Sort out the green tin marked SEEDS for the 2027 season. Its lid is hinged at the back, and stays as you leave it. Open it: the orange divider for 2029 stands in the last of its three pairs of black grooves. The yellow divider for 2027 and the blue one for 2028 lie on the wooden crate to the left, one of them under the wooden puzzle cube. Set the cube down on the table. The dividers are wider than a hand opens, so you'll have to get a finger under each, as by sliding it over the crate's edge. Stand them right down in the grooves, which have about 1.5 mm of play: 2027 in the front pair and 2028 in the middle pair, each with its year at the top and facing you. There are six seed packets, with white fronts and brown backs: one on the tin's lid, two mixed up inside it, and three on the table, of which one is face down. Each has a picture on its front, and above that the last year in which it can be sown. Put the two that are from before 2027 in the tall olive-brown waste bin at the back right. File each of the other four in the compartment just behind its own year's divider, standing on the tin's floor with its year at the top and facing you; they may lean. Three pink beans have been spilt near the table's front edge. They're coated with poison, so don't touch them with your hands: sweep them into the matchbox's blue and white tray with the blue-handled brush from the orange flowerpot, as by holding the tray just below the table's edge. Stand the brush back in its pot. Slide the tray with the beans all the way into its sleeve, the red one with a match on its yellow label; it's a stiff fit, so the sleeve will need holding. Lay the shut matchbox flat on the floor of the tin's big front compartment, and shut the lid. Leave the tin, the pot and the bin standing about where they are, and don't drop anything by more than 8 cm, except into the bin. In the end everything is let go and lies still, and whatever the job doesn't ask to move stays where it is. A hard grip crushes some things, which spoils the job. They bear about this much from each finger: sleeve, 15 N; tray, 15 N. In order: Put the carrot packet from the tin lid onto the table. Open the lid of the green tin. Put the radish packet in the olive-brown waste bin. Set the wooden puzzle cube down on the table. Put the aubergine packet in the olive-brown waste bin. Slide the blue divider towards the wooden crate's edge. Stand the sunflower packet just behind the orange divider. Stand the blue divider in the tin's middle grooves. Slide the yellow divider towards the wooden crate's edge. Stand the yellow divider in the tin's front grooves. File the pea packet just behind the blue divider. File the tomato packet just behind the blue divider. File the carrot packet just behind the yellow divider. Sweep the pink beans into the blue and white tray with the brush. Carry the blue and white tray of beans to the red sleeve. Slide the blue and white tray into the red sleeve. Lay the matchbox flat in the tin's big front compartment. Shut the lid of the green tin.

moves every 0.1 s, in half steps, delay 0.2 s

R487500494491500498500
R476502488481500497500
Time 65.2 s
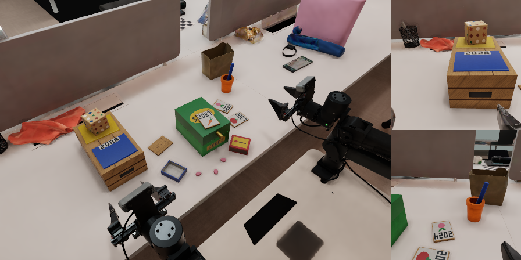C547 R564637420431502572572501569087 L451642328433509574574500567087

R457496479465502494491
R444496473451504493491
R432498469447508489492
R429504466446510486500
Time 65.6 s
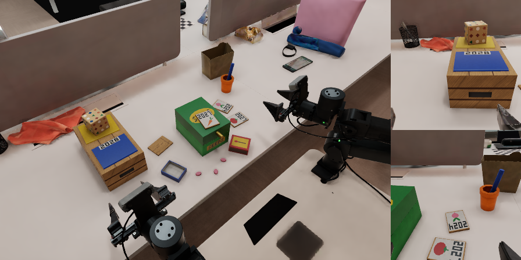C547 R556637416428517568570509571082 L451642328433509574574500567087

R425506462450514481494
R423508461454516477500
R423508458460518473500
R424510456463520469500
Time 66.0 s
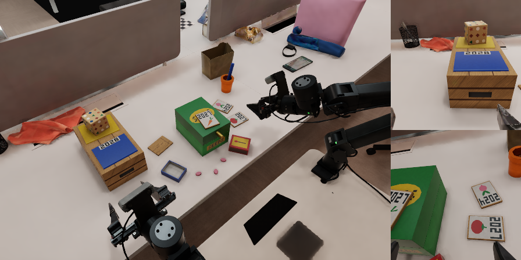C547 R538638408437551558575522562072 L451642328433509574574500567087

R424506456475520468500
R429508457482520466500
R436506461493518468500
R440504465500518469500
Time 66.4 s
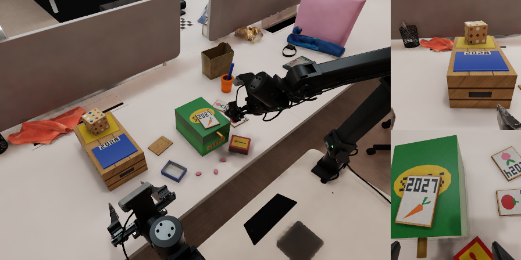C547 R521639398455573551584517551072 L451642328433509574574500567087

R460502476504514474500
R478502486506510481500
R496496499506506490500
R503494503504504495500
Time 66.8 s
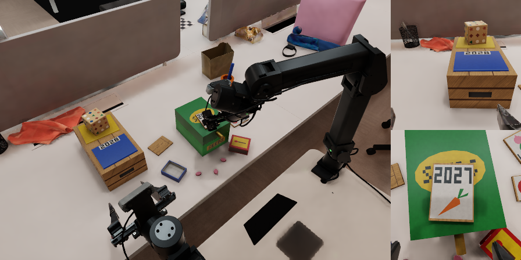C547 R510640392471580552590504544072 L451642328433509574574500567087

R506494505
R505496507
R505496507
R505496507
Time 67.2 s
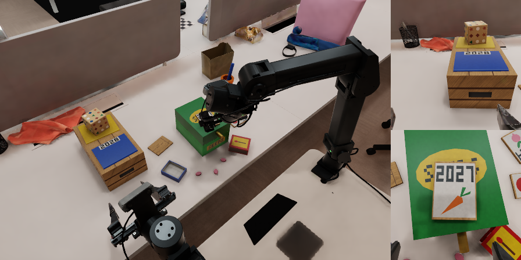C547 R509640392472580553590502544072 L451642328433509574574500567087

R503496505
R502498504
hold
hold
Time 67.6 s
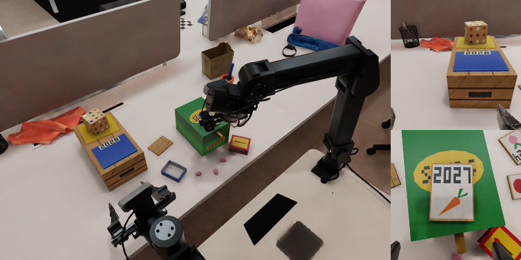C547 R510640392473580554590501543072 L451642328433509574574500567087

hold
R489514522488500492500
R479528543473500485500
R477554549472498487500
R480570538479494490500
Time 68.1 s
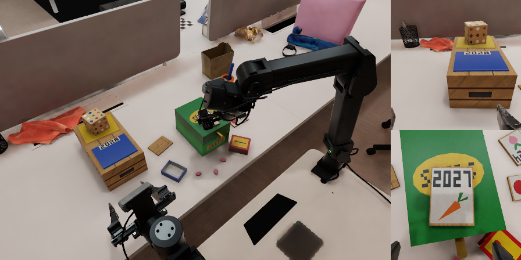C547 R508641397477584550591501541072 L451642328433509574574500567087

R479560519490492497500
R481542513494494500500
R486520501496496502500
R493508496
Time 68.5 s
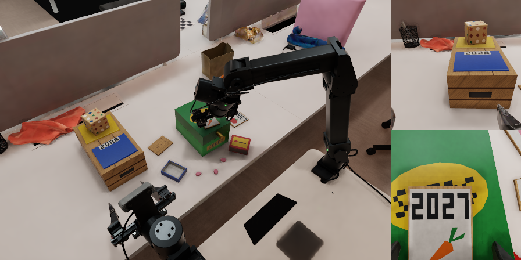C547 R505652404481588543591499542072 L451642328433509574574500567087

R495504493496498502473
R495504493496498502473
R497504492496498502485
R498504493497498500491
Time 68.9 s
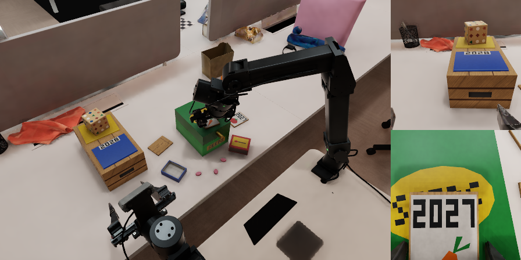C547 R505653405481588543591500542055 L451642328433509574574500567087

R498504493497498500491
R498504493497498500491
R497504495
R497504495
R498502496
R500502497
R500502497
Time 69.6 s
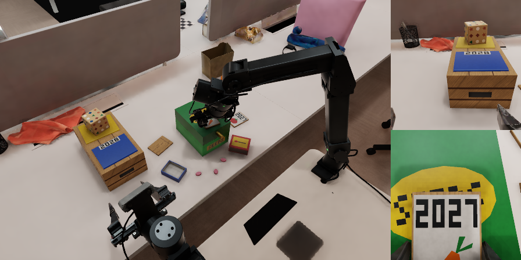C547 R505653404480588543591500542055 L451642328433509574574500567087

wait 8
R519482503 L517502514498510499480
R538462508 L535502530498518499480
R576456525494532498490 L546504539496524499467
R603456551497564497490 L544502538497522500476
R611468555495588496490 L560496553498530499468
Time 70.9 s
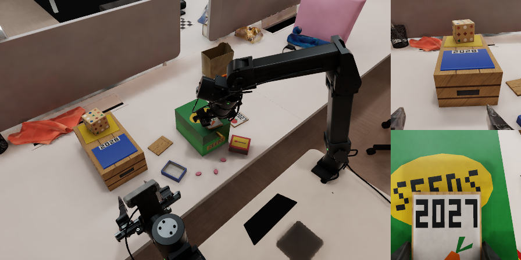C547 R510650403481591537592503540055 L457643333442512581581500558058

R606474554495598496490 L573494565498536499478
R602480547500600494490 L585490575500544500472
R602484547502602494490 L588482578503546503481
R602496547506600492490 L592480581504548501482
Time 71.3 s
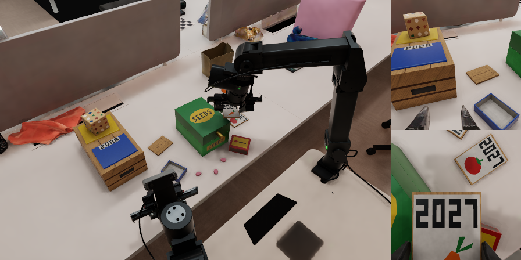C547 R528647411504594533599502484055 L472646344464518592593500536018

R602504547509600489490 L593478582506548500491
R601532544512600486490 L593488579506548500500
R600554543514598483490 L590500577504546501500
R588584541517588483490 L583514569504544501500
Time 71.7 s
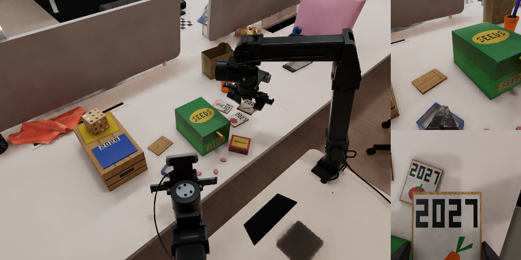C547 R545651418526594522570498428055 L489647359494522597600499506000

R577604539519578484490 L580522566504542501500
R545602530516546490490 L577534563504540501500
R520590523514520496490 L574542561506540500500
R506558518511504496490 L563536549506534500500
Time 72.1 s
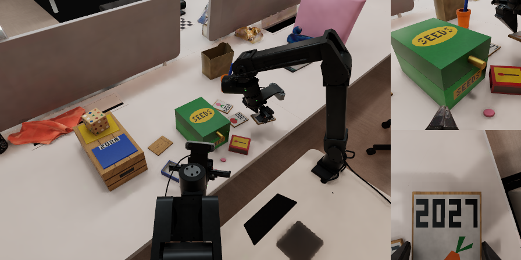C547 R558668421542590509531496405055 L503654370518524595598498482000

R507536519510500495490 L553526540506528500500
R509510518510498495490 L530510520504514501500
R511502518510498495490 L512500505504506501500
R511500515507498495515 L502494501
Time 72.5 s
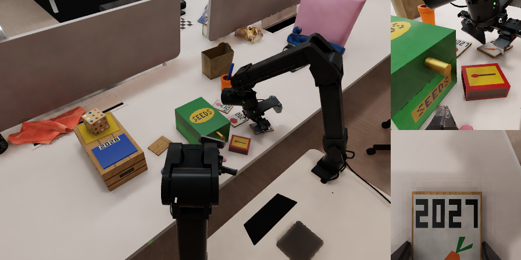C547 R558680422542590510526498403055 L514662379538524590592497462000

R511500515505500494515
R510500516505500494511
R508500515507498495500
R507500511
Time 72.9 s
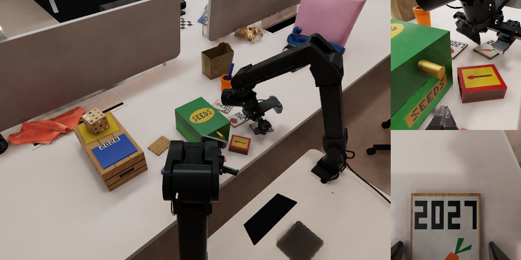C547 R559680422543590510526499403068 L515662380538523590592498461000

R505500510
R505500510
R505498510
R505498510
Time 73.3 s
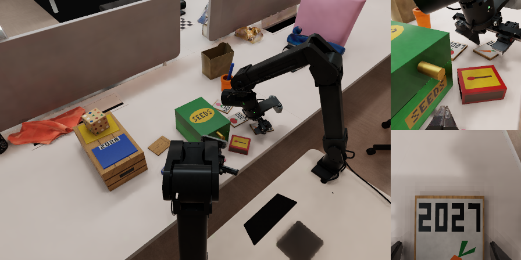C547 R559680423543589511526500404068 L515661380539522590592499461000

R506500508
R505500510
R505498510
R505498510
R506500508
R505498507
R505498507
R502468507501498498500 L502514525
R498436506 L503526552
R483432520489464507500 L510526569
R477446530480432512500 L518520571
R470466538477412515500 L514496549
R466474542480406517500 L506478526
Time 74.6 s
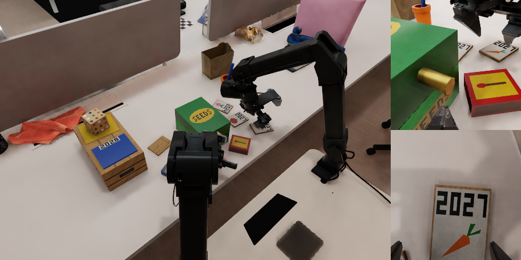C547 R554672426535593511543495410069 L517666391539521589592499460000

R462478541486402517500 L498454514
R462478541491400516500 L497438510
R464478543500400516500 L489408519
R465478541505400515500 L482386527506500500500
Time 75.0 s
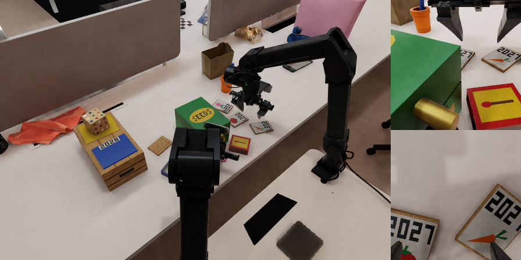C547 R546670432513598513586495449069 L517661394539525589592498461000

R464478543514400514500 L476382537
R462476541517402514500 L472386542
R461476543524402512500 L464394551504500501500
R461476543528404511500 L457398560
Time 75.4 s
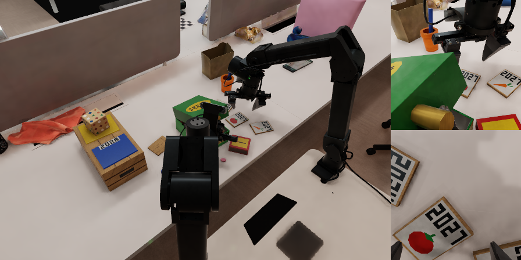C547 R539669438492598517599507508069 L514642401539524589592498460000

R462476541535406509500 L449410567504492501500
R462474541541408511500 L443422573503488500500
R466476537538422508500 L437440577500484500500
R470474532533434507500 L433448582500482500500
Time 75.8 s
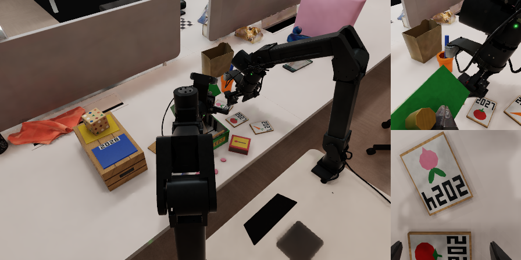C547 R533668444472593522577508564069 L505626414537522590593499462000

R483480520522462505500 L426464587500478500500
R495486512512484502500 L422474588501478498500
R499488507506496500500 L419490589500476500500
R499486507 L419502586500476500500
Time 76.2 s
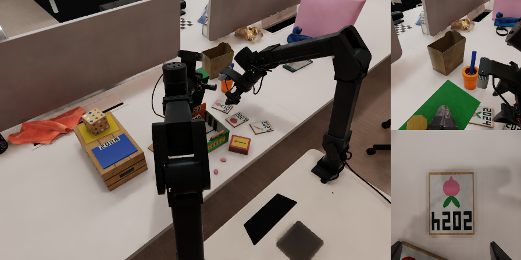C547 R529666447461589524555502583069 L494619431529522593596500471000

R499486507 L429512571498478499500
R500488506 L440520554496482499500
R502490504 L451524542494484498500
R502492504 L457526535494486498500
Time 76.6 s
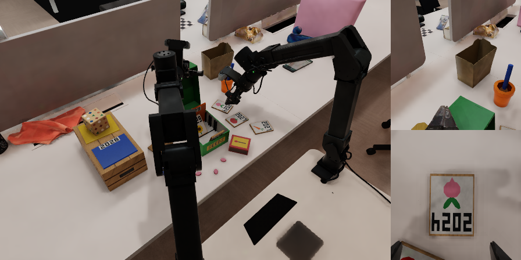C547 R529666448461589524554501584069 L483619446519520596598501480000

R502494504 L479514500494492498500
L498502469494498498500
L502502470494498498500
L500496487
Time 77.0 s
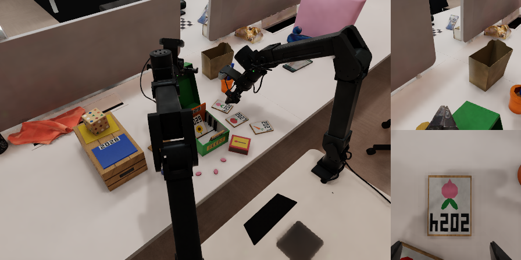C547 R529665448461589525555500584069 L480622447516521597599500484000

L498492496
L497490497
L495490496
L495492496
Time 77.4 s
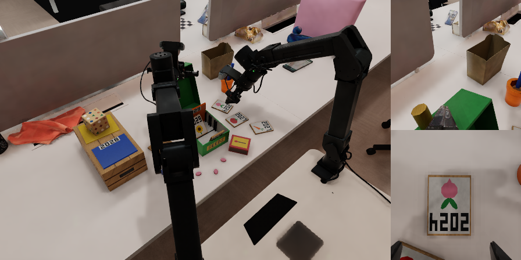C547 R529665448461589525555500584069 L480622446516522596599500484000

L498492496
L498492499
L500494500
hold
L500496500
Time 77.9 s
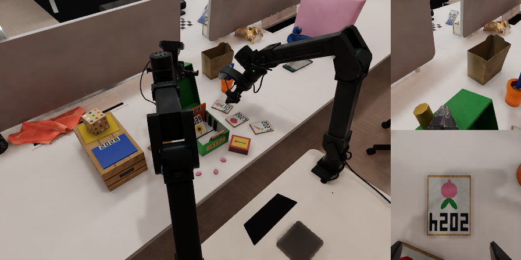C547 R529665448461589525555500584069 L480622446515522596599499485000

L500496500
L500496500
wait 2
R489526507 L501494483
R477550515 L503492466
R469568518 L505486441500498500500
R466570518 L504486427
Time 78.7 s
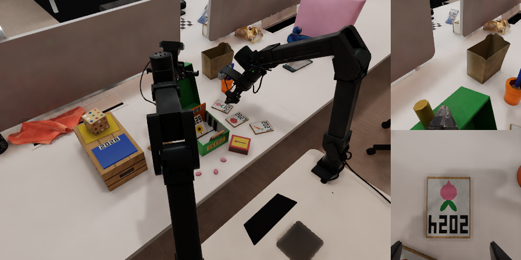C547 R528667449461589525555500584069 L480621443515523596599499485000

R471552515 L502486436
R477538512 L500488450502498501500
R485518508 L501500474
R492508503 L499506492
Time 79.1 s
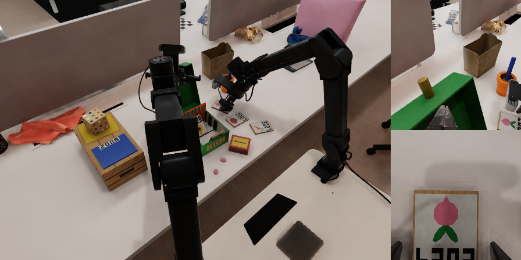C547 R523679452462589525554500584069 L481617430514522597599499486000

R494504500502500501477 L498510499
R497506500500500500477 L500510500
R498506499500500500487 L500506500
R500506497500500500491 L500506500
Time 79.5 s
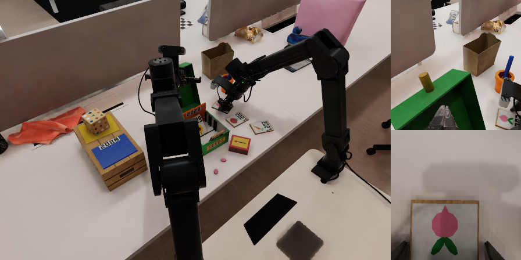C547 R522679453461589525554500584055 L481617429514522597599499486000

R498506499500500500491 L500506500
R498506499500500500491 L500504500
R500504497
R500504497
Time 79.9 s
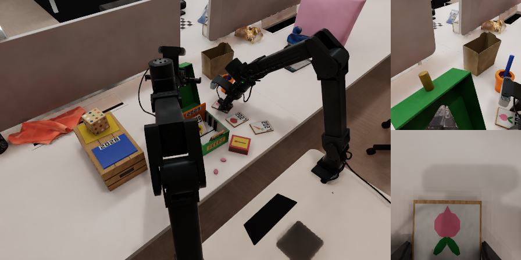C547 R522679453461588526554500584055 L481617429514522597599499486000

R500504497
R500504497
R503504497
R503504497
R503504497
R501504498
R501504498
R508476497 L481506489494492498520
R514448496 L462512480488484495520
R518402507503504503490 L447514470484478491535
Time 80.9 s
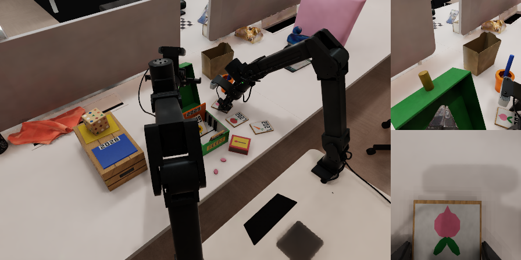C547 R522679453461588526554500584055 L481618428513523596599499487002

R512362532512506513490 L444514468482476490524
R503350552522510521490 L425522455474468488532
R495358561525514524490 L407530442468460486521
R488368579529518530490 L387536430462450483530
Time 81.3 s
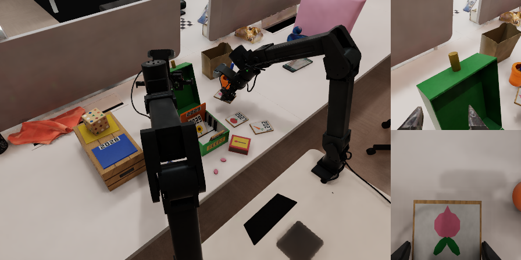C547 R524660457458585532557498582055 L469621422499534594600494504049

R486372590535520535490 L378536425462444483521
R482402601540522539490 L374540419459442483511
R483426604543524542490 L374540416459442483500
R481448599540522542490 L376546418458442485500
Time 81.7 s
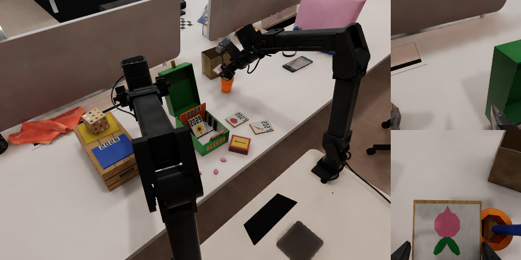C547 R521642471448569551567495574055 L446626409473555579592490539079

R484460596539520541490 L380554416458444485500
R484452599540520542490 L408544429465456489500
R484442602543520545490 L433532443474466491500
R492442614540518542490 L469518468484482494500
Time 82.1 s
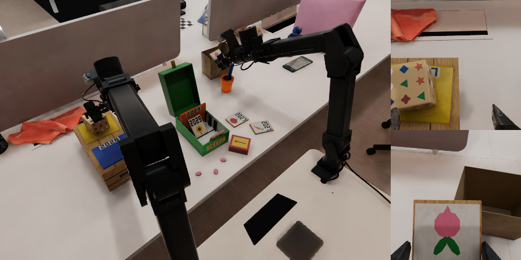C547 R518640488443544570576496564055 L422633396454573551572497570079

R500444626537516537490 L492512485493492496500
R510454603525510524490 L502506494
R513468574515504513490 L503504497
R507468538509500508490 L503504497
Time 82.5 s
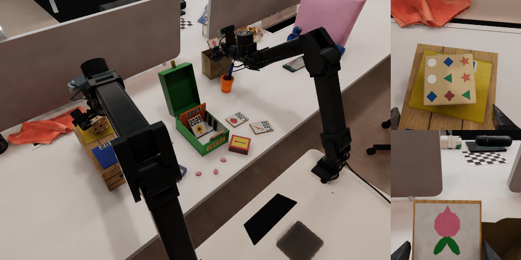C547 R517639509446520582583500555055 L418635392452577543566499575079

R500468513508498506490 L501504496
R499466504506500505490 L500504497
R499466504507500504490
R500468503507500504490
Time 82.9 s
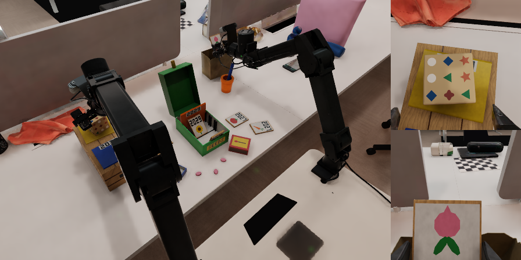C547 R518639514446518582583501555055 L418635392452577542566499575079

R502470504506500505490
R502474504505500504490
R503476503
R502484501
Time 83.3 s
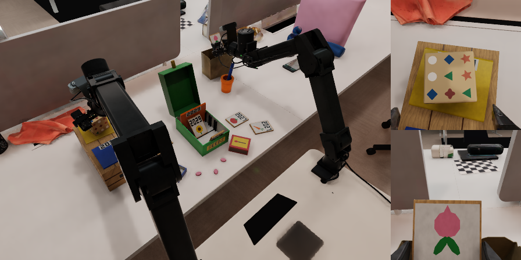C547 R518637514446517582583501555055 L418635391452577542565500576079

R500490500
R500494500
R500496500
hold
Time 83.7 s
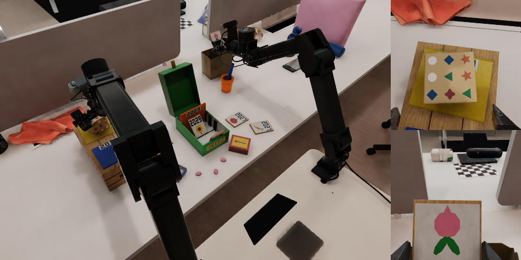C547 R518635514445516582583501555055 L418635391452577542565500576079

hold
R500498500502500501515
R501500498500500500515
R501500498500500500511
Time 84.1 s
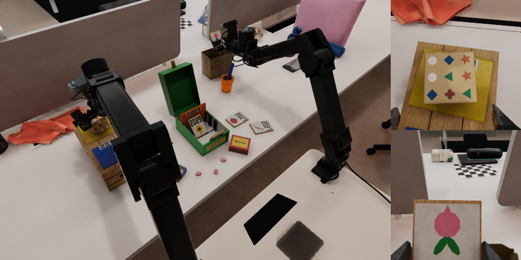C547 R518635514445515582583501555058 L418635391452577542565500576079

R501504498
R500508500
R500508500
R500506500
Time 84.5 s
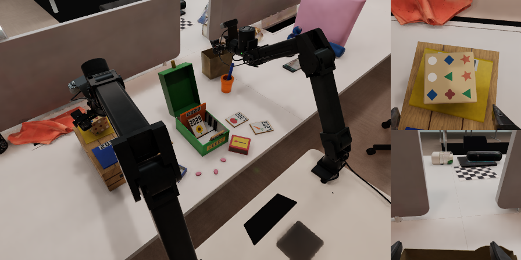C547 R518634514445514582583501555069 L418635391452577542565500576079

R500506500
R500506500
R500506500
R500504500
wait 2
R505496478 L487522512
R511490459 L474544525
R515468434 L467558532
R518450418505500504500 L466554537
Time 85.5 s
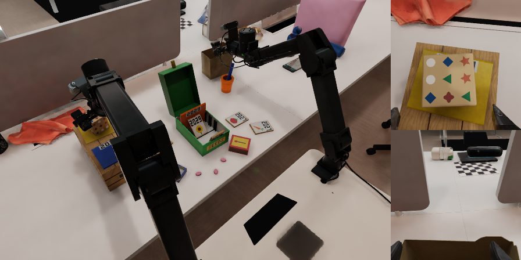C547 R519637510445518582583501556069 L417639394453578541565500576079

R517454431505502504500 L471534531
R514466449505502504500 L479522524
R509484474 L488506514
R505490491 L495498506
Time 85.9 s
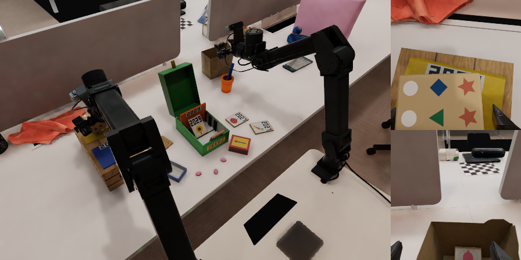C547 R522630497444516581583501556069 L412649399453578540565500576079

R503490500 L499496504502502501470
R502488501 L499496504502502501470
R502488501 L499496504502502501482
R502488501 L500496503502502501493
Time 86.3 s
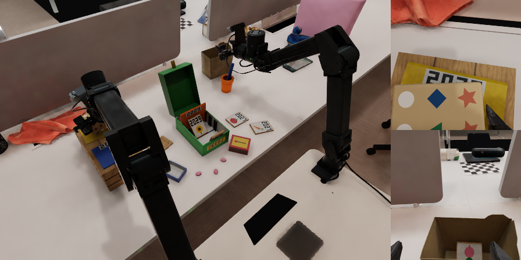C547 R522630496444516581583501556069 L411649399452578541565500576057

R500490500 L500496503502502501492
R500494500 L500498503501502498492
hold
hold
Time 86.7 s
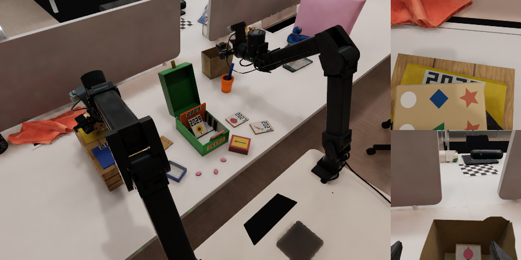C547 R523629496445515582583501556069 L411649399453578541566500576057

hold
hold
R498506469491498498500 L506474490
R497512439481496497500 L513448479
R493526397467494496500 L528452445502504501490
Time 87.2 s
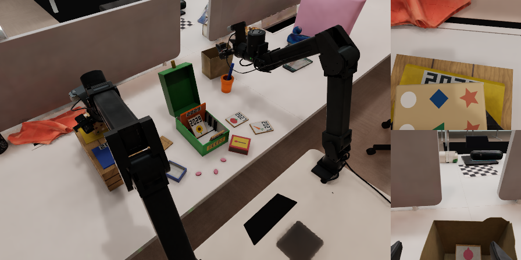C547 R523628494445516582583502556069 L411649399453578541566499575057

R494540374457492495500 L539466420503508503490
R495548361455494491500 L547488401502510501490
R499550360456496486500 L553496395502512501490
R502552359460498485500 L558494389503514503490
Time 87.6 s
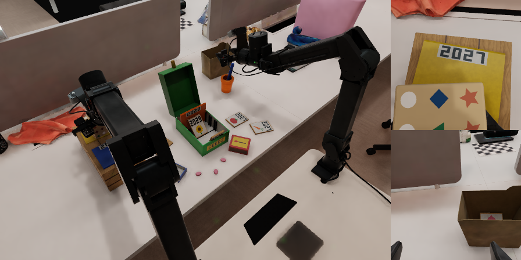C547 R521631472441533574580513559069 L418643384455579542568500573057

R503552361463498482500 L559492385505514504490
R503552361468500478500 L560498383503514503490
R503552361473500477500 L560502383503514503490
R506550360477502475500 L553540401502514501490
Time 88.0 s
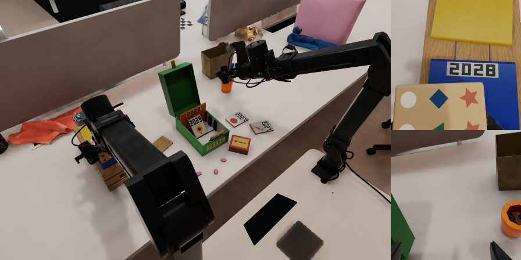C547 R519636444442552563579518558069 L430643361458578546574499568057

R507550362480502475500 L549578418502512501490
R509546363487502476500 L536614449500508500490
R509540366491504477500 L522622474
R509538369497504476500 L509596492505502504490
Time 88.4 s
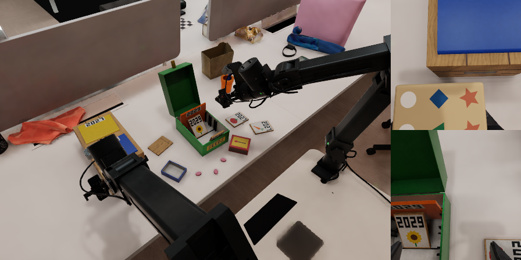C547 R518643416449567554580514558069 L440657342462579548578499563057

R510540372502504476500 L504570498505500504490
R513534401504504480500 L498540506506500505490
R514526431504504483500 L498530506
R513516472505506488500 L498512506
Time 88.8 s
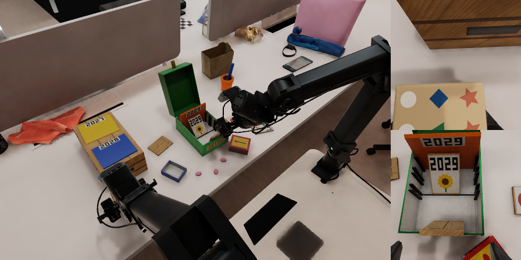C547 R517648392455572552580507560069 L442672340461579548578500563057

R511510493505504491500 L500504503
R509506508505504494500 L502502501501502498522
R508506506504502495500 L502502501501502498522
R508508506505502494500 L503504500501500498515
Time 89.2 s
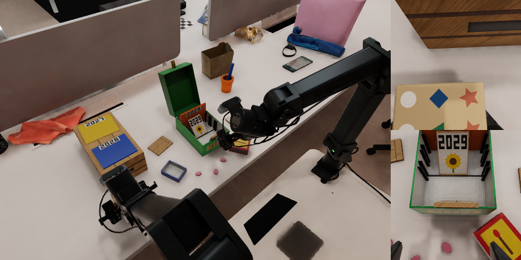C547 R518649386458574553581504558069 L441674341460578549578500563062

R508508506505502494500 L504504501
R508506506504500495500 L504504498
R503502503 L504504498
L503504500
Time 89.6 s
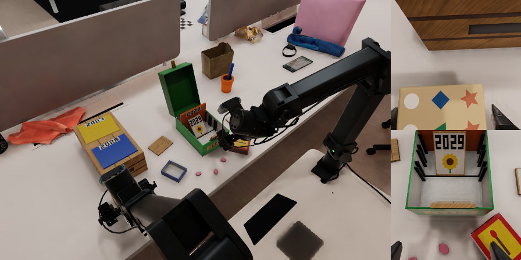C547 R519650386460573555581502558069 L441674341460577550578500563077

L503504500
hold
hold
hold
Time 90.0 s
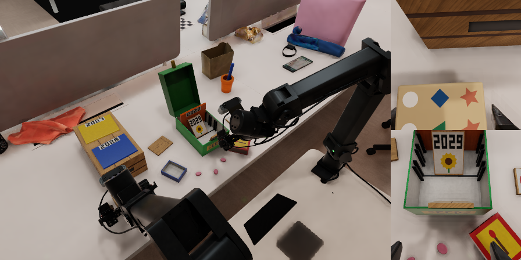C547 R519650386460573555582501558069 L441674340460577549578500563077

hold
R489520517 L504470495
R477542533 L506442492
R469556539 L508426491
R463556534 L510434488
R466542524 L510464488
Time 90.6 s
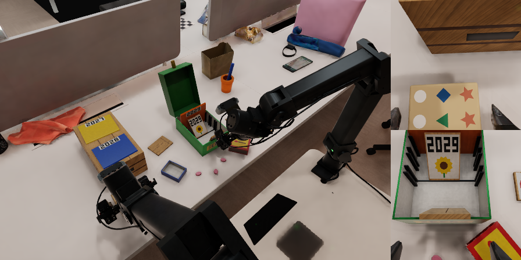C547 R517655391461573557582500557069 L442667340460577550578500563077

R474530515 L506490492
R485516503 L504502495
R493510496
R497506495497498500476
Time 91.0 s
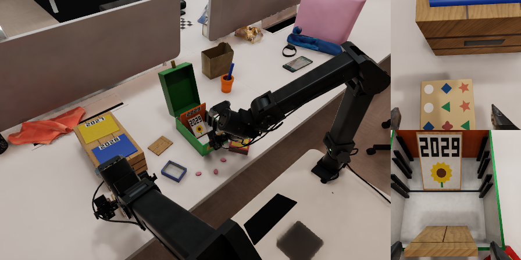C547 R512662397461573556582500557069 L443661339461577550578500563077

R497506495498498499476
R497506495498498499487
R497506495498498499491
R497506495497498500491 L499496502
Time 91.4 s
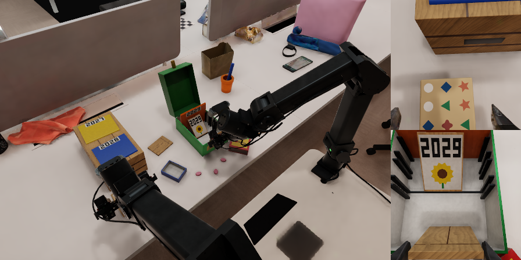C547 R512663397460572557582500557055 L443661339461578549578500563077

R498506496497498500491
R498504496
R501504496
R501504496
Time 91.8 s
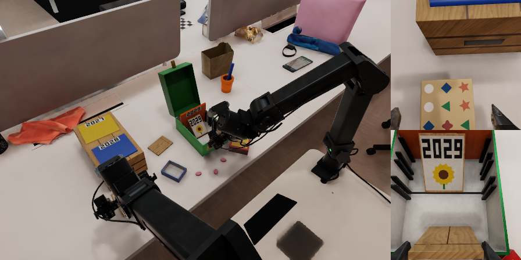C547 R512663397460572557582500557055 L443660339461578549578500563077

R500504497
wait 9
R499472502 L500494513500502500479
R495440506 L499490526500502500479
R498388509 L497488531500502500468
R502348513507504501490 L495488530497502500478
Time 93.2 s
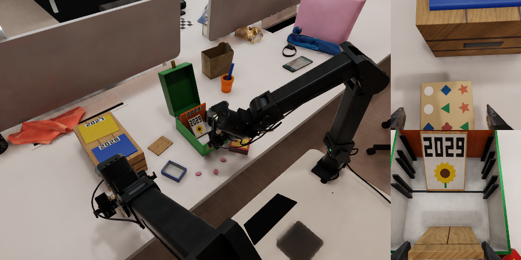C547 R511661396460574554581501559055 L443659340461577550578499562064

R511356554507506501490 L495482546497502500468
R519382592506508500490 L496478557497502500478
R522414629506508500490 L494472569498502499472
R518428642507504501490 L493468576497502497482
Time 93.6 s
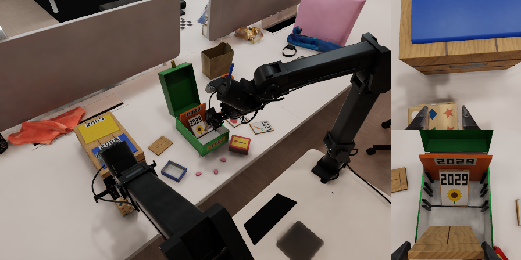C547 R510637403460576552582504558055 L442655351463578551580499559018

R515444649509502502490 L493460594496504499494
R511450651510502503490 L493456607496504499500
R508464651512502505490 L493466586496504499500
R509468652513502506490 L495478559
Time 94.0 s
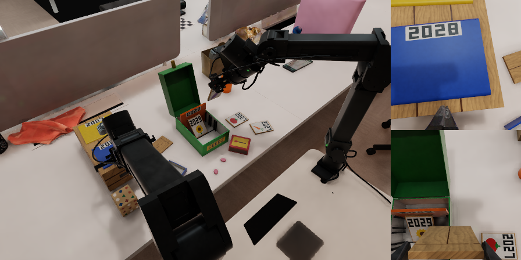C547 R513629427460576552583506556055 L441648367465578552582499557000

R508472654515502507490 L498494524
R507474656518502507490 L497502503
R508476657520502507490 L498504496
R510478655522502505490 L497504497
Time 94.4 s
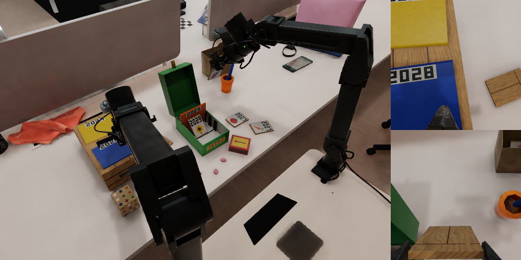C547 R514627455458573554583507555055 L441643378467579552584499554000

R511476657525502505490 L497504497
R510478655527504505490 L497502497
R515482652524504502490
R518488649521504503490
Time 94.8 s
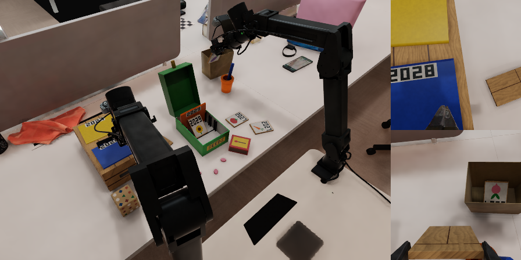C547 R516628484455567559583506556055 L441644378467579551584499555000

R520490612514502502490
R519492577508504499490
R509482536508502499490
R507480514507504498490
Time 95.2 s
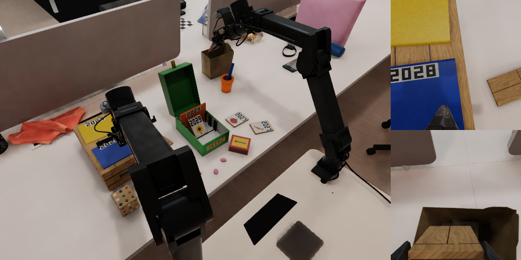C547 R519631510454561564583503556055 L441644378467579551583500555000

R508478506507504498490
R508478506507506498490
R508478506508506499490
R506478508508506499490
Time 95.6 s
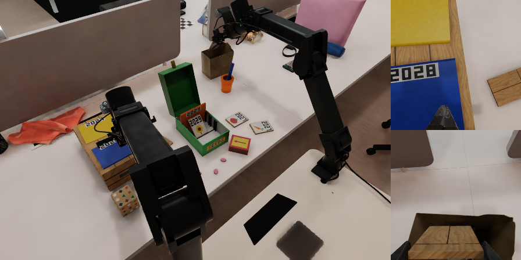C547 R518632511454561564582503557055 L441644378467579551583500555000

R506478508506504500490
R506478505506504500490
R504492501
hold
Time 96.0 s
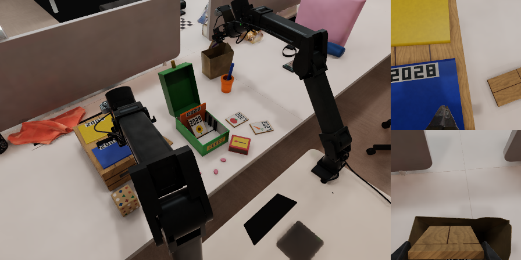C547 R519629511454560566583502556055 L441644378467579551583500555000

R500494500
R500494500
R500494500
hold
R500498500502500501515
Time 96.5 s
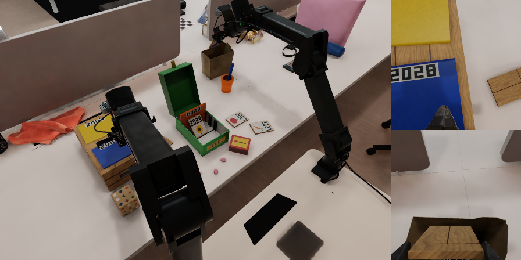C547 R519629512456560566583501555055 L441644378467579551583500555000

R500500500500500500515
R500500500500500500511
hold
R500508500
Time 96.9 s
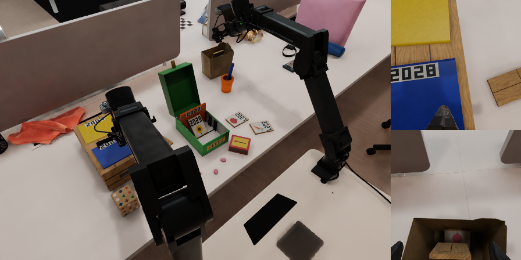C547 R519628512455559567584501555069 L441644378467579551583500555000

R500506500
R500506500
R500506500
R500504500
R500504500
R500504500
hold
R506496481 L498518527
R510490464 L496534554
R514468425500500503500 L493542567
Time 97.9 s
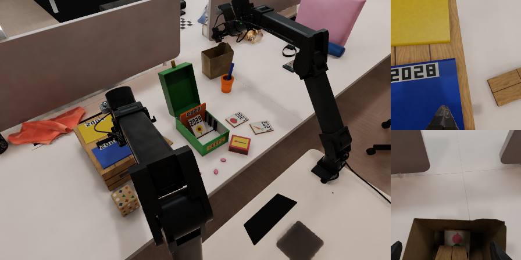C547 R519629511456560566584501555069 L441644378467580550583500555000

R519446398503500505500 L494536569
R499466378493498502500 L489530543
R479496374482496500500 L489528522
R464534370471496494500 L476512498
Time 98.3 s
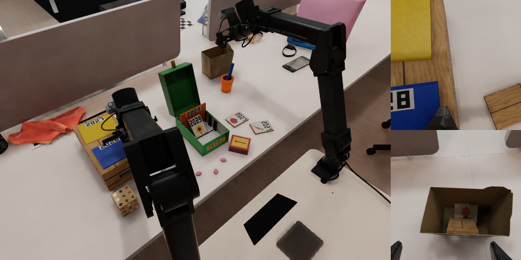C547 R522626495456563564583501556069 L440654388467581549583500555000

R461548370467498490500 L467508480
R459546373468500488500 L457510464
R460546374468500486500 L451510456
R461546373470500483500 L454510455494500500500
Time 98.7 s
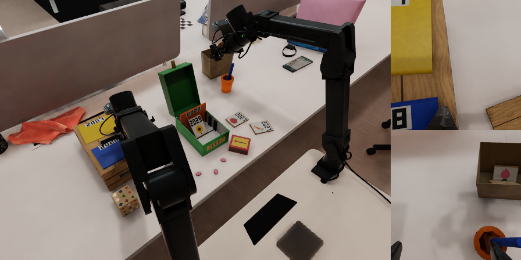C547 R514631470457575551581507559069 L437655389467578553583498555000

R462548375472502481500 L460510458494500500500
R463552374476502479500 L478480468497498497514
R462552375477502478500 L493450478501496496507
R462548378481504476500 L492440475528488476516
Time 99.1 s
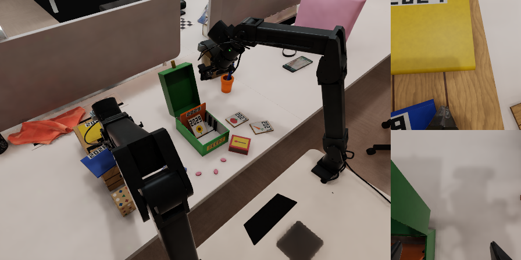C547 R504641442466588534580508559069 L428655382467579552583497556002

R465548381484504473500 L483438470558480460511
R478538405488504477500 L474448462573476449517
R489530430491504482500 L478450468575480446510
R499514470498506490500 L479452469576488444514
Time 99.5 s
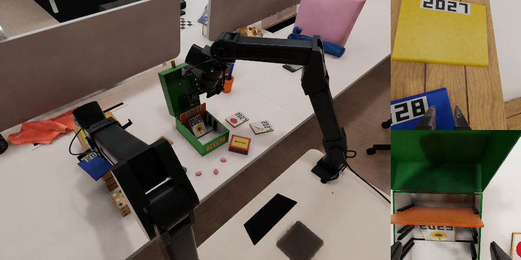C547 R495650418480595523580503560069 L425647375475570567571466562022

R505504497500506494500 L479458463575494443510
R506500505 L478466461569502446509
R507500504 L478470461564510450500
R507502504 L481484460555516455500
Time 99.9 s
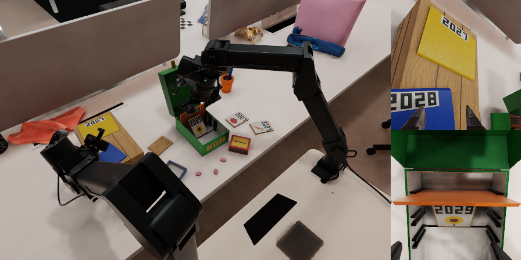C547 R494651415483596522581501558069 L420643367486545588547424546036

R506502502 L484492460545518460500
R506500502 L484510454537524460500
L480524446529532459500
L483528452520532467500
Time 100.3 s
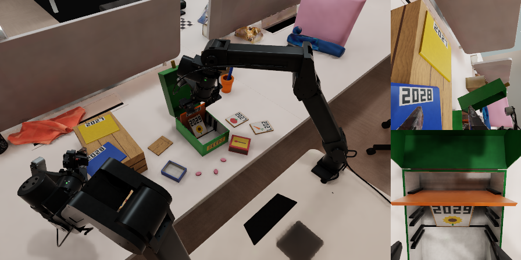C547 R495652415484596522582500558069 L414644358503514599517402513039

L490520462514528478500
L498508477508520491500
L503500487504512495500
L502494494503508500500
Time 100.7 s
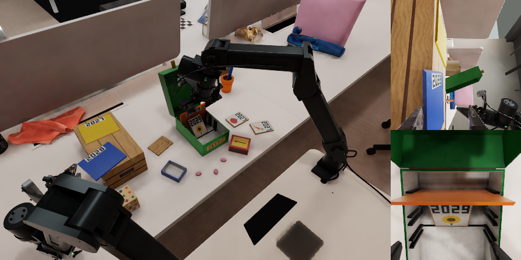C547 R495652415485596522582500557069 L410650350519501598498400502039

L503496497
L501496498
L501494498
L501496498
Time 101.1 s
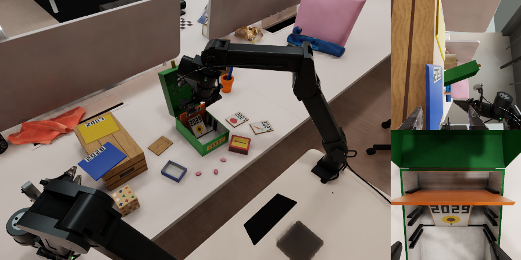C547 R495652415485596522582500557069 L410650350522500598497400501039

hold
hold
hold
hold
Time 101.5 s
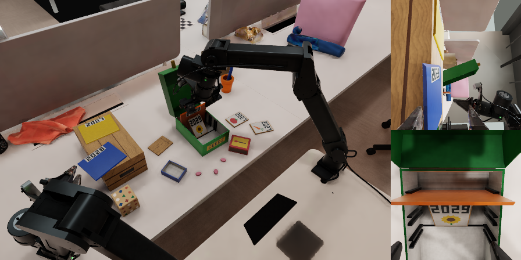C547 R495652415485596522582500557069 L410649350523500597498400501039

R494528508
R488556514498498499500
R482572518
R480574517497498500500
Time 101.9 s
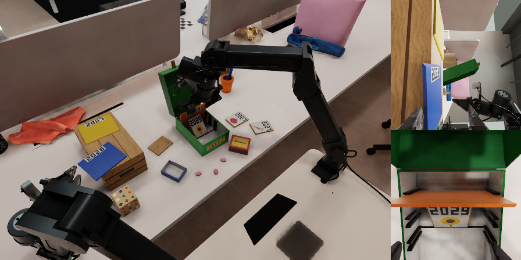C547 R495656417486596522582499557069 L410649350523500597498400501039

R481554510
R484540507
R489520501
R493510499
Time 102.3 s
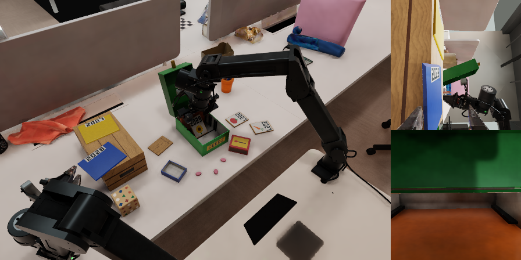C547 R493667420487597522582499557069 L410649350523500597498400501039

R495504496497498500476
R495502496497498500476
R495502496497498500487
R498502496497498500491
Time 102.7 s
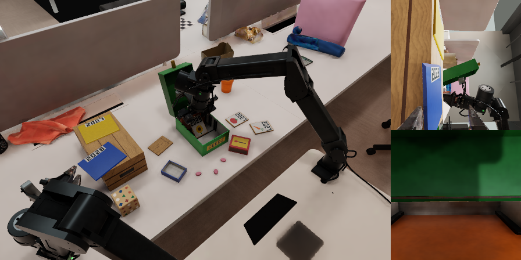C547 R493668420486597522582499557055 L410649350523500597498400501039

R498502496499498502491
R498502496499498502491
hold
hold
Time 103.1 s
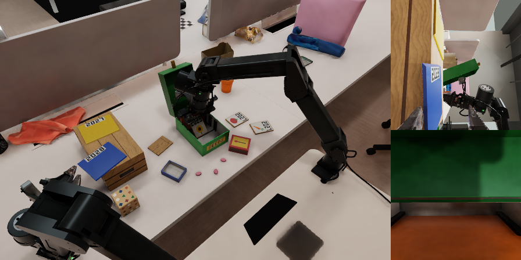C547 R492668420486597521582499557055 L410649350523500597498400501039

hold
R504474493
R509448487
R514404483
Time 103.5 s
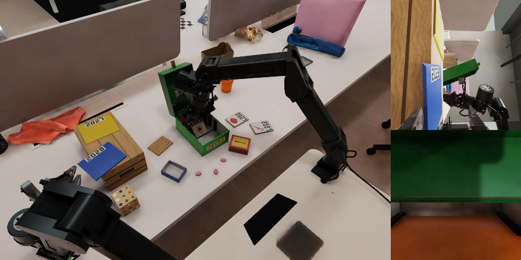C547 R492668420486597521582499557055 L410649350523500597498400501039

R513370488
R506380508517500511490
R502408523531500519490
R486440538543500526490
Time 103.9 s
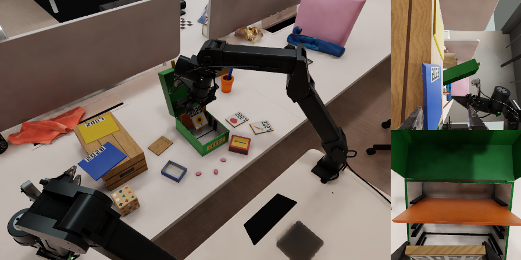C547 R493648417481596522581502559055 L410649350523500597498400501039

R473446548550502534490
R467450551550504537490
R466448552548506539490
R474452543539506531490
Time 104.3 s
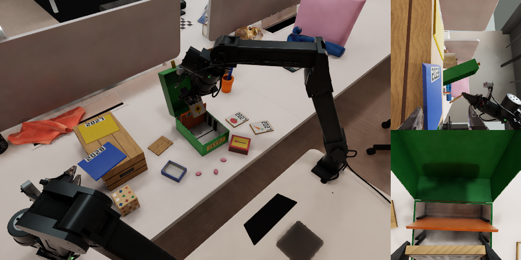C547 R490641423466583545580500560055 L410649350523500597498400501039

R480456536529508525490
R489466522517506514490
R497476513511504509490
R501480508506504505490
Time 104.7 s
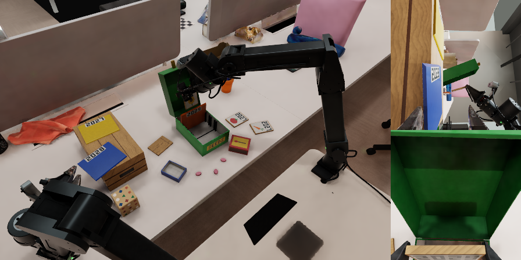C547 R486637428457569558581501559055 L410649350523500597498400501039

R501480508505504504490
R501480508505504504490
R502484507505504504490
R502488507503504503490
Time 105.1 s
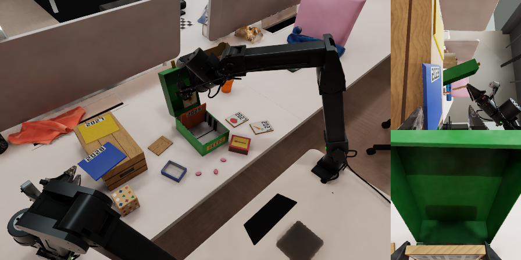C547 R486637428456568559580501559055 L410649350523500597498400501039

R499490504
R499494502
hold
hold
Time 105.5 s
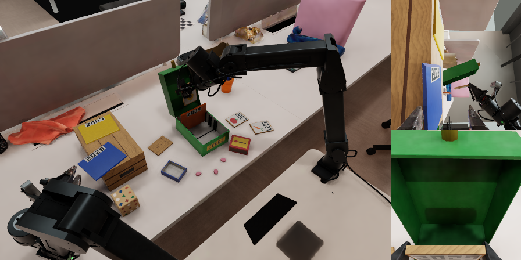C547 R486635429456566561581501558055 L410649350523500597498400501039

hold
R497528503495500496490
R495554506491502492490
R496576505487502491490
R497584500487500491490
R498580496487498494490
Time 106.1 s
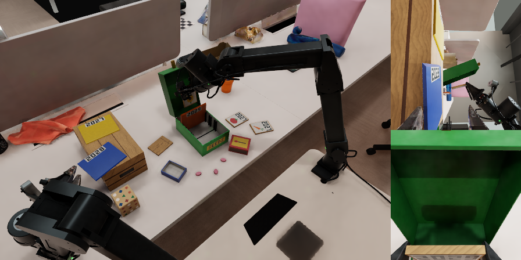C547 R486640430459569560582500557055 L410649350523500597498400501039

R497582495487498494490
R497566495490500497490
R497552497
R497528497
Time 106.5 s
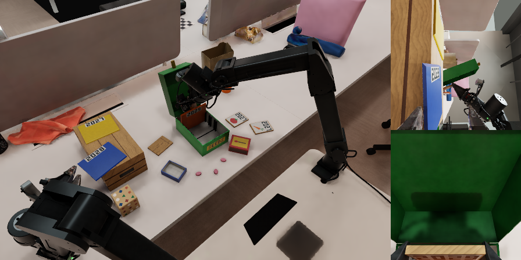C547 R487655429463576554582499557055 L410649350523500597498400501039

R497514497
R497508497497498500514
R498508499497498500511
R500508497497498500507
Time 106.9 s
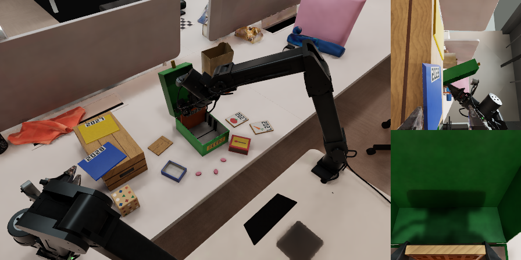C547 R486658429463575554582500557058 L410649350523500597498400501039

R500508497
R498506499
R500504500
hold
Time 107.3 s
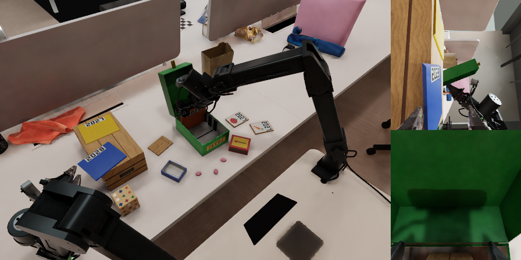C547 R486658429463576553582501557065 L410649350523500597498400501039

hold
hold
hold
hold
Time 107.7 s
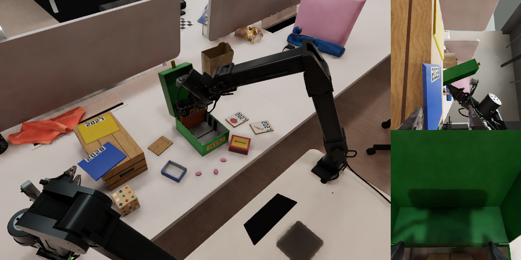C547 R486658429462576553582501557065 L410649350523500597498400501039

R505484491 L503512524500498500500
R510466485 L509522547
R523450470 L512528563500496500500
R528436461 L512528566
R528446464 L506518552
R529462469 L502508538
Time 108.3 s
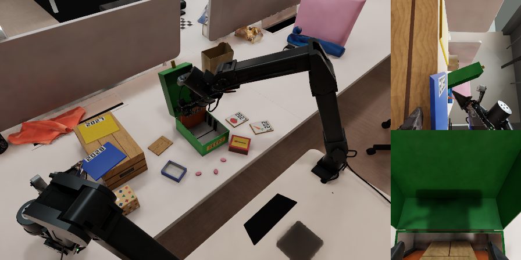C547 R489654425462577552582501558065 L413653358523500597498400501039

R520480486 L500502518
R511488496 L499500507
R506492505 L499502502500496500494
R506490505 L499502502500498500494
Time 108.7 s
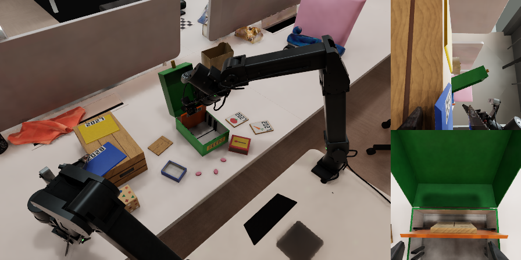C547 R492648420462577551581501558065 L414655364522500598499400501039

R506490505 L500500503500498500488
R506490505 L500498503500500500488
R502492504 L500498503500500500488
R502496501 L502500501500500500488
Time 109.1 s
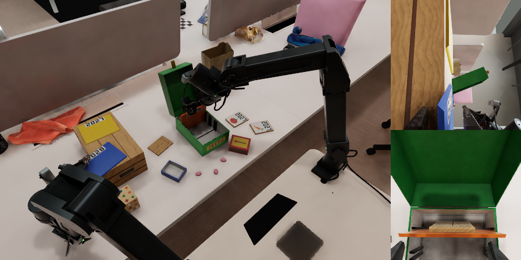C547 R492647420462576552582501558065 L413655364521500598498400501025

L500500500500500500488
L500500500500500500491
L500500500500500500493
L500500500500500500495
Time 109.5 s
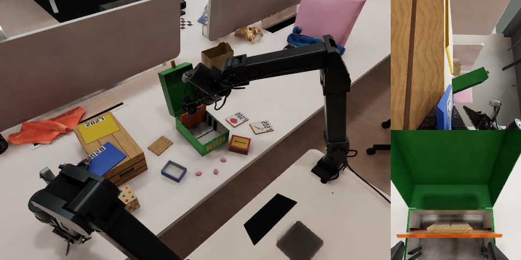C547 R493647420463576553582500557065 L414655365521500598498400501008

L500500500500500500495
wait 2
R507496504494480492494 L500472500
R518492507487462484494 L500444500500500500504
R528490511480436477488 L521404513505504512500
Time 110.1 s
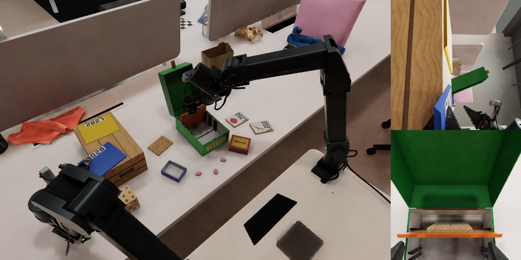C547 R493647420462577551580500560063 L414654365521501598497400501004

R535490509474418472488 L540384524509510523500
R539490504473404482488 L563384538513516534500
R543494499473400495488 L579394546515520541500
R544494498474400512488 L588404551519522548500
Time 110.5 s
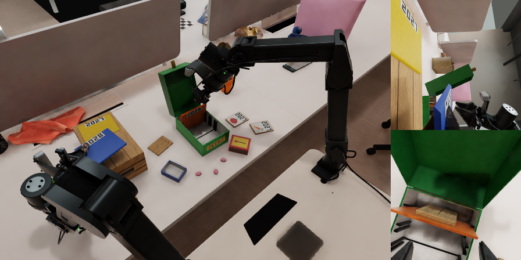C547 R499643425457587522549502587047 L419635368525499597510401496004

R537486497477402527488 L591406554522524551500
R537486497481408544492 L597422559528524553500
R539484497482412555500 L604436563533524557500
R538480498490426570500 L610460568539526559500
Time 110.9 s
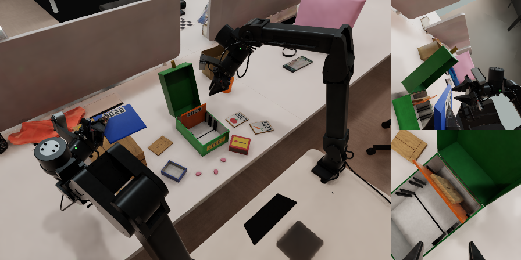C547 R509640428444581482494517598031 L438618379542497591537409480004

R537478497494438581500 L613472568543526560500
R525476498496456576500 L612492569547526559500
R518476497497468566500 L611506571549524557500
R506486492496480539500 L609520569551524554500
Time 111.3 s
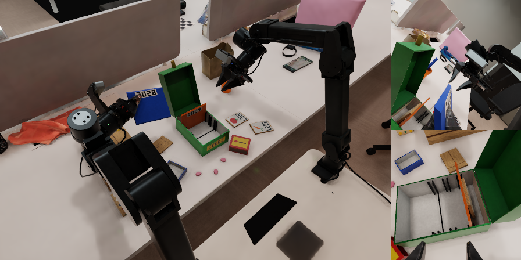C547 R516638430429556457455511589030 L458614391558495581556430455004

R502490491493490520500 L608528568554522551500
R499492492492496509500 L605542565555522547500
R498492493492498506500 L602546566556522542500
R498494496492500506500 L579548552545516530500
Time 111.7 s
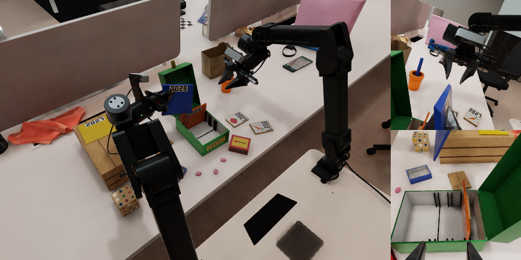C547 R518636430424542450445500583030 L483622406575494566562471427004

R498496496492500506500 L560548541533510523500
R498498496495500503500 L539540528521504513500
L522536524512498505500
L510518513506498502500
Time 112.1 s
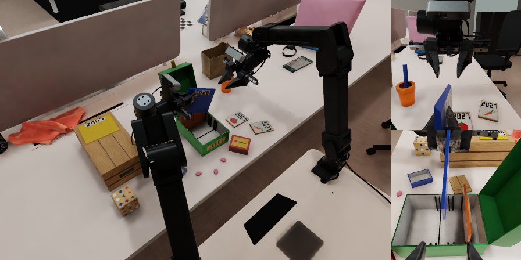C547 R518635429424539449444500583030 L497633414583493556556495417004

L502500507506498502500
L497488503506498502500
L497490503
L499490502
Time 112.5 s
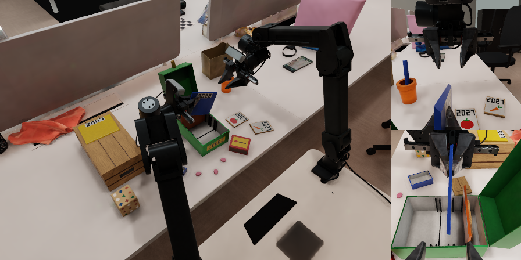C547 R518635429423539449444500583030 L498636415582494557557497418004

L499490502
L497490500
L498492499
L500492500
L500494500
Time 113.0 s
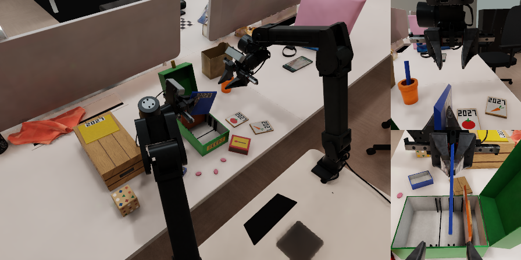C547 R518635429423539449444500583030 L498636416582493557557497418004

hold
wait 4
R487506491
R472512484
R457516474499498502500
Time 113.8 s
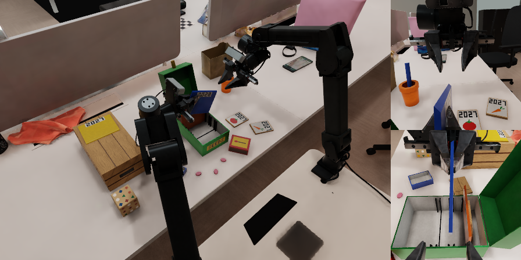C547 R518636429424539448444501583030 L498635416582493557557498418004

R448516472
R456512478
R468504488
R480502496
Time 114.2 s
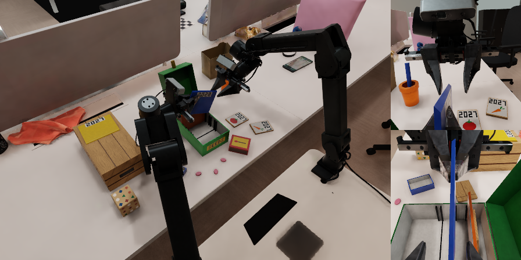C547 R509640422425537446442503582030 L498635416582493557557498418004

R483506496
R488504498
R495498503
R499498507506502500495
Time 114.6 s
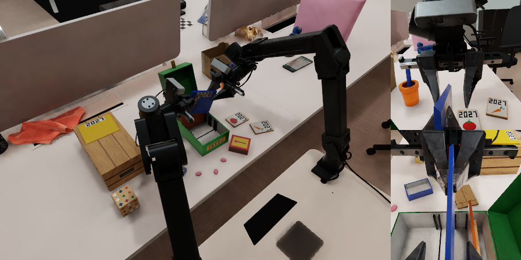C547 R506641421424537446443503582030 L498635416582493557557498418004

R499498507506502500495
R500498506506502500490
R500498506506502500490
R499498504504502501490
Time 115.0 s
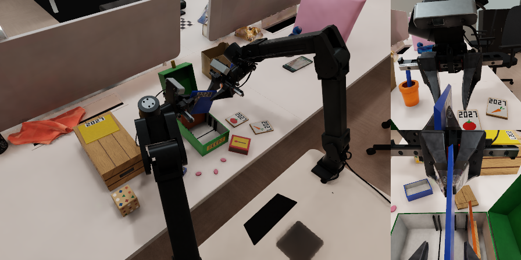C547 R505642421424537446443503582023 L498635416582493557557498418004

R499498504503502500491
R500500503501500498493
R502500501500500500494
R500500500500500500495
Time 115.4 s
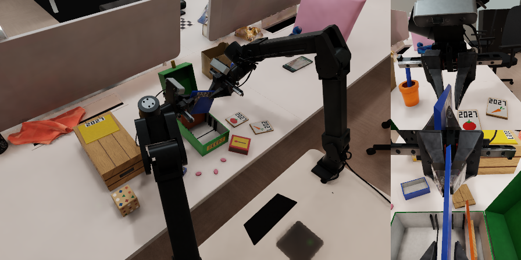C547 R505641421424538448444501583008 L498635416582493557557498418004

R500502500500500500495
hold
hold
L501500498500502500521
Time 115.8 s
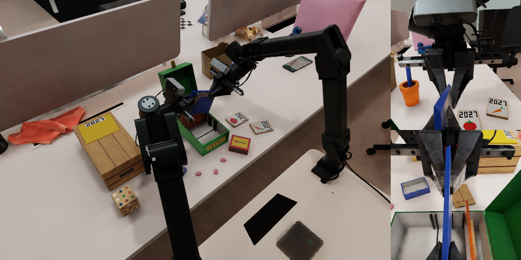C547 R505641421424538448444501583004 L498635416582493557558498418004

R500502500500500500505 L501500498500502500521
L501502498500500500513
hold
hold
hold
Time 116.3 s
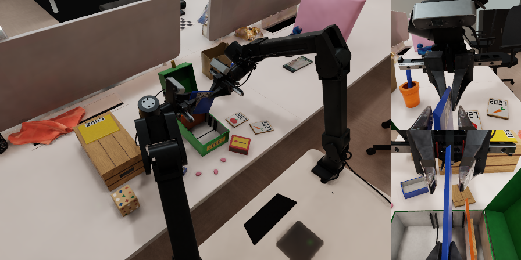C547 R505641421424539448444501583004 L498635416582493557557499418023

hold
L490498494497500503500
L479492487495500506500
R497504495504498493500 L471488478494502510500
R494510492509498487500 L463490476492500512500
R491518489513498482500 L464496474488500511500
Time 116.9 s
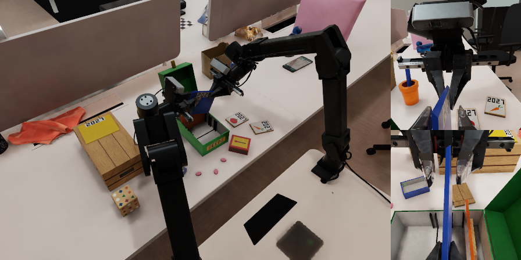C547 R505641421424539448444501583004 L495633414582496557557499418023

R492522491514500480500 L467500477487498510500
R492524494514500478500 L452504480481484507494
R492522494514500478500 L436508482474472506494
R494522492514498478500 L410518486462450504488
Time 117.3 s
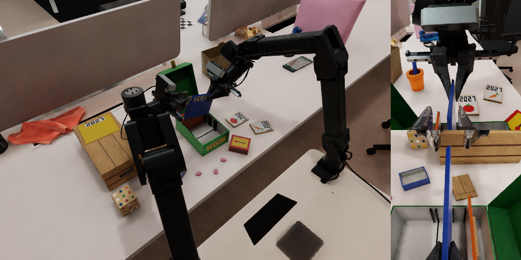C547 R503644419430551451443500582004 L488631409579506560561496421021

R497522492515498479500 L395528487452436501490
R504516498510500485500 L388532489449428501492
R509512505505500491500 L386532489448428500500
R512508510 L385534486446428501495
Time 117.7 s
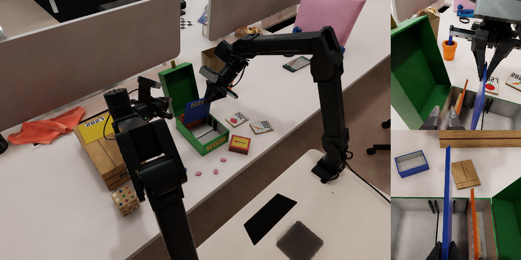C547 R502646418436562454442500581004 L469633407551527582586483452005

R512506510 L382532484448426503500
R508514506504500495500 L382530481449426507500
R502522501504500495500 L381530480449426507500
R497530497505500491500 L382534478450428510500
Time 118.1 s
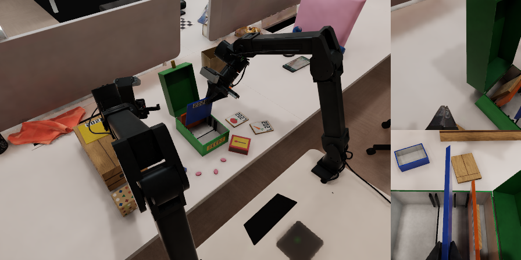C547 R503647419437563455442501581004 L447638405509556583598480503000

R494532495506500490500 L386542474448428508504
R494534495509502489500 L413536476458444506500
R491534495510502488500 L439530479469460505500
R493540496506500490500 L472522487482480503500
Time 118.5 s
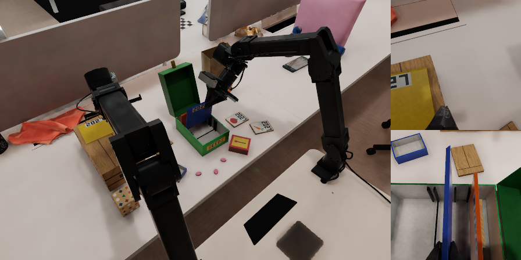C547 R503652419440567456441500581004 L427641403475574563590493544000

R497544500 L491514492492492501500
R500538500 L500508497
R500530500 L500506500
R500518500 L500506500
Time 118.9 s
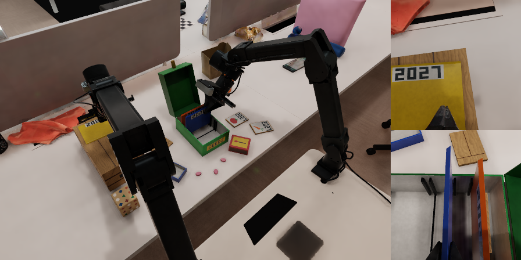C547 R502658418443571458442501581004 L421643401466579551584500555000

R500510500 L500506500
R500504500 L500506500
L500504500
hold
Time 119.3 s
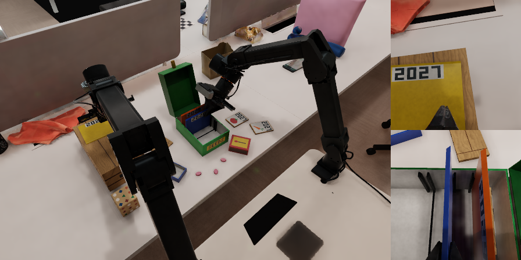C547 R502661418443571458442501581004 L421644401466579551583500555000

hold
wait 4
R500502500500500500514
R500502500500500500514
R502500501500500500510
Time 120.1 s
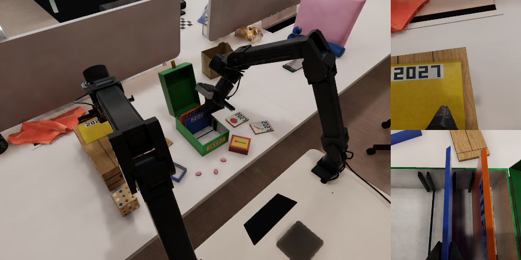C547 R502661418443571458441501581007 L421644401466579551583500555000

hold
hold
hold
hold
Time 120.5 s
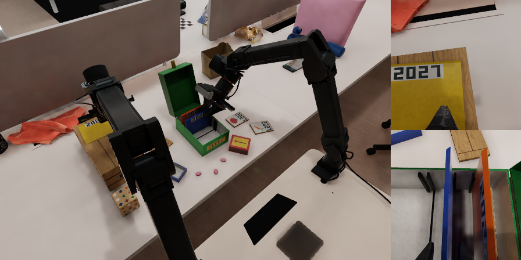C547 R502661418443571458442501581017 L421644401466579551583500555000

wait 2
R510476506 L501518527500504500490
R521450513 L501534554500508500500
R530434515500504503513 L503548561498510499500
R535432511500508506513 L505546559500510500500
R534454503499514510523 L499538536502506501500
R535474493495520512517 L494536516
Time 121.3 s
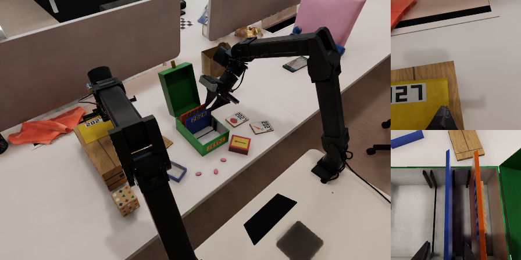C547 R507652422441571461444500583029 L421652411469580551585499552000

R539482494494530519525 L479518497
R542478497495536525517 L466508481
R548472499495540530518 L455510470
R552470497493542533511 L447510460
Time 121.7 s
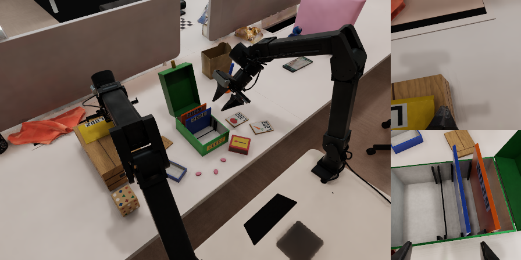C547 R517650420431566471460499592060 L420655413470578555587498550000

R558470497490544536506 L450510457494498500500
R562468495490542539500 L454510458494500500500
R551470499491532535500 L473480469497498497514
R536472501494524529500 L491450479502496494507
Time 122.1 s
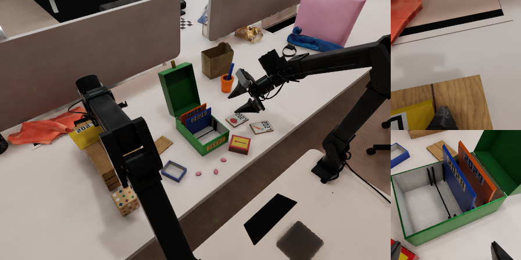C547 R530647418414550491489499599071 L411655408470578555587498550000

R514480502499512517500 L491440474529488475516
R502484501501504508500 L483440464555482457512
R497490500 L467442459569478446518
R497494500 L464446462572480443511
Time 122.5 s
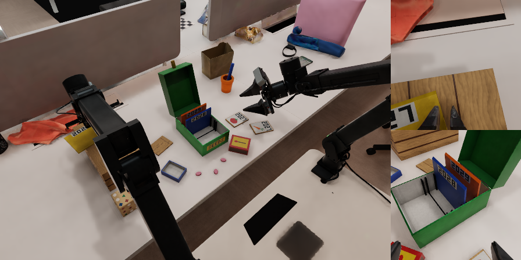C547 R535644418408540499500501600071 L409648402478574563582479554017

R497494500 L473454464570490439515
R497494500 L474458460569496438510
R497496500 L474468454564504437507
L472474453560510438500
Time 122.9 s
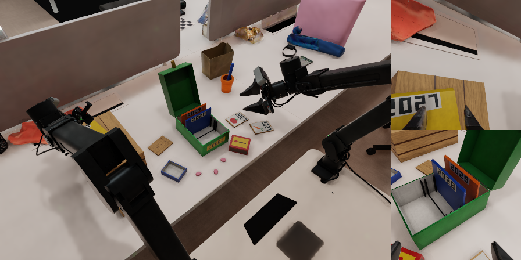C547 R535644418408539499500501600071 L401643393492548587555429544036

L473496451551520441500
L474516447542526441500
L476532445530532447500
L479538448520538452500
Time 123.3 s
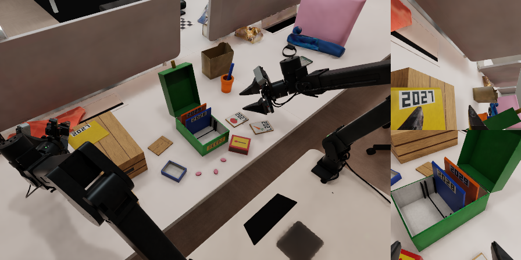C547 R534644418408539499499500600071 L393643383511516598522403513039

L489524464512530468500
L501510477506520484500
L505494491505510497500
L504492498
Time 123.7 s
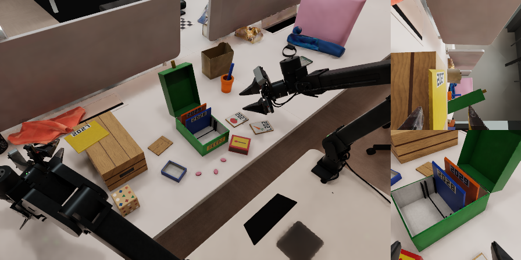C547 R534644418408539499499500600071 L388650375528502596498400502039

L503496500
L503496500
hold
hold
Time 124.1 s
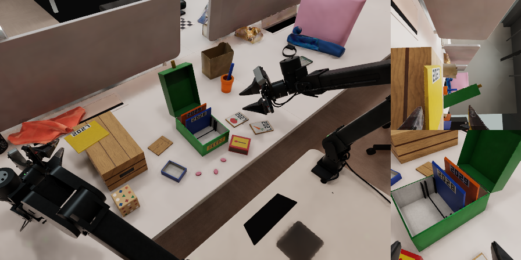C547 R534644418408539499499500600071 L389649375531500595498400501039

hold
hold
L508512525
L512522550
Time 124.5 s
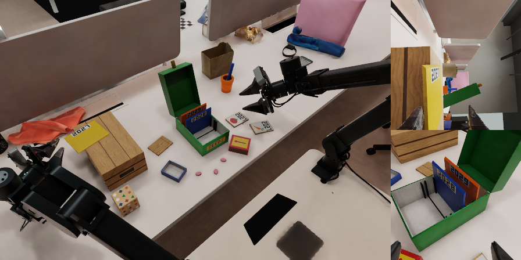C547 R534644418408539499499500600071 L389649375531500595499400500039

L512528566
L516528574
L509516555
L506508539
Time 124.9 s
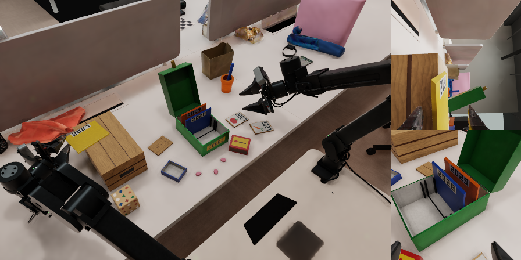C547 R534644418408539499499500600071 L393654386532500595499400501039

L496500517
L495500506
L497502503500498500494
L497500503500498500494
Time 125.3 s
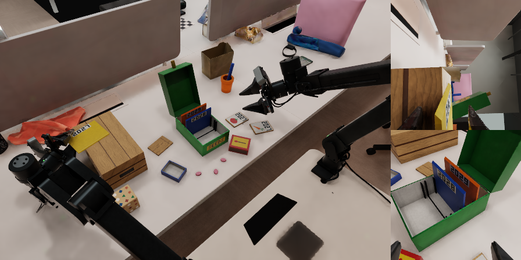C547 R534644418408539499499500600071 L394655390532500595499400501039

L497500503500498500488
L497500503500498500488
L499500502500500500488
L499500502500500500488
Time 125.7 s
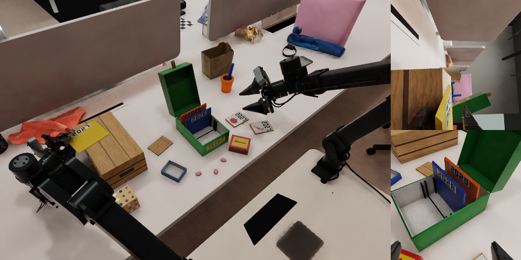C547 R534644418408539499499500600071 L393655391531500595499400501025

L500500500500500500488
L500500500500500500491
L502500501500500500493
L502500501500500500495
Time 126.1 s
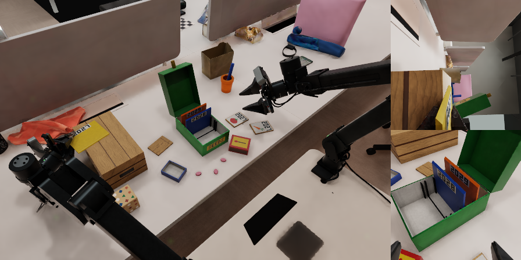C547 R534644418408539499499500600071 L393655391531500595499400501008

hold
hold
R496496502501492498486 L500472500
R490492502502484494486 L501440498500500500504
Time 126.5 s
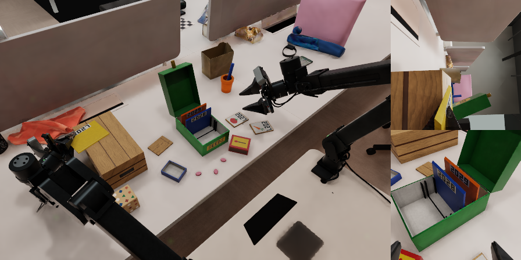C547 R534644418408539499499500600071 L393655391531500595499400501004

R485488505503474490477 L531404503505506512500
R482488506505470488484 L563378509514512527500
R480488504502464488479 L595386512519516540500
R480486502501460493486 L616402518522520545500
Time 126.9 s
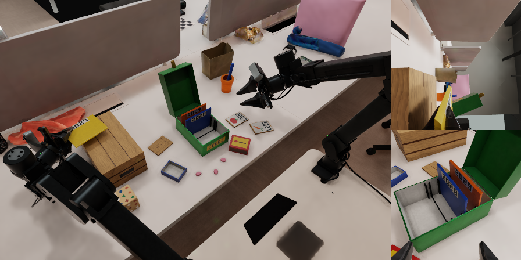C547 R531641420410543488486499599044 L397641391532500595504400498004

R480486499498458496492 L625416517527522552500
R480486499497458500500 L626424516530522554500
R481482497495462503500 L633440516534522555500
R481480497495464506500 L636452516537522555500
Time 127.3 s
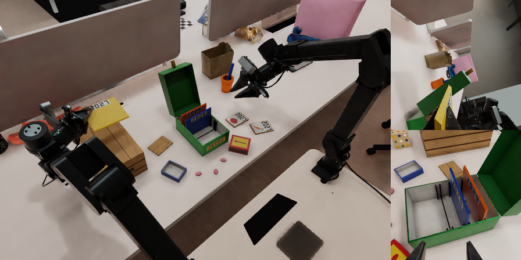C547 R525638422418546466462500592030 L421626395546498589530406482004

R487482494494472508500 L639470516543522555500
R492488491493480505500 L640480517545522555500
R499490492495488503500 L642490518547522553500
R502492491496494502500 L639494519548520552500
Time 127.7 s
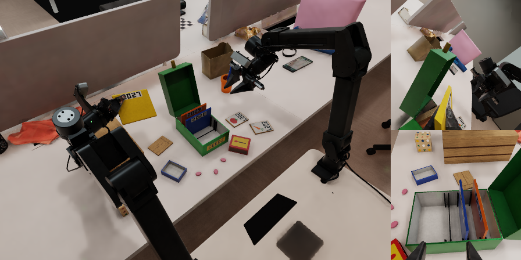C547 R522636424424542451446500584030 L448621398561495579553427456004

R504494493 L636500519551518548500
R502494494 L633508519553516545500
R502494494 L632514521555516544500
R502494494 L629520521557516541500
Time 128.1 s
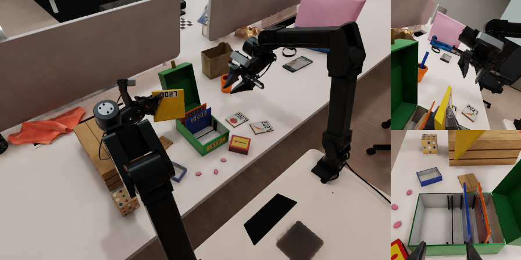C547 R522636423424542449444500583030 L476623402574494567560461431004

R503496497 L605536521545512530500
L581546522532508522500
L549544523518502513500
L525542524510496506500
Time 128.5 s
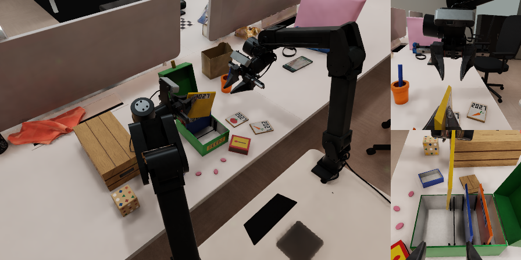C547 R522635422425541448444501583030 L500630406583493556555493417004

L508522515506496502500
L502504507
L497492503
L497492503
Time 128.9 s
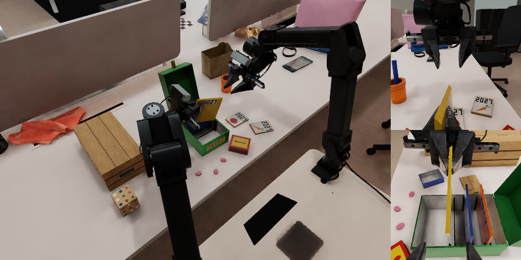C547 R522635422425541448444502583030 L502636408582494557556497418004

L497494503
L496494502
L497496500
hold
hold
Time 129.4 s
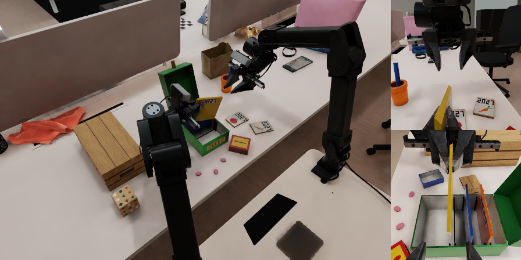C547 R522635422425541448444501583030 L502635408582493557557498418004

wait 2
R487506491
R473514482
R457522471501500498500
R446526467504502498500
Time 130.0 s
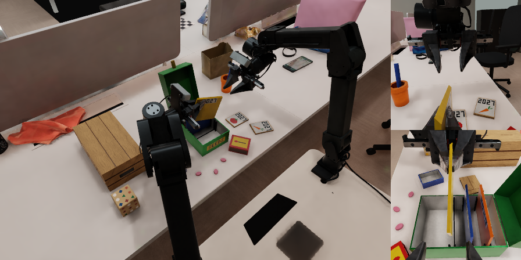C547 R521636421425540448444501583030 L502635408582493557557499418004

R454524477505502497500
R465520489505504497500
R475516495503504497500
R480516493
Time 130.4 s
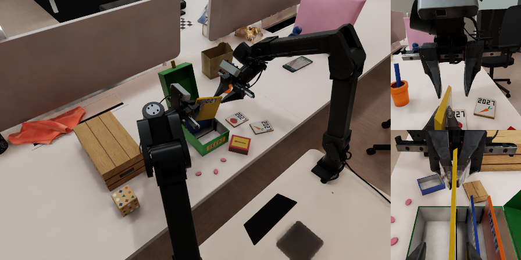C547 R512640415425541447443501582030 L502635408582493557557499418004

R487510497
R495508503
R498506506504502498495
R498508506504502498495
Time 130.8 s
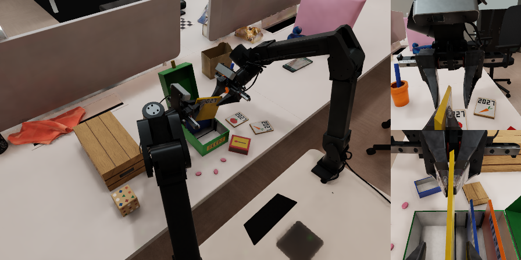C547 R510641413425541448443502582030 L502635408582493557557499418004

R498508506504502498490
R498508506504502498490
R499506504501502498490
R499504502501502498491
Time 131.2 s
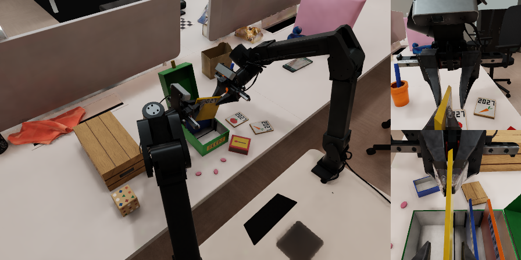C547 R510641414425542448444501583018 L502635408582493557557499418004

R500504500501502498493
R500502500500500500495
R500498500500500500495
R500496500500500500495
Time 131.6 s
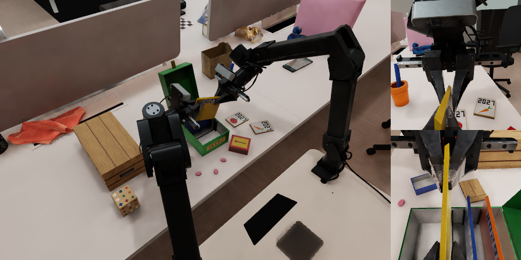C547 R510642414425543449444501583004 L502635409582493557557499418004

R500498500
R500498500
L500500500500500500521
R500498500500500500505 L500500500500500500521
L500500500500500500513
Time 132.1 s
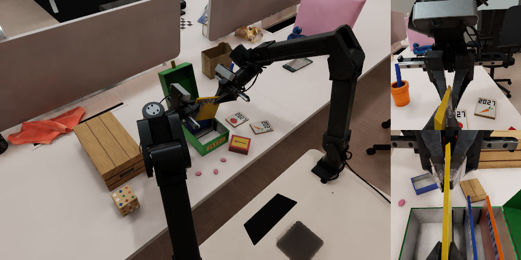C547 R510642414425543449444501583004 L502635409582493557557499418010

hold
hold
hold
L489496491497500503500
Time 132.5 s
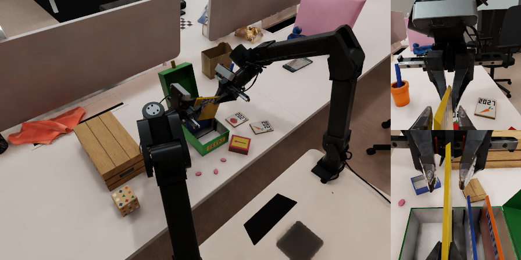C547 R510642414425543449444501583004 L502635409582493557557499418023

L479492485495500506500
R495506496506498492500 L468486478492500512500
R491514492510498485500 L460488476491500513500
R491524489514496480500 L463496476490500512508
R492530491515498476500 L468502478488498511508
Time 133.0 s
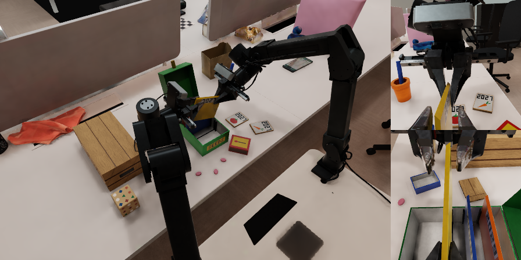C547 R509642414427547450444500583004 L497632405582500557557499418023

R494528492517498477500 L469510484487492512512
R494526492515498479500 L466516484486488514508
R501520498509498487500 L456532486479476519519
R509514505504500493500 L451544487472468524516
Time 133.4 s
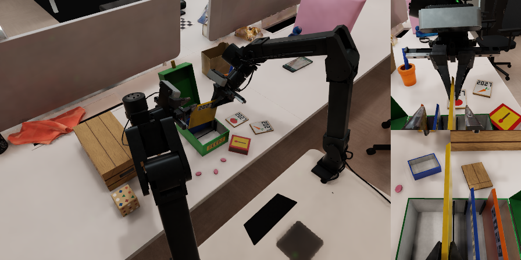C547 R507646412435561454442500582004 L491633402579510561561497421037

R512510510 L444554486466468531520
R512508510 L441562483459470536513
R507516504501500496500 L436566480454476542514
R501524498 L434568478448480545508
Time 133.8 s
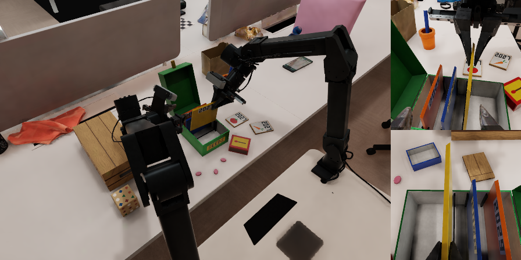C547 R508647413437564456442500582004 L481641399561537570576496436063

R497530495504498493500 L433574474442488550500
R493534496506500490500 L431584467435492552500
R491536495508500488500 L435580463432502549500
R491536495508500488500 L439572461433510545500
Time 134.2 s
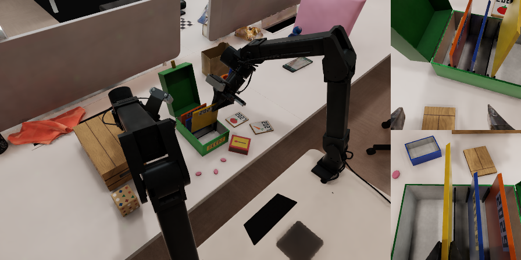C547 R508651412439567457442500581004 L467652397536574557583502445070

R495540496505500491500 L459558465443512533500
R498544499 L472544468455510522500
R500542500 L488524477475506510500
R500536500 L499512483487504502500
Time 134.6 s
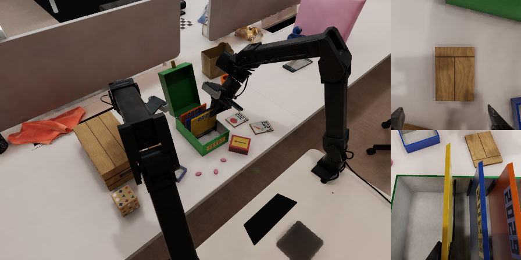C547 R507657412443571459441500581004 L456662393517595526580503440070

R500522500 L503504490493502499500
R498512499 L504504493
R500506500 L505506494
R500506500 L505506494
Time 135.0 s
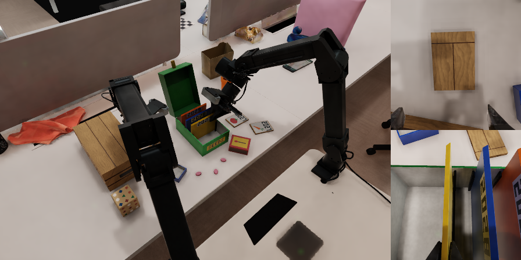C547 R507661412443572459442500581004 L455663392515596522579502439070

R501506498 L504504495
R501506498
R500506500
R500504500
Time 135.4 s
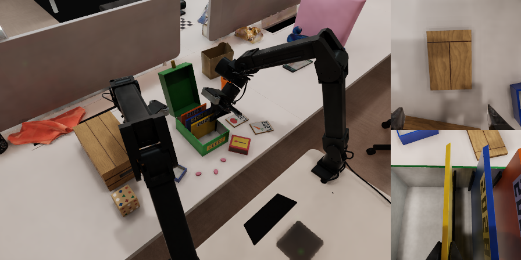C547 R507661412443571459442500581004 L456664391516597521579500438070

hold
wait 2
R500500500500500500514
R500502500500500500514
R500500500500500500510
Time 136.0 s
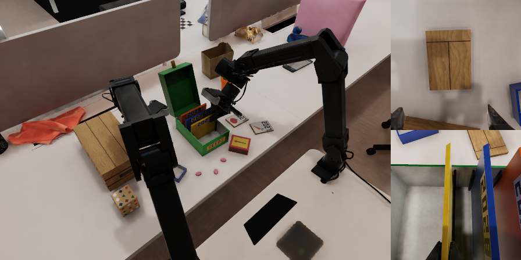C547 R507662412443572459442500581006 L456664391516597520579500438070

hold
hold
hold
R510474506 L505526507
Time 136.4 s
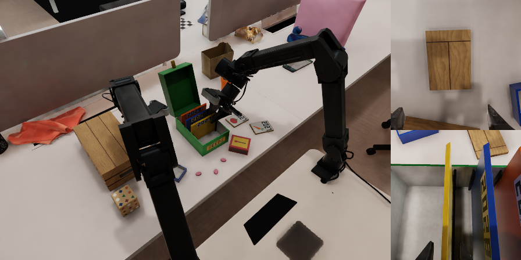C547 R507662412443572459442500581017 L456664391516597520579500438070

R521450513 L511554512
R527434518 L514572517
R527432515 L512574520
R519460506 L506554518
R508480497 L504538514
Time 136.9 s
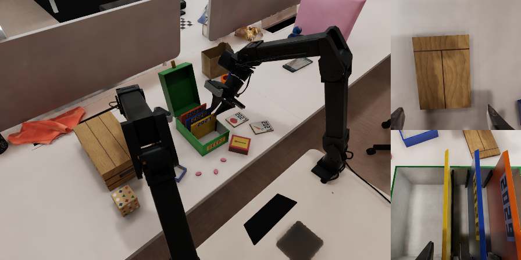C547 R510654415443572460443500582017 L459674392517597519578499437070

R503492497 L501516508
R501492498 L499508504
R500492497 L499502502503498500475
R500492497 L499502502503500500475
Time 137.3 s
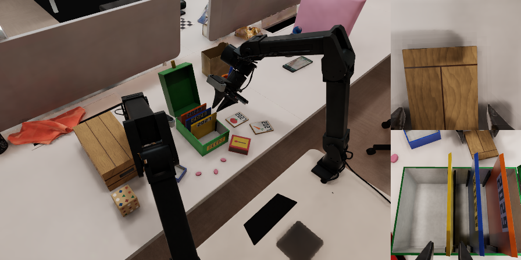C547 R512651415444572460442501582017 L459680394516597520578500437070

R500494500 L497502500500500500485
R500496500 L497502500500498500491
L497502500500498500492
L499502502500500500492
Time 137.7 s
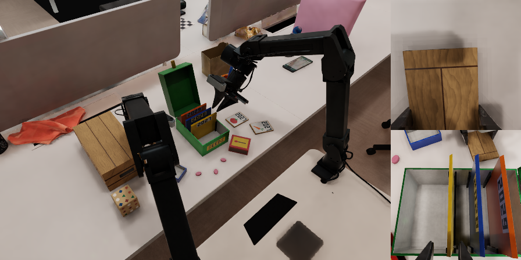C547 R512651415444572459442501581017 L460680394517596521578500437055

hold
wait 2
R502490491505498510518 L497472497
R501480483511496518518 L495444493
R500470476516496527527 L512412486514506499490
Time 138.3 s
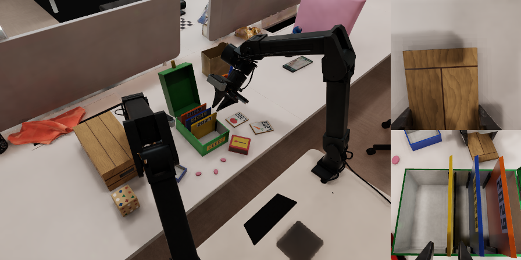C547 R512650414443571459442499581025 L459680395516597520578500437055

R499466473520494532518 L527390484530512499490
R501454464526492543528 L545394491549520497490
R501442456533490554520 L558414497561524497490
R499432452536488560513 L570420502569532499490
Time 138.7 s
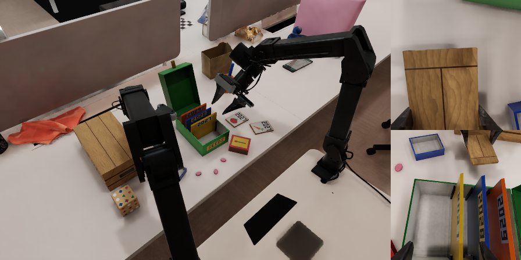C547 R514644408431563465441478577060 L463664391518593533574510434055

R498430453536486562500 L574412505577536502490
R499434455533488560500 L579402507581540503490
R499436455533488557500 L581400503581542506490
R497448466525492545500 L579402499580542508490
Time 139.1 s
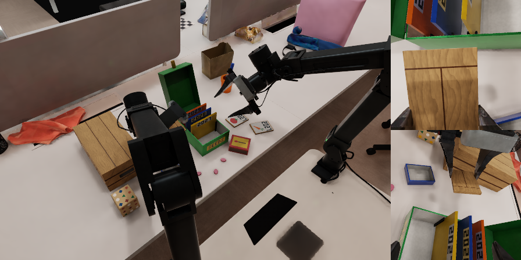C547 R516632398414540469450441563073 L476652389527572564561539431055

R497460479518494534500 L579404497579542509490
R497480495509498518500 L562420498563534509490
R497490500503502508500 L547434498548526509490
R497498503 L525458498527514505490
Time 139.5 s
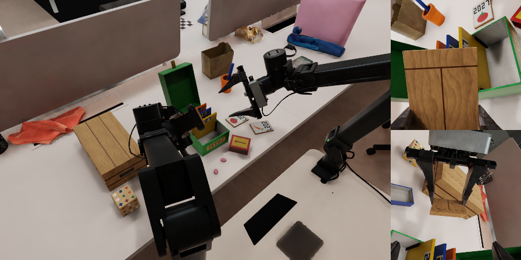C547 R516625392408524468462424552073 L489639388542540581543570443055

R496500505 L513476498514508502490
R495502506 L507486498506504500490
R495502506 L507488498
R495502506 L504488498
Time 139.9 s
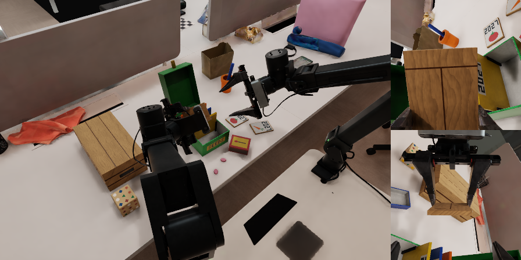C547 R516624392408523468463423552073 L491635388545533583539577449055

R496502505 L504488498
L504490498
L503492500
L502494501
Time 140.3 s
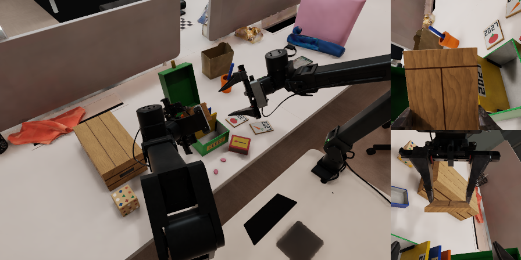C547 R516625393408523470464423552073 L492634388546532583538577449055

hold
hold
hold
hold
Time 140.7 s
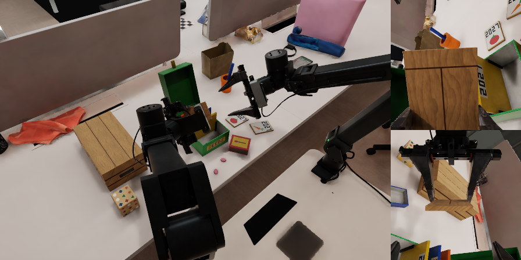C547 R516625393408523470464423552073 L492634388546532583538577449055

R475506492
R452512485500498500500
R442512482
R442508485
R452504488
R465502491500500503500
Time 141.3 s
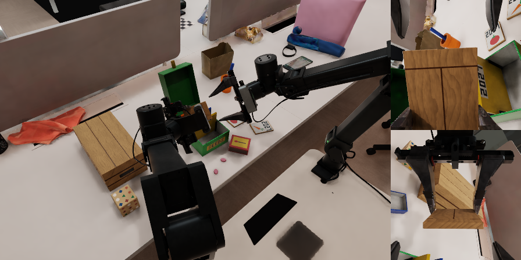C547 R507628389408524468462424552073 L492633388546532583538577449055

R483496496
R493494499
R499494502499502502473
R499496502499500502473
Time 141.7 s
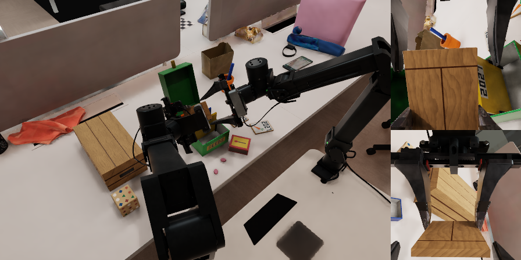C547 R501629388408523468462423552073 L492633388546532583538577449055

R499498502500500500484
R500500500500500500491
R500500500500500500491
R500500500500500500491
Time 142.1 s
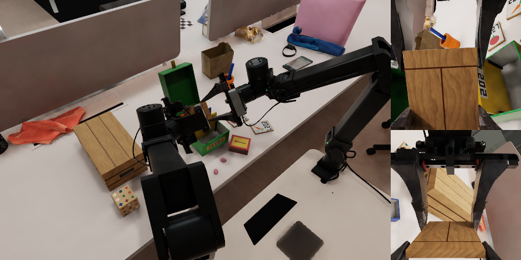C547 R501628388408523468463423552055 L492633388546532583538577449055

L498500499500500500522
L498500499500500500522
L500500500500500500514
hold
hold
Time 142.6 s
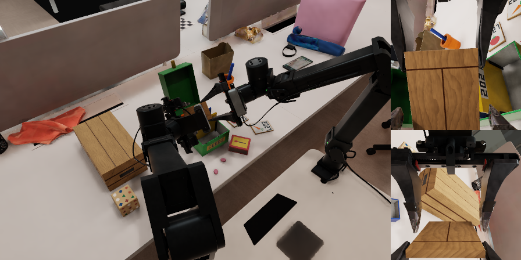C547 R501628388408523468463423552055 L492633388546531583538577449075

hold
R498502509485512487490 L484496476498496499500
R494504519470526474490 L470488456495492496500
R492506530454540461490 L443488428482474487500
R493508539447548455490 L425494412470460480500
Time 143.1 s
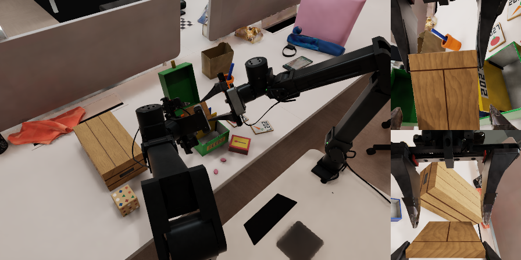C547 R501629389408526471462428558055 L491632386545531584539577450075

R495512540445556450490 L431502423468460478500
R496516541445560450490 L448510440472466481500
R496520541447564452490 L473514467482480487500
R498522543448568453490 L489510485490492494500
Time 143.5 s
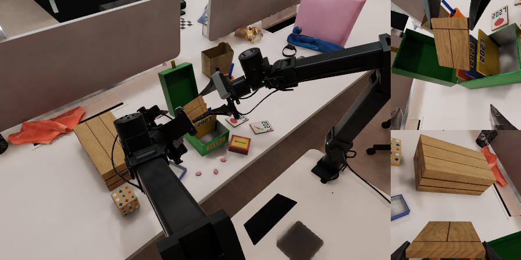C547 R498628396412547490472465589055 L478628371529539587559565452075

R501520543452572454490 L497510497494498498500
R503520542455574457490 L498508499
R505520544461576459490 L497508500
R505520544464580459490 L497508500
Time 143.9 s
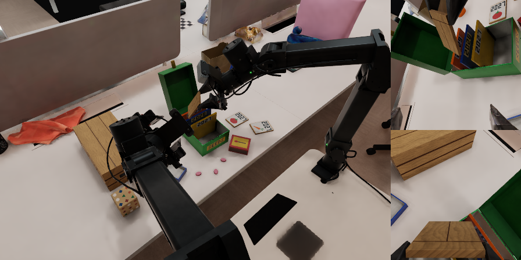C547 R496630403426566507504494600055 L477628369527541587562562452075

R506518542471580463490 L497504500
R511518543480582465490
R513516537488572468490
R514514533492564472490
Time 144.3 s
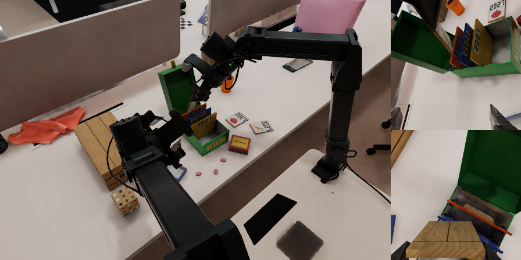C547 R493632413453585523556508583055 L477629369527542587562561451075

R516510524496548480490
R517508517497534485490
R515504510501518490490
R515502505501508493490
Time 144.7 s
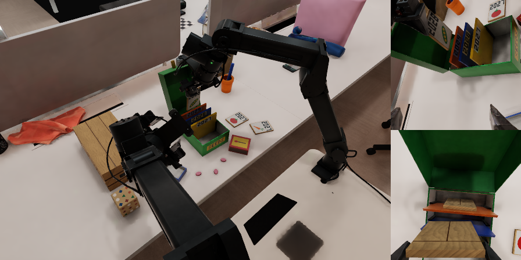C547 R492634418473591531579503561055 L477629369527542587562561451075

R510500503
R507500504
R507502504
R507500504
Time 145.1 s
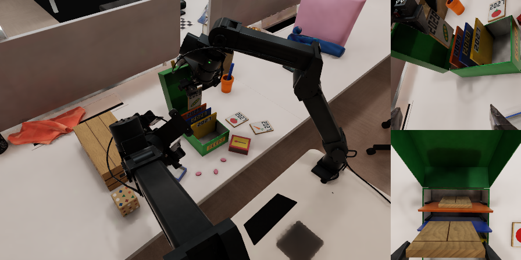C547 R493634418475592531581502558055 L477629369527542587562561451075

R506500502
R504500501
hold
hold
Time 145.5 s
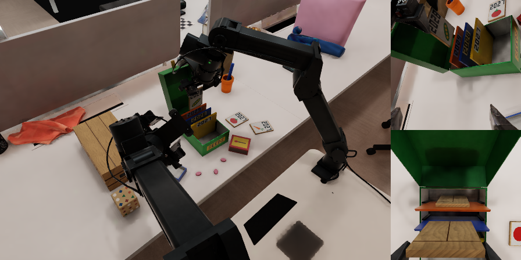C547 R494634418477592532581501558055 L477629369527542587562561451075

hold
R496522505494500495490
R494546508486500488490
R495566506480500486490
R497570503480498486490
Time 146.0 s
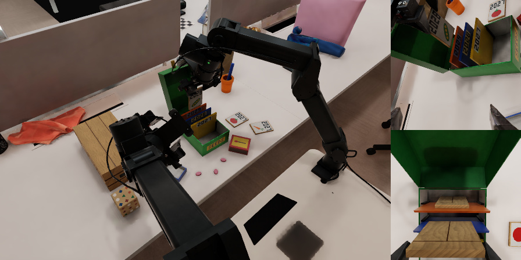C547 R493637419479593530582500557055 L477629369527542587562561451075

R497566497484498491490
R497566495485498493490
R494564495488498495490
R494560495490498497490
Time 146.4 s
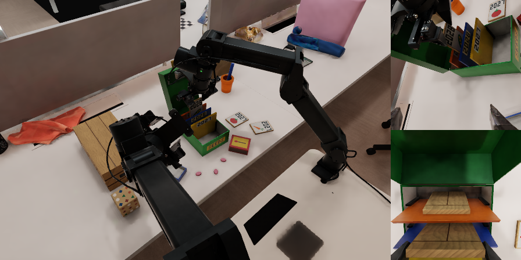C547 R494651420488597520582498557055 L477629369527542587562561451075

R495550496493498499490
R494536498
R493516499
R494500498
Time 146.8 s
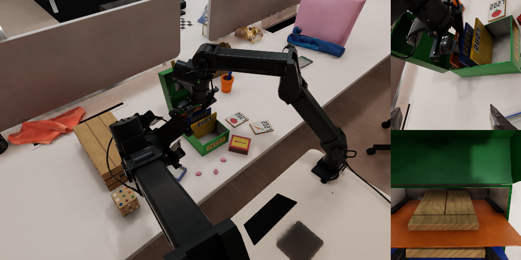C547 R494662420491598517582498557055 L477629369527542587562561451075

R498496496497500503514
R498496496497500503511
R498496496497498503507
R500494494
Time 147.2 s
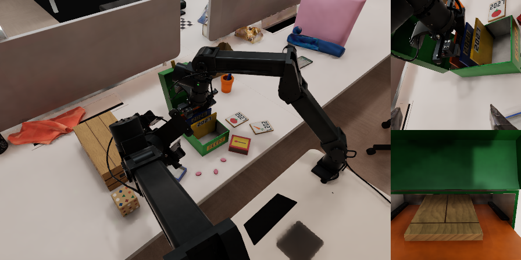C547 R493662420490598517582498557065 L477629369527542587562561451075

R498496496
hold
hold
hold
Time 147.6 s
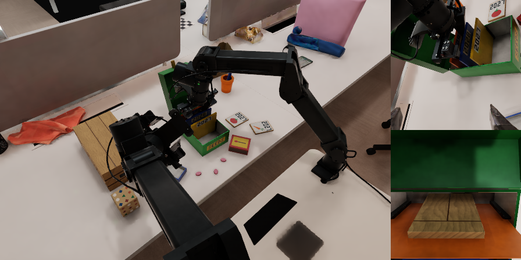C547 R493662420489598516582499558065 L477629369527542587562561451075

R503474497
R505446494
R529430488496490499500
R552434482491478495500
R579470507481448494500
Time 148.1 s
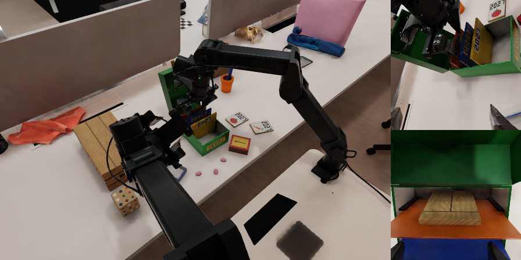C547 R494653418487598515581502559065 L477629369527542587562561451075

R595504534474424494500
R599522553475410505506
R596520551477404520506
R590506542480404538500
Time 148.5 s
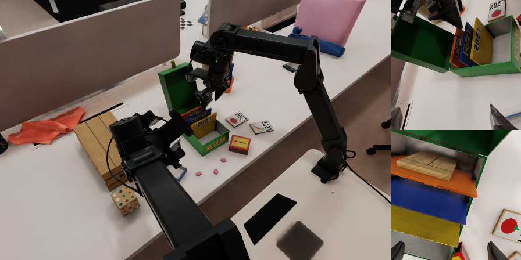C547 R509650422488599498559509580066 L477629369527542587562561451075

R586504544485408548500
R587518546493412557500
R589532544499416562500
R586554544508426570500
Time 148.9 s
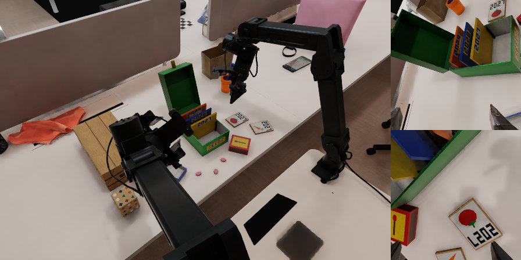C547 R532653433471592472498528596070 L477629369527542587562561451075

R581572543516434577500
R561564536518448568500
R543552526516460555500
R515526507510476532500
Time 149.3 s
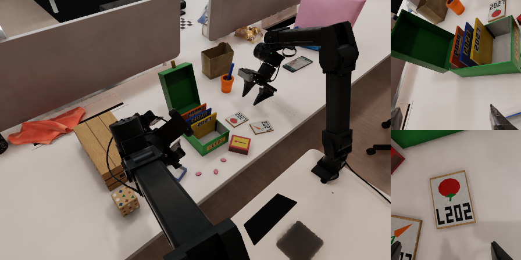C547 R550665442448577462453511588070 L477629369527542587562561451075

R501508498503490515500
R491498495499496507500
R494500495
R497500495
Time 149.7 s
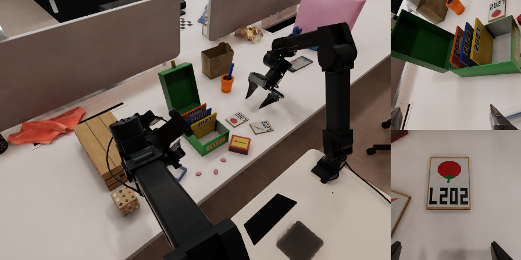C547 R552668443442572461444500583070 L477629369527542587562561451075

R497500495
R497502495
R498502496
hold
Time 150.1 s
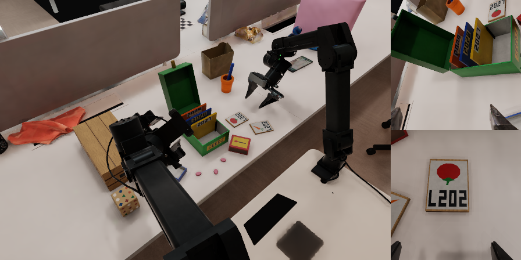C547 R552668443441571461444499583070 L477629369527542587562561451075

hold
hold
hold
R483520489
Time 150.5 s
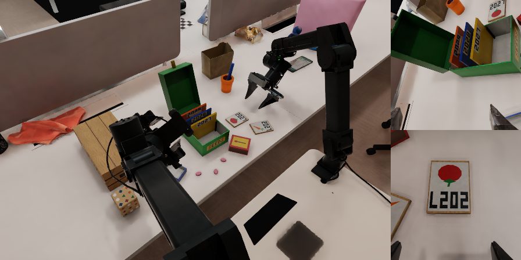C547 R552668443442570460444500583070 L477629369527542587562561451075

R465540476
R455550472
R453550478
R464540487
R472530492
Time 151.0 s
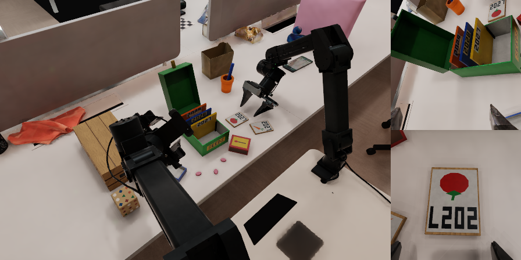C547 R545676437442570458442501582070 L477629369527542587562561451075

R484514500
R492506503
R499506504501502498475
R500504503501502498475
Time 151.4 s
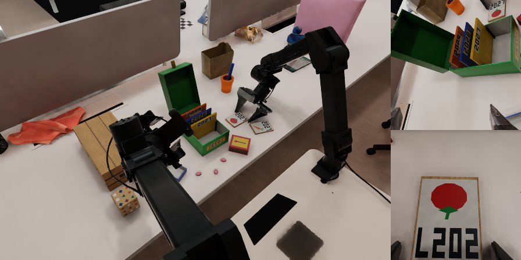C547 R541679435441570459443500582070 L477629369527542587562561451075

R502506501501500498486
R503506503503500497491
R503504503503500497491
R503504503503500497491
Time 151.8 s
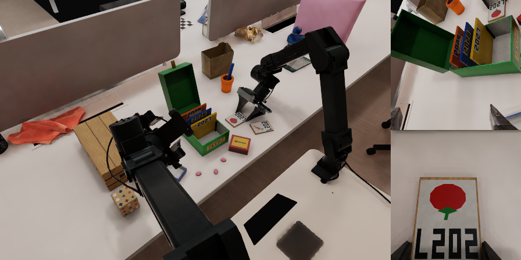C547 R541679435440569459444500583055 L477629369527542587562561451075

R503506503
R504504501
R504504501
R503504500
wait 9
R510474506
R519446511
R509396508513488500490
R488356498522476505490
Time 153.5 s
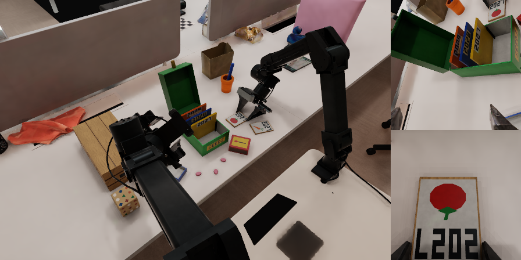C547 R544678436445574461443502582055 L477629369527542587562561451075

R460340476537460506490
R447348460543450502490
R438362452551444499490
R437374451554442496490
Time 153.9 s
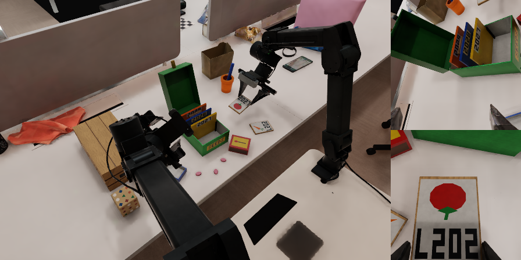C547 R540653436457585470426485565055 L477629369527542587562561451075

R434402451558440494490
R432428450558438494490
R431460452561438494490
R427478453561438494490
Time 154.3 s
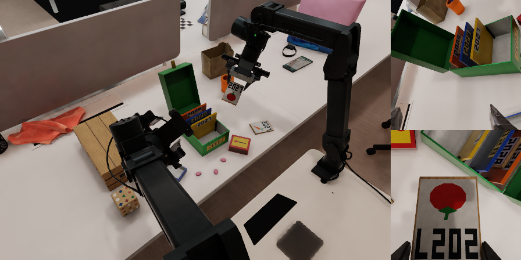C547 R528635429473596494406475523055 L477629369527542587562561451075

R420488455564440496490
R416488457565440500490
R411488456567442505490
R407486458569444509490
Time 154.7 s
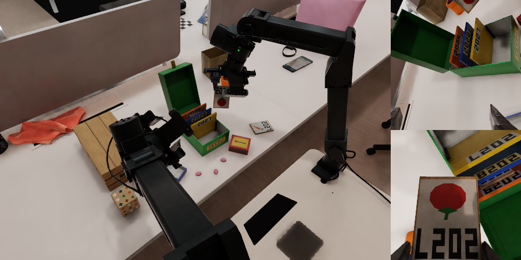C547 R515635421478594527404484475055 L477629369527542587562561451075

R422486465556456511490
R437484475541466511490
R462480489519480508490
R478480495505488510490
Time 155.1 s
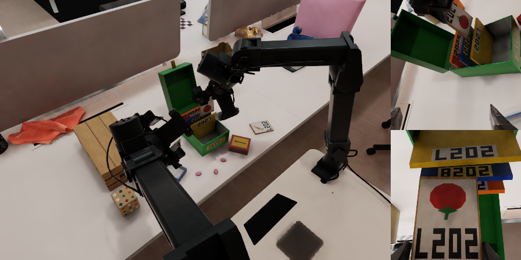C547 R502637414466578553416500446055 L477629369527542587562561451075

R490486494496492507490
R491488492495494506490
R489490491495494506490
R489490491493494505490
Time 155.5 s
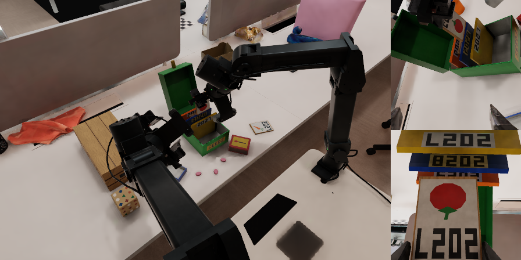C547 R501636415464575555418502443055 L477629369527542587562561451075

R491490492493494505490
R494494495495498503490
hold
hold
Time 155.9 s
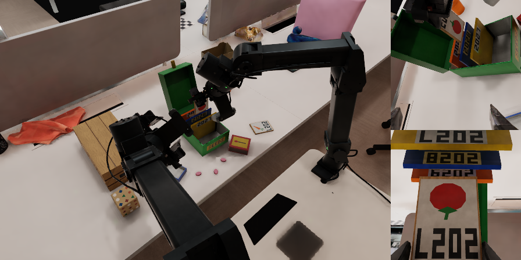C547 R500634414461575553419499442055 L477629369527542587562561451075

hold
hold
hold
hold
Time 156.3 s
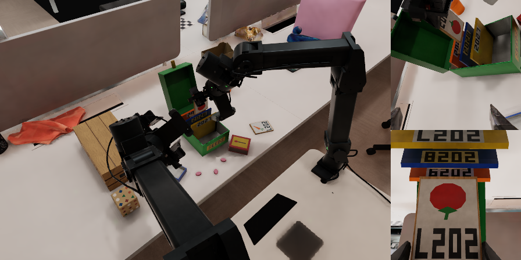C547 R499634414461576552419498441055 L477629369527542587562561451075

hold
R500520500502500501490
R500538500503500503490
R499548502
R495544503505500507490
R493546505505500507490
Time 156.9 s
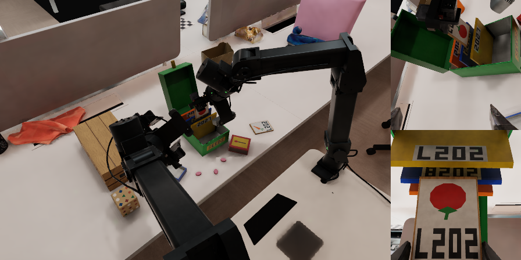C547 R500642413462576552419499441055 L477629369527542587562561451075

R492548506503500505490
R491546508
R492550509502500501490
R495542506
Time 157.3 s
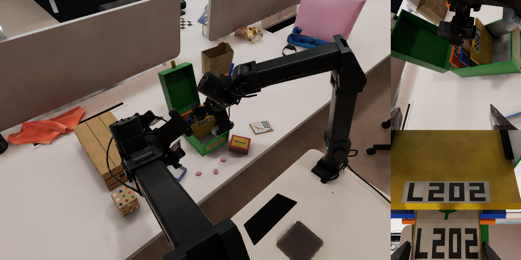C547 R499652414460575553419498441055 L477629369527542587562561451075

R496532505
R496516502
R499506502
R500502500500500500514
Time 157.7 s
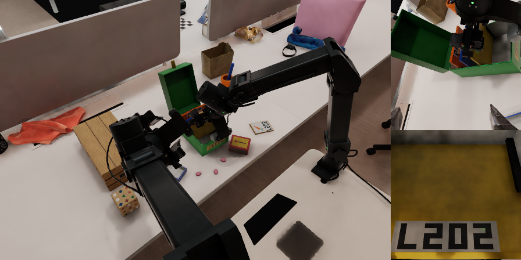C547 R499658414460575553419498442055 L477629369527542587562561451075

R500502500500500500511
R500502500500500500507
hold
hold
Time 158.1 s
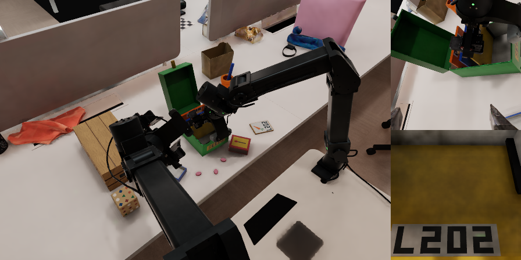C547 R499658415460575553419498442065 L477629369527542587562561451075

hold
R508478491
R516456482
R544440464493506499500
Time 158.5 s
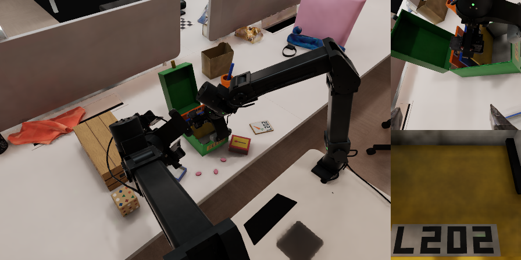C547 R499658414460575553419498442065 L477629369527542587562561451075

R566438454487514500500
R596478480464534493500
R614516511445552490500
R623536529433562493505
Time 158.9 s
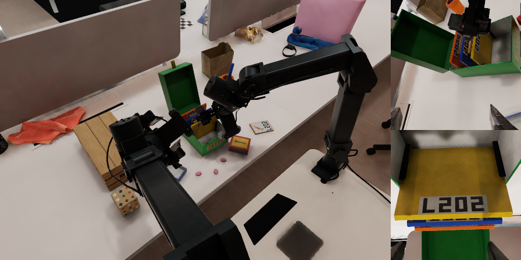C547 R509648407464580548415493448065 L477629369527542587562561451075

R618536525432562500505
R609534517432562505500
R605532516434564510500
R599530513436564514500
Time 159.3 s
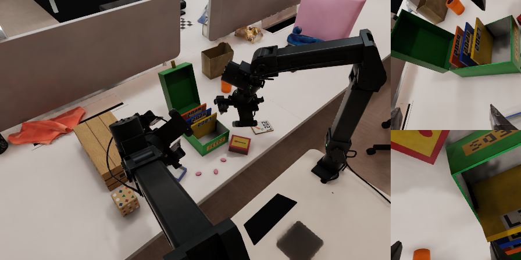C547 R532655414480595522402482493069 L477629369527542587562561451075

R595528512436564516500
R589526513438564521500
R589526513440566525500
R585522512441566529500
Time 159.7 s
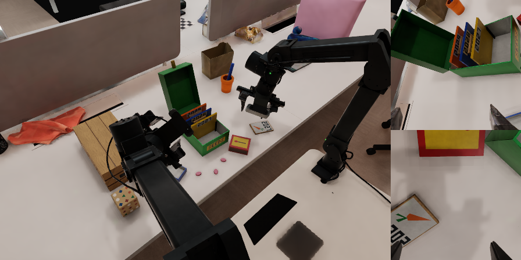C547 R551661419474596494412479543069 L477629369527542587562561451075

R581520513444566531500
R576518512449566535500
R573520513450566537500
R558512510460554532500
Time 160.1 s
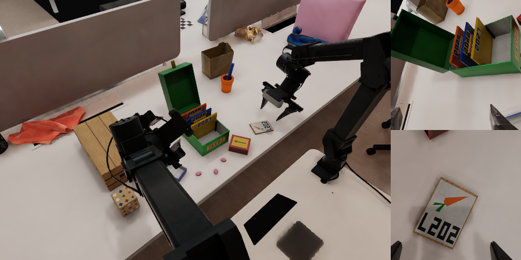C547 R568666424451585481446488583069 L477629369527542587562561451075

R542506507468542528500
R517498499482522518500
R501496493491508511500
R492492494496502507500
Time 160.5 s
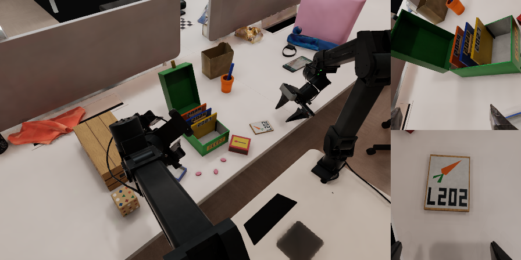C547 R578669427434573483474499597069 L477629369527542587562561451075

R495492493496502505500
R494494495496500505500
R494494495496500505500
R494494495
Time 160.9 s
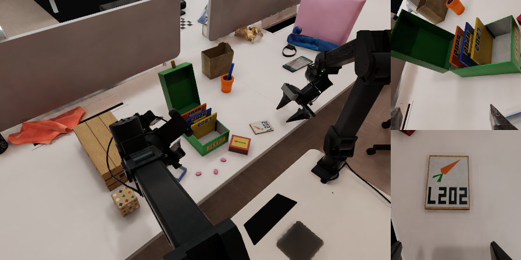C547 R578669426433572483474499597069 L477629369527542587562561451075

R497496497
hold
hold
hold
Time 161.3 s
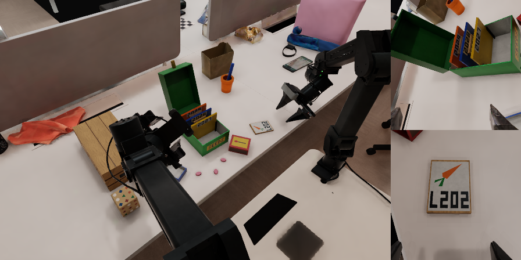C547 R577668426432571482475500597069 L477629369527542587562561451075

hold
R485514495
R471530491
R458544491
R450550494
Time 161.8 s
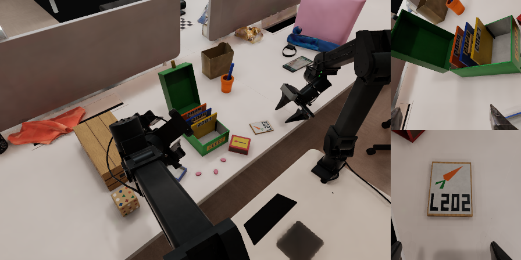C547 R576670425432570481473500596069 L477629369527542587562561451075

R459540499
R472528502
R480520504
R483516501
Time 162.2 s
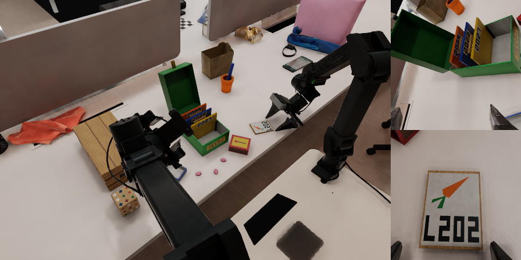C547 R567678422432571481473500596069 L477629369527542587562561451075

R490510502
R497506503
R502506501501502498476
R502506501500502497476
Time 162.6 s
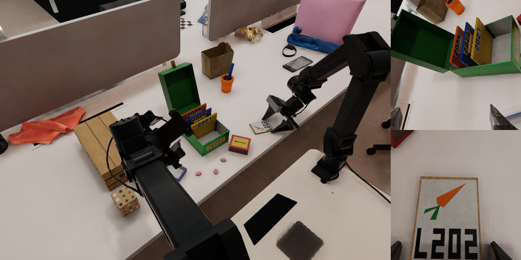C547 R565679422431570481474500596069 L477629369527542587562561451075

R504506501500502497486
R504506501501502496491
R504506501501500496491
R504506501501500496491
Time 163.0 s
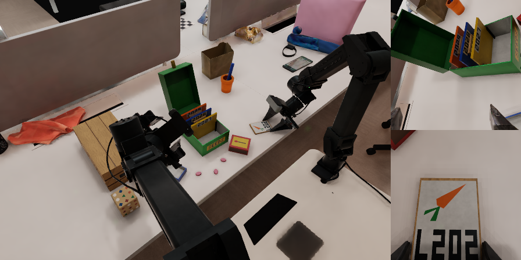C547 R565679422430569481474500597055 L477629369527542587562561451075

R504506501
R504506501
R503504500
R503504500
R503504500
R503504500
R503504500
R503502500
hold
R503504500
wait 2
R509480502
R516458506
R511428499510486495490
R496404486517472499490
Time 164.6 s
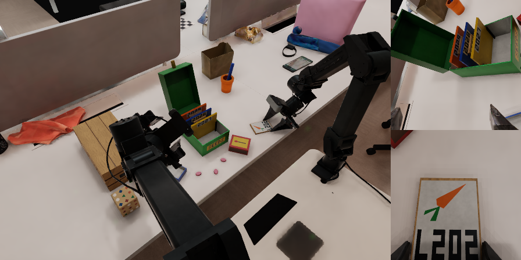C547 R567678423435574483475500597055 L477629369527542587562561451075

R466412463531452495490
R443432446539440488490
R428442446544434485490
R425442455547434485490
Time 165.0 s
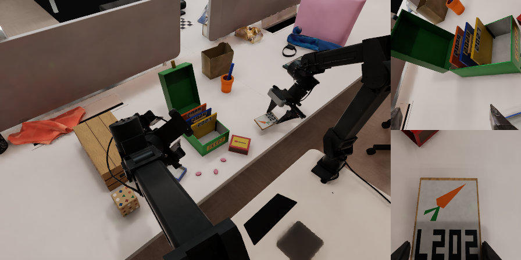C547 R565666418450585482448487585055 L477629369527542587562561451075

R420444461549436486490
R415444464549436486490
R408444469550436488490
R407446473550436488490
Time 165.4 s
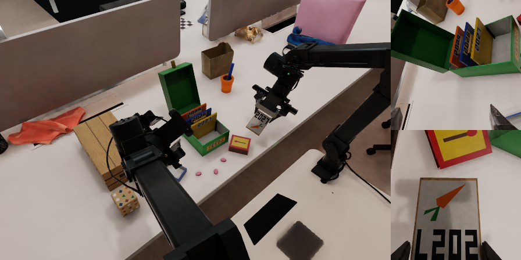C547 R551657412470595497416475547055 L477629369527542587562561451075

R403446478552436489490
R398446481553434490490
R388444489555434491490
R382442497556436493490
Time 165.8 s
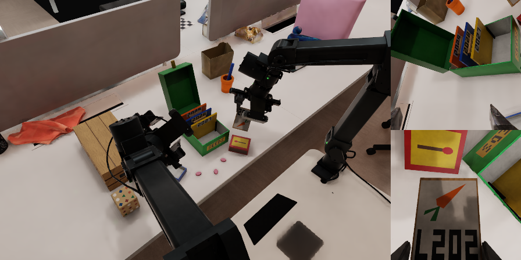C547 R533648410477595523403476499055 L477629369527542587562561451075

R374442506556440496490
R369442512555442497490
R390452512543452499490
R415462507531460500490
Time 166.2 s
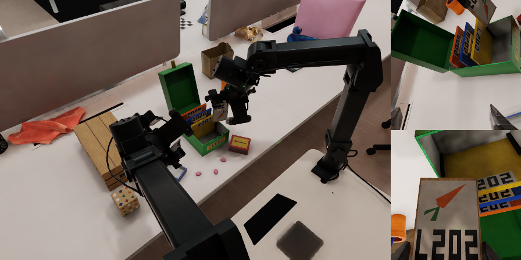C547 R511639412470582548410492457055 L477629369527542587562561451075

R453474499514476502490
R475484495502486504490
R487490491496492505490
R488490490495492506490
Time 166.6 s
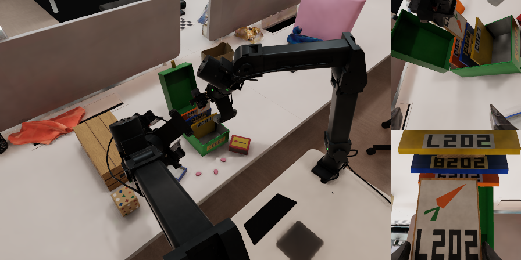C547 R502635414464575556417501444055 L477629369527542587562561451075

R489492491495494506490
R489492491493494505490
R492494491495494503490
R495494493496496502490
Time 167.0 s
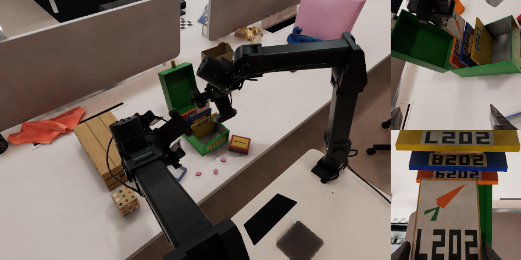C547 R501635414462575555418500443055 L477629369527542587562561451075

R498496496
hold
hold
hold
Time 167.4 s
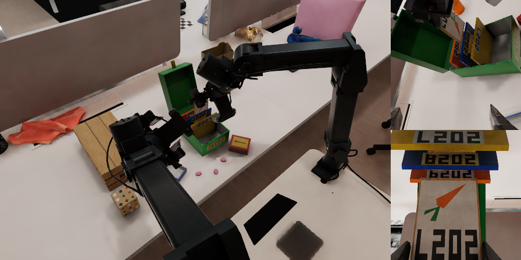C547 R500634413461575553419499442055 L477629369527542587562561451075

hold
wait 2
R501524498
R501548498
R500566497
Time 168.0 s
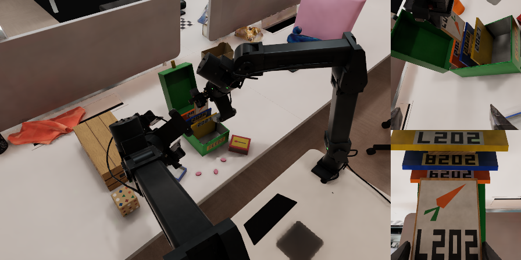C547 R500635413461575553419499442055 L477629369527542587562561451075

R496568499
R493566499
R490566499497500503490
R493556499
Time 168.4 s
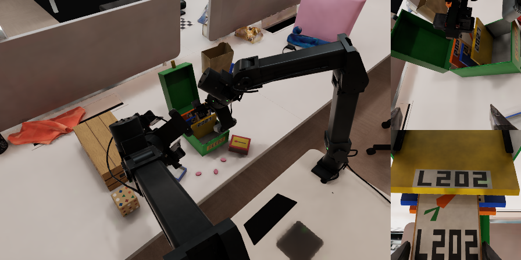C547 R501648413461576553419500441055 L477629369527542587562561451075

R494546500
R494524500
R496514502
R499508502500500500514
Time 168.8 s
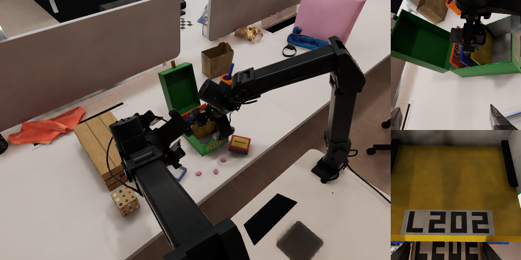C547 R501656412461576552419499441055 L477629369527542587562561451075

R500508500501500498511
R500508500500500500507
R501508498
R500506500
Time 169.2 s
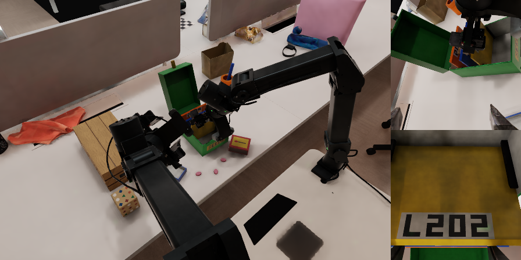C547 R500656413460576552419498441065 L477629369527542587562561451075

hold
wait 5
R509476489
R515452479
R537436471493512505500
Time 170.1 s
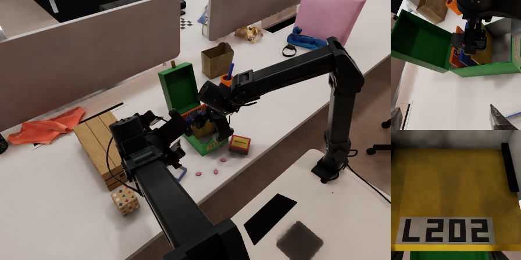C547 R501656412461576552419498441065 L477629369527542587562561451075

R556432474487524512500
R559458517469548524490
R551482557457566535490
R546498579451574539490
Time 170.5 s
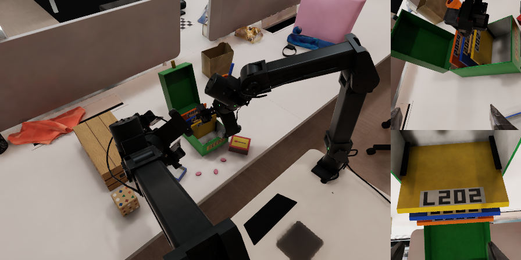C547 R508645408461577550413486453062 L477629369527542587562561451075

R541498575451574542495
R538496569450574544494
R537496571450574544500
R537494571451574545495
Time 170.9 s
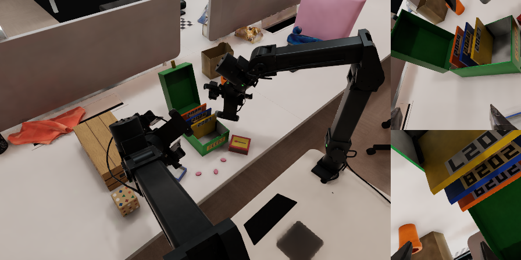C547 R516645424464582545410457507051 L477629369527542587562561451075

R534492571451574545500
R531488571453574546500
R528488572453574546500
R528492572453574546500
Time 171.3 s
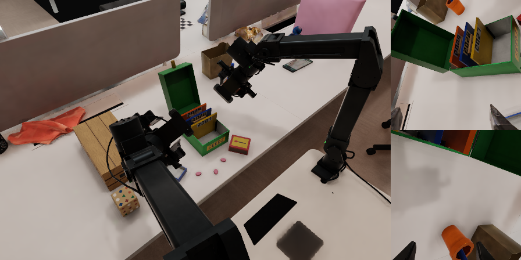C547 R524645439463584538440446560046 L477629369527542587562561451075

R529494574451576548500
R529492574451574548500
R527490576451574548500
R527488576451574548500
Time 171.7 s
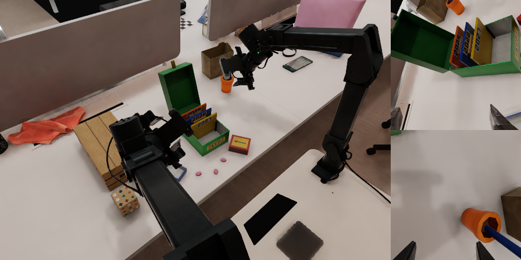C547 R530644452458584534485457589046 L477629369527542587562561451075

R527488576453572549500
R529488577452572551500
R528488579452572551500
R524488568460562544500
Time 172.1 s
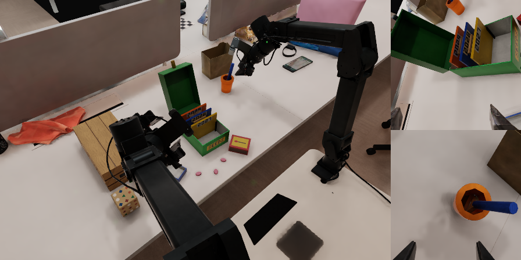C547 R538644470450580532545492589046 L477629369527542587562561451075

R519488555465552538500
R504488529479530524500
R497488510491512513500
R492488501499500507500
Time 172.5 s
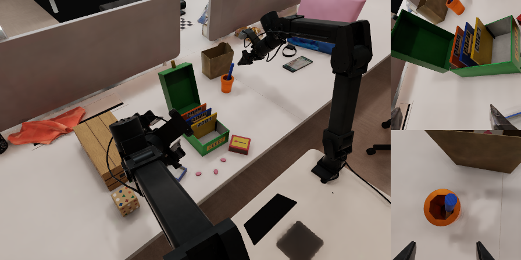C547 R543643481445577534572522566046 L477629369527542587562561451075

R493488499
R494488500
R494490500
R496492502
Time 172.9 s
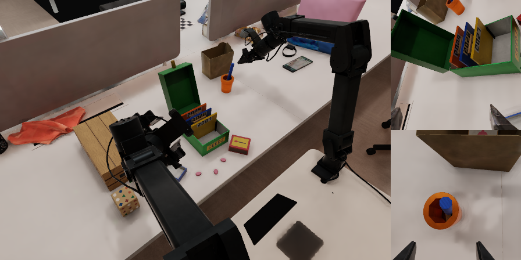C547 R542643481444576533571524566046 L477629369527542587562561451075

R497494500
R500496500
hold
hold
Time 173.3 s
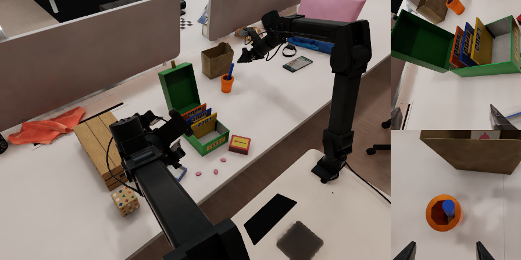C547 R541642481443575533571524566046 L477629369527542587562561451075

R482518511500492500500 L504512498488486487500
R463540521500484500500 L510524495474470472500
R451558527500480497500 L513538490457454458500
R450564525500478497500 L513546488449446452500
R460544519501484498500 L512550486449438449500
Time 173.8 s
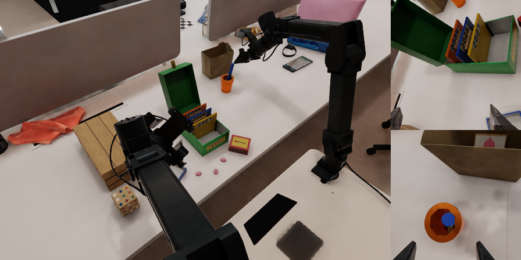C547 R536648484441575529566525571046 L478632369520551584577545454075

R472534511500492500500 L512554486451432450500
R485516503 L512556486454424458500
R493508502 L513556485457418464500
R497506500500500500492 L511556483464412472500
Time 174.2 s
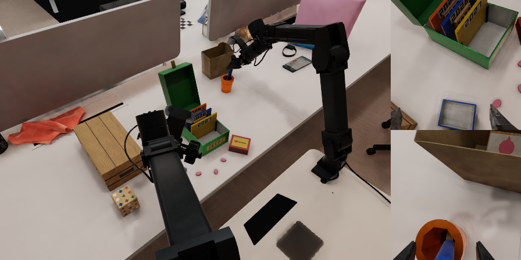C547 R531654487439575525561524575046 L482641367507572569598509481075

R497506500500500500492 L511556483466408479500
R498508499500500500484 L510558482473406485500
R500508497498500499484 L511560481481402492500
R500506497498500499484 L511560478496402502500
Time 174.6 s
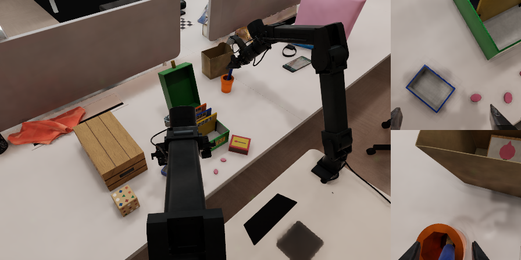C547 R530654487439575526561524575033 L487652365486586550594496533075

R498504499498500499484 L511558478507402514500
R500504500498500499486 L506548481511416518500
R501504498498500499491 L499536483513430519500
R501502498500500500494 L492512491512458513500
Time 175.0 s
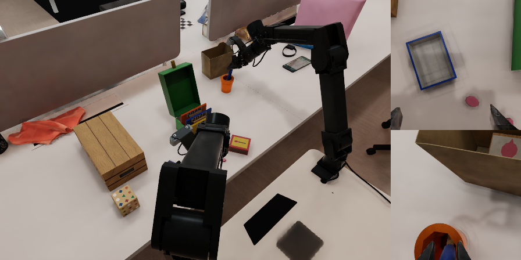C547 R530654487439575526561524575013 L491664362459585533563500577075

R501502498500500500495 L488500492505480510500
R500502500500500500495 L488494495502494507500
L488496495499498507500
L488496495499498507500
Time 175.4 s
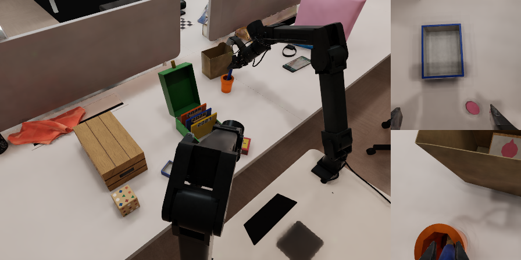C547 R530654487439575526561524575013 L492666362451582530549498587075

L490496494499498507500
L492498494
L495500496
hold
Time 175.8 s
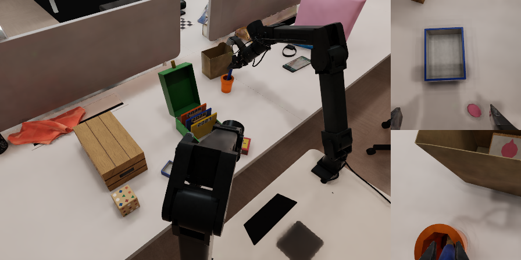C547 R530654487439575526561524575013 L491665361449581529549499587075

hold
hold
L485522508
L469546518
L462558526
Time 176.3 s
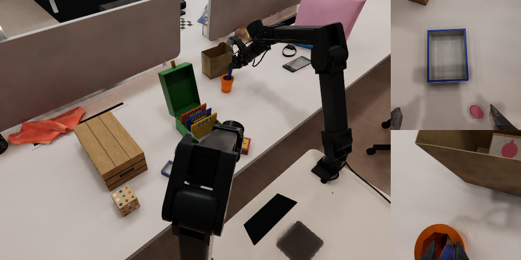C547 R530654487438575526561524575013 L490666361449581529548499588075

L466558531
L477546527
L486534522
L497516516
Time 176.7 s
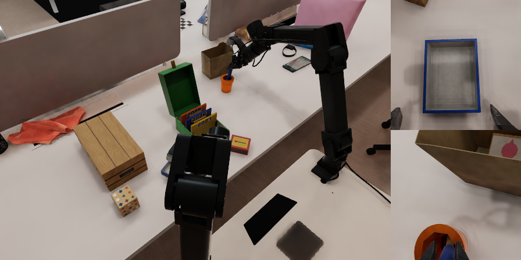C547 R530654487438575526561524575013 L482676364447580527547501589075

L503508508
L505504504500502497495
L505504504500502497495
L505502504500502497493
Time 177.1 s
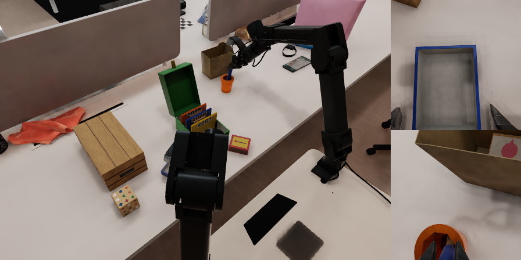C547 R530654487438575526561524575013 L481679366447580528547500588073

L505502504500502497493
L505502504501502498493
L502500504501502498493
L500500503501500498493
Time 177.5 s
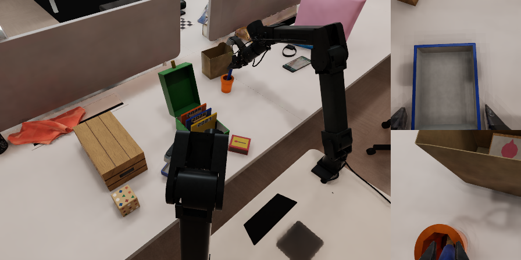C547 R530654487438575526561524575013 L481679366448581528548500588064

L500500500500500500493
L500500500500500500493
L500500500500500500493
L500500500500500500494
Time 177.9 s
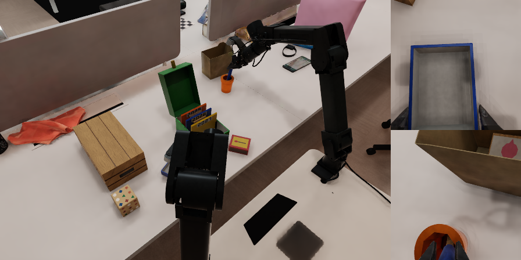C547 R530654487438575526561525575013 L481679366449581529548499588055

hold
hold
R498482493506500492490 L505474497
R495466485514500486490 L509446492500502500506
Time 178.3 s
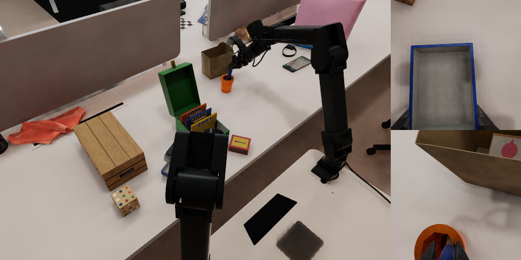C547 R530654487438575526561524575013 L481679366449581529548499588052

R488452480523500483490 L550452466500512500500
R483442483530498483490 L590476438498524499500
R485430490526498488490 L611498419496528499500
R488422495519500493490 L610500420498526499500
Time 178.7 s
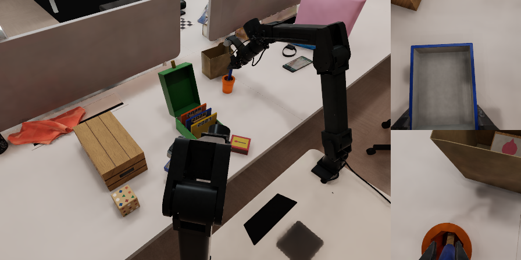C547 R529651484447579532563511577012 L487672363451581532554499584052

R494414500511500499490 L609500422502524501500
R497410500507500504490 L604498421502524504500
R506436463505496504490 L584508435503518505500
R515464426502492504490 L564516452505514504500
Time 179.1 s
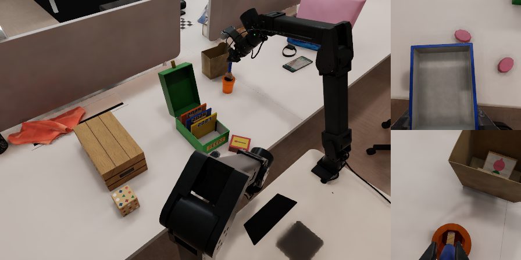C547 R528638482453579539563500577012 L514673346461582541572500569052

R519482388503488505490 L530534483503506503500
R521488373505488507490 L506546505
R516486367506486508490 L498550514
R514486370506486508490 L498546514
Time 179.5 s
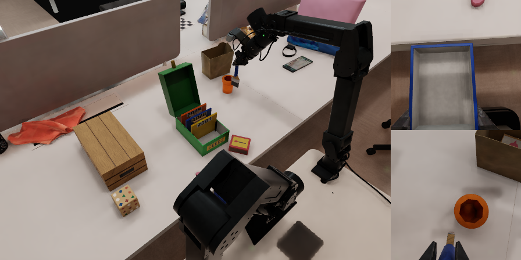C547 R534638461452581534559501581012 L523679340463582544577500564052

R509492366506486508490 L498526512
R503494364503486508490 L498508506
R491496363503486508490 L497498503
R483498362503486508490 L494498500
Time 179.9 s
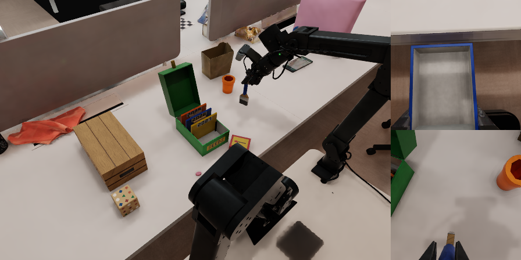C547 R538639432449580530550500587012 L523685342464582545576498565052

R472502363501484508490 L494498500
R461502367501484508490 L494498500
R432508382499482510490 L494498500
R407512397501482511490 L494500500
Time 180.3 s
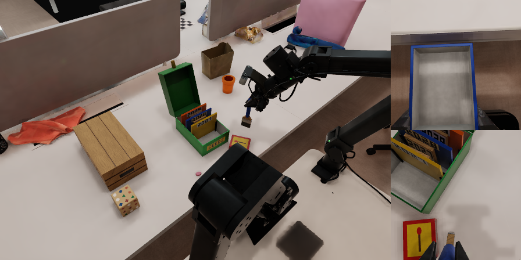C547 R535642404445580523537499593012 L523685342464582545576498565052

R407506431500486513490
R418498454500490513490
R445484482500496513490
R468480494501498511490
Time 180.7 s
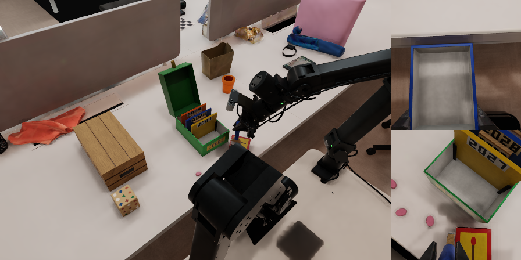C547 R522648388443580516526499597012 L523685342463581545576499565052

R483478501499502510490
R483480501499502510490
R483480501499500510490
R483480501499500510490
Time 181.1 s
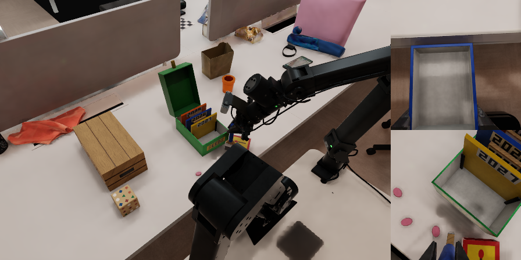C547 R520648387442580516526499597012 L523685342463581545576499565052

R487486500499500507490
R493492499
R496496499
R498496499
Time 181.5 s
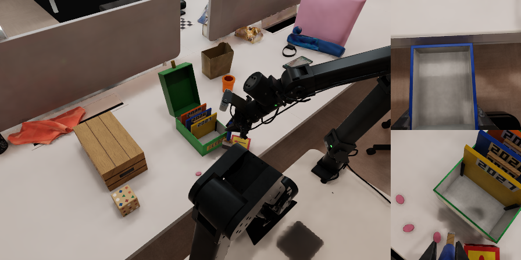C547 R518646387439578516526500597012 L523685342463581545576499565052

hold
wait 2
R496512499498490499490 L497502503503500503500
R494526498500482497490 L495506506
R495538496501482496490 L498504506
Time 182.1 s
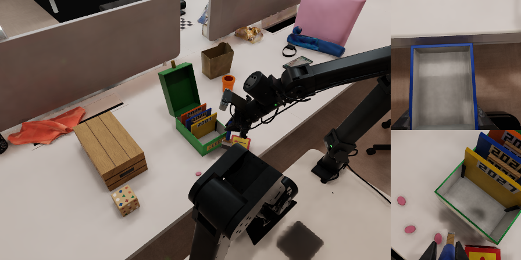C547 R518645387438577515525501597013 L522685342462581545576499565052

R498544496501486496490 L502500504
R497538497501492498490
R498534499
R494522479
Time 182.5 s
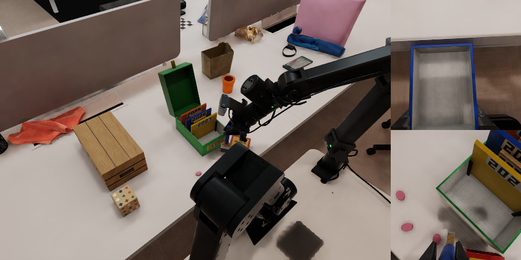C547 R517652387439578510517501598013 L522686343462580546576500565052

R491512461
R489506451
R489504457
R489502457
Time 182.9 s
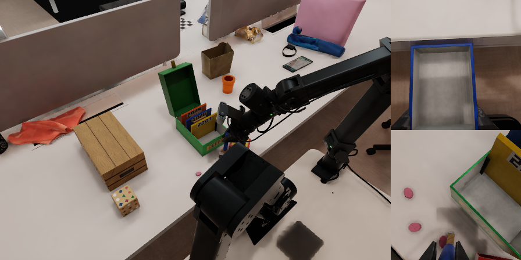C547 R516654380438578508514501599013 L522686343462580546576500565052

R489502457
R489504457
R491504458
R492504457
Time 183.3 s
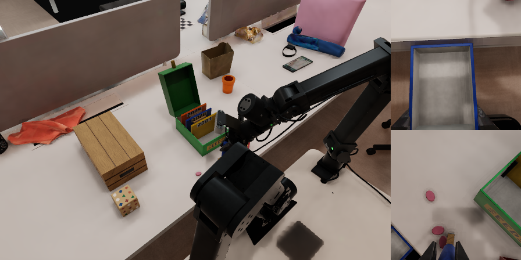C547 R513654371438578508514501599013 L522685343462580546576499565052

R492504457
R494506461
R496506465
R495506469
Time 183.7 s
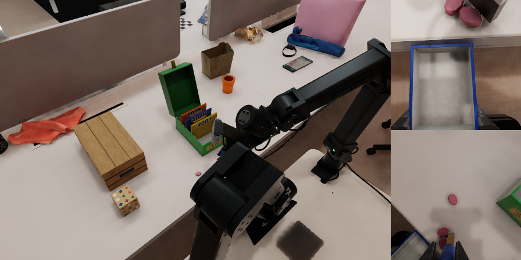C547 R510654362438578508514501599013 L522685343462580546576499565052

R495506472
R497506476
R497506476
R500506487
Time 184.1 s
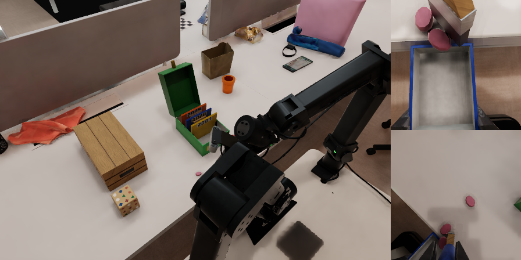C547 R509654356438578508514501599013 L522685343462580546576499565052

R504506498
R505504507
R503504505
R503504505
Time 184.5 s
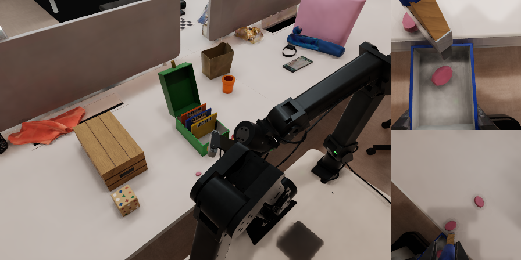C547 R508654353438578508515501599013 L522685343462580546576499565052

R503504503
hold
hold
hold
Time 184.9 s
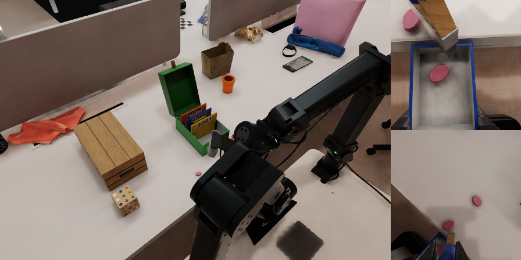C547 R509654354438578510515500599013 L522685343462580546576499565052

hold
R491478511498490499490 L493502496
R482456518500480500490 L487502491
R465462525499448502490 L488500492
R457482526500420500490 L497498497
R451496527502402501490
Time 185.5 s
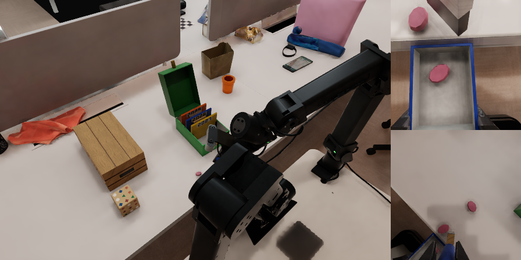C547 R505650358438578503504500600013 L520686342462580546576499565052

R451496524503396503490
R459496517500396503490
R464498517499398502490
R479504509497418500490
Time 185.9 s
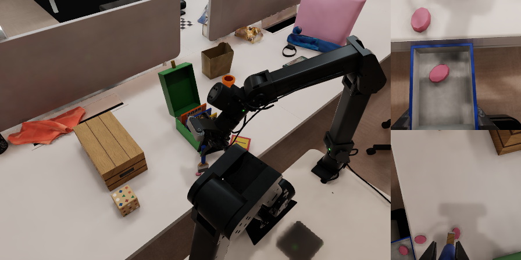C547 R495649366447579469450500586013 L520686342462580546576499565052

R493510502497436500490
R502520491496462499490
R506530490494480500490
R519518477493490502490
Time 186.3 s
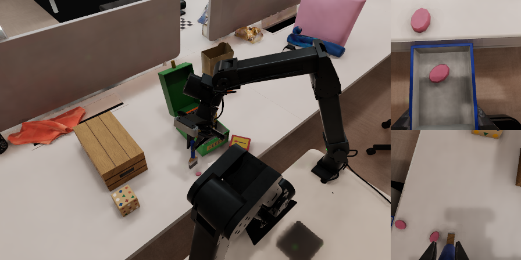C547 R490652370464580452420500560012 L520686342462580546576499565052

R530504468493494502490
R541496458494496500490
R547496454
R548496456
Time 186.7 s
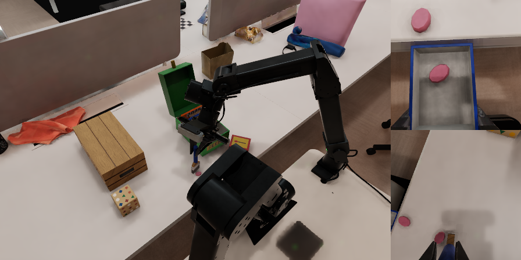C547 R495655366465579450418499557012 L520686342462580546576499565052

R546498458
R541496461
R538496464
R533496470
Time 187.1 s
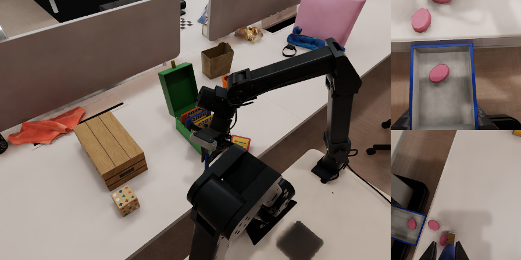C547 R504655358465579450418500557012 L520686342462580546576499565052

R531496473
R528496474
R528496474
R517496483
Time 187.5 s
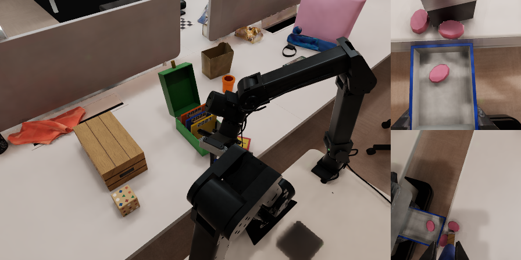C547 R509655354465579450418500557012 L520686342462580546576499565052

R506496492
R503496497
R503496497
R503496497
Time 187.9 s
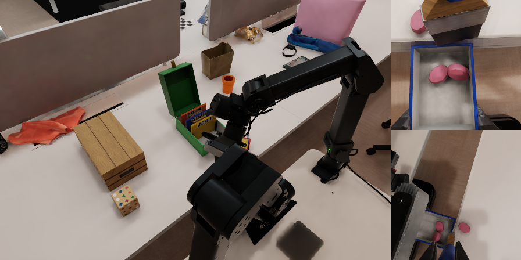C547 R511655352466579450418500557012 L520686342462580546576499565052

R503496497
R501496496
R502496494
R502496494
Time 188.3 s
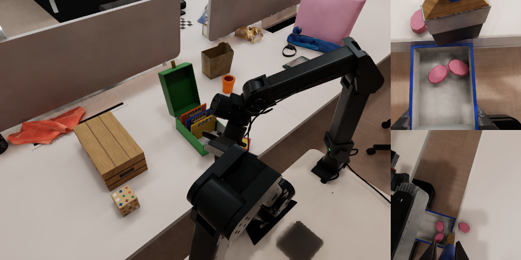C547 R511655352465579450418500557012 L520686342462580546576499565052

R501496496
hold
hold
hold
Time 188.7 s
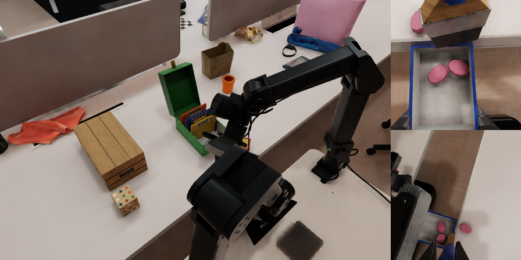C547 R512655352466579449418501557012 L520686342462580546576499565052

R492478503 L497500497
R484458510500496500490 L495502496
R460468510500484500490 L498502499
R444492507501472498490
R455518504503472497490
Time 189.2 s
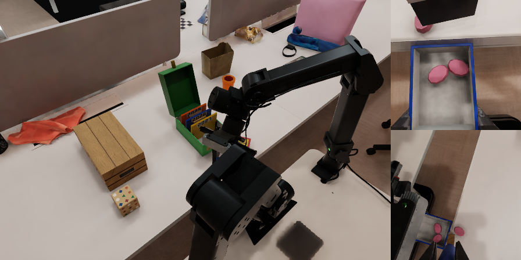C547 R506648353465577447416499554012 L520686341461580546576500565052

R472524502501478498490
R489530501500488497490
R499536502500494497490
R516526493
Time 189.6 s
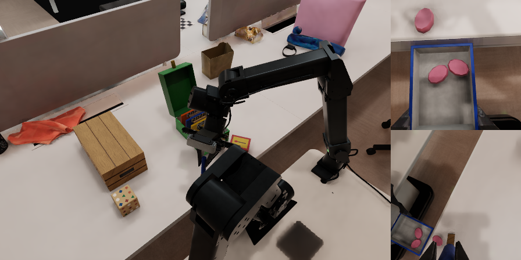C547 R499651353473578444410499543012 L520686341462580546576499565052

R529514485
R532500480
R531498482
R529502485
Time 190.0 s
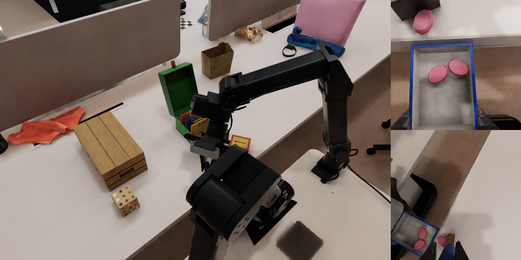C547 R504654351475578443409500541012 L520686342462580546576499565052

R527504486
R515504495
R504504501
R500504506
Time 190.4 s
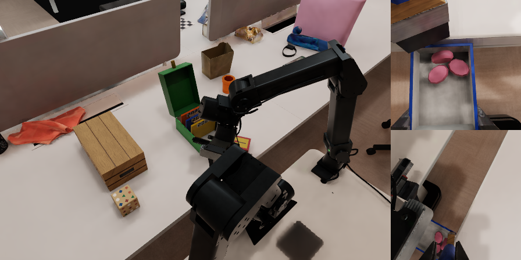C547 R508654348475578442409500540012 L520686342462580546576499565052

R500504506
R500504506
R500502506
R500502503
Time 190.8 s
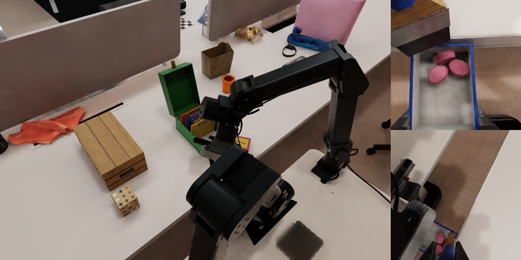C547 R508654348474578442409500541012 L520686342462580546576499565052

hold
hold
hold
hold
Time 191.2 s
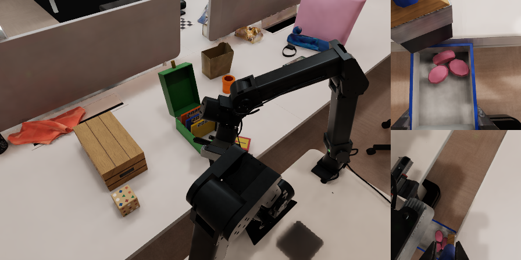C547 R508655348474578443409500541012 L520686342462580546576499565052

R500474518
R499448536
R511428570501516498490
R530422597503532497490
R546434616502552494490 L504484495
R552450624504564493490 L506468490
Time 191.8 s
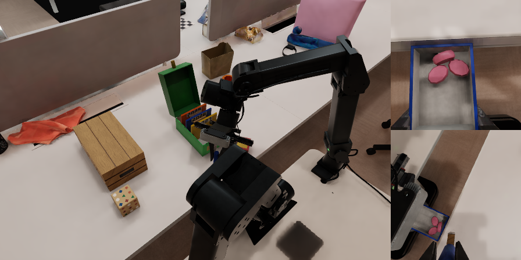C547 R510642360469579447414500551012 L520686342462580546576499565052

R553468632504570493490 L501436496502502501500
R546476637504570493490 L497416500502504501500
R537486642502570494490 L495434522502528501500
R533492644501568496490 L492464538500552506500
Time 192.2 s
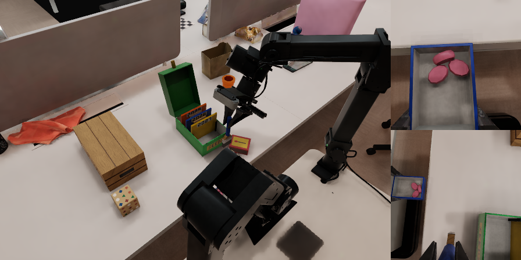C547 R518634382453581465439499579012 L521678342463580547577498564052

R527498647500566497490 L498488551499566504500
R522498650502564501490 L510494556500574503500
R515496652503564503490 L515496560502578501500
R511494654502564504490 L515496563504582501500
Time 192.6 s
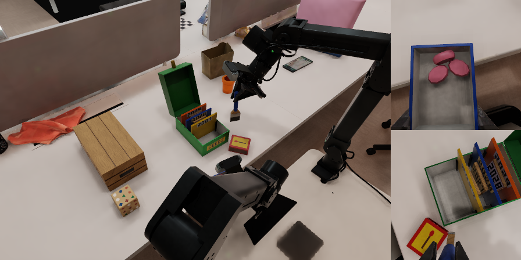C547 R526632413444583491484500599012 L519672349480580557594499534052

R508492654502562504490 L516498558506578500500
R505490654502560504490 L517498554506576500500
R502486654502558507490 L520506551506572500500
R500486655503558508490 L519512548506570500500
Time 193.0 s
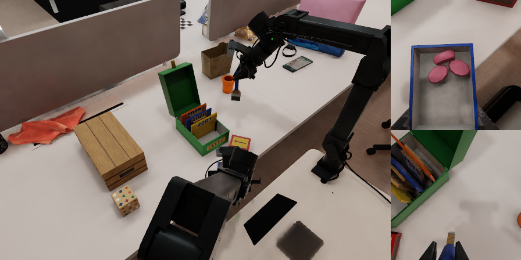C547 R528631442445582515524499597012 L520673359507581559599499490052

R498484653503556508490 L521508544507562498500
R498482653503554508490 L517506538505554497500
R498500622502544507490 L515500523505534497500
R501520588500534503490 L513494509505518497500
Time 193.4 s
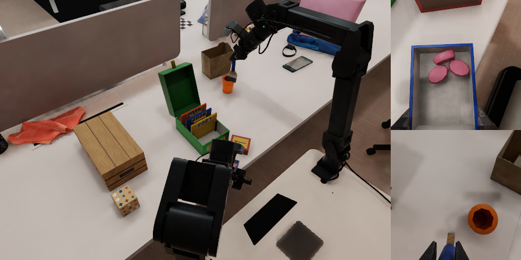C547 R528628471450579535557499582012 L521677366527581552589500455052

R498538546500518503490 L512492505504508495500
R498542524503508503490 L510492503502504494500
R497526513 L510492503502504494500
R495500512506502502490 L510490503504504495500
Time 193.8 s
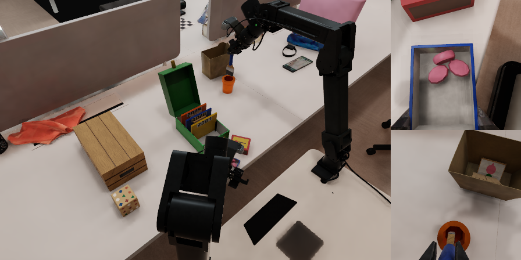C547 R528634481455580540568501574012 L520678367529581551587500450052

R497490510506502502490 L509492505
R498492509 L505494504
R498492509 L503496503
R499490507
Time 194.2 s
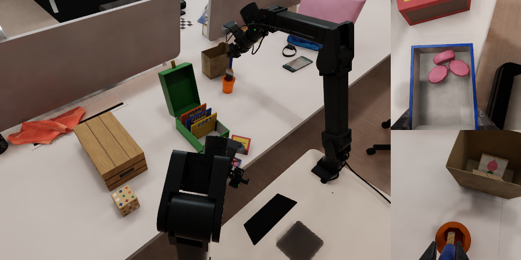C547 R528637482455580541568501573012 L521677367531580551586499449052

R498492506
R499494504
R500496503
hold
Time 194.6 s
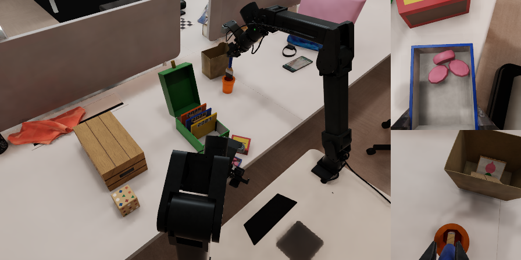C547 R528636482455579542568500573012 L521677367531580552586499449052

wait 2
R501502498500498500490
R501504498501496498490
R503506497500494500490
R502508494500492500490
R500506494500494500490
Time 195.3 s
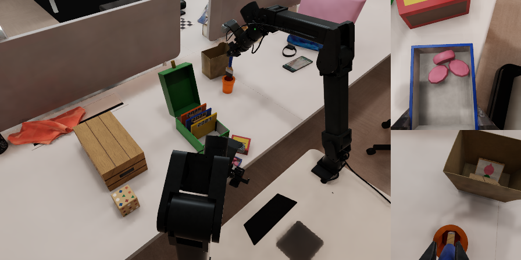C547 R528636483455578542568500573012 L521677367531580552586499449052

R497502495
R497508497
R497516497
R495520496
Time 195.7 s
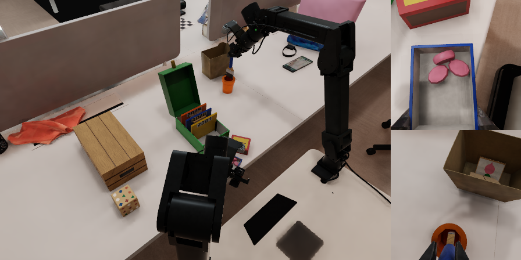C547 R529637483454578542567499574012 L521677367531580552586499449052

R495520496
R497512497
R497504497
R497500497
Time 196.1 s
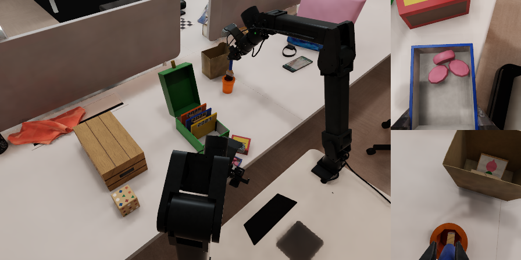C547 R529640483454579542567499574012 L521677367531580552586499449052

R497500495
R497500495
R498500496
R498502496
R497504497
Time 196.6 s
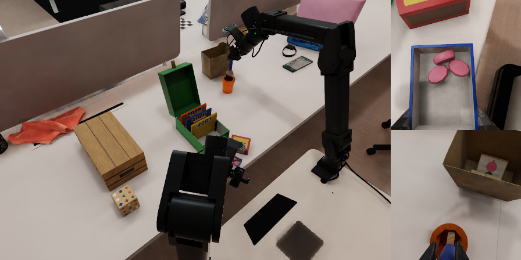C547 R529640482454578542567499575012 L521677367531580552586499449052

R498502499
hold
hold
hold
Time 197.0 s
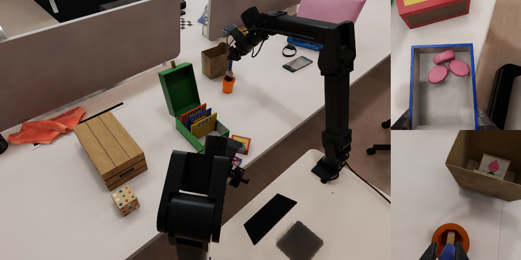C547 R528640482453578541566500575012 L521677367531580552586499449052

R500516500
R499532502
R499542502
R499540504500500503490
R499542504
R498540506
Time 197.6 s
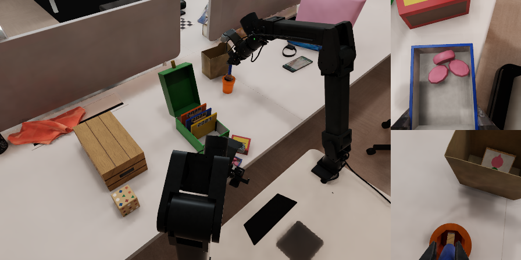C547 R528647482453578541566500575012 L521677367531580552586499449052

R499536504
R499532504
R499518504
R500510503
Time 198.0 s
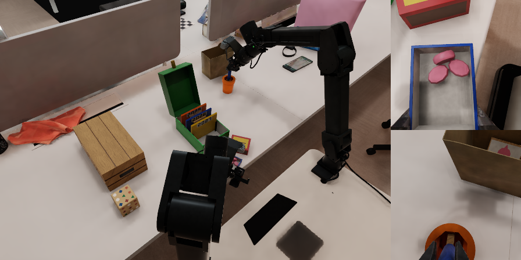C547 R528652482453578541566500575012 L521677367531580552586499449052

R502508501500500500526
R502506501500500500526
R502504501500500500519
R502504501
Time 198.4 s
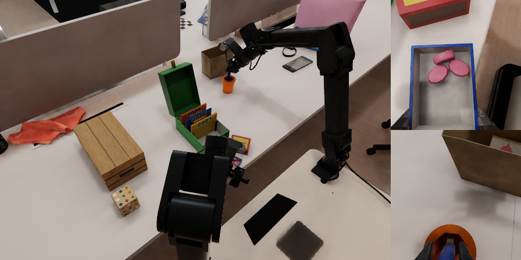C547 R528654482452577541565500576034 L521677367531580552586499449052

R502504501
hold
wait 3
R514486486498500499516
R529468472498500499516
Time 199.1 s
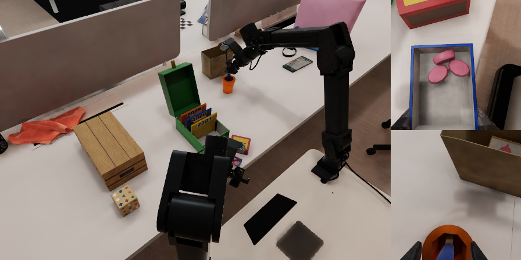C547 R528654482452577541566500575037 L521677367531580552586499449052

R540456450500498500525
R541454433502496501518
R533488402502490501514
R525516382502484501506
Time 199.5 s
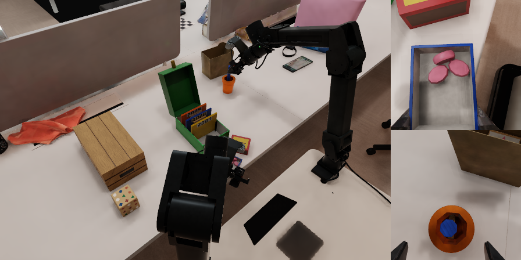C547 R535648474452578541565500576068 L521677367531580552586499449052

R517528372503480503505
R514524375506480505500
R516522377506482508500
R514524375506482508500
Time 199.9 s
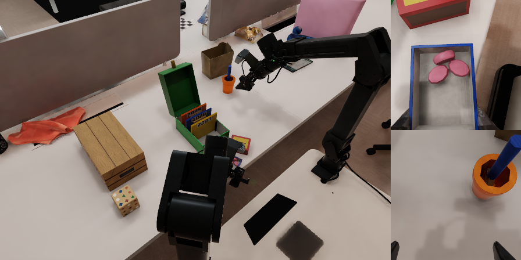C547 R540653449447577536556500583075 L521677367531580552586499449052

R516524377505482507500
R516526377505484507500
R519528379503486505500
R520528378502486507500
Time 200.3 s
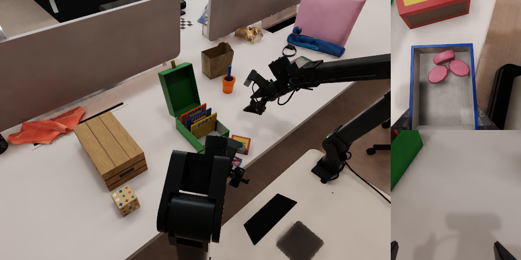C547 R544658424440574530544500590075 L521677367531580552586499449052

R520528381502486507500
R521528383500488506500
R517524415500494503500
R515520445499500502500
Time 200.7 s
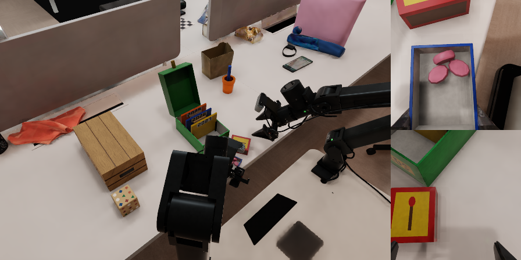C547 R547663398432570522531500595075 L521677367531580552586499449052

R510510479
R505504497
R505502504
R503502503
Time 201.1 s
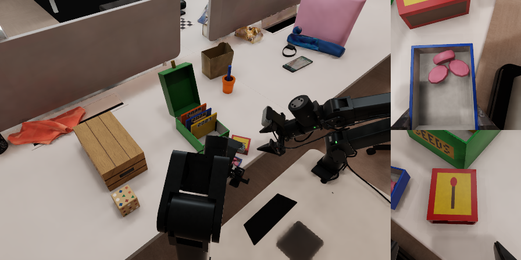C547 R549665391430568521529501596075 L521677367531580552586499449052

R503502503
R503502503
R503502503
hold
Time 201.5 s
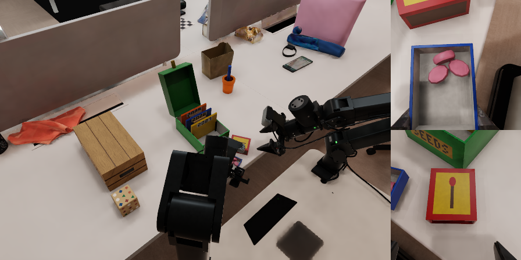C547 R549665391431569521530501595075 L521677367531580552586499449052

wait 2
R485514505
R471530509
R454538514
R443540517
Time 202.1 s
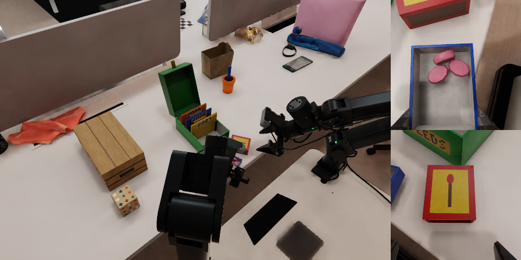C547 R547669392433571522531500595075 L521677367531580552586499449052

R449528514502498507500
R461512509502498507500
R471504507502498507500
R475504505500498506500
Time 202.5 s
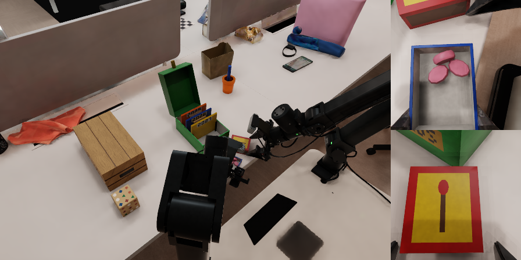C547 R540678395434572522532500595075 L521677367531580552586499449052

R482500503
R489496501
R493494499502498504495
R494494498500498503495
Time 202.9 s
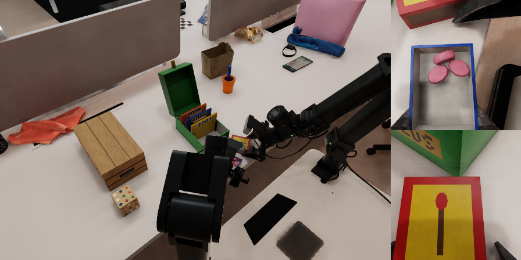C547 R538679396433571523532500595075 L521677367531580552586499449052

R494496498500498503491
R497498497500498503491
R496496499500498503491
R498498499500498500491
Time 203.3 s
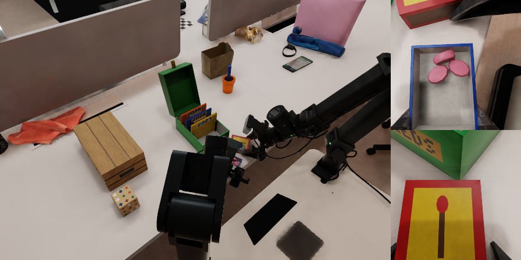C547 R537679396433570523532500595067 L521677367531580552586499449052

R500500500500498500492
R500500500500500500495
R500500500500500500495
R500500500500500500495
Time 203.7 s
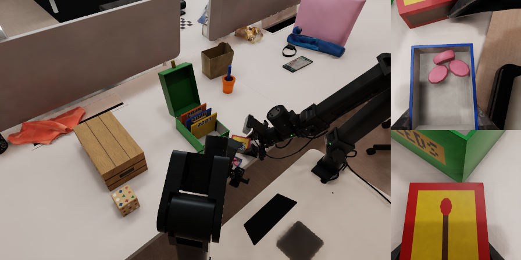C547 R537678395432570522531501595059 L521677367531580552586499449052

R507494498500496500506
R513488498500494500500
R510494498501474498500
R507502498500458497500
R501502496500440497500
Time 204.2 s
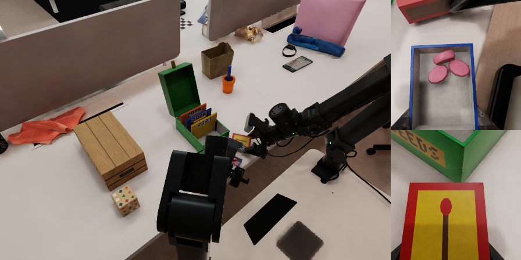C547 R538676396431569519526500597059 L521677367531580552586499449052

R497498492501428498500
R498500490503416500500
R502502488502410501500
R505500485499414502500
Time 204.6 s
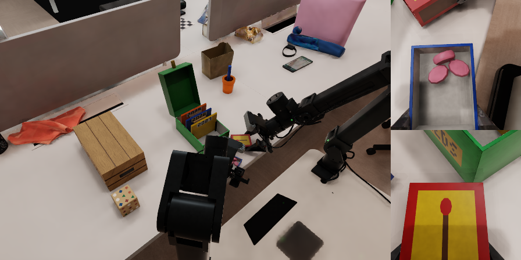C547 R538677397430571491487500599059 L521677367531580552586499449052

R507500482499420502500
R511500481497424500500
R513498482496428502500
R513496482494438500500 L508504512
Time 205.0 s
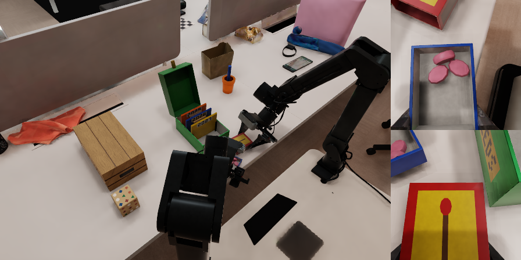C547 R538677398441572463446499584059 L521677367531580552586499449052

R513494482494444500500 L517510523497502500500
R513500482493464499500 L518508528
R514510483493478499500 L513504524
R512508486494490498500 L505502512
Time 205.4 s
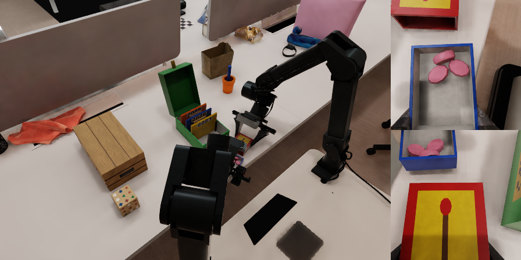C547 R538677398459572444418498557059 L524678370532580551585499447052

R508502491496496499500 L500502506
R508502491
R508502491
R506502492495500496500
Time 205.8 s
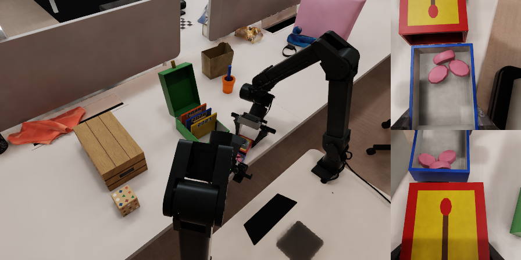C547 R539678398461571441416498554059 L525677372533580551585499447052

R506502492495500496500
R506502492
R506500492
R504500495
hold
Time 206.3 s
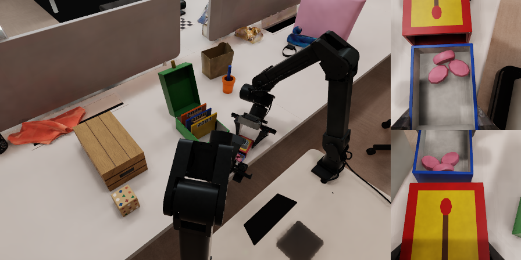C547 R539678397461570440416499554059 L525678372532580551585499447052

hold
hold
L503500503
L506500505502496501500
L508500509
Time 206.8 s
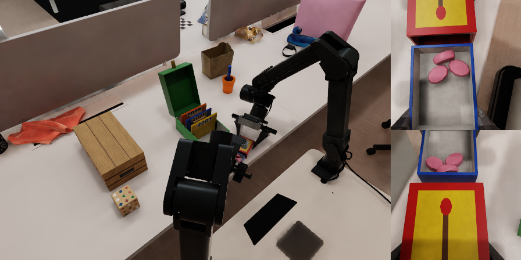C547 R540678396462570440416500554059 L525678372532580551585499448052

L510500513
L509498518
L510496516
L505496512
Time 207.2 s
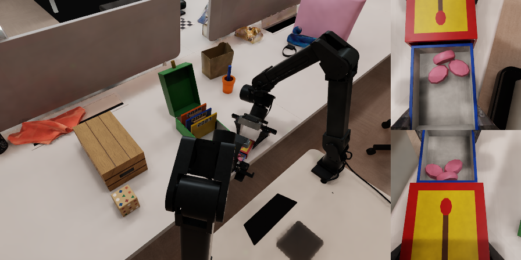C547 R540678397462570440416500554059 L526678374530581551586500449052

L505496510
hold
hold
hold
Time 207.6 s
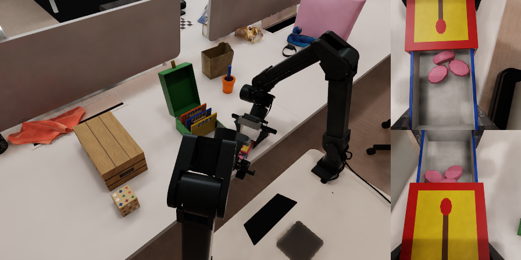C547 R540678397462571440416500554059 L527678375530580551586500449052

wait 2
L506498508
L508498515
L511498518499500502500
L511496518
L510498516
L510498516
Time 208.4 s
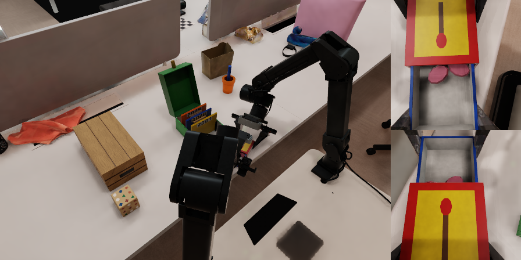C547 R540678397462570440416500554059 L529678379530580551586501449052

L506500508497500500514
L502500501497500500514
L498502496497500500509
L498506493
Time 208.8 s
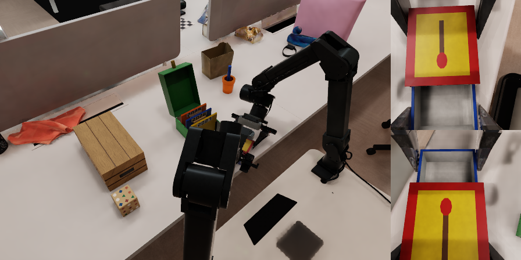C547 R539678397462570440416500554059 L530677382530580552586501449063

L493506486503500497500
L488506480509500492500
L488500480516500490500
L489490488522500487500
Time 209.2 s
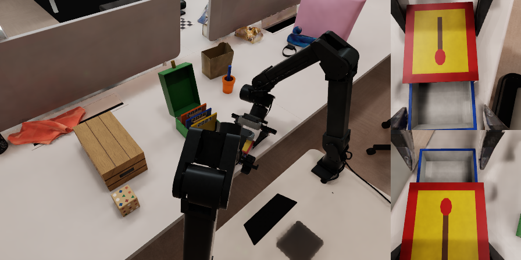C547 R539678397462570440416500554059 L530679378531579552586500449064

L491488489522500487500
L491490489519500487500
L497490497512502492479
L502492504505502497479
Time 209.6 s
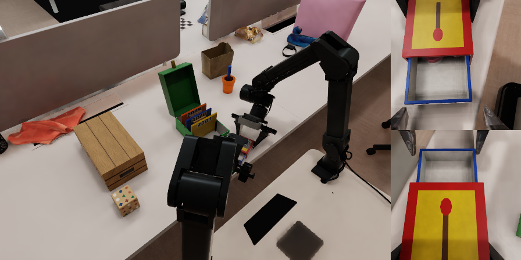C547 R539678397462570440416500554059 L528678375536570561586500449064

L503494505503502500470
L503496505501500498480
L507498511500500500490
L510500516
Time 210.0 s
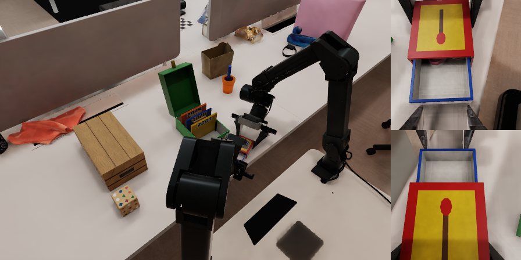C547 R539678397462570440416500554059 L528677376538568563586500449032

L510502519
L512496523
L515492526
L513494524
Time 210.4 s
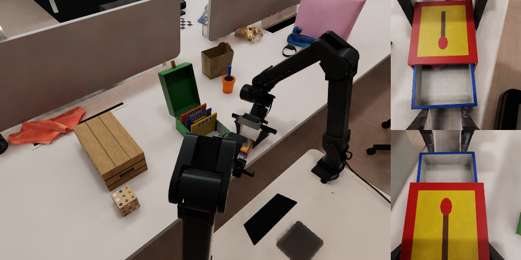C547 R540678397462571440416500554059 L529678379537569562586500449027

L512496523
L512496520
L511496518
L510496516
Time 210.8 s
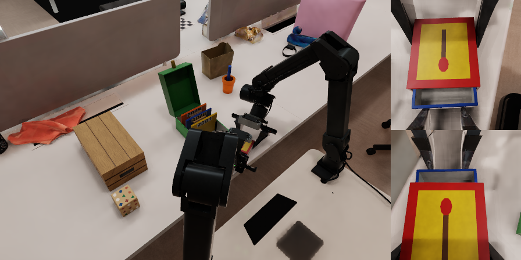C547 R540678397462571440416500554059 L531678383537569562586500449027

L507494511
L503494508
L502494507
L503492505
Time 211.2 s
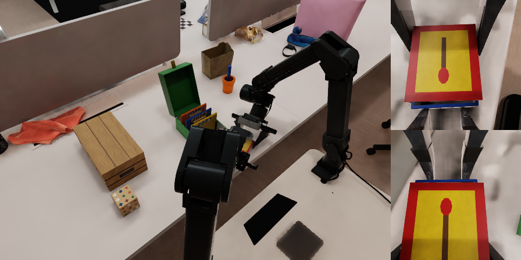C547 R540678397462571440416500554059 L532678385537569562586500449027

L503492505
L503494505
L503494505
L503494505
L502494504
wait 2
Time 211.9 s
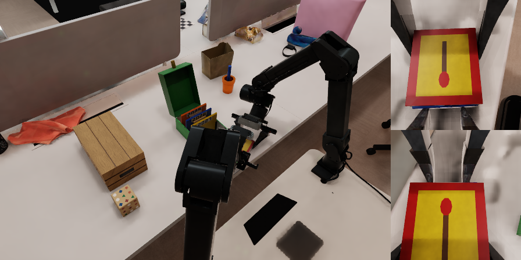C547 R540678397462571440416500554059 L533678385537569563586500449027

hold
R500500500500500500521 L489480482
R500500500500500500521 L476460464
R502500504500500500513 L443448446500500500514
R502502504 L414454432493500502514
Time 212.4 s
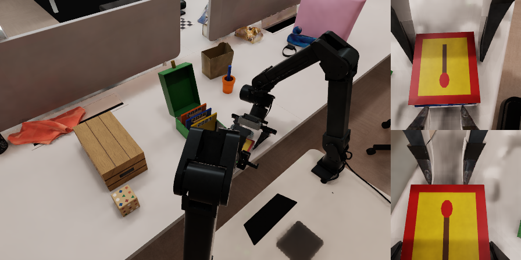C547 R539678396462570440416500554077 L532672384538566565586500449027

R505472510 L394456428490500505526
R510442513 L390454425490504505520
R509442508508522472500 L390458422489504504529
R507462498514542446500 L393458419487506502520
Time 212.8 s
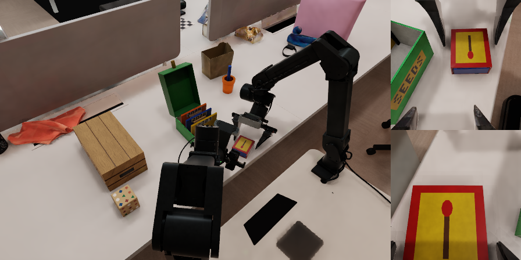C547 R540675397462570440416500554079 L516660375537564567587501451052

R502484494519564435506 L416466429489506501520
R501494498520576436506 L437474441492506501512
R499496502523586449505 L473496458490506499506
R498496506528592458500 L498506475491506498500
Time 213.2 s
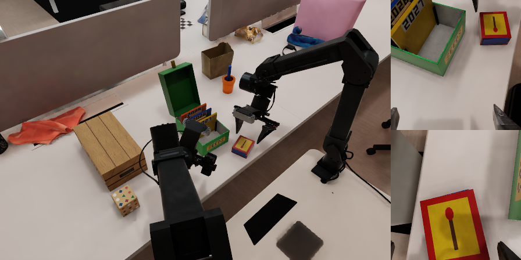C547 R540667395472586457440519577084 L494648364535566567588502452085

R495492506529598472500 L506510484491504498500
R494492508528600482500 L508510488494504498500
R492490509527602496500 L506510490494502498500
R488490511525604508500 L505510488493502496500
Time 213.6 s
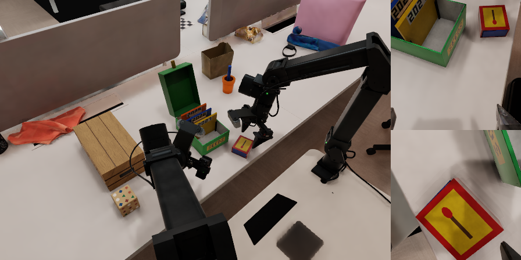C547 R540666393477596487493512599086 L492648362536567566587502451086

R487488512521590515500 L505510488494502498500
R488488514520576517500 L504506493
R490490515514546512500 L503504497
R491492516509522508500
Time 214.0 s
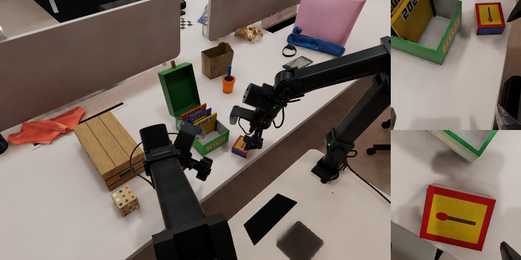C547 R539665391473596511544502590086 L493649361537568564586500450086

R493494515506508505500
R493494515507506504500
R493494515507504504500
R493494515507504504500
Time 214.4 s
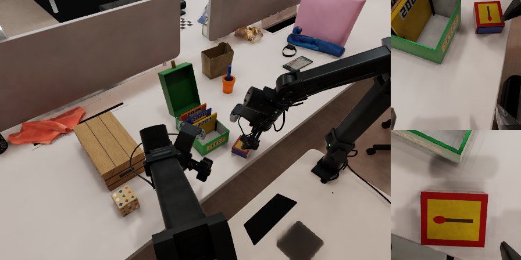C547 R538665392473595514551502586086 L493649361537568563586500450086

R494494510505502504500
R496496507
R497496503
hold
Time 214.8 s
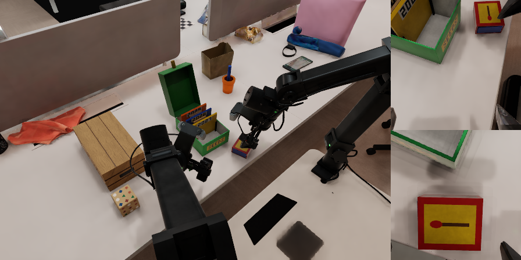C547 R538665393472594517552500585086 L493649361537568563586500450086

hold
hold
R492520503
R486540507
R485552508
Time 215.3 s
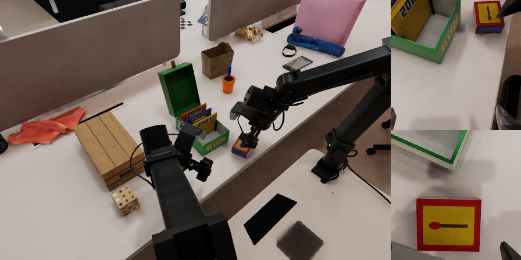C547 R537665394471594518553500585086 L493649361537568563586500450086

R485548508
R486538507
R489530507
R493518502
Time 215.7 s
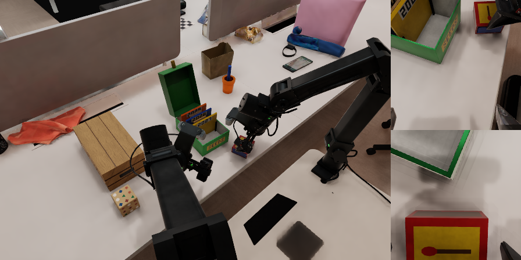C547 R535673395472594518553500585086 L493649361537568563586500450086

R498510499
R501506496498500499495
R503506497498500499495
R503506497498500499491
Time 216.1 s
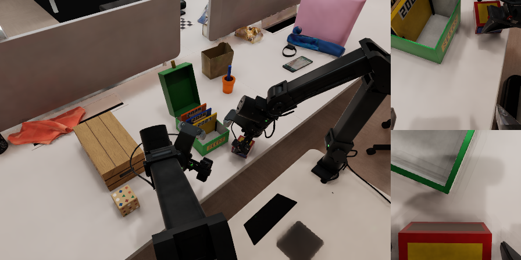C547 R533676396471594518553500585085 L493649361537568563586500450086

R503506497498500499491
R503504497498500499491
R501502498498500499491
R501502498498500499492
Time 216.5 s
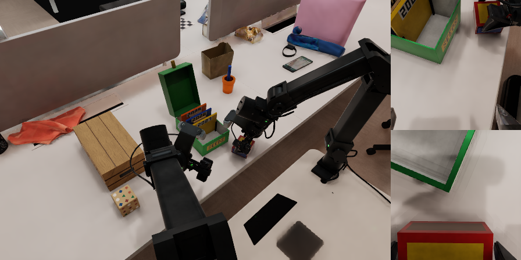C547 R534676396471594518553500585073 L493649361537568563586500450086

R501500498500500500495
R501500498500500500495
R501500498500500500495
R501474498500500500506
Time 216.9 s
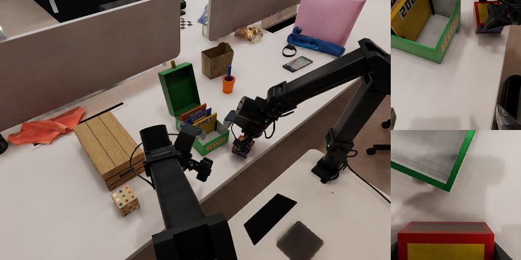C547 R534676396471594518553500585070 L493649361537568563586500450086

R501448498
R483410504500506500500
R468388507500512500500
R446404511498526499500
R433430517498536496500
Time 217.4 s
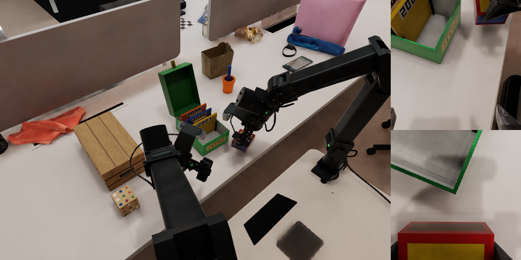C547 R530661396471594518555501583070 L493649361537568563586500450086

R418466522501544496500
R410482523503548497500
R431494520503538500500
R456492515503528500500
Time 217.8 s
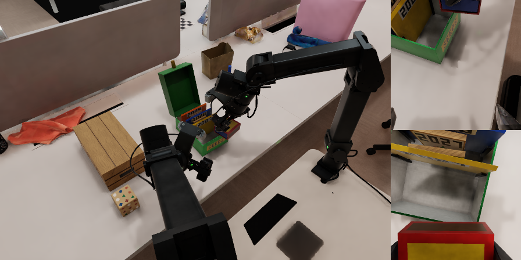C547 R512653399478595523574501568070 L493649361537568563586500450086

R482490511503516500500
R496492507504506501500
R503494505
R500492506
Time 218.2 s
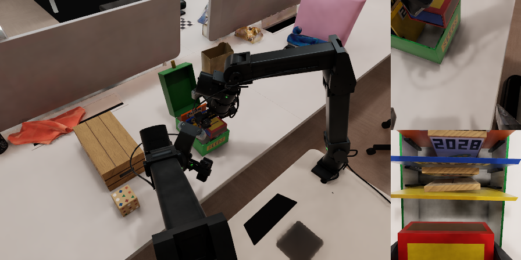C547 R507653400481595525581501559070 L493649361537568563586500450086

R499490507
R499490507
R499492504
R497494503
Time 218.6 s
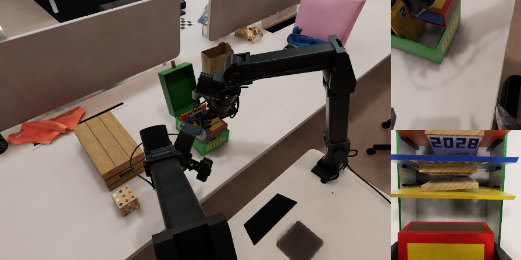C547 R507653401481595526581500559070 L493649361537568563586500450086

R499496502
R499496502
hold
hold
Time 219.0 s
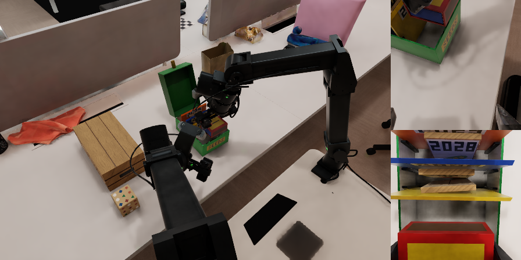C547 R507652401481594527581500559070 L493649361537568563586500450086

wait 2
R491512511
R483524520502502501500
R483534520
R491538511
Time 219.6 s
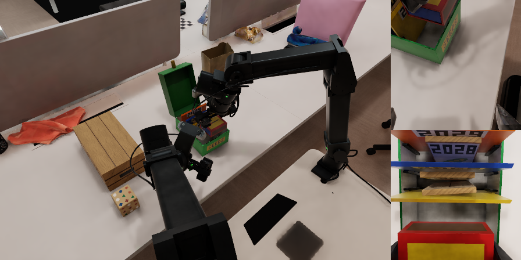C547 R505653403480594528582501558070 L493649361537568563586500450086

R498540506
R499540504
R499544502
R500548500
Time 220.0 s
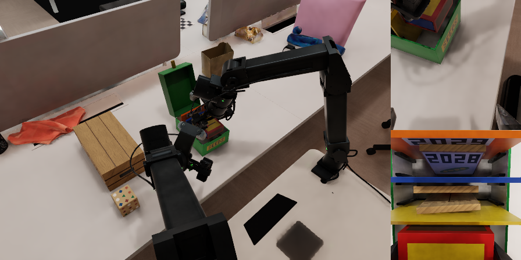C547 R504658404479594528582501557070 L493649361537568563586500450086

R500550500
R500548500
R499546502
R499546502
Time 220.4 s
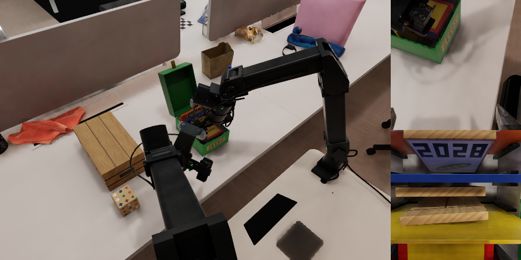C547 R504667404480594528582501558070 L493649361537568563586500450086

R500532500
R500518500
R501508498498500499514
R503508500500500497506
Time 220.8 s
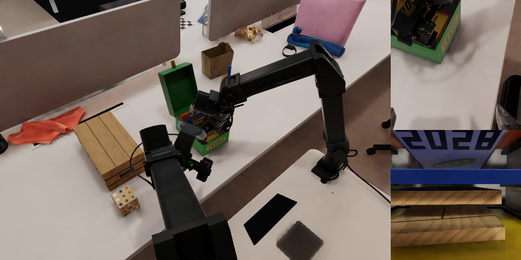C547 R504671404479594528582501557070 L493649361537568563586500450086

R503510500
R503508500
R503506500
R503504500
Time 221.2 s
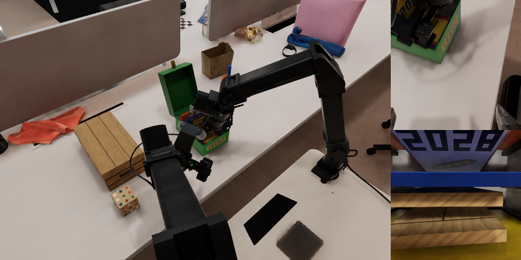C547 R504672404480594528582500557076 L493649361537568563586500450086

R501504498
hold
hold
hold
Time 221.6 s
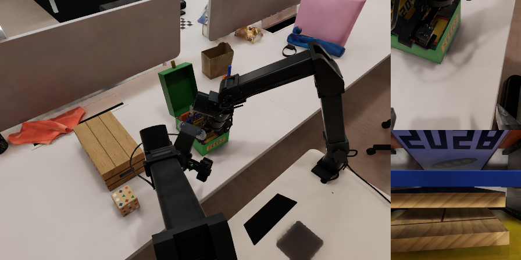C547 R504673404480594528582500557076 L493649361537568563586500450086

hold
R501472498
R501444498
R521416497
R542402497
R549418497
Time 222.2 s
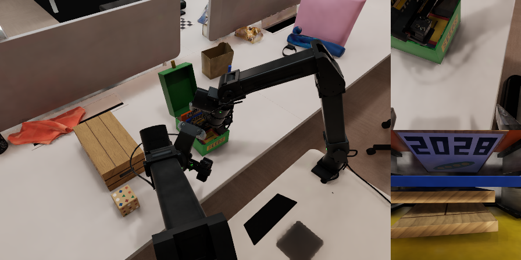C547 R504667404481594528582500558076 L493649361537568563586500450086

R545438499
R530470499
R513488500
hold
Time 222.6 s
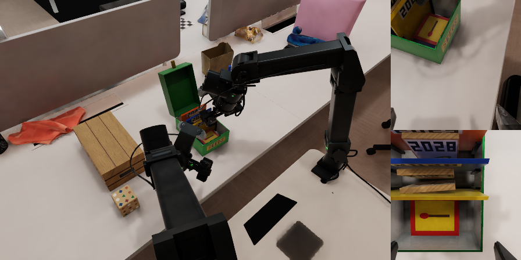C547 R512652404480594528582500557076 L493649361537568563586500450086

hold
hold
R497494516492488506479
R491490532486478514479
R485486542482470521468
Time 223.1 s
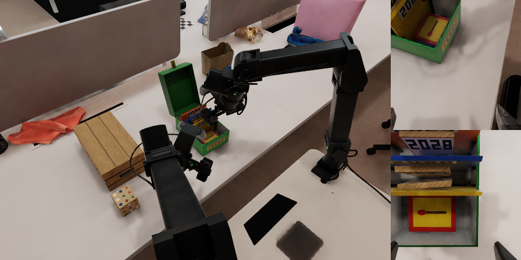C547 R513652404480594526581501559067 L493649361537568563586500450086

R479486543481464523478
R473482553481450534470
R469478568481440544480
R465472578490434558473
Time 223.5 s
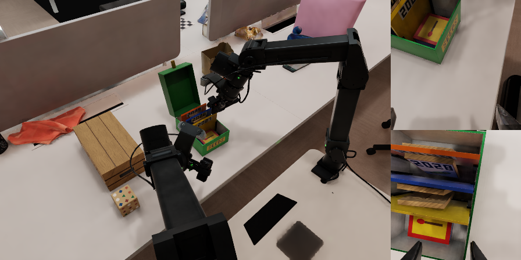C547 R511649415464593509567519572027 L493649361537568563586500450086

R464470579500430565482
R462468575510428574495
R464466577516430580500
R463462574528436581500
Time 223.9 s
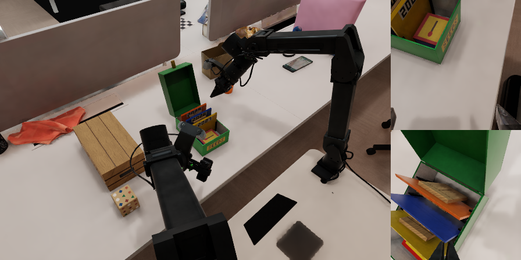C547 R507646432433573486525540588000 L493649361537568563586500450086

R467458572535440585500
R460460574541448585500
R457464581542454583500
R439480572530468557500
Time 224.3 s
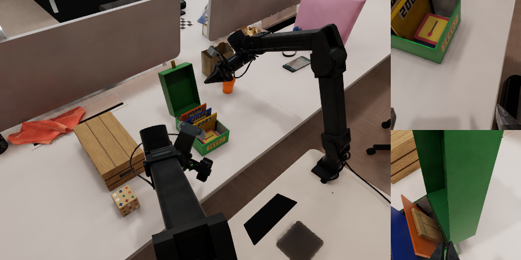C547 R502642449413539469477522595000 L493649361537568563586500450086

R426492563517480533500
R414494511505490515500
R412496464498492506500
R438480447499496504500
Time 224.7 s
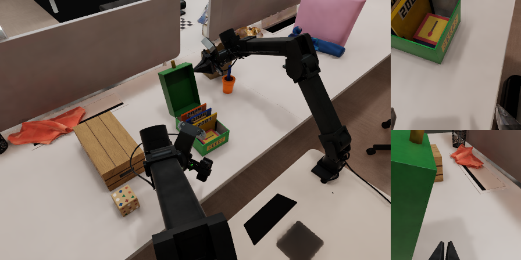C547 R489642462410522463462501593000 L493649361537568563586500450086

R469470447
R509454455502500501500
R528436448502498501500
R546430415503494497500
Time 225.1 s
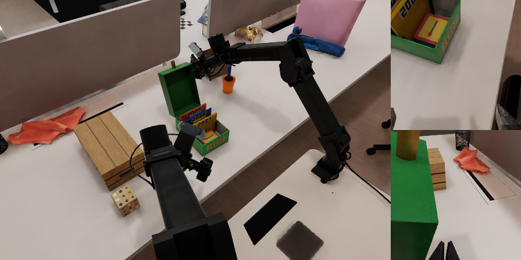C547 R481641455409524465464502593000 L493649361537568563586500450086

R555434392505494491500
R561452379507496485500
R561472376509496484500
R561504379506498481500
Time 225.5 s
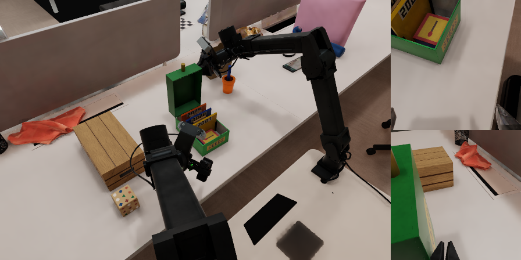C547 R492631441410533471469500595000 L493649361537568563586500450086

R563524383501500480500
R558548395501502477500
R555562405504504477500
R545576425504506477500
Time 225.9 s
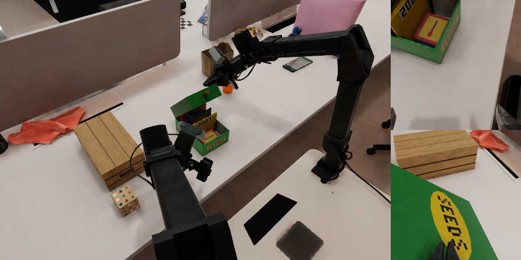C547 R503633423414545475472499596000 L493649361537568563586500450086

R538578440504506480500
R523564464503506487500
R514552478501504490500
R506538487501504496500
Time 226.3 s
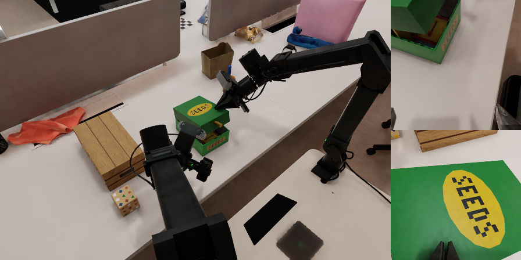C547 R513648408422560480475500597000 L493649361537568563586500450086

R505532488501502496500
R502518494
R504514495
R504514495
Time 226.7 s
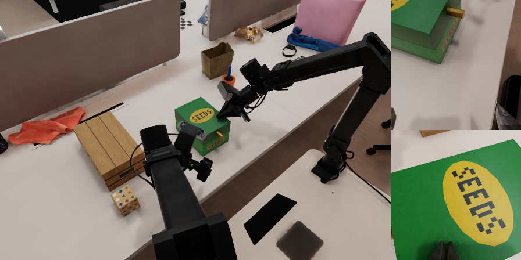C547 R513653407423561482476499597000 L493649361537568563586500450086

R504514495
R517488499498502496514
R530460502498502496509
R556452511497500497523
R571454518499498502518
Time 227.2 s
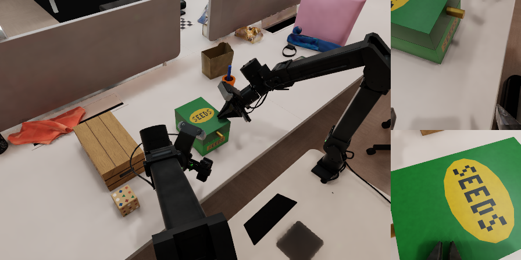C547 R516651407425563483478501598009 L493649361537568563586500450086

R578470514499494502532
R574474508497494503523
R573476507497492503534
R573474507499494504524
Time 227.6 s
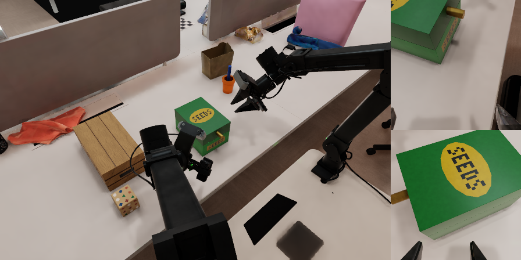C547 R529645412425564485480500598041 L493649361537568563586500450086

R564474505498494506529
R556474505498492506518
R530482499498492506510
R508488494499494507500
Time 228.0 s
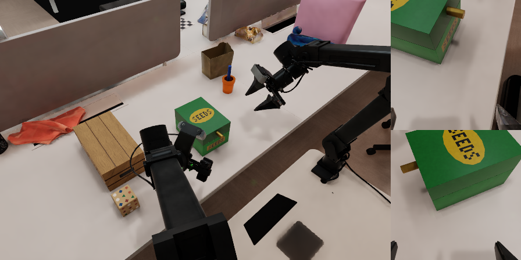C547 R544641416425565484480500598085 L493649361537568563586500450086

R495490493499496507500
R494488495498496506500
R494488495498496506500
R494490495498496506500
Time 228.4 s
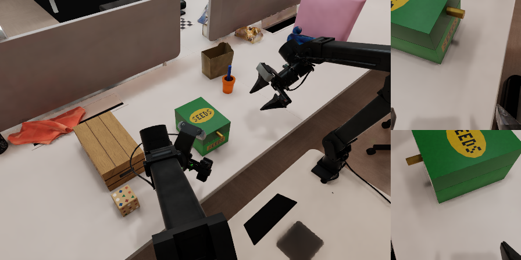C547 R546641415426565483478500598086 L493649361537568563586500450086

R495494496498498506500
R497496497
hold
hold
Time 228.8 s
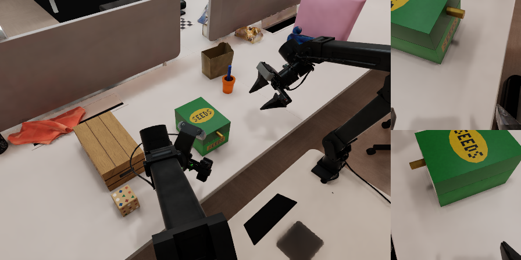C547 R545640415424563481477501597086 L493649361537568563586500449086

hold
hold
hold
hold
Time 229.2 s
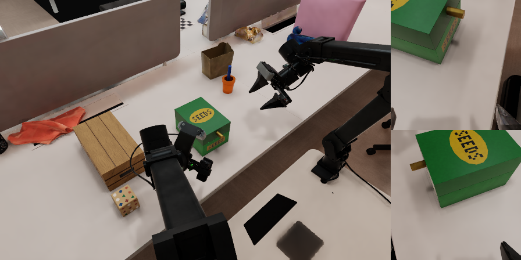C547 R545640415424562481477501597086 L493649361537568563586500449086

hold
hold
hold
hold
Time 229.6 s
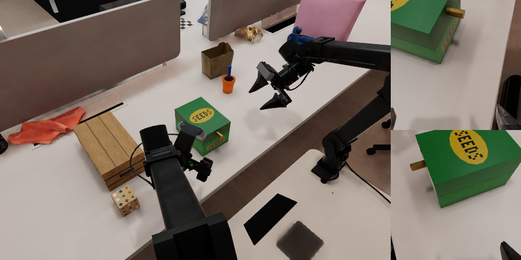C547 R545640415424562481477501597086 L493649361537568563586500449086

hold
hold
hold
hold
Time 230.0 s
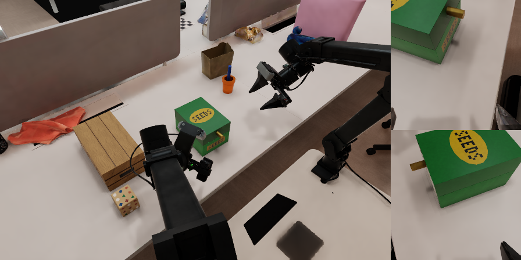C547 R545640415424562481477501597086 L493649361537568563586500449086

done
